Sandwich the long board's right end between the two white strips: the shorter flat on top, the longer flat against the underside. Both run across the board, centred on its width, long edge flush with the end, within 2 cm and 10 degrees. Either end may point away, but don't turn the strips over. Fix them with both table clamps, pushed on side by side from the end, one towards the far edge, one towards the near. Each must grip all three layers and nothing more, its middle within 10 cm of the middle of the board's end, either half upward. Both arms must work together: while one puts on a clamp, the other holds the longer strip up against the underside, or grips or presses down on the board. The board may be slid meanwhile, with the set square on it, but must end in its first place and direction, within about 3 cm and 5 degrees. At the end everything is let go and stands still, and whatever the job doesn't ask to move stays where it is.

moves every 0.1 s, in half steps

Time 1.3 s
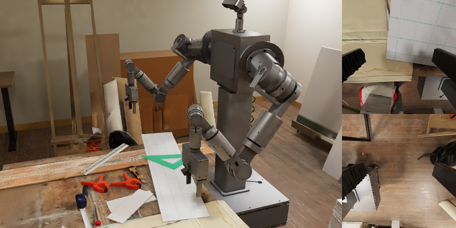C521 R430706810502600499463501593096e477689836 L523705561499600500464500593096e572689576

R507506492494498498500e509504499
R525522469479492494500e534516496
R544538446459490489500e565530492
R562542438445492488500e590536493
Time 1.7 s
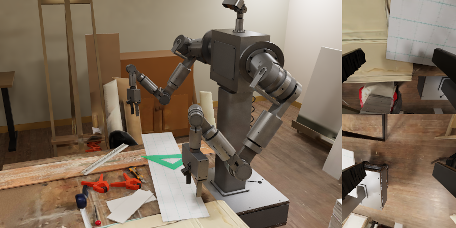C521 R436712801508597476458525587096e487693835 L523705561499600500464500593096e572689576

R569536441440498488500e608536496
R563526457442506489500e610530498
R552516477447512493500e606522503
R539508493459516495500e588514505
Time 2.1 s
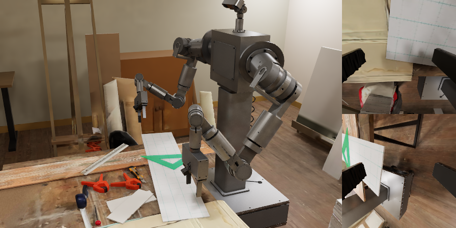C521 R448717793510577437465562571096e508699835 L523705561499600500464500593096e572689576

R522504504476512495500e552506504
R509502504492504499500e516502502
hold
hold
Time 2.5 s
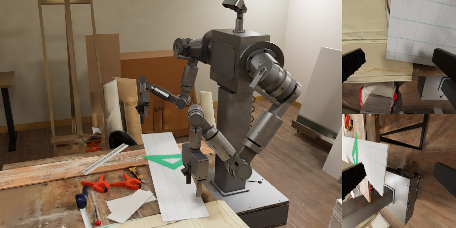C521 R450717793509573432468567567096e515700834 L523705561499600500464500593096e572689576

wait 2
R511504487489500496500e512500490
R541514453461502485500e552502464
R572522429430510476500e597498436
R586522430414526472500e626488421
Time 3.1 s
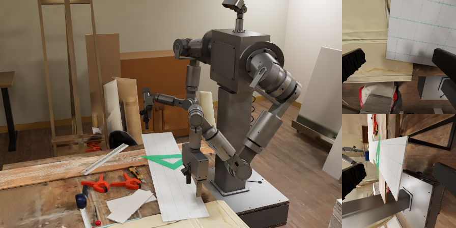C521 R461720782510539408481591537096e528699826 L523705561499600500464500593096e572689576

R583524450419544472500e631476423
R570526477437548474500e614470436
R546520496463534484500e570476462
R520510499488512493500e525490486
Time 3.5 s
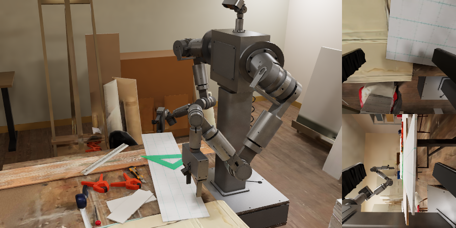C521 R473724777486501401500600501096e548694814 L523705561499600500464500593096e572689576

R504502500
hold
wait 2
L494502500500498500500e497500501
L478506500502492501500e487496506
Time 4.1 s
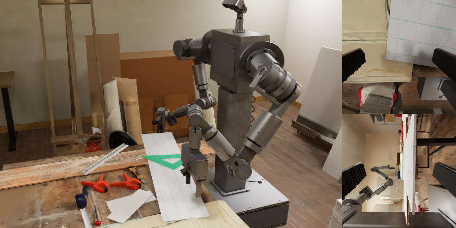C521 R474725777486500401500600500096e549694814 L521705561499600500463500593096e571688576

L457510501504486501500e475492510
L440514501504480500500e465488514
L425518502504474500500e454482519
L411522503506470500500e448478523
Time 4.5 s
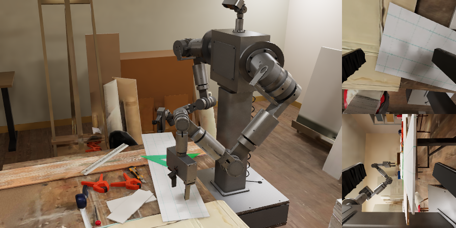C521 R473725777486500401500600500096e549694814 L506709562498600503447497585096e563685580

L406526505504468500500e443474526
L401528508503468499500e440470529
L400526511503470499500e436464529
L403526515503470499500e437458530
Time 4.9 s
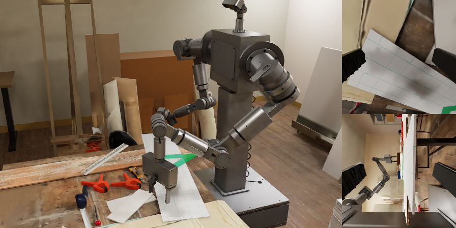C521 R473725777486500401500600500096e549694814 L484716563498600504427495568096e550678586

L406526518501472498500e437456530
L412524523499476497500e440452529
L420522525499480497500e445452528
L430518527497482497500e450452526
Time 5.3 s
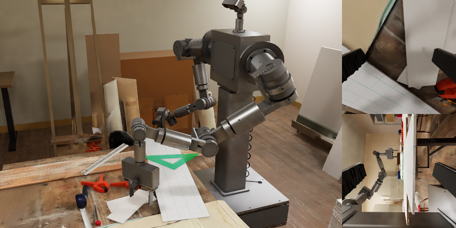C521 R473725777486500401500600500096e549694814 L465721568499600503416498554096e538668592

L441514527497486497500e457454522
L450512526496490499500e464460521
L460508521496492499500e472468517
L473504515498494499500e481476512
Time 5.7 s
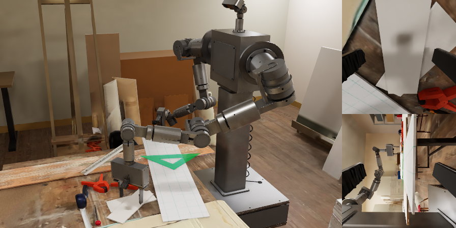C521 R473725777486500401500600500096e549694814 L455724573500600500412500547096e530660596

L486500510e491488507
L496500505e497496503
hold
hold
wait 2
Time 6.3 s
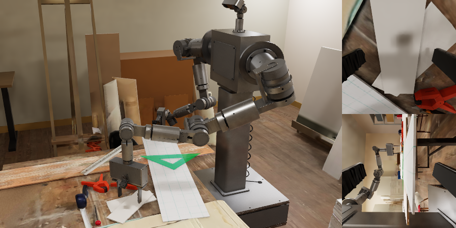C521 R473725777486500401500600500096e549694814 L454724574500600500411500546096e529659597

R500508496500500500460 L501506503
R499518491500500500460 L502512505
R500520489500500500487 L503514503
R500518489 L501514503
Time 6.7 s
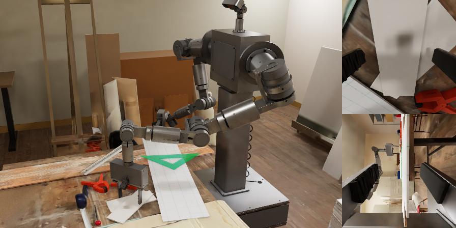C521 R473728775486500401501600500059e548694814 L454726575500600500411500546096e530660597

R500508494 L501508503
R499506491 L502508501
R499510487e505500508 L502510501
R500508489e507500511 L502508501
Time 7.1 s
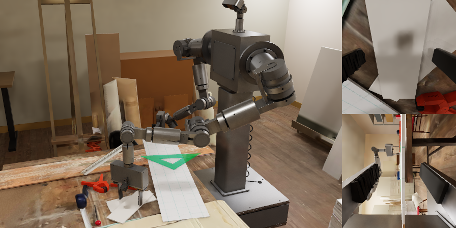C521 R473730773486500401501600500058e548694815 L455728575500600500411500546096e530660598

R502506490 L500508500
R500502487 L500510500
R500502489 L500508500
R499502491 L502506501
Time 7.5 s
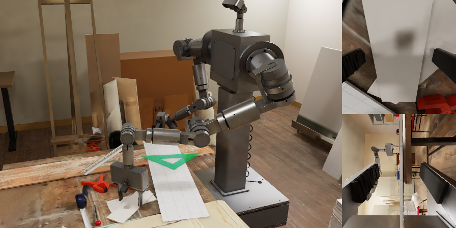C521 R473731771486501401501600500058e548694814 L455730575500600500411500546096e530661598

R499502491 L500506500
R500502489 L500506500
R499500491e507500509 L501504498
R498500493e508500512 L501504498
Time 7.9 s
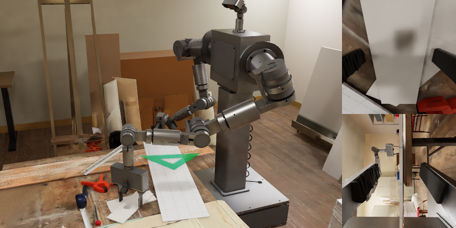C521 R472731769486500401501600500058e549694815 L455731575500600500411500546096e531661598

R502502494 L500504500
R500500494 L500504500
R500500496 L500504500
R500500496
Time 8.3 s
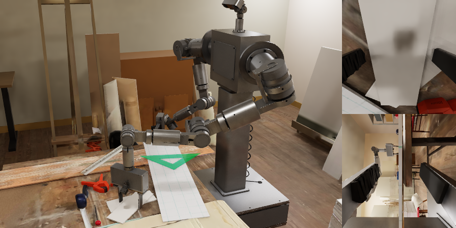C521 R472731768486500401501600500058e549694815 L455732575500600500411500546096e531661597

R500500494 L500502500
R500500494 L500504500
R500500496e507502511 L500504500
R500502496e508502514 L503504499
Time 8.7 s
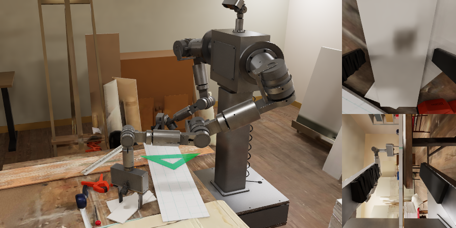C521 R472731767486500401501600500058e550694815 L455733575500600500411500546096e531661597

R501502496 L503504499
R500500496
R500500494 L500502500
R500500494 L500504500
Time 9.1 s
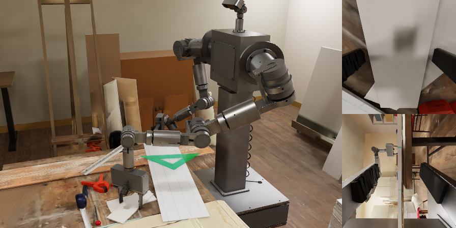C521 R472731766486500401501600500058e550694816 L455733575500600500411500546096e531661597

R500500496
hold
Re505500510
Re505500510
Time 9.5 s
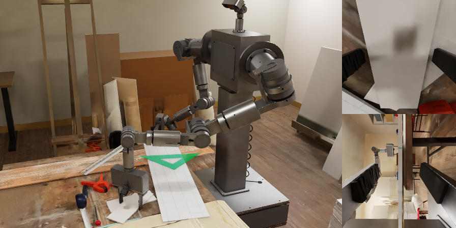C521 R472731765486500401501600500058e550694816 L455733575500600500411500546096e531661597

hold
hold
hold
hold
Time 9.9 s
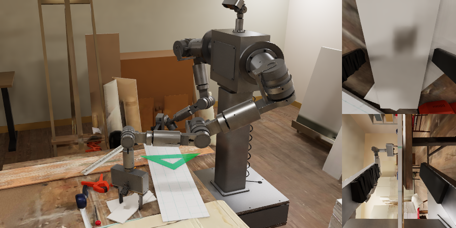C521 R472731765486500401501600500058e551694816 L455734575500600500411500546096e531661597

hold
hold
hold
R500500500500500500460 L500500500500500500460
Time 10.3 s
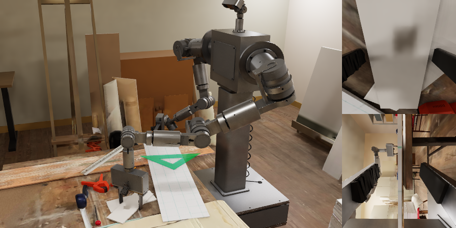C521 R472731765486500401501600500058e551694817 L455734575500600500411500546096e531661597

R500500500500500500460 L500500500500500500460
R500500500500500500470 L500500500500500500460
R500500500500500500479 L500500500500500500460
L500500500500500500460
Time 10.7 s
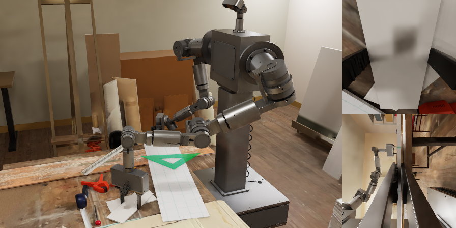C521 R472731765486500401501600500004e551694816 L455734575500600500411500546081e531661597

hold
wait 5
R500502489 L500496500
R498504478 L500490500
R497502475 L498488499
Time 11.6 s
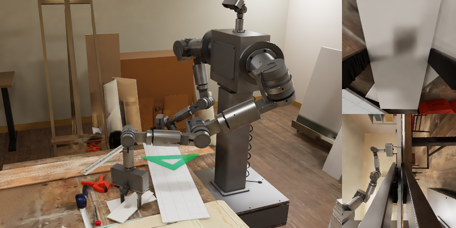C521 R472732763486501401501600501004e550694815 L455732575500600500411500546081e531661597

R496500477500496500497 L498488499
R497498486 L500492500
R497498486 L499492502
R498500482e502502507 L499492502
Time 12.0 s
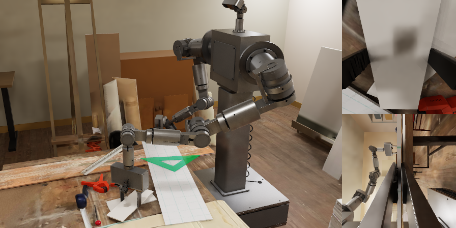C521 R471732759487501401500600501004e549694814 L455731575500600500411500546081e531661597

R499500485498498499497e500502511 L500492500
R500500487 L500492500
R497498486 L498494499
R497500486500498500497 L498494499
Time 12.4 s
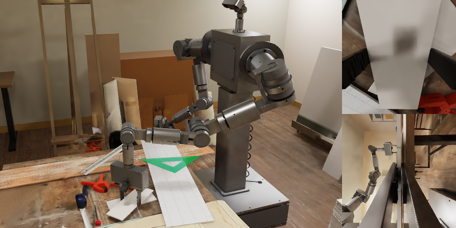C521 R470732756488500401501600500004e549694815 L455729575500600500411500546081e530661598

R499500487 L500494500
R498498489 L499494502
R499500491 L499494502
R499500491500498500497e500504513 L500496500
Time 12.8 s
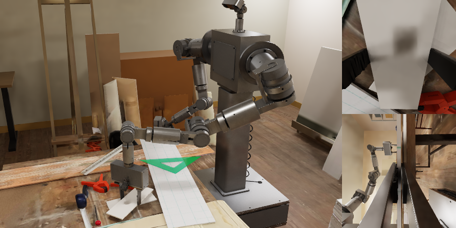C521 R470732754489500401501600500004e548694814 L455728575500600500411500546081e530660598

R499498491e499504515 L500496500
R500500494 L500496500
R500500494 L500496500
R500500496
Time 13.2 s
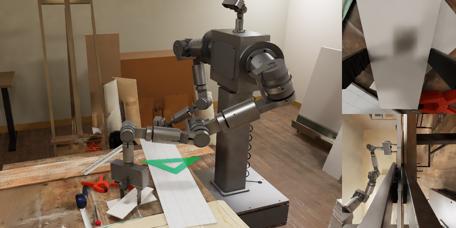C521 R470732752490500401501600500004e548695815 L455727575500600500411500546081e530660598

R500500496 L498498499
R500500494500498500497 L498498499
R498500493 L500496500
R498500495
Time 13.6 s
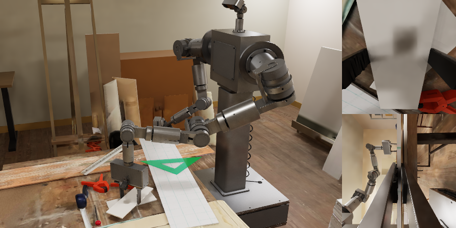C521 R470732751491500400501600500004e548695815 L455727575500600500411500546081e530660598

R500500496e500502511
R500500496e501502513 L499498502
R501500496 L499496502
R500500496
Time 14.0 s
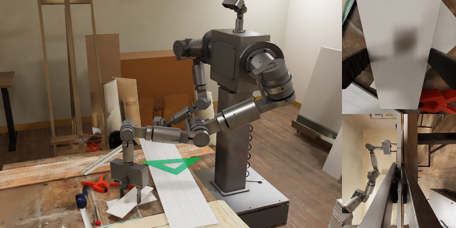C521 R469732750491500400500600500004e548695816 L455726575500600500411500546081e530660598

R500500496 L500498500
R500498496 L500496500
R500498494500498500497
R500500496
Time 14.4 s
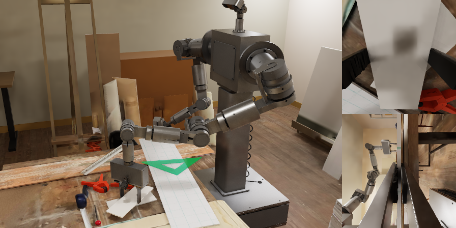C521 R469732749491500400500600500004e548695816 L455726575500600500411500546081e530660598

hold
hold
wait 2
R500500500500500500527
R500500500500500500527
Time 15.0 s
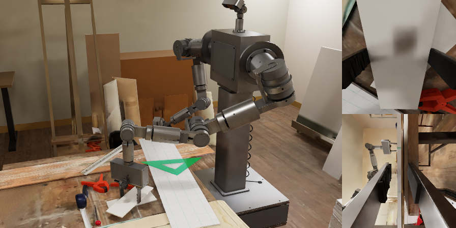C521 R469732749491500400501600500027e548695816 L455726575500600500411500546081e530660598

R500500500500500500507
hold
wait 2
R500500511
R502500522
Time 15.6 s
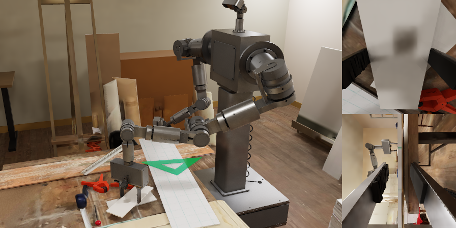C521 R470732751492500400501600500031e548695817 L455726575500600500411500546081e530660598

R503500516
R501502513
R502500518
R500500517
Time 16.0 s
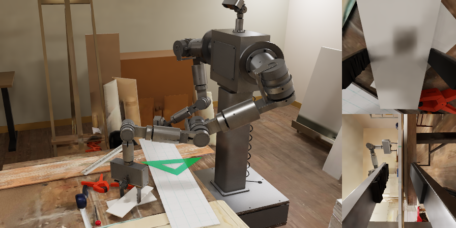C521 R470732754492500400501600500031e548695818 L455726575500600500411500546081e530660598

R500494517
R501488520
R501482513
R502476507
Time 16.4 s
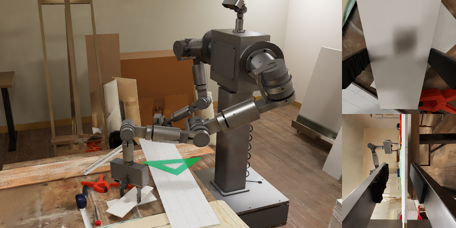C521 R470728757491500400501600500031e549695820 L455726575500600500411500546081e530660598

R502474505
R500474504
R501486503e507500511
Re502502511
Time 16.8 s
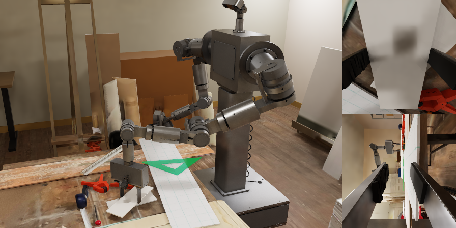C521 R470724758491500400501600500031e551695820 L455726575500600500411500546081e530660598

hold
hold
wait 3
L494496515499502502490e502504505
L485482558502512507490e507512522
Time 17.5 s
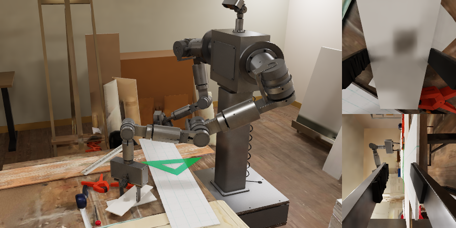C521 R470724758492500400501600500031e551695821 L454724579498600500412498548081e531661600

L479466618506524513490e515522540
L483454677511536517490e525528554
L501448725515546518490e529532564
L530442757517554517490e535532571
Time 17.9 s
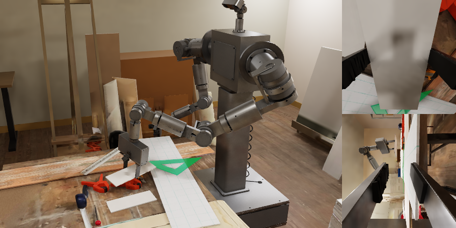C521 R470724758492500400501600500031e551695821 L452713622487598513433482572081e536667611

L560442760518556515490e536528569
L583448734517554511490e534524562
L586458682514544507490e529516549
L558474607509528505490e519510529
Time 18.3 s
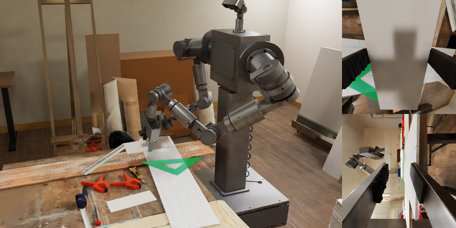C521 R470724758492500400501600500031e551695821 L468703666487595529464468588081e542671623

L523494536502510501490e505502510
L502500505
hold
hold
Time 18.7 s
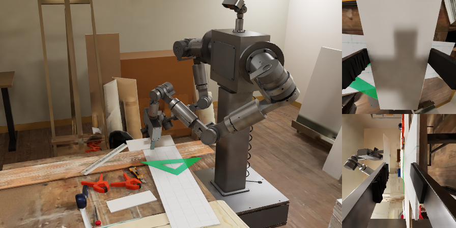C521 R470724758492500400501600500031e551695821 L470702669488595530467468589081e543671624

hold
R501484485505492508500e495502507
R509446452519478529500e493506519
R525418428526470544500e491508529
R530432443519476535500e493506525
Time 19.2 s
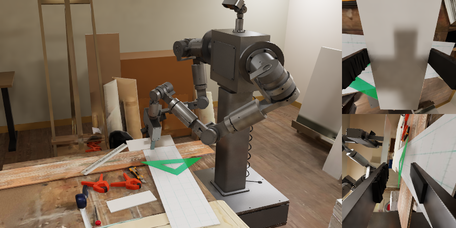C521 R473713749504512401480597511031e550696825 L470702669488595530467468589081e543671624

R515472478508490514500e498502510
R501496496
hold
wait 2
R506502485501500498500e506498496
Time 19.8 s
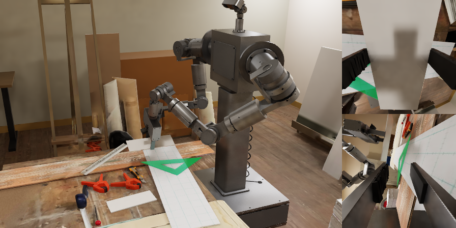C521 R475710745508516402474596514031e550696825 L470702669488595530467468589081e543671624

R520508441510500491500e515494484
R539508391518502485500e525490469
R553494358518504485500e531486458
R565476345517506489500e531484456
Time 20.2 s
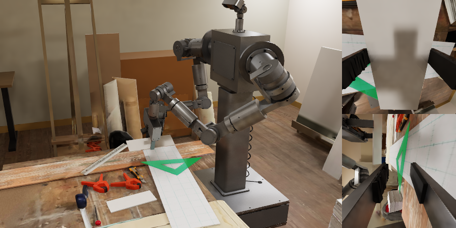C521 R483711720507529404485595527030e555694819 L470702669488595530467468589081e543671624

R565454349513508494500e531484458
R559436371505510498500e527484461
R547434402499508502500e524486471
R532454444497504503500e515490482
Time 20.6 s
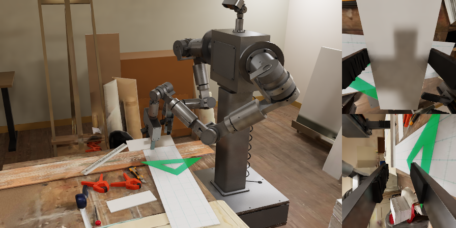C521 R494699695500532405488594532030e560691812 L470702669488595530467468589081e543671624

R512480479e507496494
R503498497
hold
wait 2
R500506478e493502491
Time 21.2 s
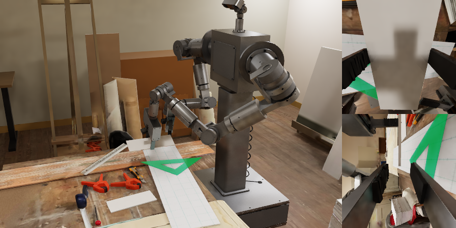C521 R495698693500532405488594531030e560691811 L470702669488595530467468589081e543671624

R499518440e474506479
R501520436e470506478
R500508470e485502488
R500500496
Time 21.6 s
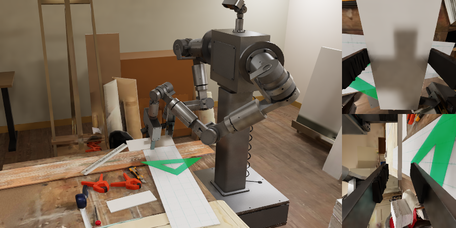C521 R495701684500531405488594531030e556691807 L470702669488595530467468589081e543671624

hold
hold
hold
R500500500500500500470
R500500500500500500470
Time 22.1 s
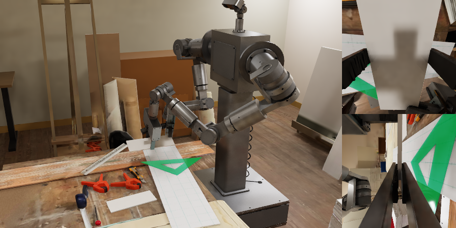C521 R495701684500531405488594531004e556691807 L470702669488595530467468589081e543671624

hold
hold
hold
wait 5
L500500500500500500516
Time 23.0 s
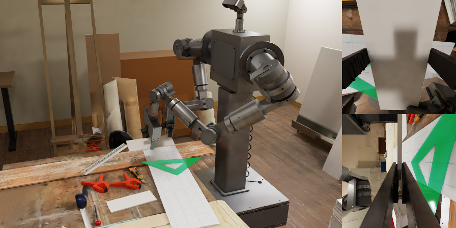C521 R495701684500531405488594531002e556691807 L470702669488595530467468589085e543671624

L500500500500500500516
L500500500500500500507
hold
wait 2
L501490496
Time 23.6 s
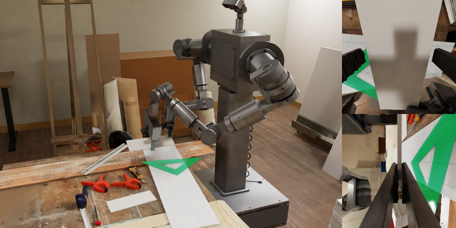C521 R495701684500531405488594531004e556691807 L470702669488595530467468589096e543671624

L502482494
L502480494
L503478493e489494479
L503478493e486492474
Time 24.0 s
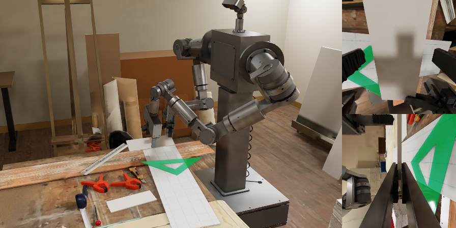C521 R495701684500531405488594531004e556691807 L471697668488595530467468589096e541670622

L502480490
L500488496
hold
hold
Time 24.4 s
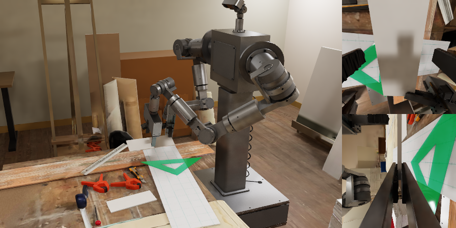C521 R495701684500531405488594531004e556691807 L471695667488595530467468589096e540669621

hold
R496504509501500498497e503500503
R490518539498500493497e510500514
R482532577495500490497e518502532
R473538612493502491497e522502549
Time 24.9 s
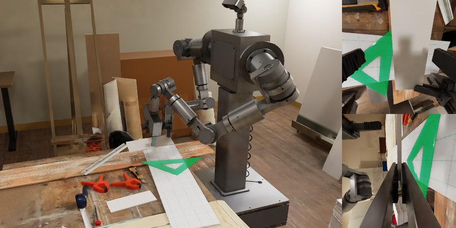C521 R493705696502529404493596528004e559691813 L471695667488595530467468589096e540669621

R464536640488504493497e527500559
R461530667484506496497e530498567
R459518688484510503497e532494574
R463502700485512511497e531490576
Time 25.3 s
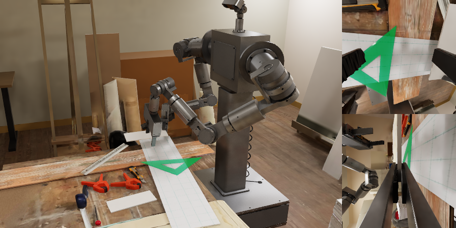C521 R484709734497516401494599516004e565691827 L471695667488595530467468589096e540669621

R469488698486514520497e529488575
R476476683487514523497e525486569
R486472657492512522497e521486559
R492472619497510520497e515488544
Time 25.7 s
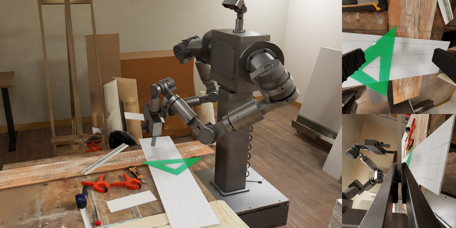C521 R480703771486505401478597508004e570688841 L471695667488595530467468589096e540669621

R498482568498506512497e509492527
R500496523e503498510
R499500504
hold
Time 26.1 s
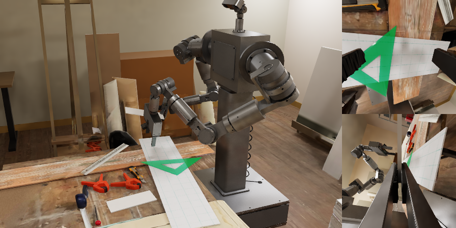C521 R480701777484503401475596507004e571687844 L471695667488595530467468589096e540669621

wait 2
R502512501e497502501
R507538503500498494497e495502502
R517568506497494484497e490506505
R525588507494494481497e485508505
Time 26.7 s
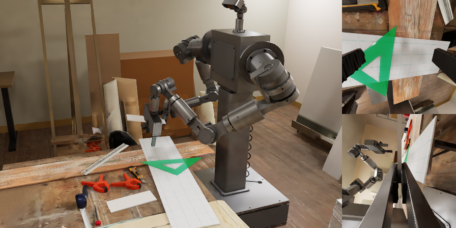C521 R482713778487503401483598505004e570688844 L471695667488595530467468589096e540669621

R532594506495496479497e488506504
R541592505495496479497e488506504
R541580505494496481497e487506506
R533560504495496485497e487506506
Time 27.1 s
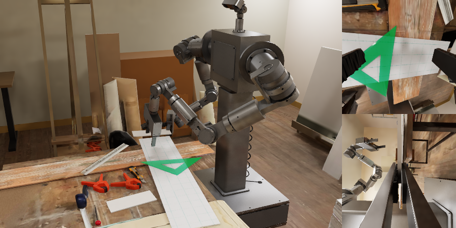C521 R491731779490501400498600501004e568689845 L471695667488595530467468589096e540669621

R521534501496498492497e490504503
R508510501e498502499
hold
hold
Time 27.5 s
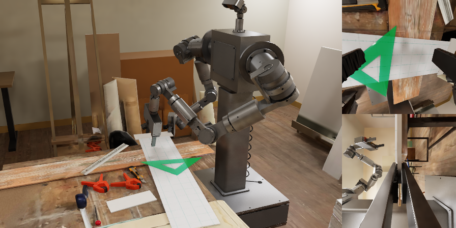C521 R493734779491500400500600500004e567690845 L471695667488595530467468589096e540669619

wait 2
L488522459494498498500e501504481
L463576354481492493500e499512435
L457624240470488489500e504516388
L479632180465486485500e512514366
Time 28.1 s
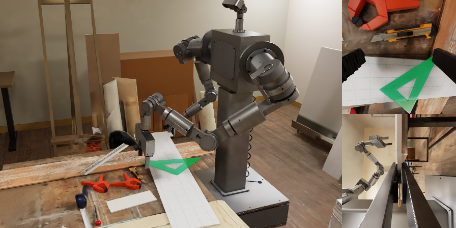C521 R493734779491500400500600500004e567690845 L464711635491598516461482590096e540671607

L511608199468488482500e516506378
L521562301480492486500e512500421
L510520427493496495500e507500471
L500504489
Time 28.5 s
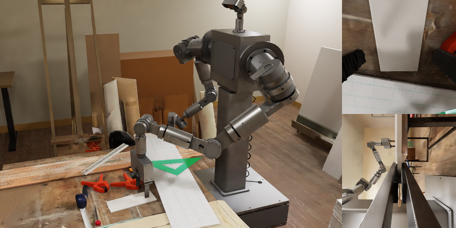C521 R493734779491500400500600500004e567690845 L466726591500600500455500589096e542672589

hold
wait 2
R502500488 L502504501
R504500478500502500497 L502508501
R505500474 L500508500
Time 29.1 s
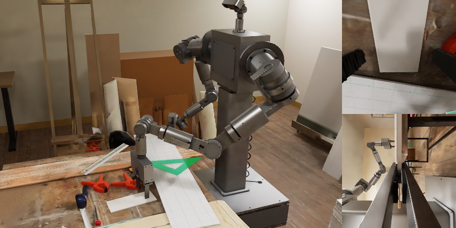C521 R494734776490500400500600500004e568689843 L467727591500600500455500589096e543672589

R507500475 L500508500
R507500475 L500510500
R505500474 L501510498
R505498474 L502510501
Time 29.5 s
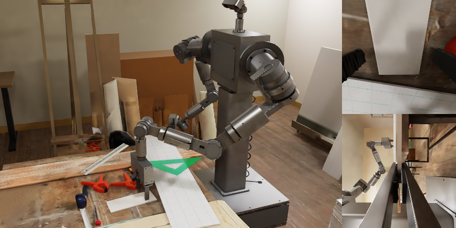C521 R495734771490500400500600500004e569689840 L467729591500600500455500589096e543672589

R507498475 L502510501
R507500475 L500508500
R507500477 L500508500
R503500486 L500506500
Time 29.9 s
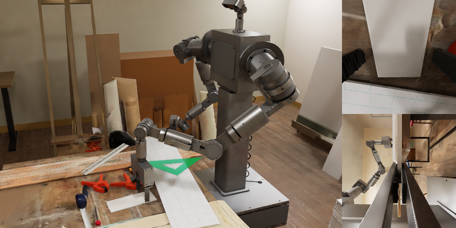C521 R496734766490500400500600500004e571688837 L467731591500600500455500589096e544673589

R502500488 L500506500
R504500482 L500506500
R504498482 L500506500
R503498486 L500506500
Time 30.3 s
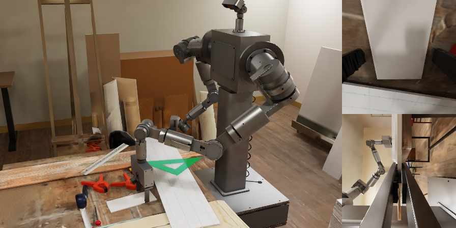C521 R497734763490500400500600500004e571688835 L467732591500600500455500589096e544673590

R505500487 L500504500
R505500487 L500504500
R502500488 L500504500
R502500490e504498508 L502504501
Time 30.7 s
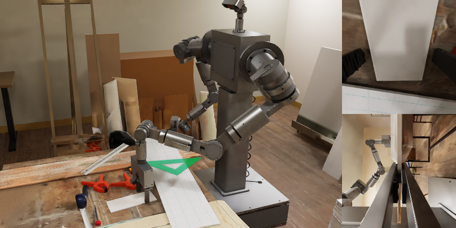C521 R498734760490500401500600500004e572688834 L467733591500600500455500589096e544673590

R502500490e505498510 L502504501
R505500491 L500504500
R503500493
R503500493 L500502500
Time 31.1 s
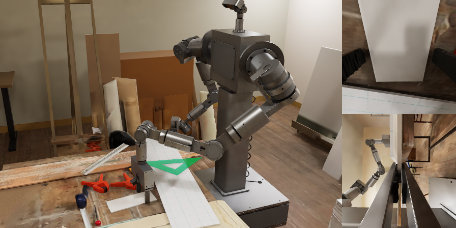C521 R498734758490500400500600500004e572687835 L467734591500600500455500589096e544673590

R502500494 L500504500
R501500496
R500500494
R500500494
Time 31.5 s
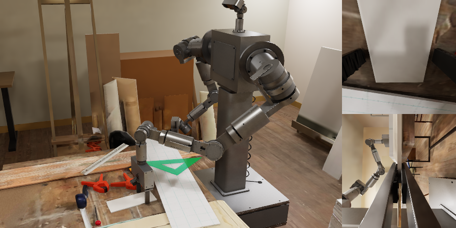C521 R498734757490500400500600500004e572687834 L467734591500600500455500589096e544674590

R501500496e502500511 L500502500
R501502496e501500513
R504502495 L500502500
R502500494
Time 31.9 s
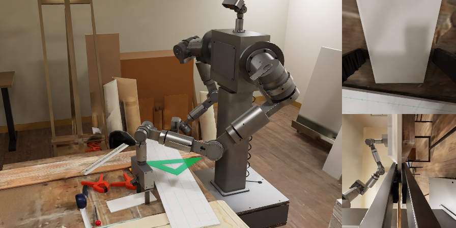C521 R499734756490500400500600500004e572687836 L467734591500600500455500589096e544674590

R501500496 L500502500
R501502496
R502502494 L500504500
R502500494
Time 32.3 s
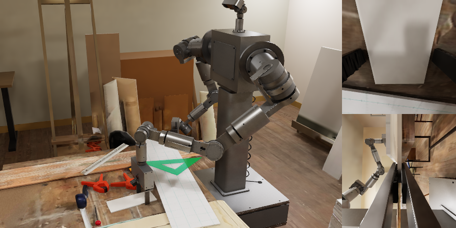C521 R499735755490500400500600500004e572687835 L467735591500600500455500589096e544674590

R500500496
hold
Re500500511
Re502500511
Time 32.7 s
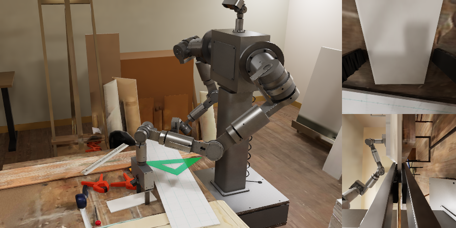C521 R499734755490500401500600500004e572687836 L467735591500600500455500589096e544674590

hold
hold
hold
hold
hold
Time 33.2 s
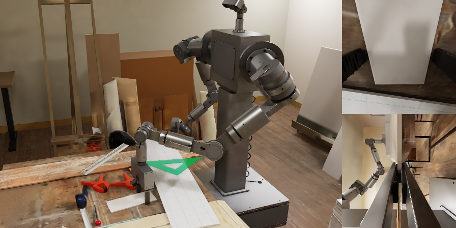C521 R499735755490500400500600500004e572687836 L467735591500600500455500589096e544674590

hold
hold
R500500500500500500519 L500500500500500500460
R500500500500500500519 L500500500500500500460
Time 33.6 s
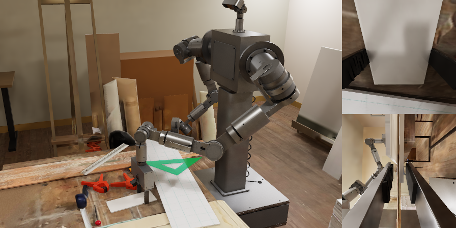C521 R499735755490500400500600500020e572687836 L467735591500600500455500589083e544674590

R500500500500500500505 L500500500500500500460
L500500500500500500460
L500500500500500500460
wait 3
R502500511 L500496500
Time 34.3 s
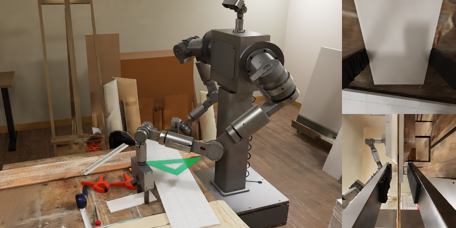C521 R499735755490500400500600500022e572687837 L467735591500600500455500589083e544674590

R504500523 L500490500
R503502525 L500488500
R502502524 L500488500
R501500515 L498492499
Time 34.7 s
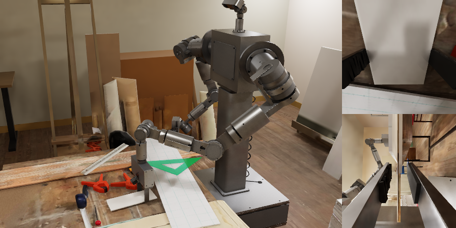C521 R500735760490500400500600500022e573687839 L467733591500600500455500589083e544673590

R501500513 L498494499
R502500518 L500492500
R501500515 L500492500
R501492515 L500490500
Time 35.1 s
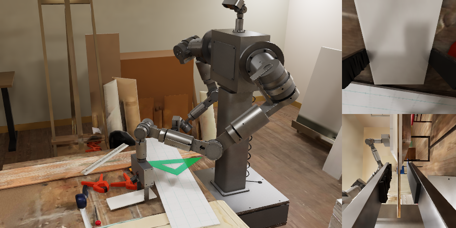C521 R500734763490500400500600500022e573687841 L467731591500600500455500589083e544673590

R501486515 L500488500
R501488509 L498492499
R500490504 L498494499
R499490502 L500494500
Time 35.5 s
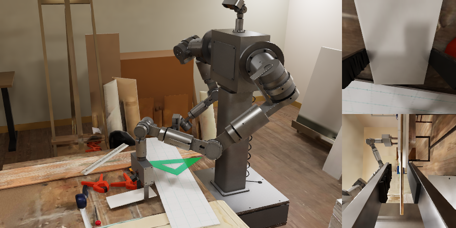C521 R500732765490500400500600500022e575686842 L467729591500600500455500589083e543673589

R500492500 L500496500
R502494501 L500496500
R499494502
R500494500
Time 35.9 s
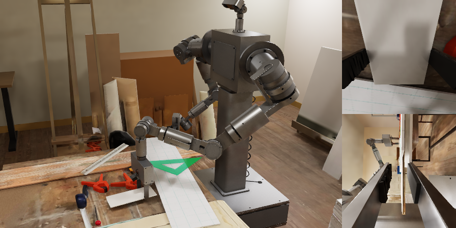C521 R500730765490500400500600500022e575685842 L467729591500600500455500589083e543672589

R500496500 L500498500
R500496500 L500496500
R500494500
R500494500 L500498500
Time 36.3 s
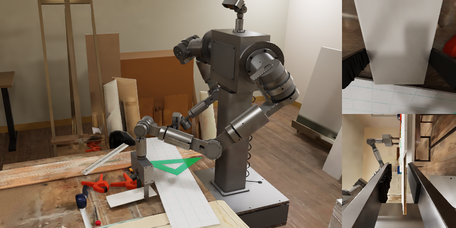C521 R500729765490500400500600500022e576685842 L467728591500600500455500589083e543672589

R500496500 L500496500
R502496501
R502496501
R500496500 L500498500
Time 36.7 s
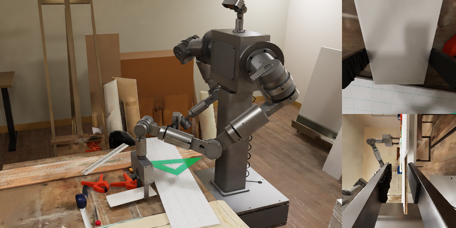C521 R500728765490500400500600500022e576685843 L467728591500600500455500589083e543672589

R499494502 L500496500
R499494502
R500496500 L500498500
hold
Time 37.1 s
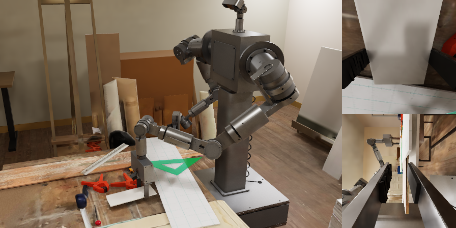C521 R500727766490500400500600500022e577684843 L467727591500600500455500589083e543672590

hold
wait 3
L499494538501502503490e501504515
L501476639510506508490e507516556
L516450747520510514490e515524602
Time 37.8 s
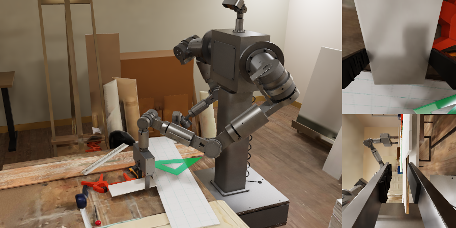C521 R500727766490500400500600500022e577684843 L467723614495600506457493590083e544674598

L547426806530512516490e526526629
L577408802536512513490e535520633
L586406748533510510490e536512614
L563436650521506506490e525504571
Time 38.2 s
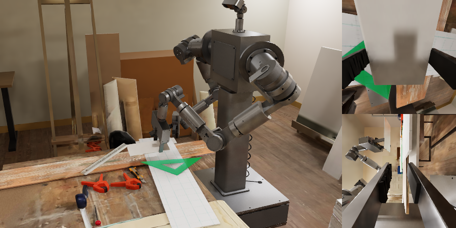C521 R500727766490500400500600500022e577684843 L481705668488595528465469588083e550678622

L525476554508504501490e510500525
L504496508
hold
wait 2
R499488480497492501500e488508491
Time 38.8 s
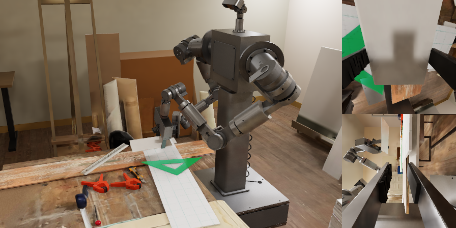C521 R500727765492500400500600500022e574686841 L484702675488594532466466588083e551678625

R494458436494472504500e451532471
R489434400497452507500e406552448
R484428394504442512500e376556432
R477436412512444513500e367548429
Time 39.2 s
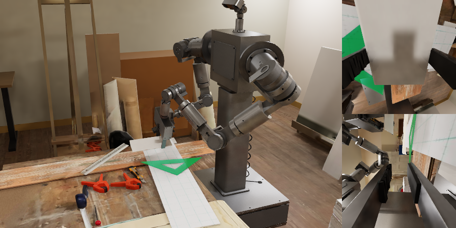C521 R499714745530502405496600501022e556694831 L484702675488594532466466588083e551678625

R471454442518458513500e382530439
R475474469515478510500e425514461
R487488489505492504500e471504485
R496498499
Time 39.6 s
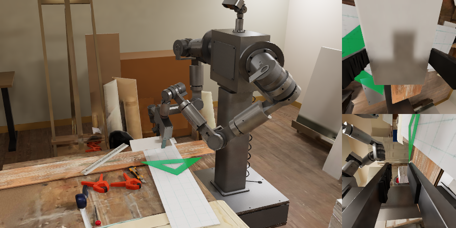C521 R496709739544511411490599508022e541698823 L484702674488594532466466588083e551678625

hold
hold
hold
R491498484502502501500e493500491
R469496441507502498500e468500465
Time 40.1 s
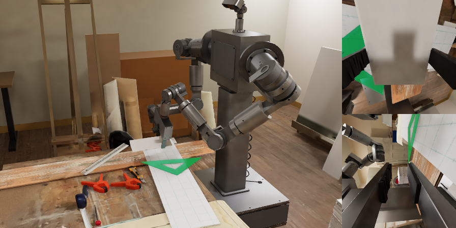C521 R493709735543513411490599509022e539698821 L484702674488594532466466588083e551678625

R444490393512502496500e435498435
R423478358515504499500e412490416
R414464342516504502500e399480404
R413452345518506504500e397468404
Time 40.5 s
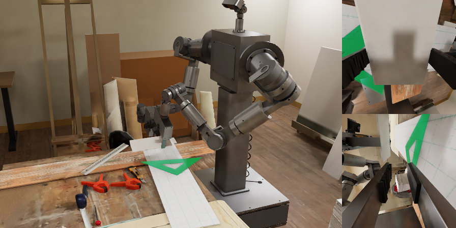C521 R476704704539524411492597523022e521695804 L484702674488594532466466588083e551678625

R420448365516508508500e410462415
R437452395512506509500e428464435
R461468438507504505500e456476462
R487486478e484490485
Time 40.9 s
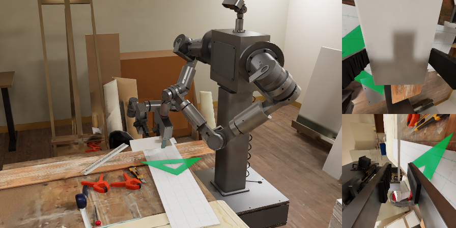C521 R465697686534533412489594531022e508689791 L484702674488594532466466588083e551678625

R500498496
hold
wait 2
R507506481e504496491
R519520445e509490476
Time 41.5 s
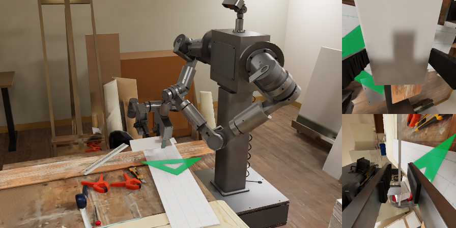C521 R466698682534533412489594531022e508688790 L484702674488594532466466588083e551678625

R524522441e510488474
R514508473e507494488
R503500497
hold
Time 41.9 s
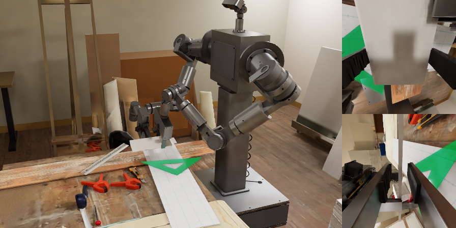C521 R468700676534533412489594531022e509687787 L484702674488594532466466588083e551678625

hold
hold
R500500500500500500478
R500500500500500500478
hold
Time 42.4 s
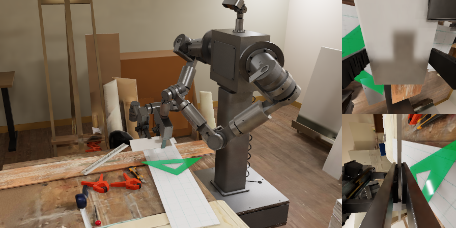C521 R468700676534533412488594531004e509687787 L484702674488594532466466588083e551678625

hold
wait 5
L500500500500500500514
L500500500500500500514
L500500500500500500506
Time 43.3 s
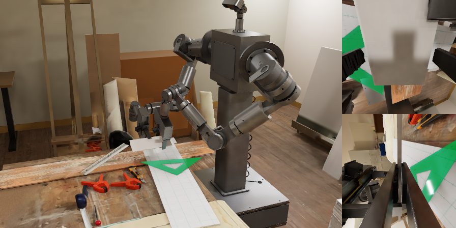C521 R468700676534533412489594531004e509687787 L484702674488594532466466588097e551678625

hold
hold
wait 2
L501492498
L502482494
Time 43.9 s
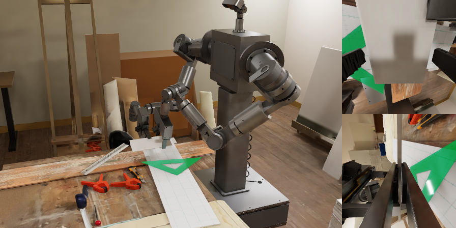C521 R468700676534533412489594531004e509687787 L484701674488594531467466588096e551678625

L503478493
L502478494e485494477
L502478494e483492472
L502480490
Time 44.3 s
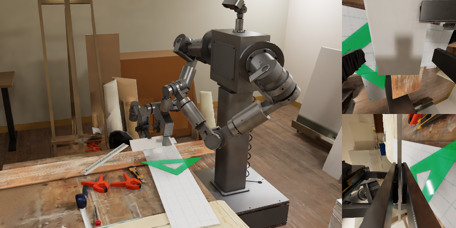C521 R468700676534533412489594531004e509687787 L485696673488594532467466588096e548676622

L500488496
hold
hold
hold
R493522559496500500497e508520535
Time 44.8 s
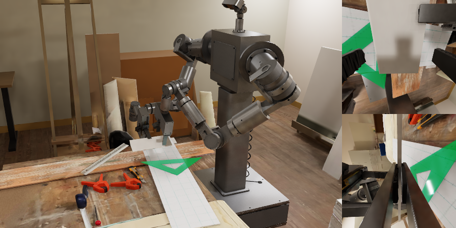C521 R468700679535532412488595530004e510688791 L485695672488594532466466588096e547676622

R480560695484498503497e529556616
R481576796478496509497e546568673
R494552743482498513497e539544645
R498522602495502507497e521516563
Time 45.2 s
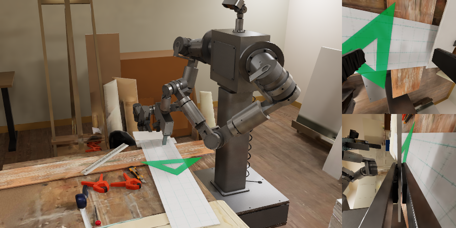C521 R466711726535522409482597517004e517698816 L485695672488594532466466588096e547676622

R500506517
hold
hold
hold
R505520532495502492497e510504519
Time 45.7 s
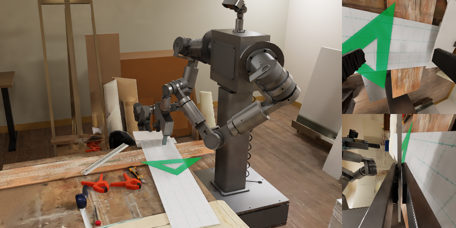C521 R466712728535521409483597516004e519699819 L485695672488594532466466588096e547676622

R514558606481508476497e534510558
R519576661471518470497e549510585
R511558635476520478497e542504571
R504526557493510491497e517502530
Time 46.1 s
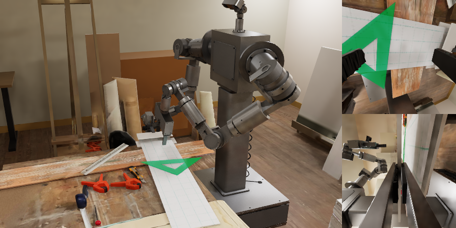C521 R469724754526500404500600500004e526700831 L485695672488594532466466588096e547676622

R500504511
hold
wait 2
L498502499499502502500e501500498
L491508501497510503500e493496491
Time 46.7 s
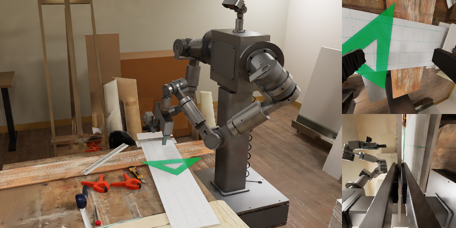C521 R469724755526500403500600500004e526700832 L484696673488594531468466589096e547675621

L483518500492520504500e483488483
L472526494487528506500e476482474
L464532487485534505500e468476467
L459540478485538505500e465470461
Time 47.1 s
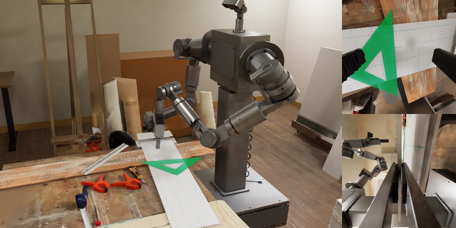C521 R469724755526500403500600500004e526700832 L478702671491596525492474596096e541671615

L453546465485538505500e466468455
L448550451483538504500e464462452
L446550435483536504500e463458452
L441550418484532503500e465456451
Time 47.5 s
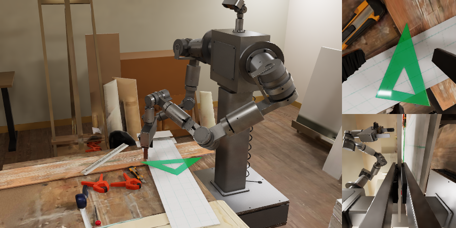C521 R469724755526500403500600500004e526700832 L466714659495599516521486597096e533662605

L439546407485530501500e466452455
L438538398487526501500e469452456
L440530392489520502500e475456459
L446522392489516502500e480460463
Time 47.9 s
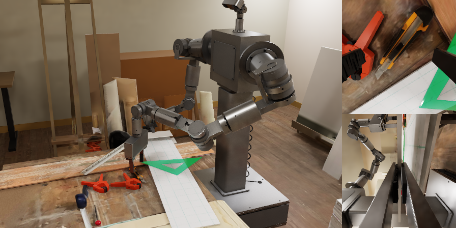C521 R469724755526500403500600500004e526700832 L453722637496600508539495592096e527653596

L453514399490512503500e485466467
L460508414494508504500e490472470
L471504436494506504500e493480478
L485502460e496488488
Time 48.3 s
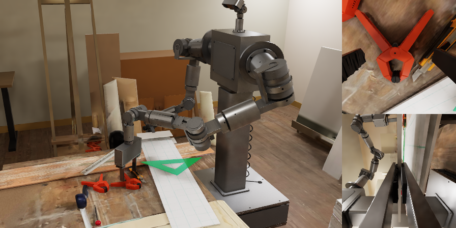C521 R469724755526500403500600500004e526700832 L446723621494600503545500590096e525647591

L495500485e500496496
L497500497
hold
hold
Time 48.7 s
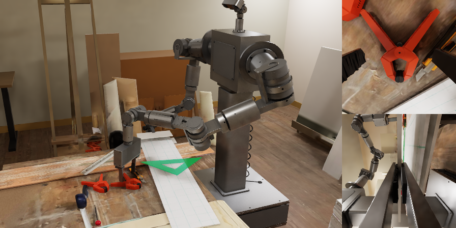C521 R469724755526500403500600500004e526700832 L445723620494600503544500590096e525647590

hold
R500506500 L503510499500502500480
R502510501 L503518499500500500480
R500508500 L502516501500498500494
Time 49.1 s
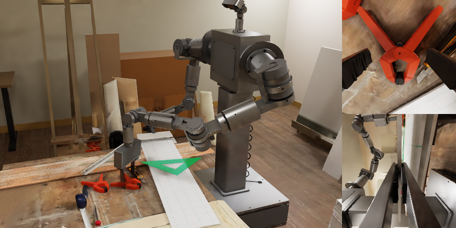C521 R469725755526500403501600500004e526700832 L445726620494600503545500589077e525647591

R500508500 L502514501
R500508500 L500514500
R500508500 L500514500
R500506500 L502512501
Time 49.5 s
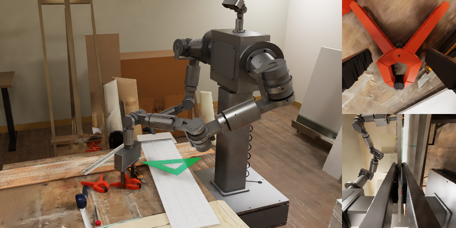C521 R469727755526500403501600500004e526700832 L445728620494600503544500590076e525648592

R500506500 L500510500
R500506500 L500510500
R500504500 L500508500
R499504502 L500508500
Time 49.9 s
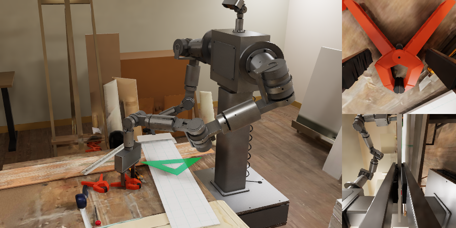C521 R469728755526500403501600500004e525700832 L445730620494600503544500590076e526649592

R497504501 L500508500
R498504499 L500508500
L500506500
R500502500 L500504500
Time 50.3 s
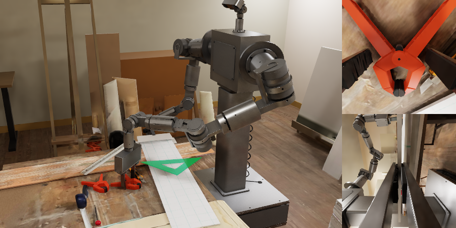C521 R469729755526500403501600500004e525700832 L445732620494600503544500590076e526649593

R500504500 L500504500
L500506500
R500502500 L502506501
L502504501
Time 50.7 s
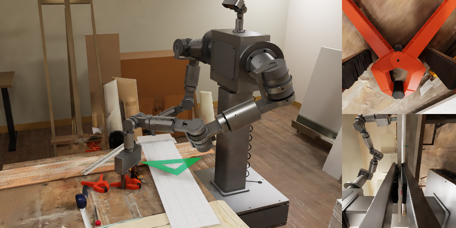C521 R469729755526500403501600500004e525700832 L446733620494600503544500590076e526650593

R500502500 L501504498
R500504500 L499506497
L498506499
R500504500 L500504500
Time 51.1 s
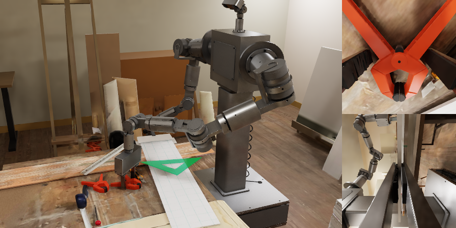C521 R469730755526500403501600500004e525700832 L445734620494600503544500590076e526650594

L502504501
L500506500
hold
hold
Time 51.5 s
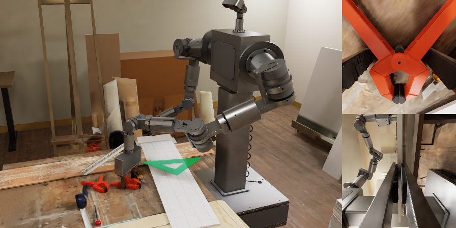C521 R469730755526500403501600500004e525700832 L445734620494600503544500590076e526650594

hold
hold
R500502500500500500519 L500500500500500500460
R500502500500500500519 L500500500500500500460
R500500500500500500505 L500500500500500500460
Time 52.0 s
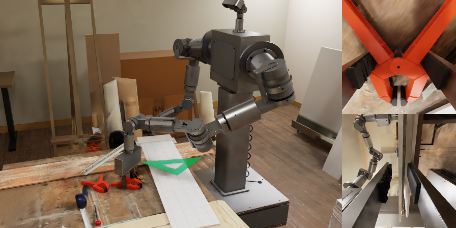C521 R469730755526500403501600500022e524700832 L445734620494600503544500590059e526650594

L500500500500500500460
L500500500500500500460
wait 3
R496502509 L500494500
R495502519 L500488500
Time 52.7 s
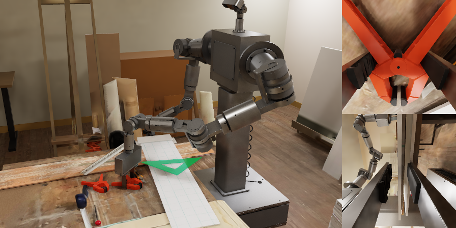C521 R469731756526500403501600500022e524700833 L446734620494600503545500590058e526650594

R494498521 L500486500
R494494521 L500486500
R496484511 L498486499
R499476504 L498486499
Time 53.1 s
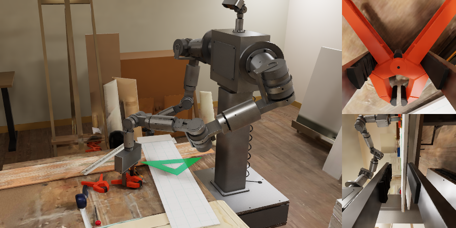C521 R468728759526500403500600500022e524700835 L445731620494600503545500590058e526649593

R501486503 L500492500
R503496493 L501492498
R504498482 L501488498
R505498481 L498486499
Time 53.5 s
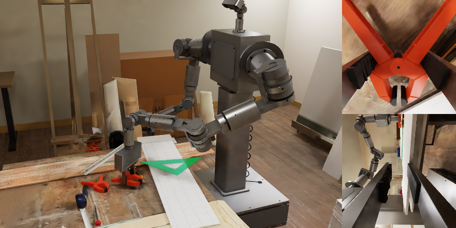C521 R469727757526500403500600500022e525700833 L446728620494600503545500590058e526648591

R504500482 L498486499
R504500484 L500486500
R503498486 L500486500
R503500493 L498486499
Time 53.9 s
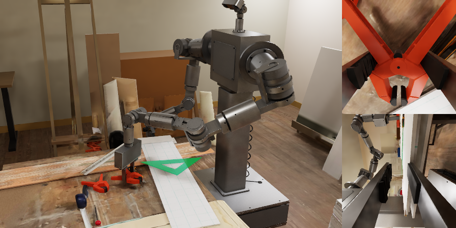C521 R469727754526500403500600500022e526700832 L446725620494600503545500590058e525647590

L498486499
R499492508 L500486500
R497484514 L500486500
R496484509 L500490500
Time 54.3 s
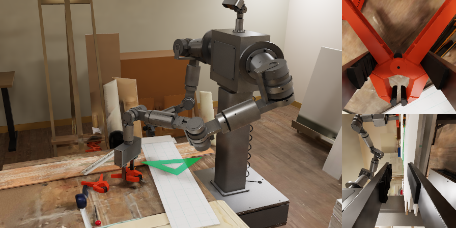C521 R469725756526500403500600500022e526700832 L446723620494600503545500590058e525647590

R498488506 L500492500
R499490504 L498494499
R499490502 L498496499
R499492502 L500496500
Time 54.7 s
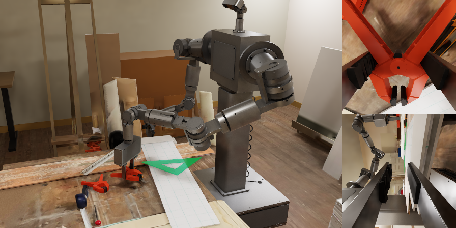C521 R469722756526500403500600500022e527700832 L445721620494600503544500590058e525646589

R499492504 L500496500
R501494503
R502494501 L500496500
R500494500 L500496500
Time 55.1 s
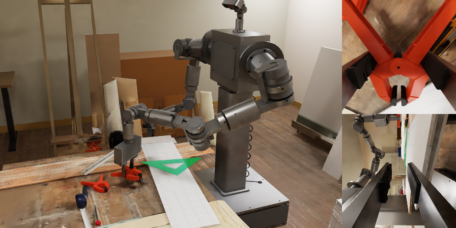C521 R469721757526500403500600500022e527700833 L446721620494600503545500590058e525646589

R499494502
R499494502 L500498500
R500496500 L500496500
R500496500
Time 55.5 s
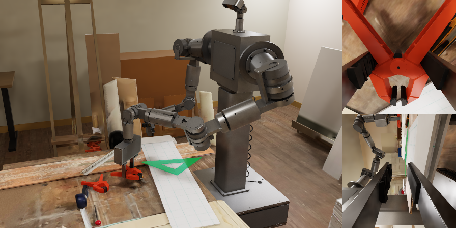C521 R469720757526500403500600500022e527700833 L446720620494600503544500590058e525646589

R500496500
R500496500 L500498500
R500494500 L500496500
R500494500
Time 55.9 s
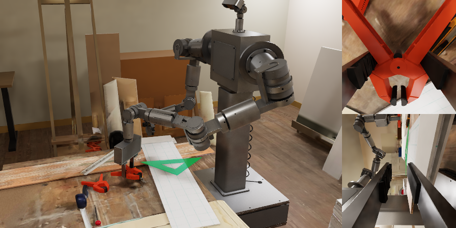C521 R469719757526500403500600500022e527700832 L446720620494600503544500590058e525646589

R500496500
R499496502 L500498500
R499496502 L500496500
R500496500
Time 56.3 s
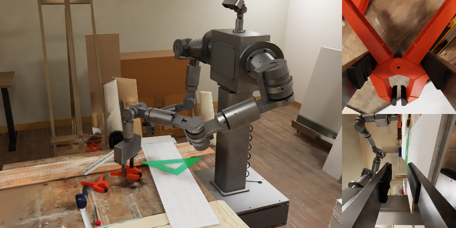C521 R469718757526500403500600500022e527700832 L446719620494600503544500590058e524645589

hold
hold
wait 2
L507502543501508498490e494498521
L530504654500526496490e486490578
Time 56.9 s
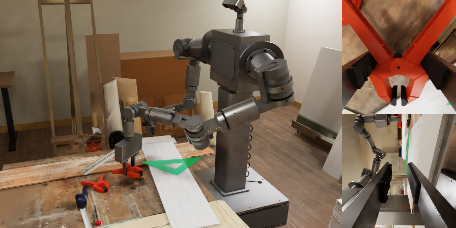C521 R469718757526500403500600500022e528700832 L447720630495600503549499587058e524644595

L571504766498546495490e482482639
L617500815498556495490e495474673
L644496798495556496490e510468677
L642494735492548499490e521466653
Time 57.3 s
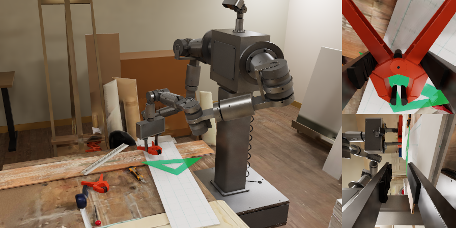C521 R469718757526500403501600500022e528700832 L473720692500600501579499561058e523639628

L595494638496530500490e520478595
L535496549498510499490e509492533
L506498507
hold
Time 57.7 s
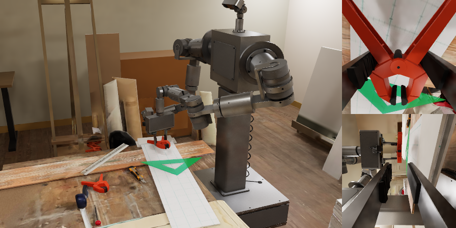C521 R469718757526500403501600500022e528700832 L481719704500600500584500554058e525637638

hold
hold
R500500500500500500540 L498508499
R500500500500500500540 L499516497
R500500500500500500540 L501516498
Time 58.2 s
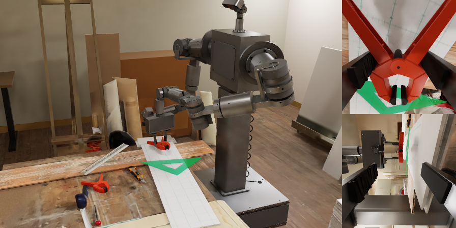C521 R469718757526500403501600500073e528700832 L481721704500600500584500554058e526637639

R500500500500500500534 L501514498
R500500500500500500512 L501514498
L500512500
L502510501
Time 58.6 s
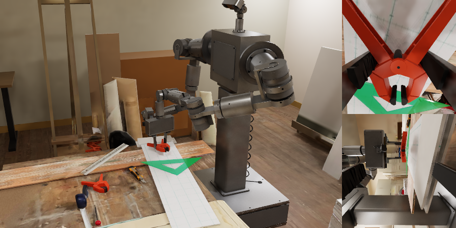C521 R469718757526500403501600500096e528700832 L481724703500600500584500554058e526638639

L502510501e496496494
L500510500e496494494
L499508497
L501508498
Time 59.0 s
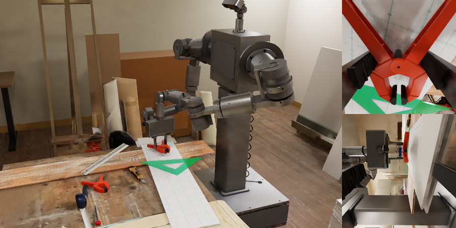C521 R469718757526500403501600500096e528700832 L481726703500600500584500554058e526638639

L500506500
L500506500
L500504500
L500504500
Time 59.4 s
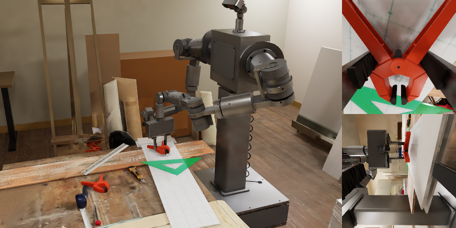C521 R469718757526500403501600500096e528700832 L481727703500600500584500554058e527639640

L502506501
L502506501
L500504500
L500504500e495494496
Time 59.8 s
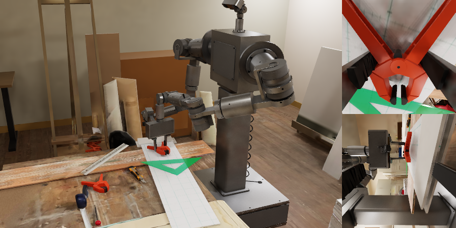C521 R469718757526500403501600500096e528700832 L481728703500600500584500554058e527639640

L500504500e495494496
L498504499
L500506500
L500504500
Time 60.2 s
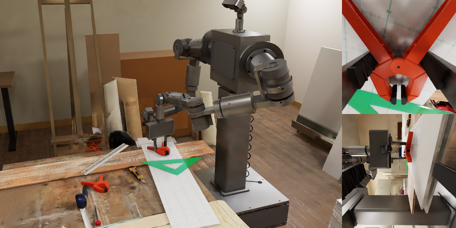C521 R469718757526500403501600500096e528700832 L481729703500600500584500554058e527638640

L500504500
L502504501
hold
hold
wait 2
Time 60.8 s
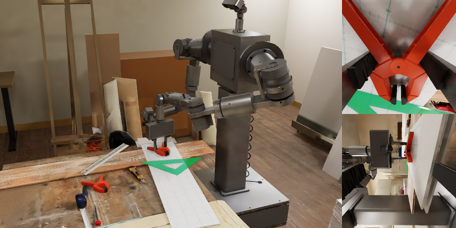C521 R469718757526500403501600500096e528700832 L481730703500600500584500554058e527639640

L500500500500502500519
L500500500502502501519
L500500500500500500508
hold
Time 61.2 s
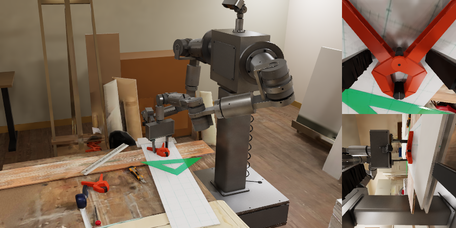C521 R469718757526500403501600500096e528700832 L481730703500600499584500554076e527639640

hold
hold
L500488500
L500478500
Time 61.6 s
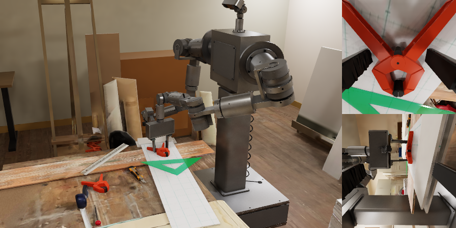C521 R469718757526500403501600500096e528700832 L481728703500600500584500553076e526638640

L498476499
L498474499
L500474500
L500474500
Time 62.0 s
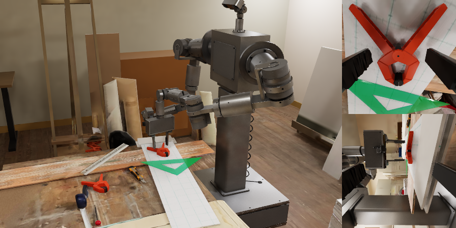C521 R469718757526500403501600500096e528700832 L481722703500600500584500553076e525635638

L498476499
L498476499
L500474500
L499474502
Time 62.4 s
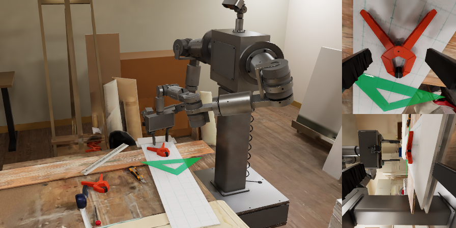C521 R469718757526500403501600500096e528700832 L481717703500600500584500553076e523633637

L499486502
Le494490493
Le496492494
hold
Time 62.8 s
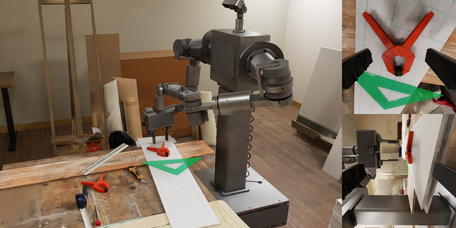C521 R469718757526500403501600500096e528700832 L481716703500600500584500553076e522631636

hold
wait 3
L496498500501498503500e498502495
L489496502503492503500e498502493
L477492504505486504500e500504496
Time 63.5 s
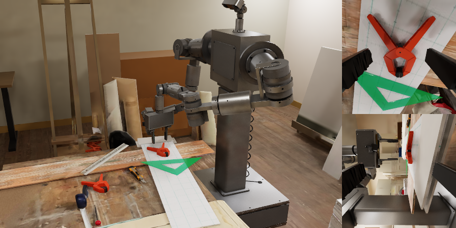C521 R469718757526500403501600500096e528700832 L479715704498600501582501558076e522631636

L466486506508478507500e500508494
L457482507512472509500e501510492
L445480505513466511500e501512492
L437476502513460511500e503514493
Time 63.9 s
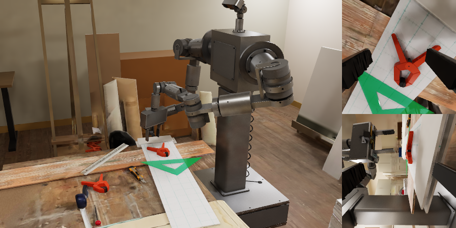C521 R469718757526500403501600500096e528700832 L468710705489599508565501576076e523634634

L431474496515454510500e503514493
L425474489520450510500e503518486
L420474481522446510500e504520484
L417474471522440510500e503520486
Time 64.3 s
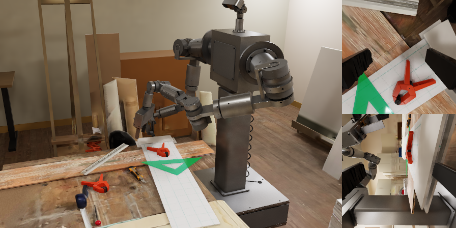C521 R469718757526500403501600500096e528700832 L450704702475595516528491595076e523638631

L416478458522438508500e505522487
L417482448525438507500e506524485
L421488438525436507500e506524485
L424494429524436505500e507524488
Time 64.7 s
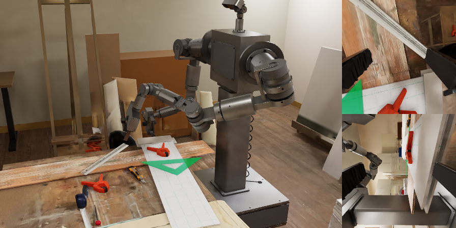C521 R469718757526500403501600500096e528700832 L432700689460590517480473594076e525643628

L430500420525436503500e509524488
L437508412525436503500e509526486
L445516409524438505500e510528485
L454520406525438503500e510528485
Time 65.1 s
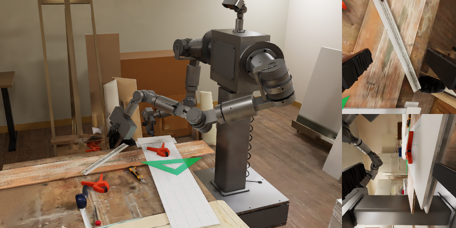C521 R469718757526500403501600500096e528700832 L418702670450586511439456566076e526649625

L463526405523442502500e511524489
L469532407521446501500e510524491
L478536411519450501500e510522491
L486536418516452502500e510522491
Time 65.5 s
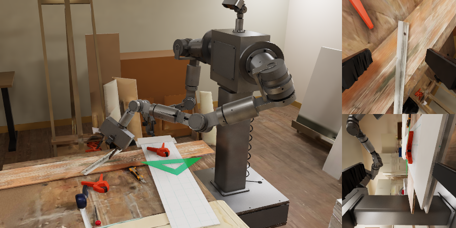C521 R469718757526500403501600500096e528700832 L411709649445584502420447527076e529654623

L492538424515456501500e510520491
L496536432515462501500e509518493
L498532442512468502500e508518495
L501530451510474502500e508514495
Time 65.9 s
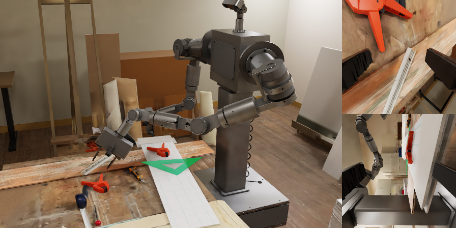C521 R469718757526500403501600500096e528700832 L409716635444583495417444498076e531658621

L501524462508480501500e506510496
L504518474504486500500e503506497
L503510486503492499500e501502498
L500502496e500500500
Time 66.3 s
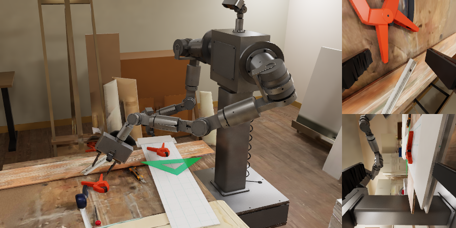C521 R469718757526500403501600500096e528700832 L410719630445583492418444489076e531659621

L499500497
hold
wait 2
R501498498502498501500e501500498
R503494497509496499500e499500491
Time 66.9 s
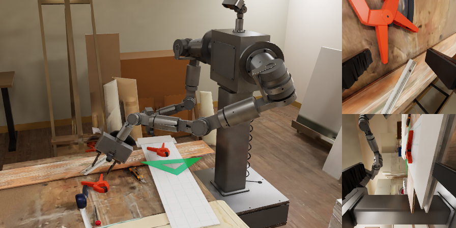C521 R469717757527502404501600502096e527700832 L410719630445583492418444488076e531659621

R504488495518496496500e502500484
R501484492527496495500e501498475
R497484497536500494500e499498468
R492484504541506492500e500496466
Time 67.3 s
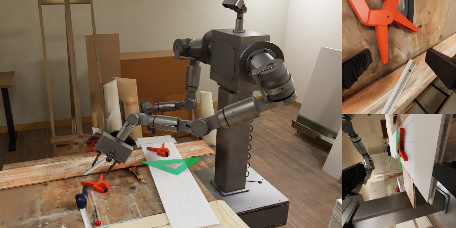C521 R469714757528524407506596526096e528700826 L410719630445583492418444489076e531659621

R485486511543514488500e499496463
R478486519543522488500e499494463
R476484525540526489500e498494465
R474482529536530490500e497494469
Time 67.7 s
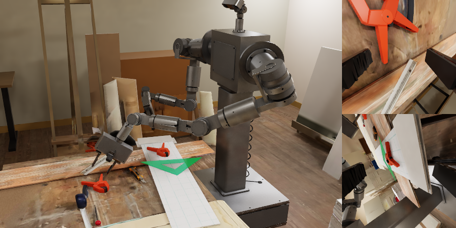C521 R465712761518548414520584551096e527699819 L410719630445583492418444489076e531659621

R477484528529530492500e499494474
R485488524520524493500e499496480
R490490515512514496500e498498489
R496496505504504500500e498498495
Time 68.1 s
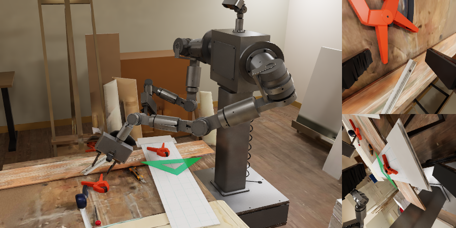C521 R462709766507561421534573560096e527698815 L410719630445583492418444489076e531659621

hold
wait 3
R500500496501502498500e500500496
R504502482500502494500e497498490
R511504466503500486500e493498485
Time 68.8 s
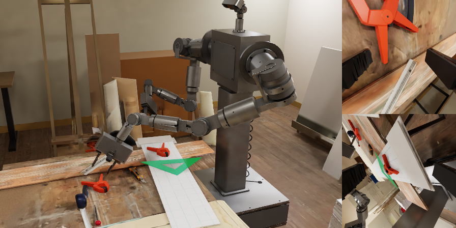C521 R463709763508562422537571560096e527697813 L410719630445583492418444489076e531659621

R515506450505498481500e487496478
R518508434508500478500e486494469
R524508424512500474500e486492463
R531508418514498473500e483490459
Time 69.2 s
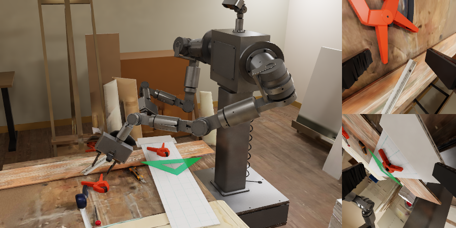C521 R468712749521565427550557565096e524696806 L410719630445583492418444489076e531659621

R534508415519500473500e482488457
R539508412524502475500e483486455
R541508415529502479500e481484454
R541510419532502482500e477482453
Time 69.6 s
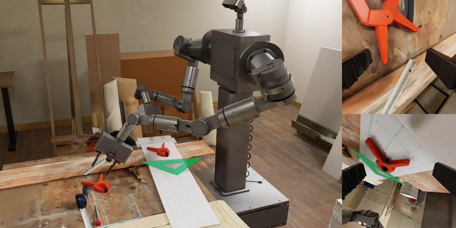C521 R476714730533574442560532574096e519692796 L410719630445583492418444489076e531659621

R541512426535506486500e479480454
R537512435539508493500e479478454
R529510445540510500500e478476456
R520510452539514504500e478476457
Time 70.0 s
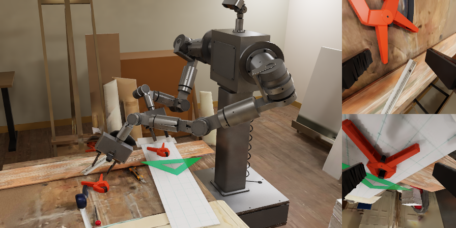C521 R484717717532588464567505574096e515688787 L410719630445583492418444489076e531659621

R513512460537516510500e479476460
R505510470535516515500e480476463
R498506478532516518500e481476465
R490504481529518519500e483478470
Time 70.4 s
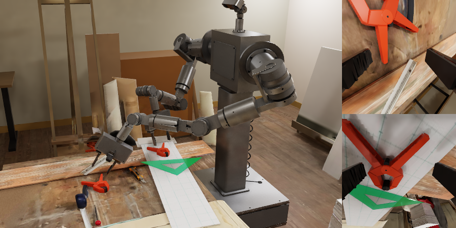C521 R484719711518597486577495563096e511683779 L410719630445583492418444489076e531659621

R486502486524518522500e485480473
R485498490518516520500e488484481
R483498494513512516500e489486483
R487498495510508514500e493490489
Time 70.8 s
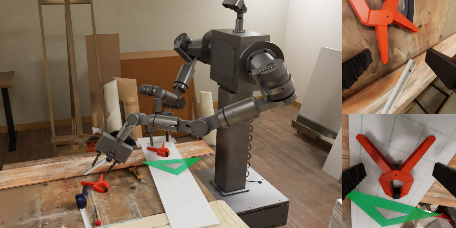C521 R481720709503600498584499554096e508679775 L410719630445583492418444489076e531659621

R493498497505506508500e496494494
Re499498497
hold
hold
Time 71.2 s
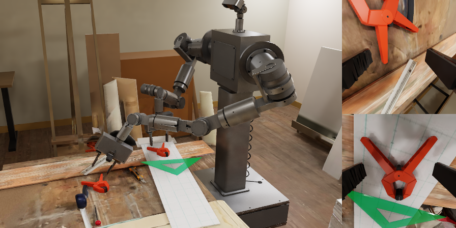C521 R480719708501600499585500553096e508679774 L410719630445583492418444489076e531659621

hold
hold
R500508500500498500500 L501510503500500500460
R498516499 L503520503500502500460
R497512501 L504514501500500500479
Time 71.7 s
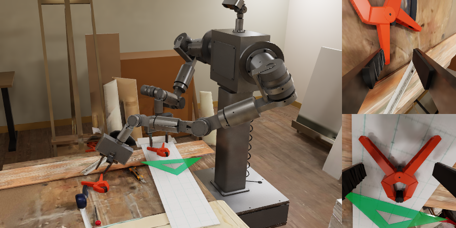C521 R480721708501600499585500553096e507679774 L410722631445583493418444489035e532659621

R499510502500496500500 L502512501500500500489
R500512500e486506510 L500516500
R499512502e484504509 L500514500
R495512502 L500512500
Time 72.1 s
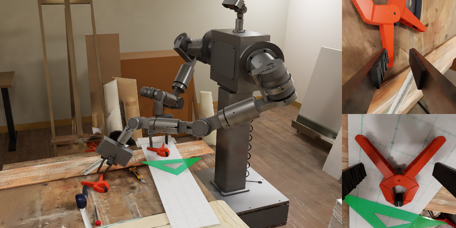C521 R480724708501600499584500555096e506680776 L410725630445583493418444489029e532660621

R498512499 L500514500
R500510500 L502512501
R501508503 L502510501
R499508502 L499510502
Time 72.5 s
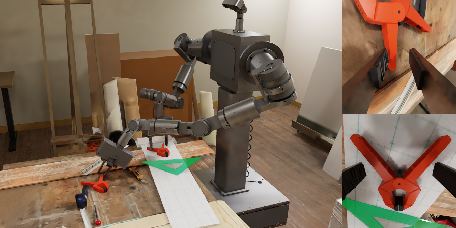C521 R480726708501600499584500555096e506681777 L410727630445583493418444489029e532660621

R500508500e485502505 L499508502
R500506500e485502507 L500506500e497498490
R497506501 L500508500e498498489
R500506500 L500508496
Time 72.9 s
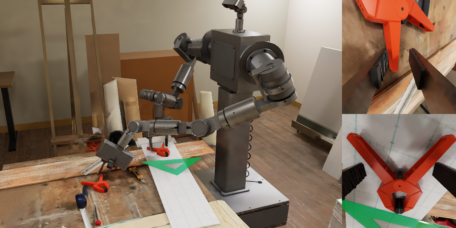C521 R480727708501600499584500555096e504681778 L410729631445583493418444489029e532659620

R500506500 L500506500
hold
R499504502 L500502500
R499504502 L500504500
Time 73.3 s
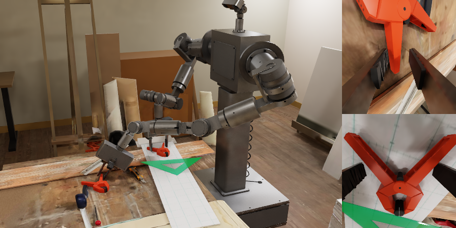C521 R480728708501600499584500555096e504681778 L410730630445583493418444489029e532659620

R500504500 L500506500
R500504500e487500506 L500504500
R502504501e485500505 L500504500
R497504501 L500504500
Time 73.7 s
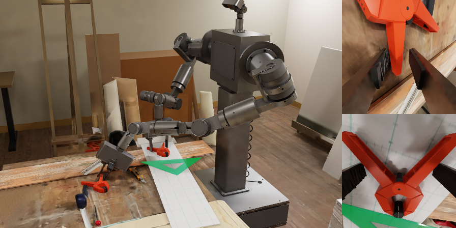C521 R480729708501600499584500555096e503682779 L410731630445583493418444489029e532659620

R497504501 L500504500
R500504500 L499504502
R500504500 L499504502
R500504500 L500504500
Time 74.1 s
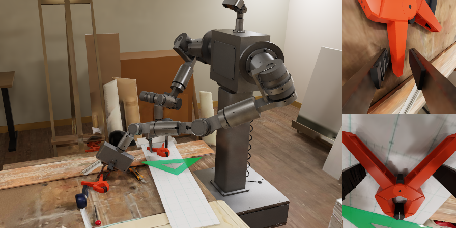C521 R480730708501600499584500555096e503682779 L410732630445583493418444489029e532659621

hold
hold
hold
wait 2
R500500500500500500460 L500500500500500500471
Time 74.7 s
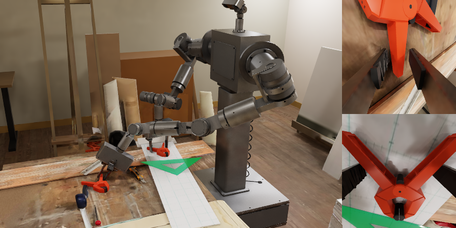C521 R480730708501600499584500555084e503682779 L410732630445583493418444489023e532659621

R500500500500500500460 L500500500500500500471
R500500500500500500460 L500500500500500500483
R500500500500500500460 L500500500500500500484
R500500500500500500460 L500500500500500500484
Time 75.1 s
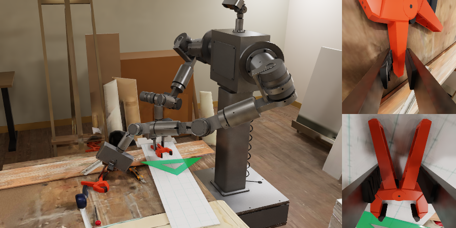C521 R480730708501600499584500555044e503682779 L410732630445583493418444489017e532659621

R500500500500500500460
R500500500500500500460
hold
hold
R500492500 L500490500
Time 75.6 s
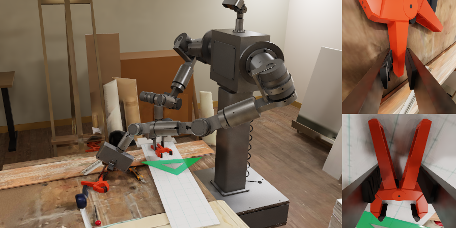C521 R480730708501600499584500555044e503682779 L410732630445583493418444489017e532659621

R500484500 L500480500
R500482500 L500478500
R500482500 L500478500
R501482498 L500478500
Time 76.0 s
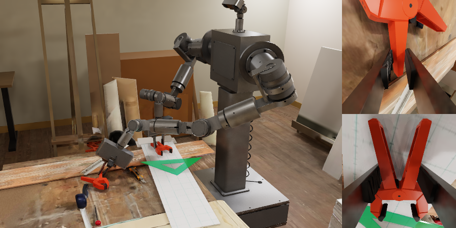C521 R480726709501600499584500555043e502681778 L410727631445583493418444489016e532659620

R499480497 L500478500
R498480499 L500478500
R500482500 L498478499
R501482498 L498478499
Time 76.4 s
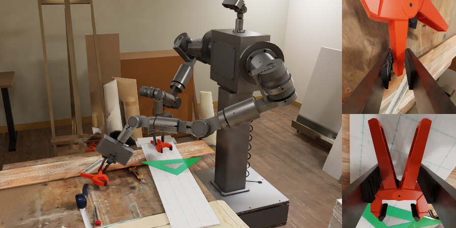C521 R480722709501600499584500555043e501680777 L410722631445583493418444489016e532659619

R499480497e482492497 L500478500
R498480499e482492497 L500478500
R497482501 L498478499e495496485
R500490500 L498486499e497496486
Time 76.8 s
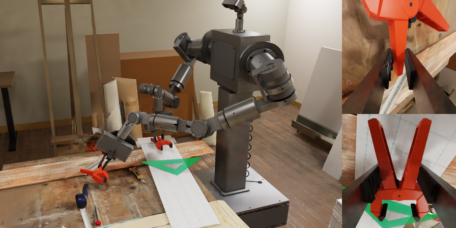C521 R480718709501600499584500555043e499679776 L410717631445583493418444489015e531659617

L500496496
hold
hold
hold
R503502493494498498490e506504502
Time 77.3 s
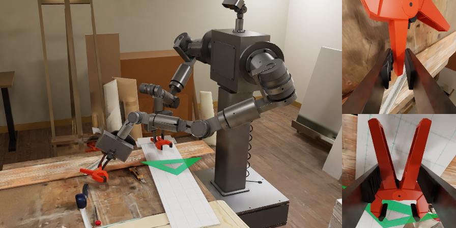C521 R480718708501600498584500555043e500679777 L410717631445583493418444489015e531659617

R508504478481496495490e525516514
R510504463464496493490e546532530
R499500463451502494490e568544547
R471494481442510500490e586550560
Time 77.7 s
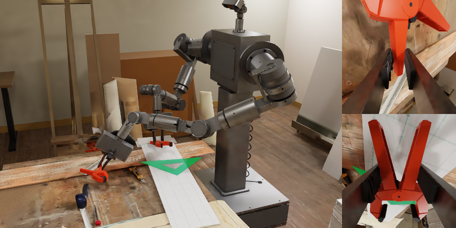C521 R480718701504596472583512554044e508685782 L410717631445583493418444489015e531659617

R434490516443518509490e597548571
R399492565452530518490e601540578
R371496620464540527490e603532584
R366500670480542535490e599522582
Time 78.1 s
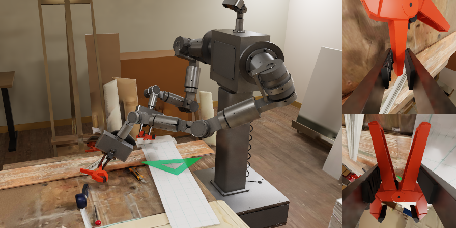C521 R453714718474575439586547521044e532694801 L410717631445583493418444489015e531659617

R378502700494542538490e591512577
R404498699504536536490e577504567
R436494664509528527490e556500551
R469494599507516515490e531498531
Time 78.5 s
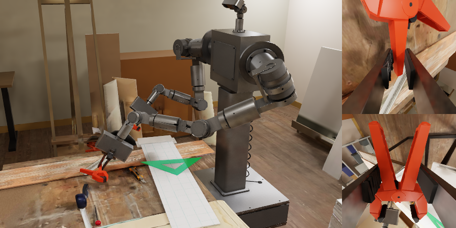C521 R434713755443566451575566502044e547695814 L410717631445583493418444489015e531659617

R491498535504504506490e511500511
R500502506
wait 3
R498500499e500500500
R493504502499502502490e502500501
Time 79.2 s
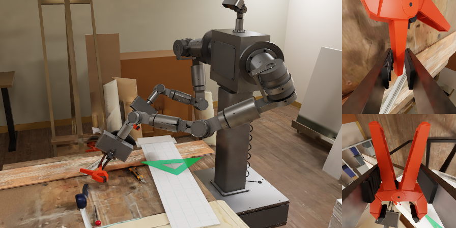C521 R433713758441565452573568502044e549695815 L410717631445583493418444489015e531659617

R488510504500504504490e507498503
R485516507502506507490e511498506
R479520509501508509490e514498507
R479526511501508509490e516498508
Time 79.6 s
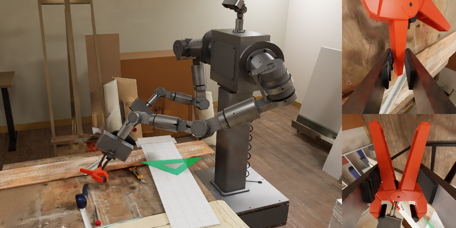C521 R428716760434561456569573498044e551695816 L410717631445583493418444489015e531659617

R478528513502508511490e517496511
R479530516503510514490e521496512
R481532516503510514490e523496513
R485534518503510516490e523494513
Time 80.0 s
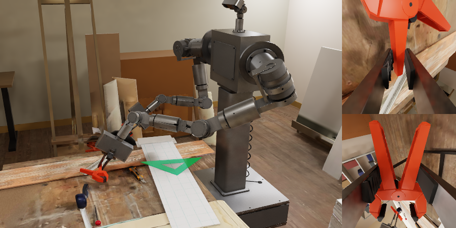C521 R423722764424553463559581495044e556694819 L410717631445583493418444489015e531659617

R488532521504510518490e527494514
R496532522506508519490e526492516
R500530522506508519490e526492516
R507528520506508519490e527492514
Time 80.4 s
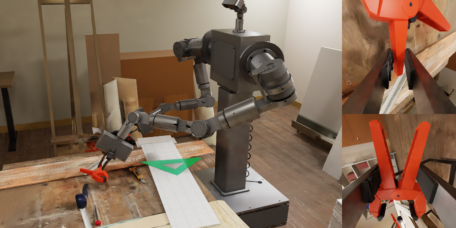C521 R421728769414541471544589495044e562692823 L410717631445583493418444489015e531659617

R515524518505506521490e529490515
R521522519505504521490e528490517
R528520517505504521490e526490516
R535514515503502520490e526488516
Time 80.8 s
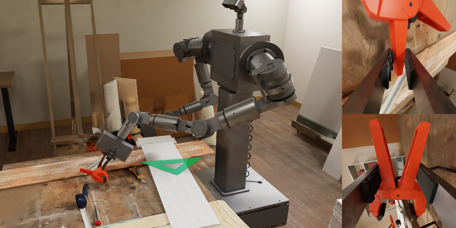C521 R426732773407526475527596496044e567690826 L410717631445583493418444489015e531659617

R540512513504500518490e525490518
R543508512504500518490e522490515
R543506510504500518490e521490512
R544504508503500516490e519490511
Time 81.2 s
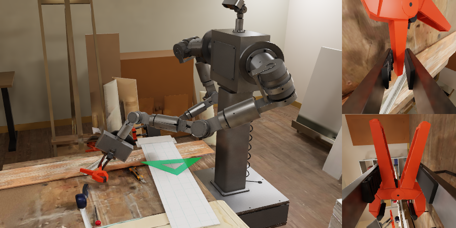C521 R435732776404512476512599499044e572688829 L410717631445583493418444489015e531659617

R545502506501498513490e517490511
R541500505501498513490e516492508
R537500505500500511490e512494507
R531500503501498509490e511494506
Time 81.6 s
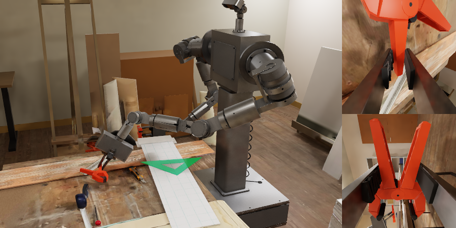C521 R443732777403502475502600500044e576686831 L410717631445583493418444489015e531659617

R521500501500498506490e507496503
R512502502e504498501
R504502500e502498501
hold
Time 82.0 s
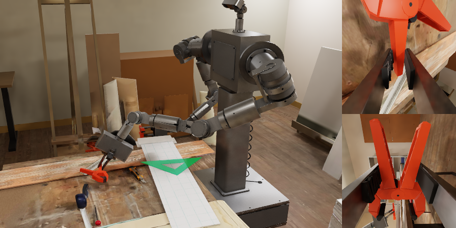C521 R446732777403500474500600499044e576685832 L410717631445583493418444489015e531659617

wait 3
L503498510e503502503
L515492540497504501490e510510508
L532486578497508503490e519522511
L554488617496512505490e528530517
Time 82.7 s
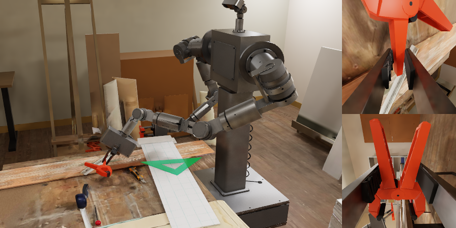C521 R446732777403500474500600499044e576685832 L416715643443582494418443494015e534662619

L580492650496516505490e536536524
L610496674497520503490e541538528
L641504688497524501490e544538530
L668512689501528498490e549538529
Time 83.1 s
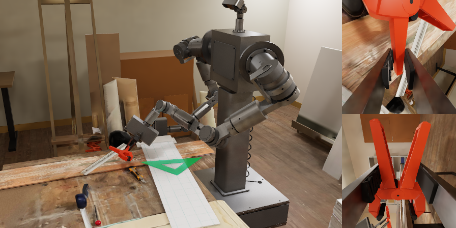C521 R446732777403500474500600499044e576685832 L438714677441581500420441506015e542669624

L684514676503528497490e549536529
L685514651504526495490e547532528
L669514619504522495490e540526524
L633510584503518497490e530518518
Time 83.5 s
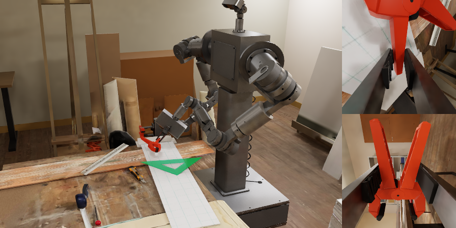C521 R446732777403500474500600499044e576685832 L481717712445582514421443522014e552677630

L579506547501510496490e517510511
L528502517e506502507
L505498504
hold
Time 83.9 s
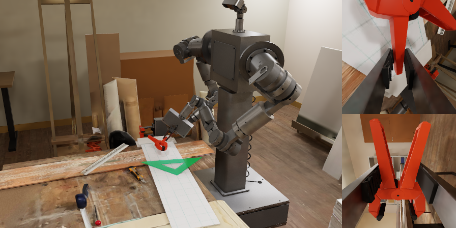C521 R446732777403500474500600499044e576685832 L488717716446583516421444524014e554678631

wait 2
L500510500
L500516500
L500514500
L500514500e522512508
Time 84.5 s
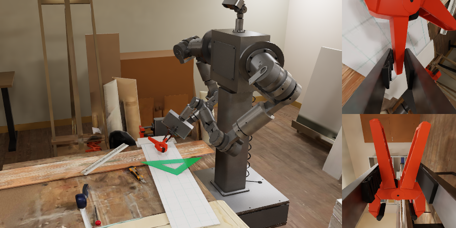C521 R446732777403500474500600499044e576685832 L488720716446583516421444524014e555678631

L500514500e526514510
L504514501
L500510500
L500510500
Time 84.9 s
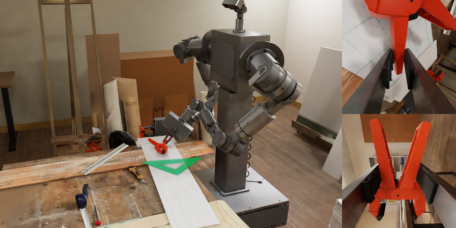C521 R446732777403500474500600499044e576685832 L488723717447583516420444524014e558680632

L500510500
L500508500e515508506
L500508500e517508506
L502508501
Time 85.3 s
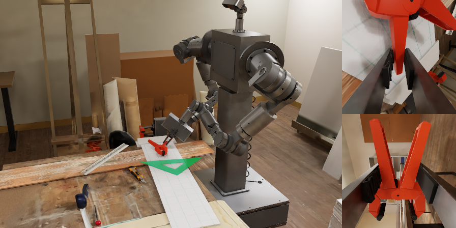C521 R446732777403500474500600499044e576685832 L488724717446583516420444523014e560681633

L500506500
L500504500
L501504498
L501504498
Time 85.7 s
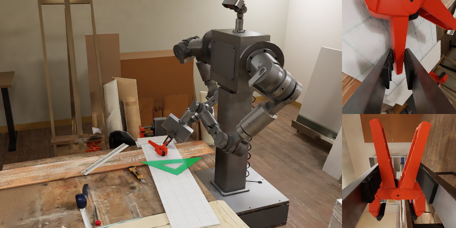C521 R446732777403500474500600499044e576685832 L488725717447583516420444524014e561682633

L500504500
L500506500e511504506
L500506500e512506507
L502506501
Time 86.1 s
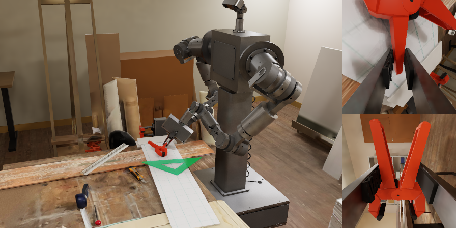C521 R446732777403500474500600499044e576685832 L488726716446583516421444524014e562682633

L500504500
L500504500
L500506500
L500506500
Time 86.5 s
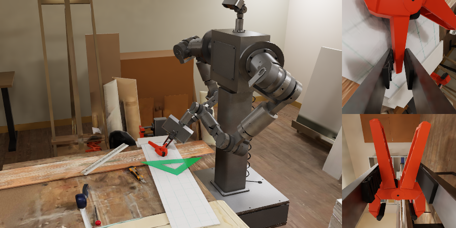C521 R446732777403500474500600499044e576685832 L488727717446583516421444524014e563683633

hold
hold
hold
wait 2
L500502500500500500519
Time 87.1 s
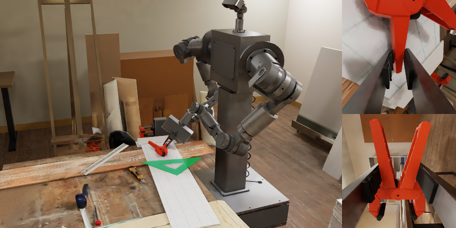C521 R446732777403500474500600499044e576685831 L488728717446583516421444524020e563683633

L500502500500500500519
L500500500500500500505
hold
hold
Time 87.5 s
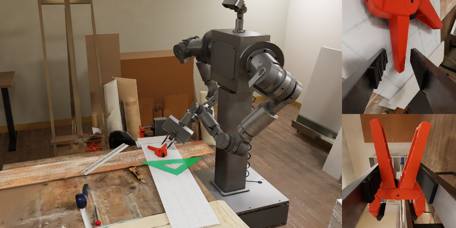C521 R446732777403500474500600499044e576685831 L488728717447583516420444523032e563683633

hold
L500488500
L500476500
L500474500
L500474500
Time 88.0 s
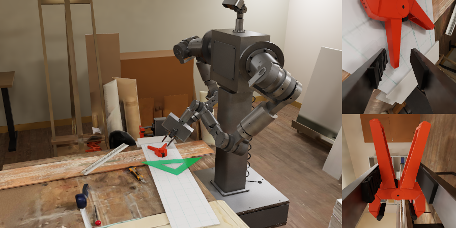C521 R446732777403500474500600499044e576685831 L488723716447583516420444523032e562682634

L499474502
L499474502
L499474502
L499474502
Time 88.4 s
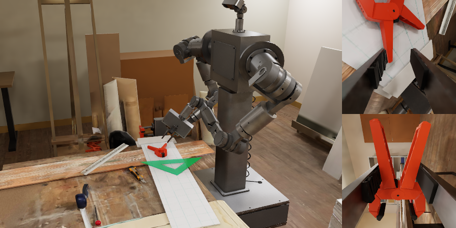C521 R446732777403500474500600499044e576685831 L488718716447583516420444523032e560681635

L500472500
L500472500
L499474502
L499474502
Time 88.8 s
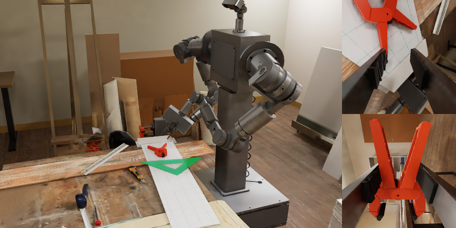C521 R446732777403500474500600499044e576685831 L488712716447583516420444523032e559679636

L500474500
L498474499e480488497
L497486501e482490496
L498496499
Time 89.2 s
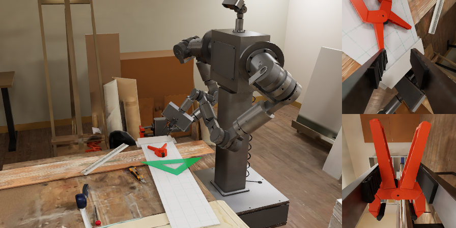C521 R446732777403500474500600499044e576685831 L488708717447583516420444523032e556677636

hold
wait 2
L501502498501502498500e501502498
L503506493502504494500e504506495
L504510482503508486500e510510491
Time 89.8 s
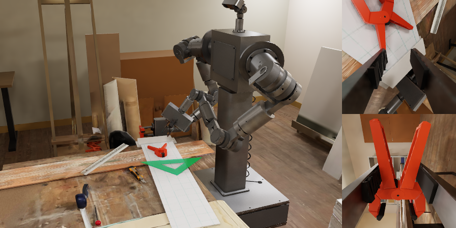C521 R446732777403500474500600499044e576685831 L489709715450585518419447525032e557678635

L507514475507514481500e515516484
L509516471512516479500e519522477
L511514466517518478500e524524477
L510510461520520482500e529528475
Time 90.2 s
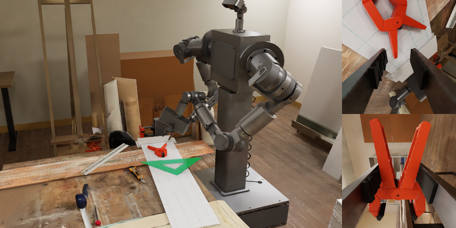C521 R446732777403500474500600499044e576685831 L491711708467589533416457532032e561683630

L509508454523522485500e531528473
L506502451526520488500e533528474
L501496447528518493500e534526477
L499494446529516498500e534524477
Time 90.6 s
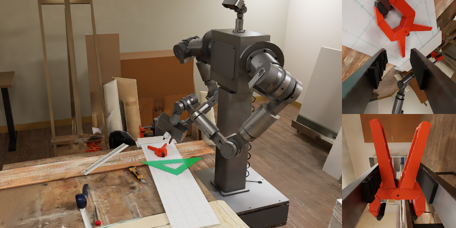C521 R446732777403500474500600499044e576685831 L492711697480582554418456537032e569689625

L499492446526512504500e534522478
L496490447523510507500e532520482
L496492454519506505500e525514486
L496492464515504506500e521512489
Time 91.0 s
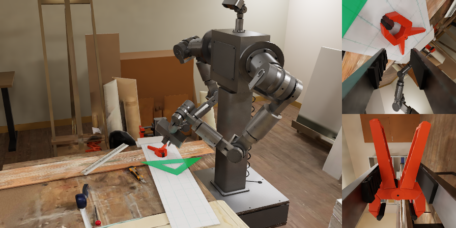C521 R446732777403500474500600499044e576685831 L491709687482571568423447534032e574692621

L498496478509502505500e513506494
L499498491e508504496
hold
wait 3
L500504494e500502494
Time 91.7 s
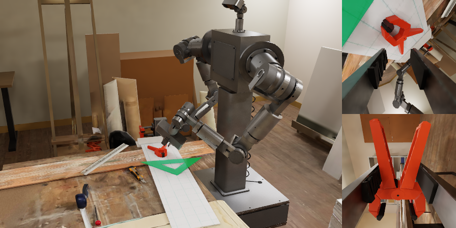C521 R446732777403500474500600499044e576685831 L491709685481568570424445533032e576693619

L502514477500506504500e504506474
L505524457498514510500e510510446
L509532435499518515500e514512422
L515538416499520519500e524512402
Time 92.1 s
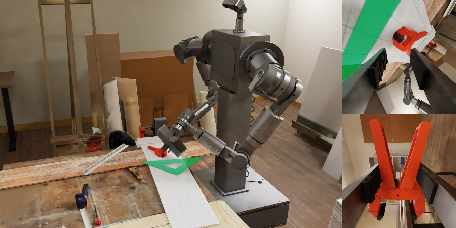C521 R446732777403500474500600499044e576685831 L493714674483566573434437541032e578695606

L518538402499520521500e530506387
L521534388500522522500e534498376
L524526379500522523500e538488369
L525516377499518525500e545478369
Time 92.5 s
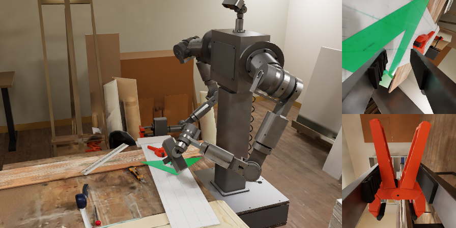C521 R446732777403500474500600499044e576685831 L498720650483563576455426551032e586694579

L527508378501518526500e548470373
L526498379500516523500e546462383
L523490389498510523500e546456395
L521486405499508521500e545456410
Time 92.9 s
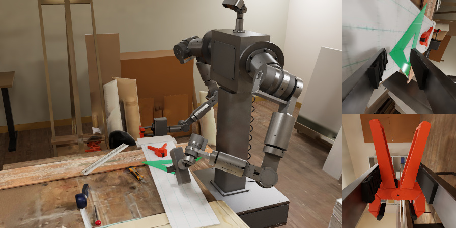C521 R446732777403500474500600499044e576685831 L503719628481559578474420554032e595686557

L519484422498508516500e535460430
L511486442500506513500e525468450
L506492466499502508500e515480471
L503498486e508494490
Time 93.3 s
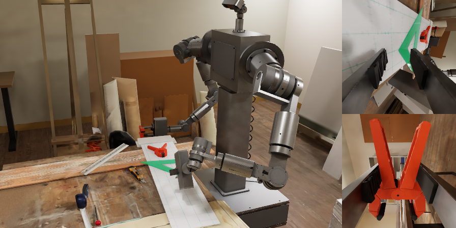C521 R446732777403500474500600499044e576685831 L505716615478558579484418555032e601680545

hold
hold
hold
hold
L499504502500500500540
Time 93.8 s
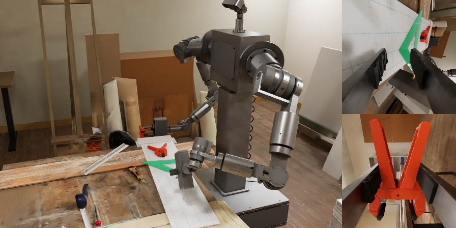C521 R446732777403500474500600499044e576685831 L505716615478558579484418555032e601680545

L499508502500500500540
L499508502500500500520
L499508502500500500508
L499506502
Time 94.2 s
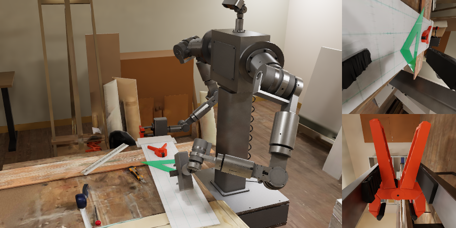C521 R446732777403500474500600499044e576685831 L505718615478558579485418556079e601680546

L500506500
L500504500
L499504502
L499506502
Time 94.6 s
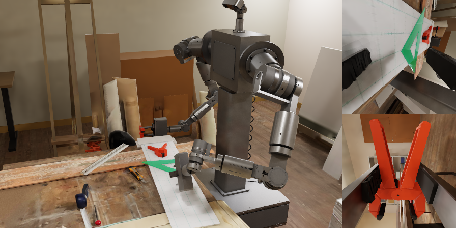C521 R446732777403500474500600499044e576685831 L505719615478558579485418556079e601680546

L500504500
L500504500
L499504502
L501504503
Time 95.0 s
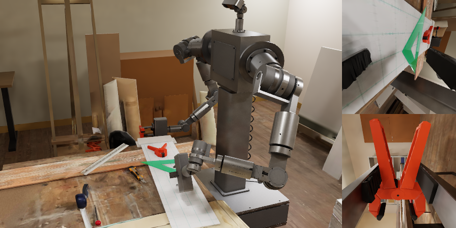C521 R446732777403500474500600499044e576685831 L505720616478558579484418556079e601681546

L502506501
L500506500
L499504502
L499504502
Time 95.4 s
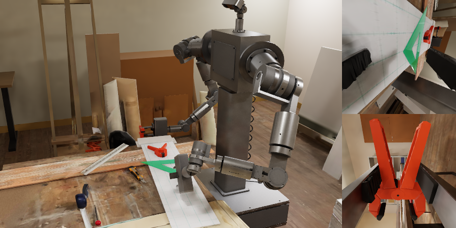C521 R446732777403500474500600499044e576685831 L505721616478558579484418556079e601681547

hold
hold
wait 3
L501502498
L501504498
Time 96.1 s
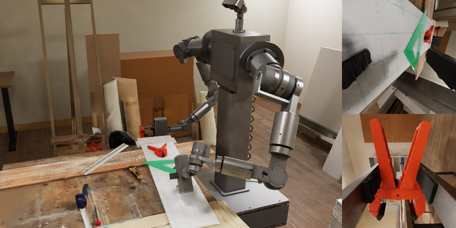C521 R446732777403500474500600499044e576685831 L505722616478558579485418556079e601681547

L501504498
L501504496
L501504496
L501504498
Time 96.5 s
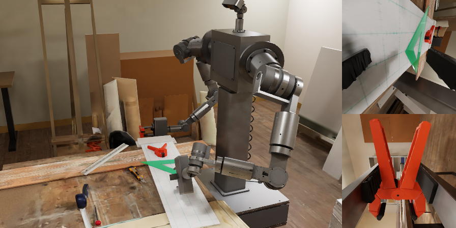C521 R446732777403500474500600499044e576685831 L505723615478558579485418555079e601681547

L499504497
L500504496
L501504496
L501504498
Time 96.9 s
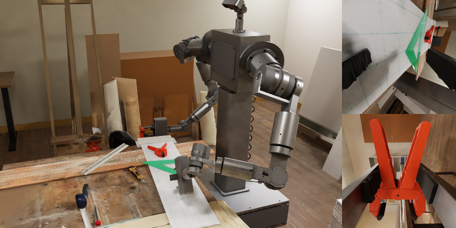C521 R446732777403500474500600499044e576685831 L505723615478557579485418555079e601681547

hold
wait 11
R504500491
R505500481
R503500486
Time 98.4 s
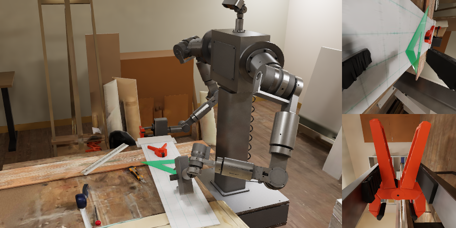C521 R446732775403500474500600499044e577685830 L505723615478557579485418555079e601681547

R503498486
R504500482
R506500485
R505500487e497504503
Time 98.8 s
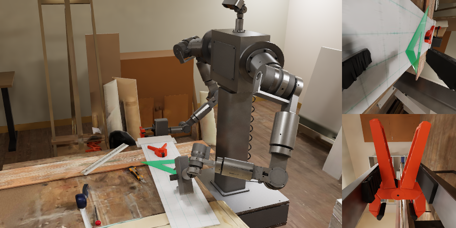C521 R447732772403500474500600499044e577685828 L505723615478557579485418555079e601681547

R503500486e494504504
R503500486
R502500488
R502500490
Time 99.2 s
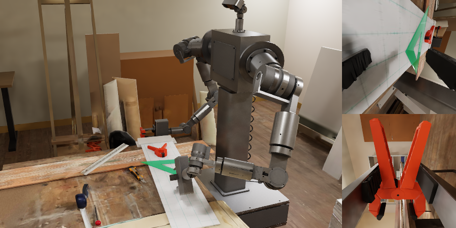C521 R448732769403500474500600499044e576685827 L505723615478557579485418555079e601681547

R502500490
R504500491
R503498493e495504509
R500500494e494506511
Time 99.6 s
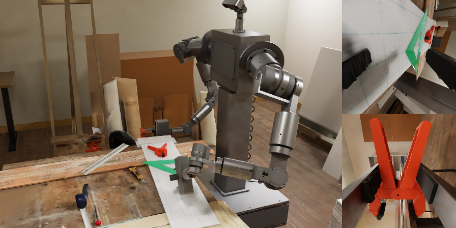C521 R448732767403500474501600499044e576686827 L505723615478557579485418555079e601681547

R500500494
R501500496
R502500494
R502500494
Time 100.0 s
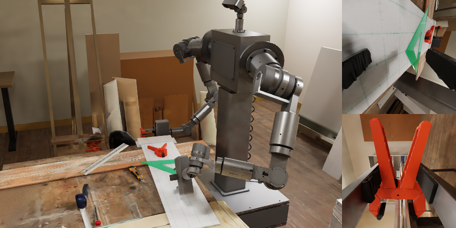C521 R448732766403500474500600499044e575686827 L505723615478557579485418555079e601681547

R501500496
R500500496
R500500494e494506511
R502500494e493506512
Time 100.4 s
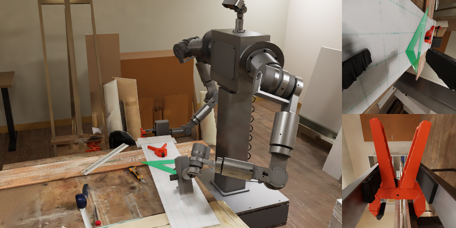C521 R449732765403500474501600499044e575686827 L505723615478557579485418555079e601681547

R502500494
R501500496
R501500496
R500498496
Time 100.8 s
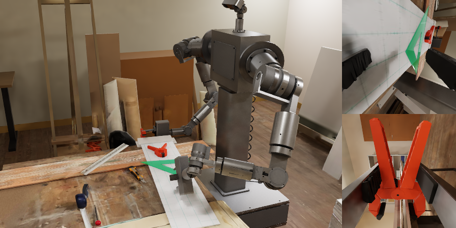C521 R449732764403500474500600499044e574687828 L505723615478557579485418555079e601681547

R500498494
R501500496
Re497504507
hold
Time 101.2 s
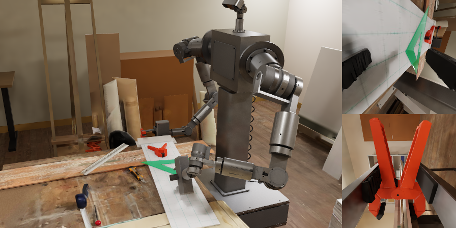C521 R449732764403500474500600499044e574687828 L505723615478557579485418555079e601681547

hold
hold
hold
R500500500500500500540
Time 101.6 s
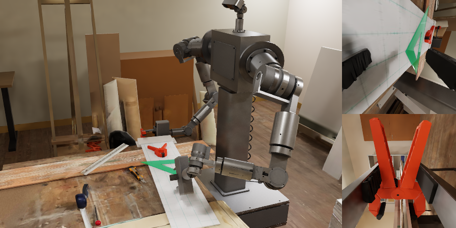C521 R449732764403500474500600499051e574687828 L505723615478557579485418555079e601681547

R500500500500500500540
R500500500500500500538
R500500500500500500514
hold
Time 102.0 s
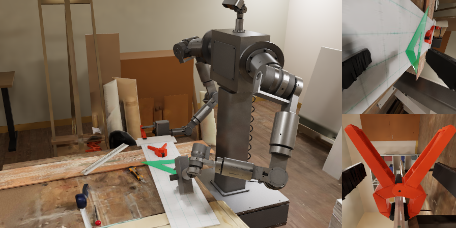C521 R449732764403500474500600499096e574687828 L505723615478557579485418555079e601681547

hold
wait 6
R509500504
R519500505
R524500505
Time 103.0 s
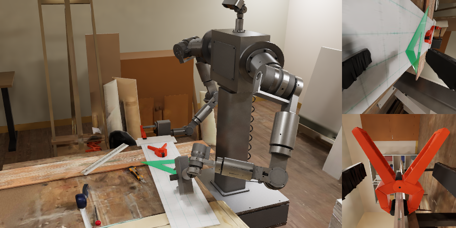C521 R452732764403500474500600499096e576686829 L505723615478557579485418555079e601681547

R524500505
R523500507
R521500506
R514500503
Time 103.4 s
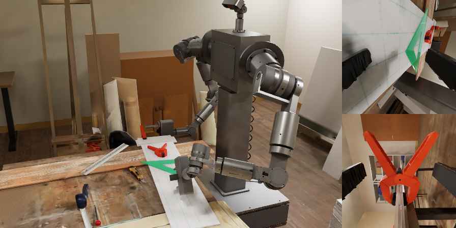C521 R456732766403500474500600499096e579684830 L505723615478557579485418555079e601681547

R510492502e503500516 L499496502
R510484502e507496520 L497488507
R508484501 L498492506
R504486501
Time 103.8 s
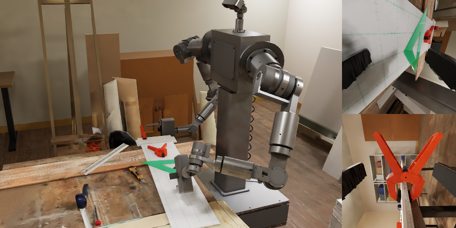C521 R458729766403500474500600499096e580683833 L505722616478558579485418556079e601681547

R502488501
R502490501
R502492501
R502492501
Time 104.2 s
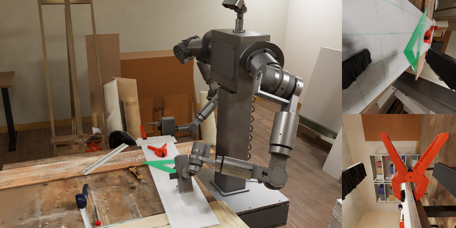C521 R458726766403500474500600499096e581683833 L505722616478558579485418556079e601681547

R502492501e498502512
R502492501e497504514
R501492498
R500494500
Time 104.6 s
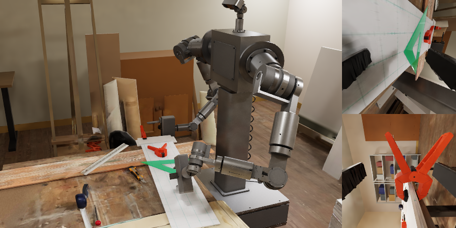C521 R458725766403500474500600499096e581683835 L505722616478558579485418556079e601681547

R502496501
R502496501
R500496500
R500496500
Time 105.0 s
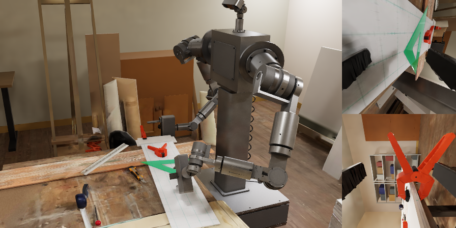C521 R458724766403500474500600499096e582682835 L505722616478558579485418556079e601681547

R502496501
R503496499e496504511
R501496498e495504513
R500496500
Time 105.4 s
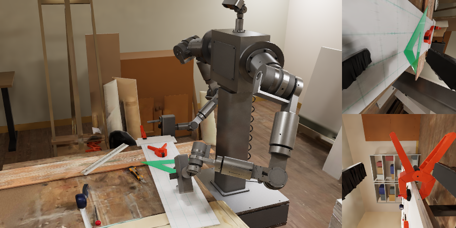C521 R459723766403500474500600499096e581683837 L505722616478558579485418556079e601681547

R500494500
R502494501
R502496501
hold
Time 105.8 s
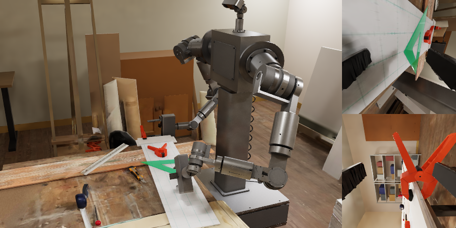C521 R459722766403500474500600499096e582682837 L505722616478558579485418556079e601681547

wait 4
R499496497e503498499
R500490489503496497500e510492497
R500482483505494491500e518486496
R500474478506492489500e524480494
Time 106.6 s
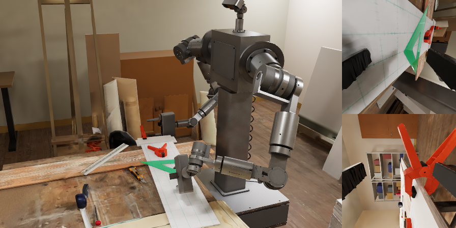C521 R459719763405505470505600503096e585680836 L505722616478558579485418556079e601681547

R503466475507490488500e529476492
R503462482509490486500e533472491
R506458485512490485500e534470489
R509458493512490485500e534468489
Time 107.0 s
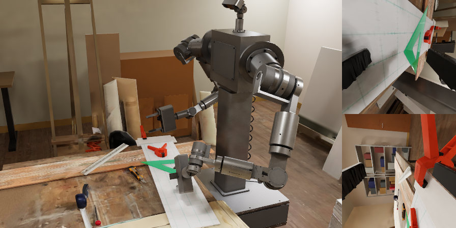C521 R460712759408517464514598511096e591675834 L505722616478558579485418556079e601681547

R511458498511490487500e531468490
R511462506511492489500e528472489
R510470508510494491500e522476493
R508478507507496492500e516482491
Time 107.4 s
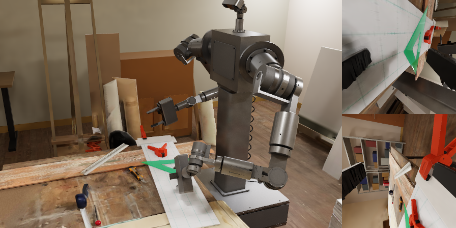C521 R462703759413530460523595521096e597668832 L505722616478558579485418556079e601681547

R504486506504498495500e510488495
R501494503e504496500
hold
hold
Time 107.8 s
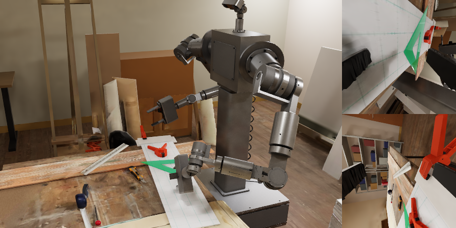C521 R463702760414531460524594522096e598667831 L505722616478558579485418556079e601681547

hold
hold
R501502496e497502501
R503504482497496497500e493508497
R503508458493492491500e485516490
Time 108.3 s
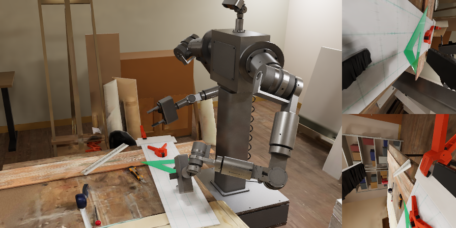C521 R463703756416533457526594521096e597669831 L505722616478558579485418556079e601681547

R505512440492490486500e478524483
R508510428491488484500e472528479
R512510417487486482500e465532474
R516512408489486479500e460534470
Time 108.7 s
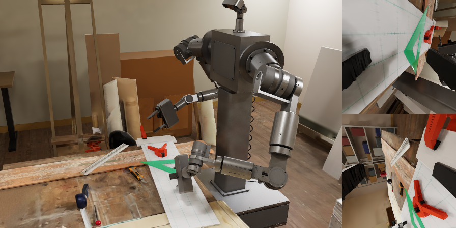C521 R467707739426541446538591517096e590675826 L505722616478558579485418556079e601681547

R519512405492484476500e451538465
R521506405492484476500e446538461
R524506408495486474500e443536459
R524506413499486474500e438534455
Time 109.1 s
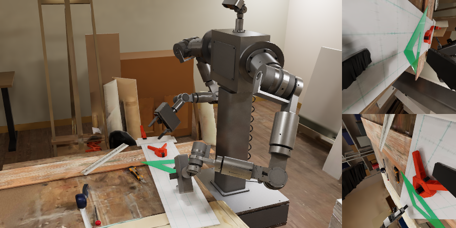C521 R473710719443553436554582519096e578683817 L505722616478558579485418556079e601681547

R524504424503488475500e434532454
R523502438505492474500e432528453
R519502449509494476500e428524452
R515498461512498479500e428518452
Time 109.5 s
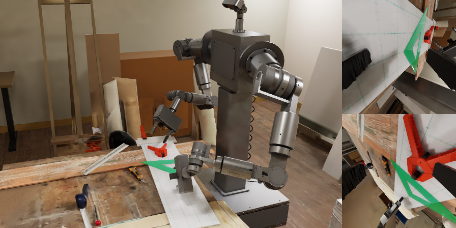C521 R478711707458565437567569527096e565688808 L505722616478558579485418556079e601681547

R510496474514502480500e430514452
R506494485515504482500e431510455
R500492496516506485500e434506458
R497492503516508487500e438502460
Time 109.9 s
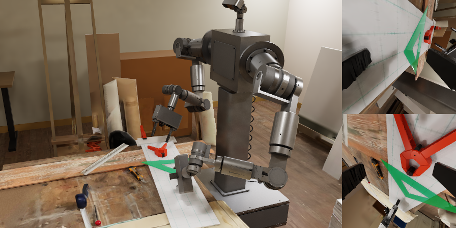C521 R481711704468579447578554533096e550690798 L505722616478558579485418556079e601681547

R493488508515510489500e443498464
R491488512514512490500e448496468
R489486511513512494500e458496476
R491488512510510497500e467496479
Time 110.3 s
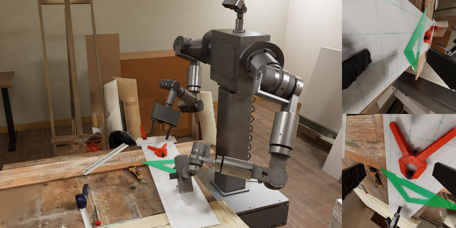C521 R480709707471587460585543531096e538690790 L505722616478558579485418556079e601681547

R493492508505506498500e477498487
R496496505503504497500e486498493
Re495498496
hold
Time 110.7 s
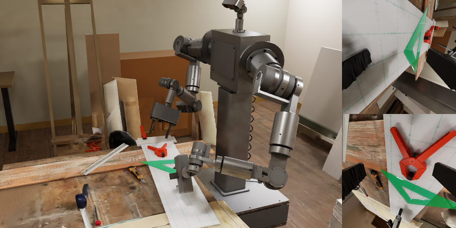C521 R479708708471588463586541530096e535689788 L505722616478558579485418556079e601681547

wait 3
R501506498503500499500e493498495
R504522491510500491500e472494483
R505536487518500481500e448486468
R502540488524502477500e433478458
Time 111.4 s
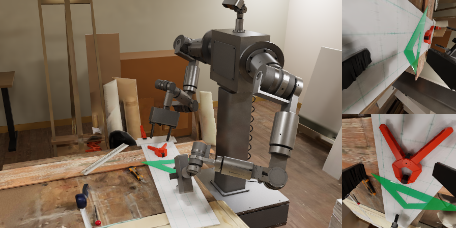C521 R481714706481594473590528533096e527687784 L505722616478558579485418556079e601681547

R500538494529506475500e426472453
R497526503531506475500e423466454
R494512511527506478500e431466461
R493504512523508485500e447470470
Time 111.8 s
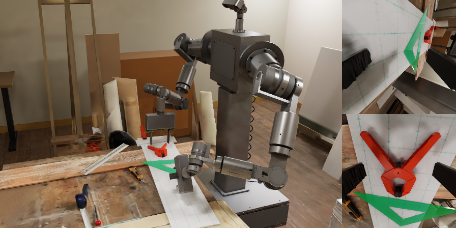C521 R481719708498600495595503532096e513681775 L505722616478558579485418556079e601681547

R493500506514504492500e468480482
R496498500e488492493
hold
hold
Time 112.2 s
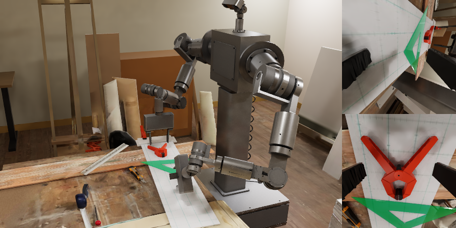C521 R480719708500600499595500531096e510679773 L505722616478558579485418556079e601681547

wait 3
R499510502
R497516501
R499514502500498500500
R499514502
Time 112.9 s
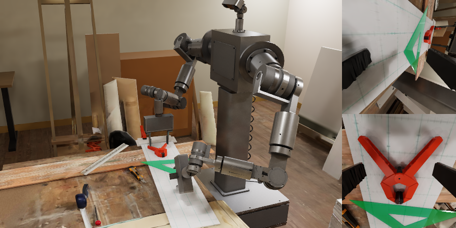C521 R480722708500600499595500532096e509680774 L505722616478558579485418556079e601681547

R500514500e483504511
R500512500e479504509
R495510502
R500510500
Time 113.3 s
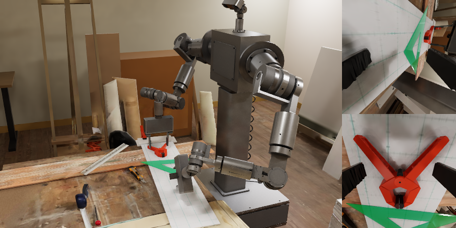C521 R480725708500600499595500532096e507680776 L505722616478558579485418556079e601681547

R500510500
R500508500
R500508500
R500506500e485502507
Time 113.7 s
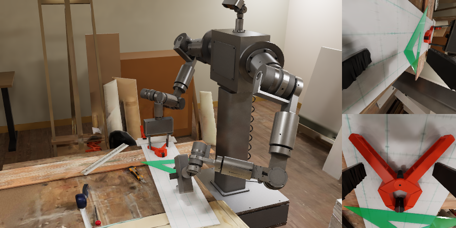C521 R480726708500600499595500532096e507681777 L505722616478558579485418556079e601681547

R502506501e483502506
R497506501
R499504502
R500504500
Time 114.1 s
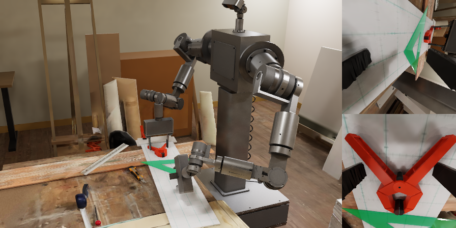C521 R480728709500600499595500532096e506681778 L505722616478558579485418556079e601681547

R500504500
R500504500
R500504500
R500504500
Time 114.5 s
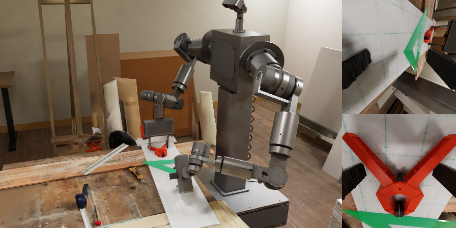C521 R480728708500600499595500532096e506682778 L505722616478558579485418556079e601681547

R500506500e485500505
R500506500e485502505
R497504501
R500504500
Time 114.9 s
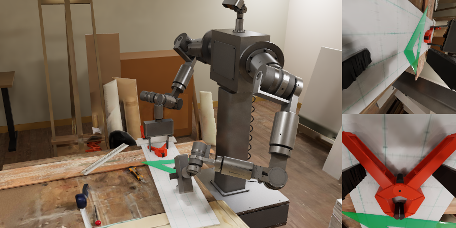C521 R480729708500600499595500532096e504682779 L505722616478558579485418556079e601681547

hold
hold
hold
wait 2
R500500500501498498460
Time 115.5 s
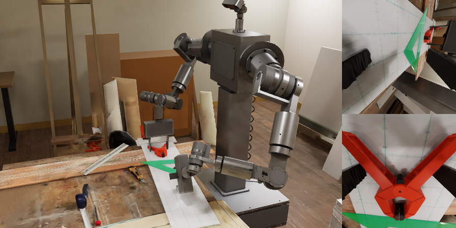C521 R480730708500600499595500532084e504682779 L505722616478558579485418556079e601681547

R500500500501498498460
R500500500500500500460
R500500500500500500460
R500500500500500500460
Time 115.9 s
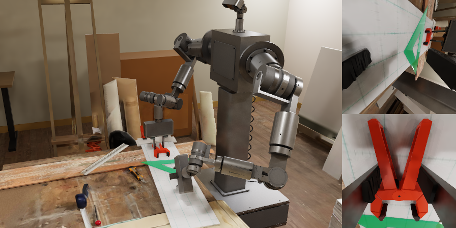C521 R480730708501600499595500532044e504682779 L505722616478558579485418556079e601681547

R500500500500500500460
R500500500500500500460
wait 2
R500490500
R500482500
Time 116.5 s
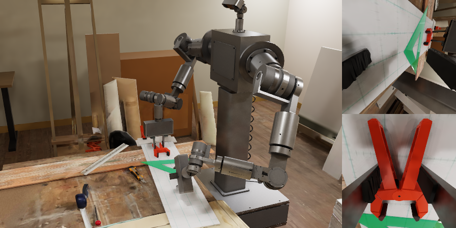C521 R480728709501600499595500532044e504682778 L505722616478558579485418556080e601681547

R500478500
R500478500
R499478497
R499478497
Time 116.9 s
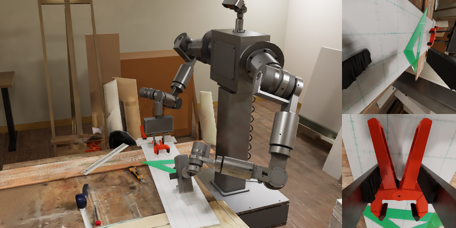C521 R480724709501600499595500532044e503680777 L505722616478558579485418556080e601681547

R500478500
R500478500
R499478497e482492497
R499478497e480492497
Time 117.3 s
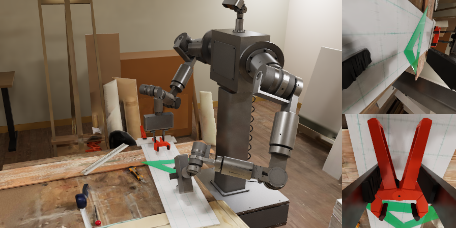C521 R480719708501600499595499532044e501679776 L505722616478558579485418556080e601681547

R497488501
hold
hold
hold
R503500499497498501490e507504503
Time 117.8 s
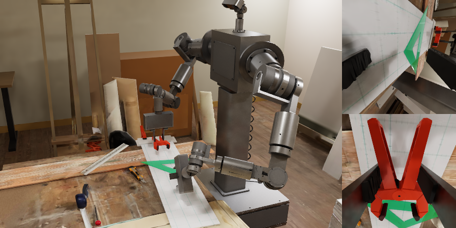C521 R480718709500600499595500533044e501679777 L505722616478558579485418556080e601681547

R510502495491492507490e529518513
R519502494482486513490e555532525
R523498500477484517490e580542538
R524490511475484521490e594542546
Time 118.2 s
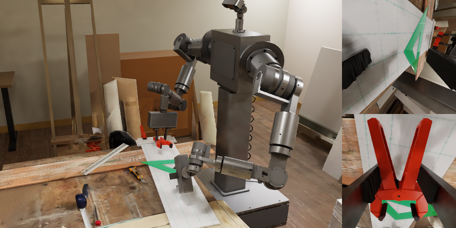C521 R483717708489598484590517541043e513686783 L505722616478558579485418556080e601681547

R519480524477486521490e601536551
R509474538481492523490e599528550
R502470546485496522490e589520546
R499474542491498518490e569512537
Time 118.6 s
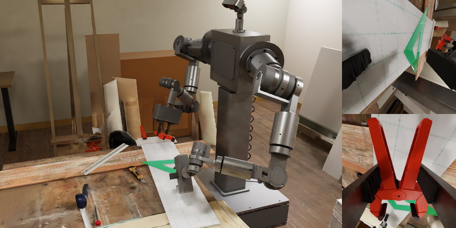C521 R484711716474592470582537543044e532691792 L505722616478558579485418556080e601681547

R500486530496498511490e542506524
R501496513e517502511
hold
hold
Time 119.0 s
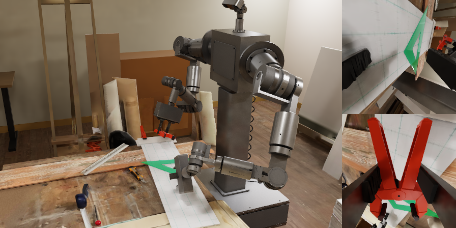C521 R484710718471591469581540543044e537692795 L505722616478558579485418556080e601681547

hold
hold
hold
R501500498e504500501
R502502494496500500490e511500506
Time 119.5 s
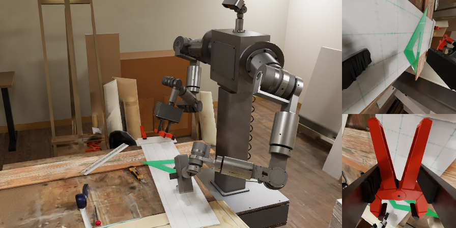C521 R484710718471590468581541543044e537692794 L505722616478558579485418556080e601681547

R504508491491498501490e520502514
R506512489491496501490e527504519
R509514488489494502490e534502523
R510516485484494503490e544502531
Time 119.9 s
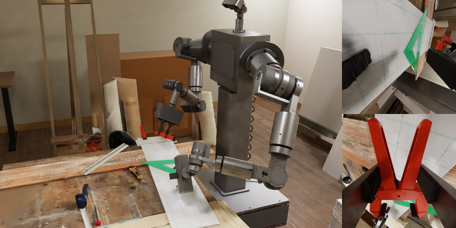C521 R485712715471586458578547541044e544693800 L505722616478558579485418556080e601681547

R511516487484496503490e551500534
R510516491482498504490e558496539
R508514495479500505490e562494545
R506512502480502507490e565490548
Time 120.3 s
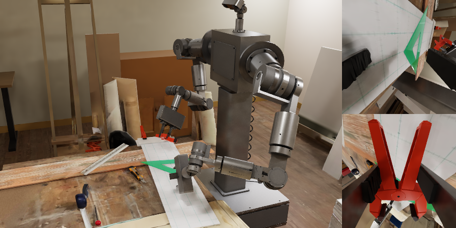C521 R486715712467577445575557534044e557692809 L505722616478558579485418556080e601681547

R503510510480504507490e567486549
R499508521480508507490e570480552
R492504531481510510490e572476553
R490502543482512513490e569470554
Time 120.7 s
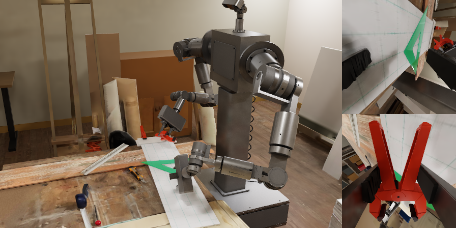C521 R484715717457563436571568519044e572687820 L505722616478558579485418556080e601681547

R486500555484516513490e569466554
R484500566488518515490e566462551
R481496578492520516490e562458551
R482494587494522515490e559456548
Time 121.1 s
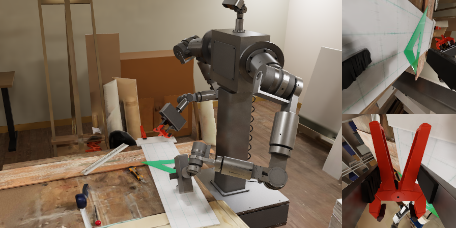C521 R479713733440550438563578502044e586679832 L505722616478558579485418556080e601681547

R482492594496522516490e556452545
R482490598498520516490e550452542
R484488601501520515490e545452538
R488488600503520514490e540452534
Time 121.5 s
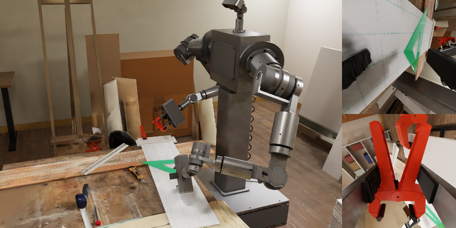C521 R474709754424540449551585491044e597668840 L505722616478558579485418556080e601681547

R491486593503520514490e536456530
R494486583504518512490e529460526
R497486571505514510490e524466522
R497488559505510510490e519472518
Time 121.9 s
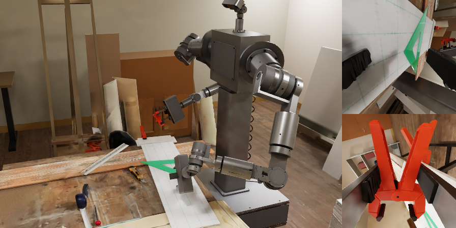C521 R472706772415533460541590488044e603660846 L505722616478558579485418556080e601681547

R499490542504508508490e513480511
R502496524e509486505
R501500509e503496503
hold
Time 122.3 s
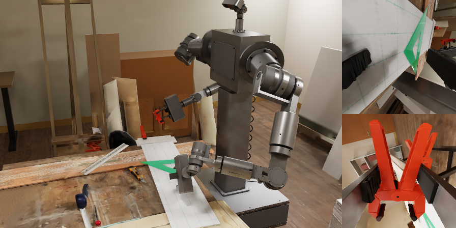C521 R472705776413532463539591488044e604658847 L505722616478558579485418556080e601681547

hold
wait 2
R497506501502502501490e500502496
R493520508502504505490e496508494
R486536514505506510490e487518495
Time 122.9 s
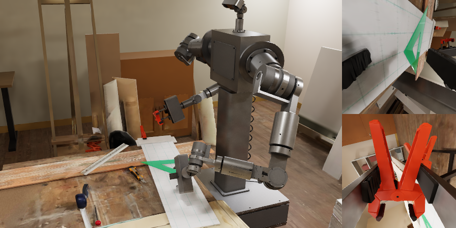C521 R471708778411530465535593489044e603659846 L505722616478558579485418556080e601681547

R484550520509506516490e483524489
R486558520510506519490e480528486
R489560519509508521490e475532482
R494558517509506521490e473534481
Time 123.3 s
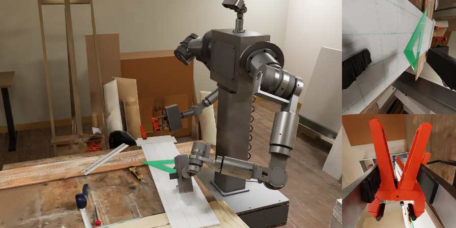C521 R468720782406517472520598494044e599666843 L505722616478558579485418556080e601681547

R501556513509504521490e473532481
R507548509507504522490e473532481
R511540504506502519490e474528484
R513532500503500514490e478522485
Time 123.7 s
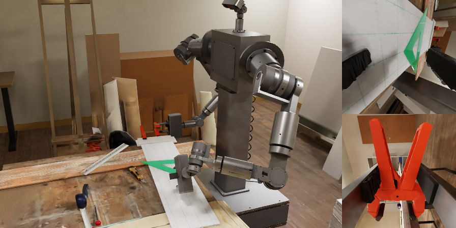C521 R470730784403504474504600499044e593672839 L505722616478558579485418556080e601681547

R511522500503500510490e485516490
R506512500502500505490e489510494
R503504499e497504497
hold
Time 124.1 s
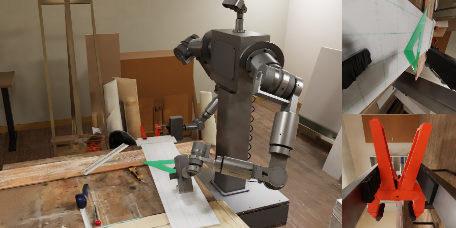C521 R471732784403501474501600500044e591674838 L505722616478558579485418556080e601681547

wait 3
L501504498
L502506494
L502506494
Re493506514 L502508494
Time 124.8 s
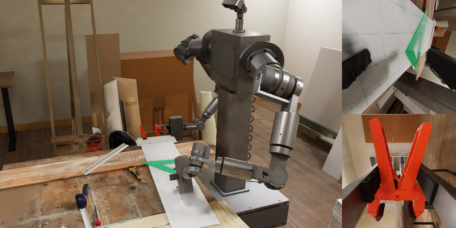C521 R471732784403501475501600500044e591674838 L505723615478557579485418555079e601681547

R502500490e492508510 L501506498
R504500482
R504500484 L501502498
R504500484
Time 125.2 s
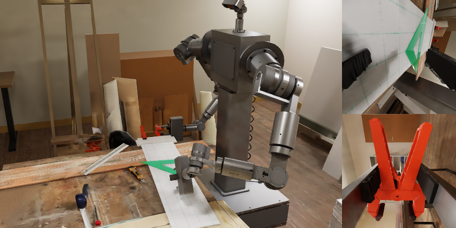C521 R472732781403500474501600500044e591675838 L505723615478557579485418555079e601681547

R503500486
R502500488e493508508
R504500489e491508512
R504500489
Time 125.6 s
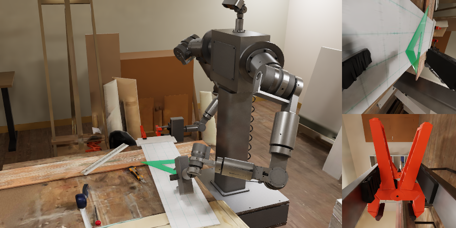C521 R473732778403500474500600500044e590675838 L505723615478557579485418555079e601681547

R502500490
R501500492
R503502493
R503502493e491508512
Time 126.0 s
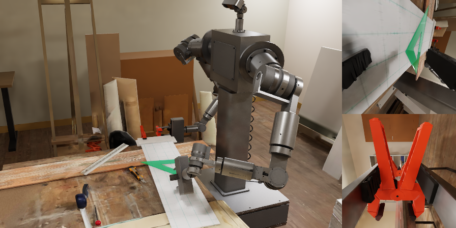C521 R473732776403500474501600500044e590676837 L505723615478557579485418555079e601681547

R502500494e491508514
R502500494
R501500496
R501500496
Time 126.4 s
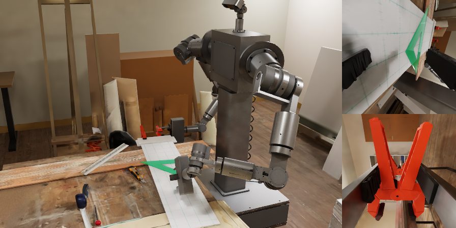C521 R473732775403500474500600500044e589676838 L505723615478557579485418555079e601681547

R501502496
R501502496e491508512
R501500496e491508514
R502500494
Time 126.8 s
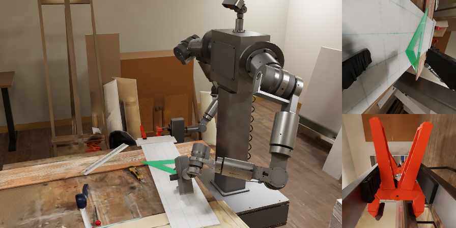C521 R474732774403500474500600500044e588677839 L505723615478557579485418555079e601681547

R501502496
R501502496
R501502496
R501502496
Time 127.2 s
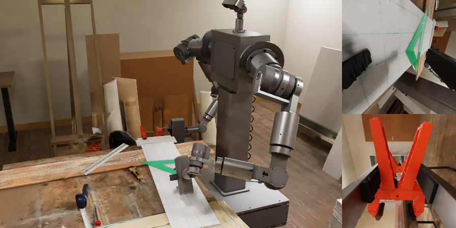C521 R474732773403500474500600500044e588677838 L505723615478557579485418555079e601681547

R501500496e491508512
Re490508515
hold
hold
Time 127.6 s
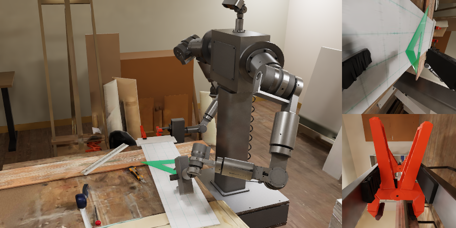C521 R474732773403500474500600500044e587678840 L505723615478557579485418555079e601681547

hold
hold
hold
hold
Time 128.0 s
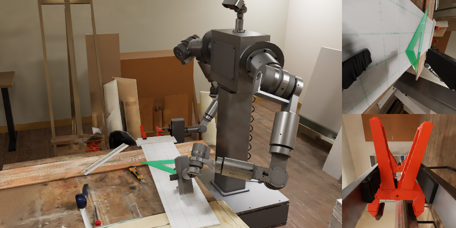C521 R474732773403501474501600500044e587678840 L505723615478557579485418555079e601681547

hold
R500500500500500500540
R500500500500500500540
R500500500500500500539
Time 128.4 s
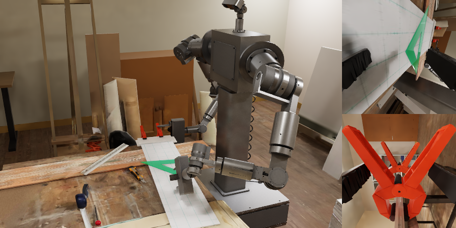C521 R474732773403501474501600500088e587678840 L505723615478557579485418555079e601681547

R500500500500500500513
hold
hold
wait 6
R512500502
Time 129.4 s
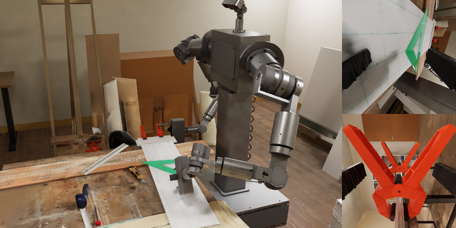C521 R475732773403500474500600500096e587678840 L505723615478557579485418555079e601681547

R522500504
R524502505
R525502507
R525502507
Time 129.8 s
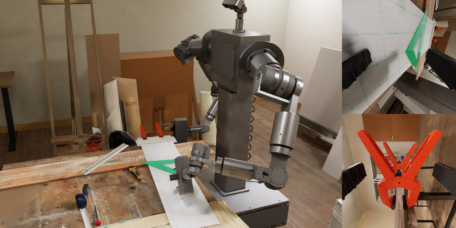C521 R480732774403500474500600500096e589676841 L505723615478557579485418555079e601681547

R524500505e503496516
R524500505e503498516 L497496501
R524502505 L497492501
R520502497 L497488501
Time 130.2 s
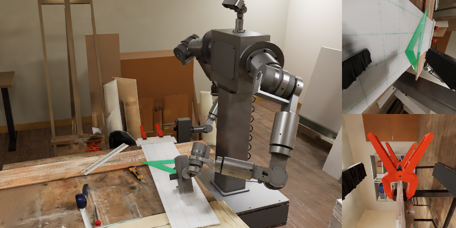C521 R484732775403500474500600500096e590675844 L505722615478558579485418555079e601681547

R518500487 L497488503
R513500482 L496488500
R508500478 L496488499
R505500476 L496488499
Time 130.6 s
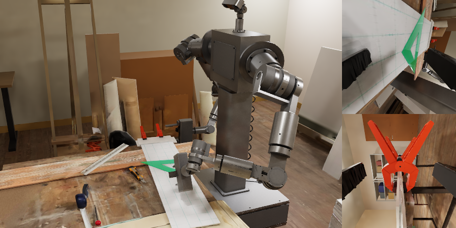C521 R487732771403501474501600500096e591675841 L504719615478558579485418556079e600680546

R505500474e489510494 L496488499
R507498475e489510496 L496486499
R507498477 L496488499
R503500486 L496494499
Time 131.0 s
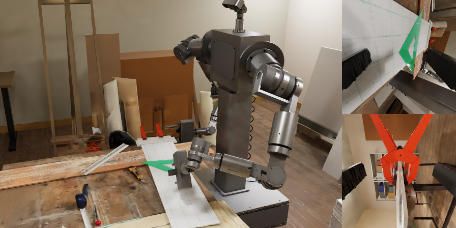C521 R489732766403501474501600500096e589676839 L504717615478558579485418556079e599680546

R503500486 L496492499
R504500482 L496490499
R504500484 L498492499
R503500486e491508501 L498494499
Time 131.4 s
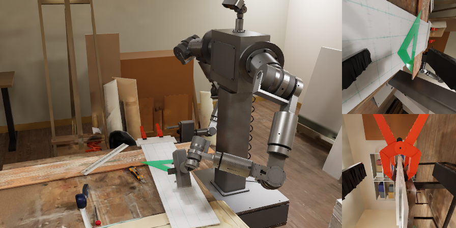C521 R489732764403501474501600500096e589677837 L503715615478558579485418555079e598679545

R503500486e489510502 L498494499
R503498486 L498494499
R502500490 L498494499
R502500490 L498494499
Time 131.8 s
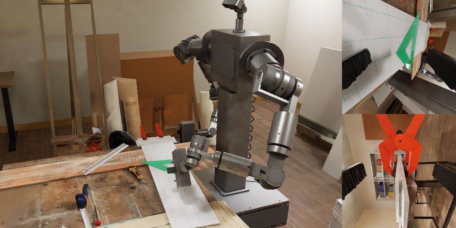C521 R490732761403501474501600500096e588678836 L503714615478558579485418555079e598679545

R504500491 L498494499
R504500491 L498496499
R501500492e490508505 L498496499
R501500492e489510507
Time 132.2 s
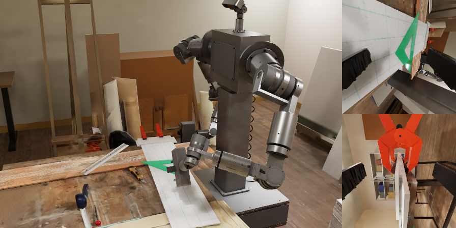C521 R490732759403501475501600500096e587679836 L502713615478558579485418555079e597679545

R503498493 L500498500
R501498496 L500498500
R501500496 L498496499
R502500494
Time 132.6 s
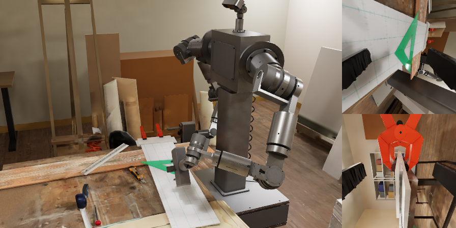C521 R491732758403501474501600500096e586679835 L502712615478558579485418555079e597679545

R500500494
R500500496e490508505 L500498500
R501500496e489510507 L500496500
R502500494
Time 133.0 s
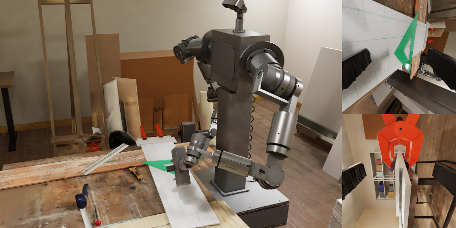C521 R491732757403501474501600500096e585680836 L502712615478558579485418555079e597679545

R502500494 L498498499
R502500494 L498498499
R501498496 L500498500
R500498496 L500496500
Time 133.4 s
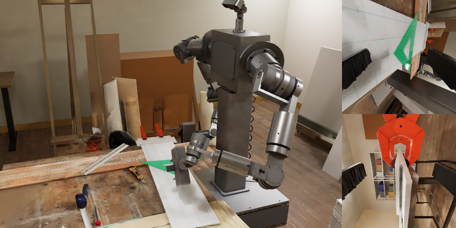C521 R491732756403500474500600500096e585681835 L502711614478558579485418555079e597679545

R500500494
Re492508505
Re493506508
hold
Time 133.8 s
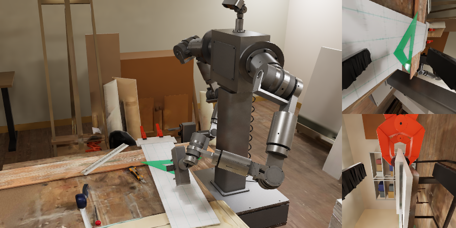C521 R491732755403500474501600500096e584681835 L502711614478558579485418555079e597679545

hold
hold
hold
hold
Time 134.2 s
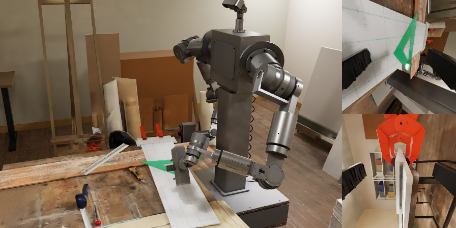C521 R491732755403500474500600500096e584681835 L502711614478558579485418555079e597679545

R502500501500500500460
R500500500500500500460
R500500500500500500460
R500500500500500500460
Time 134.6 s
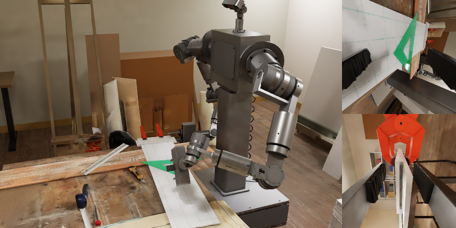C521 R491732755403500474501600500032e584681835 L502711614478558579485418555079e597679545

R500500500500500500462
R500500500500500500475
R500500500500500500488
R500500500500500500488
R500500500500500500489
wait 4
R501494509
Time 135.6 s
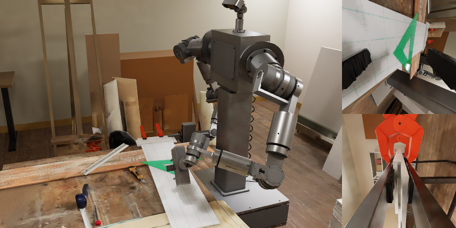C521 R491732755403501474500600500013e584681835 L502711614478558579485418555079e597679545

R502488518
R504494523500502500490
R503500525498504499490
R501500515
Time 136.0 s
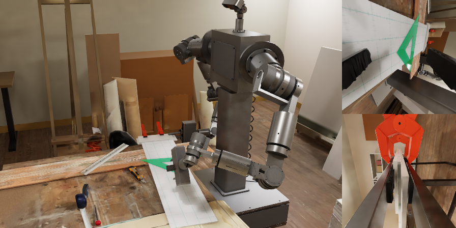C521 R492731760403501476501600500012e586680839 L502711614478558579485418555079e597679545

R501498513
R502498518499502502490
R503500516e493504512
R503500514e494504515
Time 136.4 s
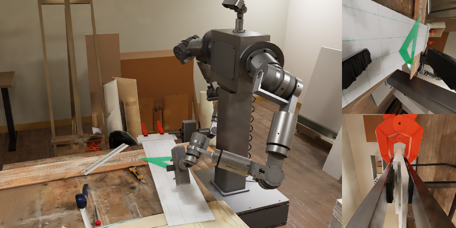C521 R492731764403500477500600500013e585680841 L502711614478558579485418555079e597679545

R502500511500502500490
R501500513
R502500511
R502500511
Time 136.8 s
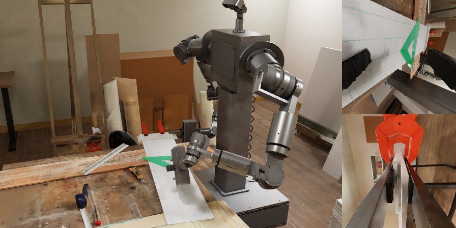C521 R493731766402500478500600500012e586679843 L502711614478558579485418555079e597679545

R500498511500502500490
R501500509
R502500507
R502500507
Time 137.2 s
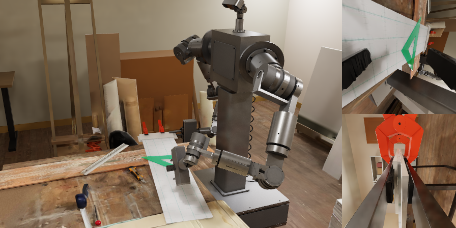C521 R493731768402500479500600500012e586679844 L502711614478558579485418555079e597679545

R500498506
R500498506500502500490e493506508
R500500504e491506507
R500500500
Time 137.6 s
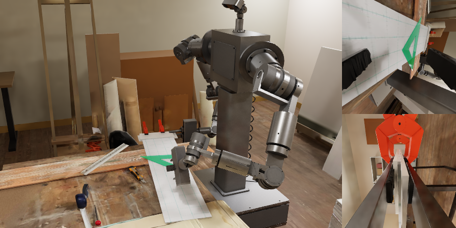C521 R493731769402500480500600500012e585680845 L502711614478558579485418555079e597679545

R501502503
R500502504
R500502504
R500502504
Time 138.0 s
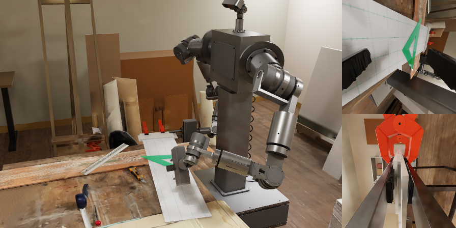C521 R493731770402500480500600500012e585680845 L502711614478558579485418555079e597679545

R500502504
hold
R500502504
R500502504
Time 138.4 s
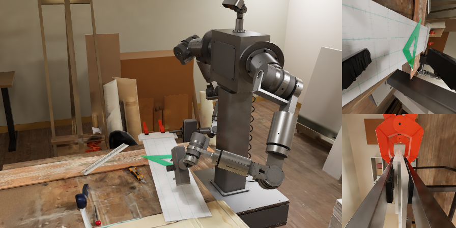C521 R493732771402500479500600500012e585680846 L502711614478558579484418555079e597679545

R500502504
hold
hold
hold
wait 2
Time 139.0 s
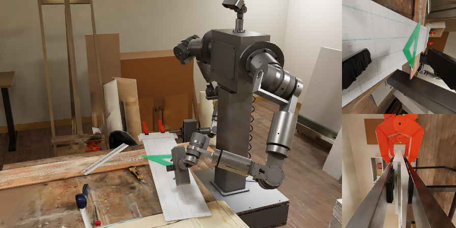C521 R493732771402500479500600500012e585680846 L502711614478558579484418555079e597679545

R500500500500502500540
R500500500500502500540
R500502500500500500528
R500500500500500500509
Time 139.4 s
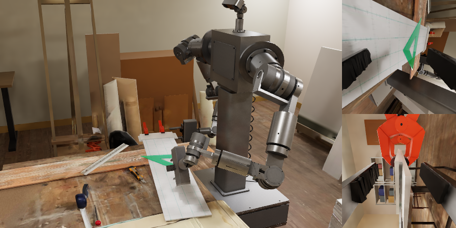C521 R493732771402500480500600500058e585680846 L502711614478558579484418555079e597679545

hold
hold
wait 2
R512500502
R522500504
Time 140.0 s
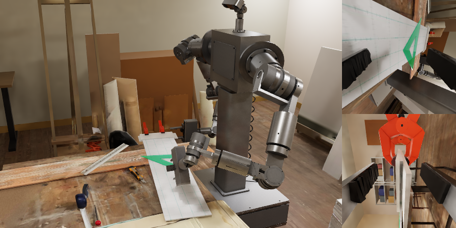C521 R495732772402500480500600500060e586679846 L502711614478558579484418555079e597679545

R526502504
R526502504
R526500504
R524500505
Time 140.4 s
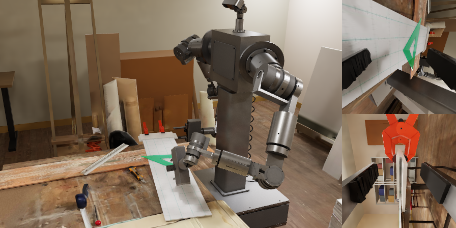C521 R501732773402500480500600500060e588678846 L502711614478558579484418555079e597679545

R514500503
R514498503
R518498503
R516500502
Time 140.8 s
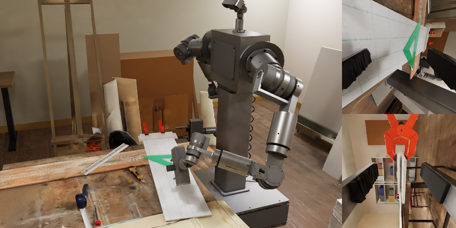C521 R504732773402500480500600500060e589676847 L502711614478558579484418555079e597679545

R516492502
R518484503
R516480504
R512478502
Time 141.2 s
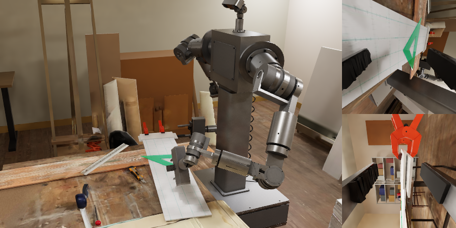C521 R507728774402500480500600500060e591674848 L502711614478558579484418555079e597679545

R513476500
R513476500e507492515
R507488503e500498513
hold
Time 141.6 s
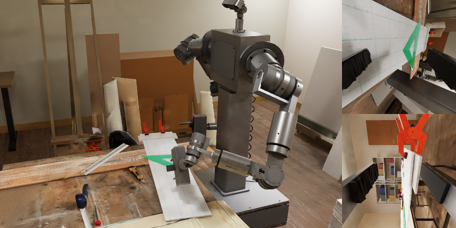C521 R509724774402500480500600500060e593672850 L502711614478558579484418555079e597679545

hold
hold
hold
hold
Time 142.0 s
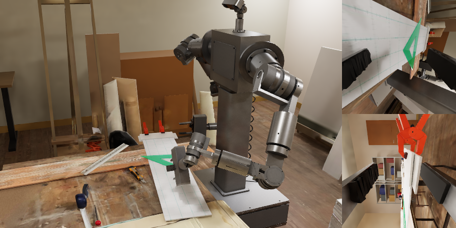C521 R509724774402500480500600500060e593672850 L502711614478558579484418555079e597679545

hold
hold
hold
hold
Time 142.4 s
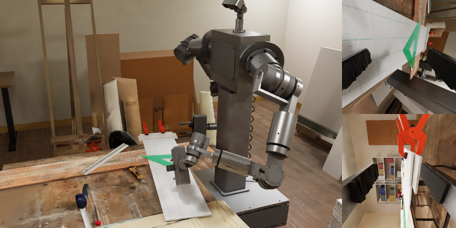C521 R509724774402500480500600500060e593672850 L502711614478558579484418555079e597679545

hold
hold
hold
hold
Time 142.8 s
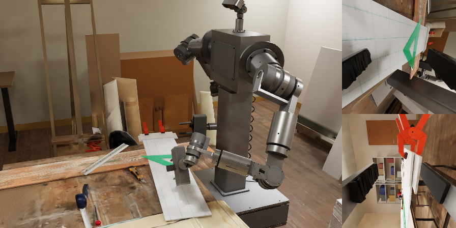C521 R509724774402500480500600500060e593672850 L502711614478558579484418555079e597679545

done
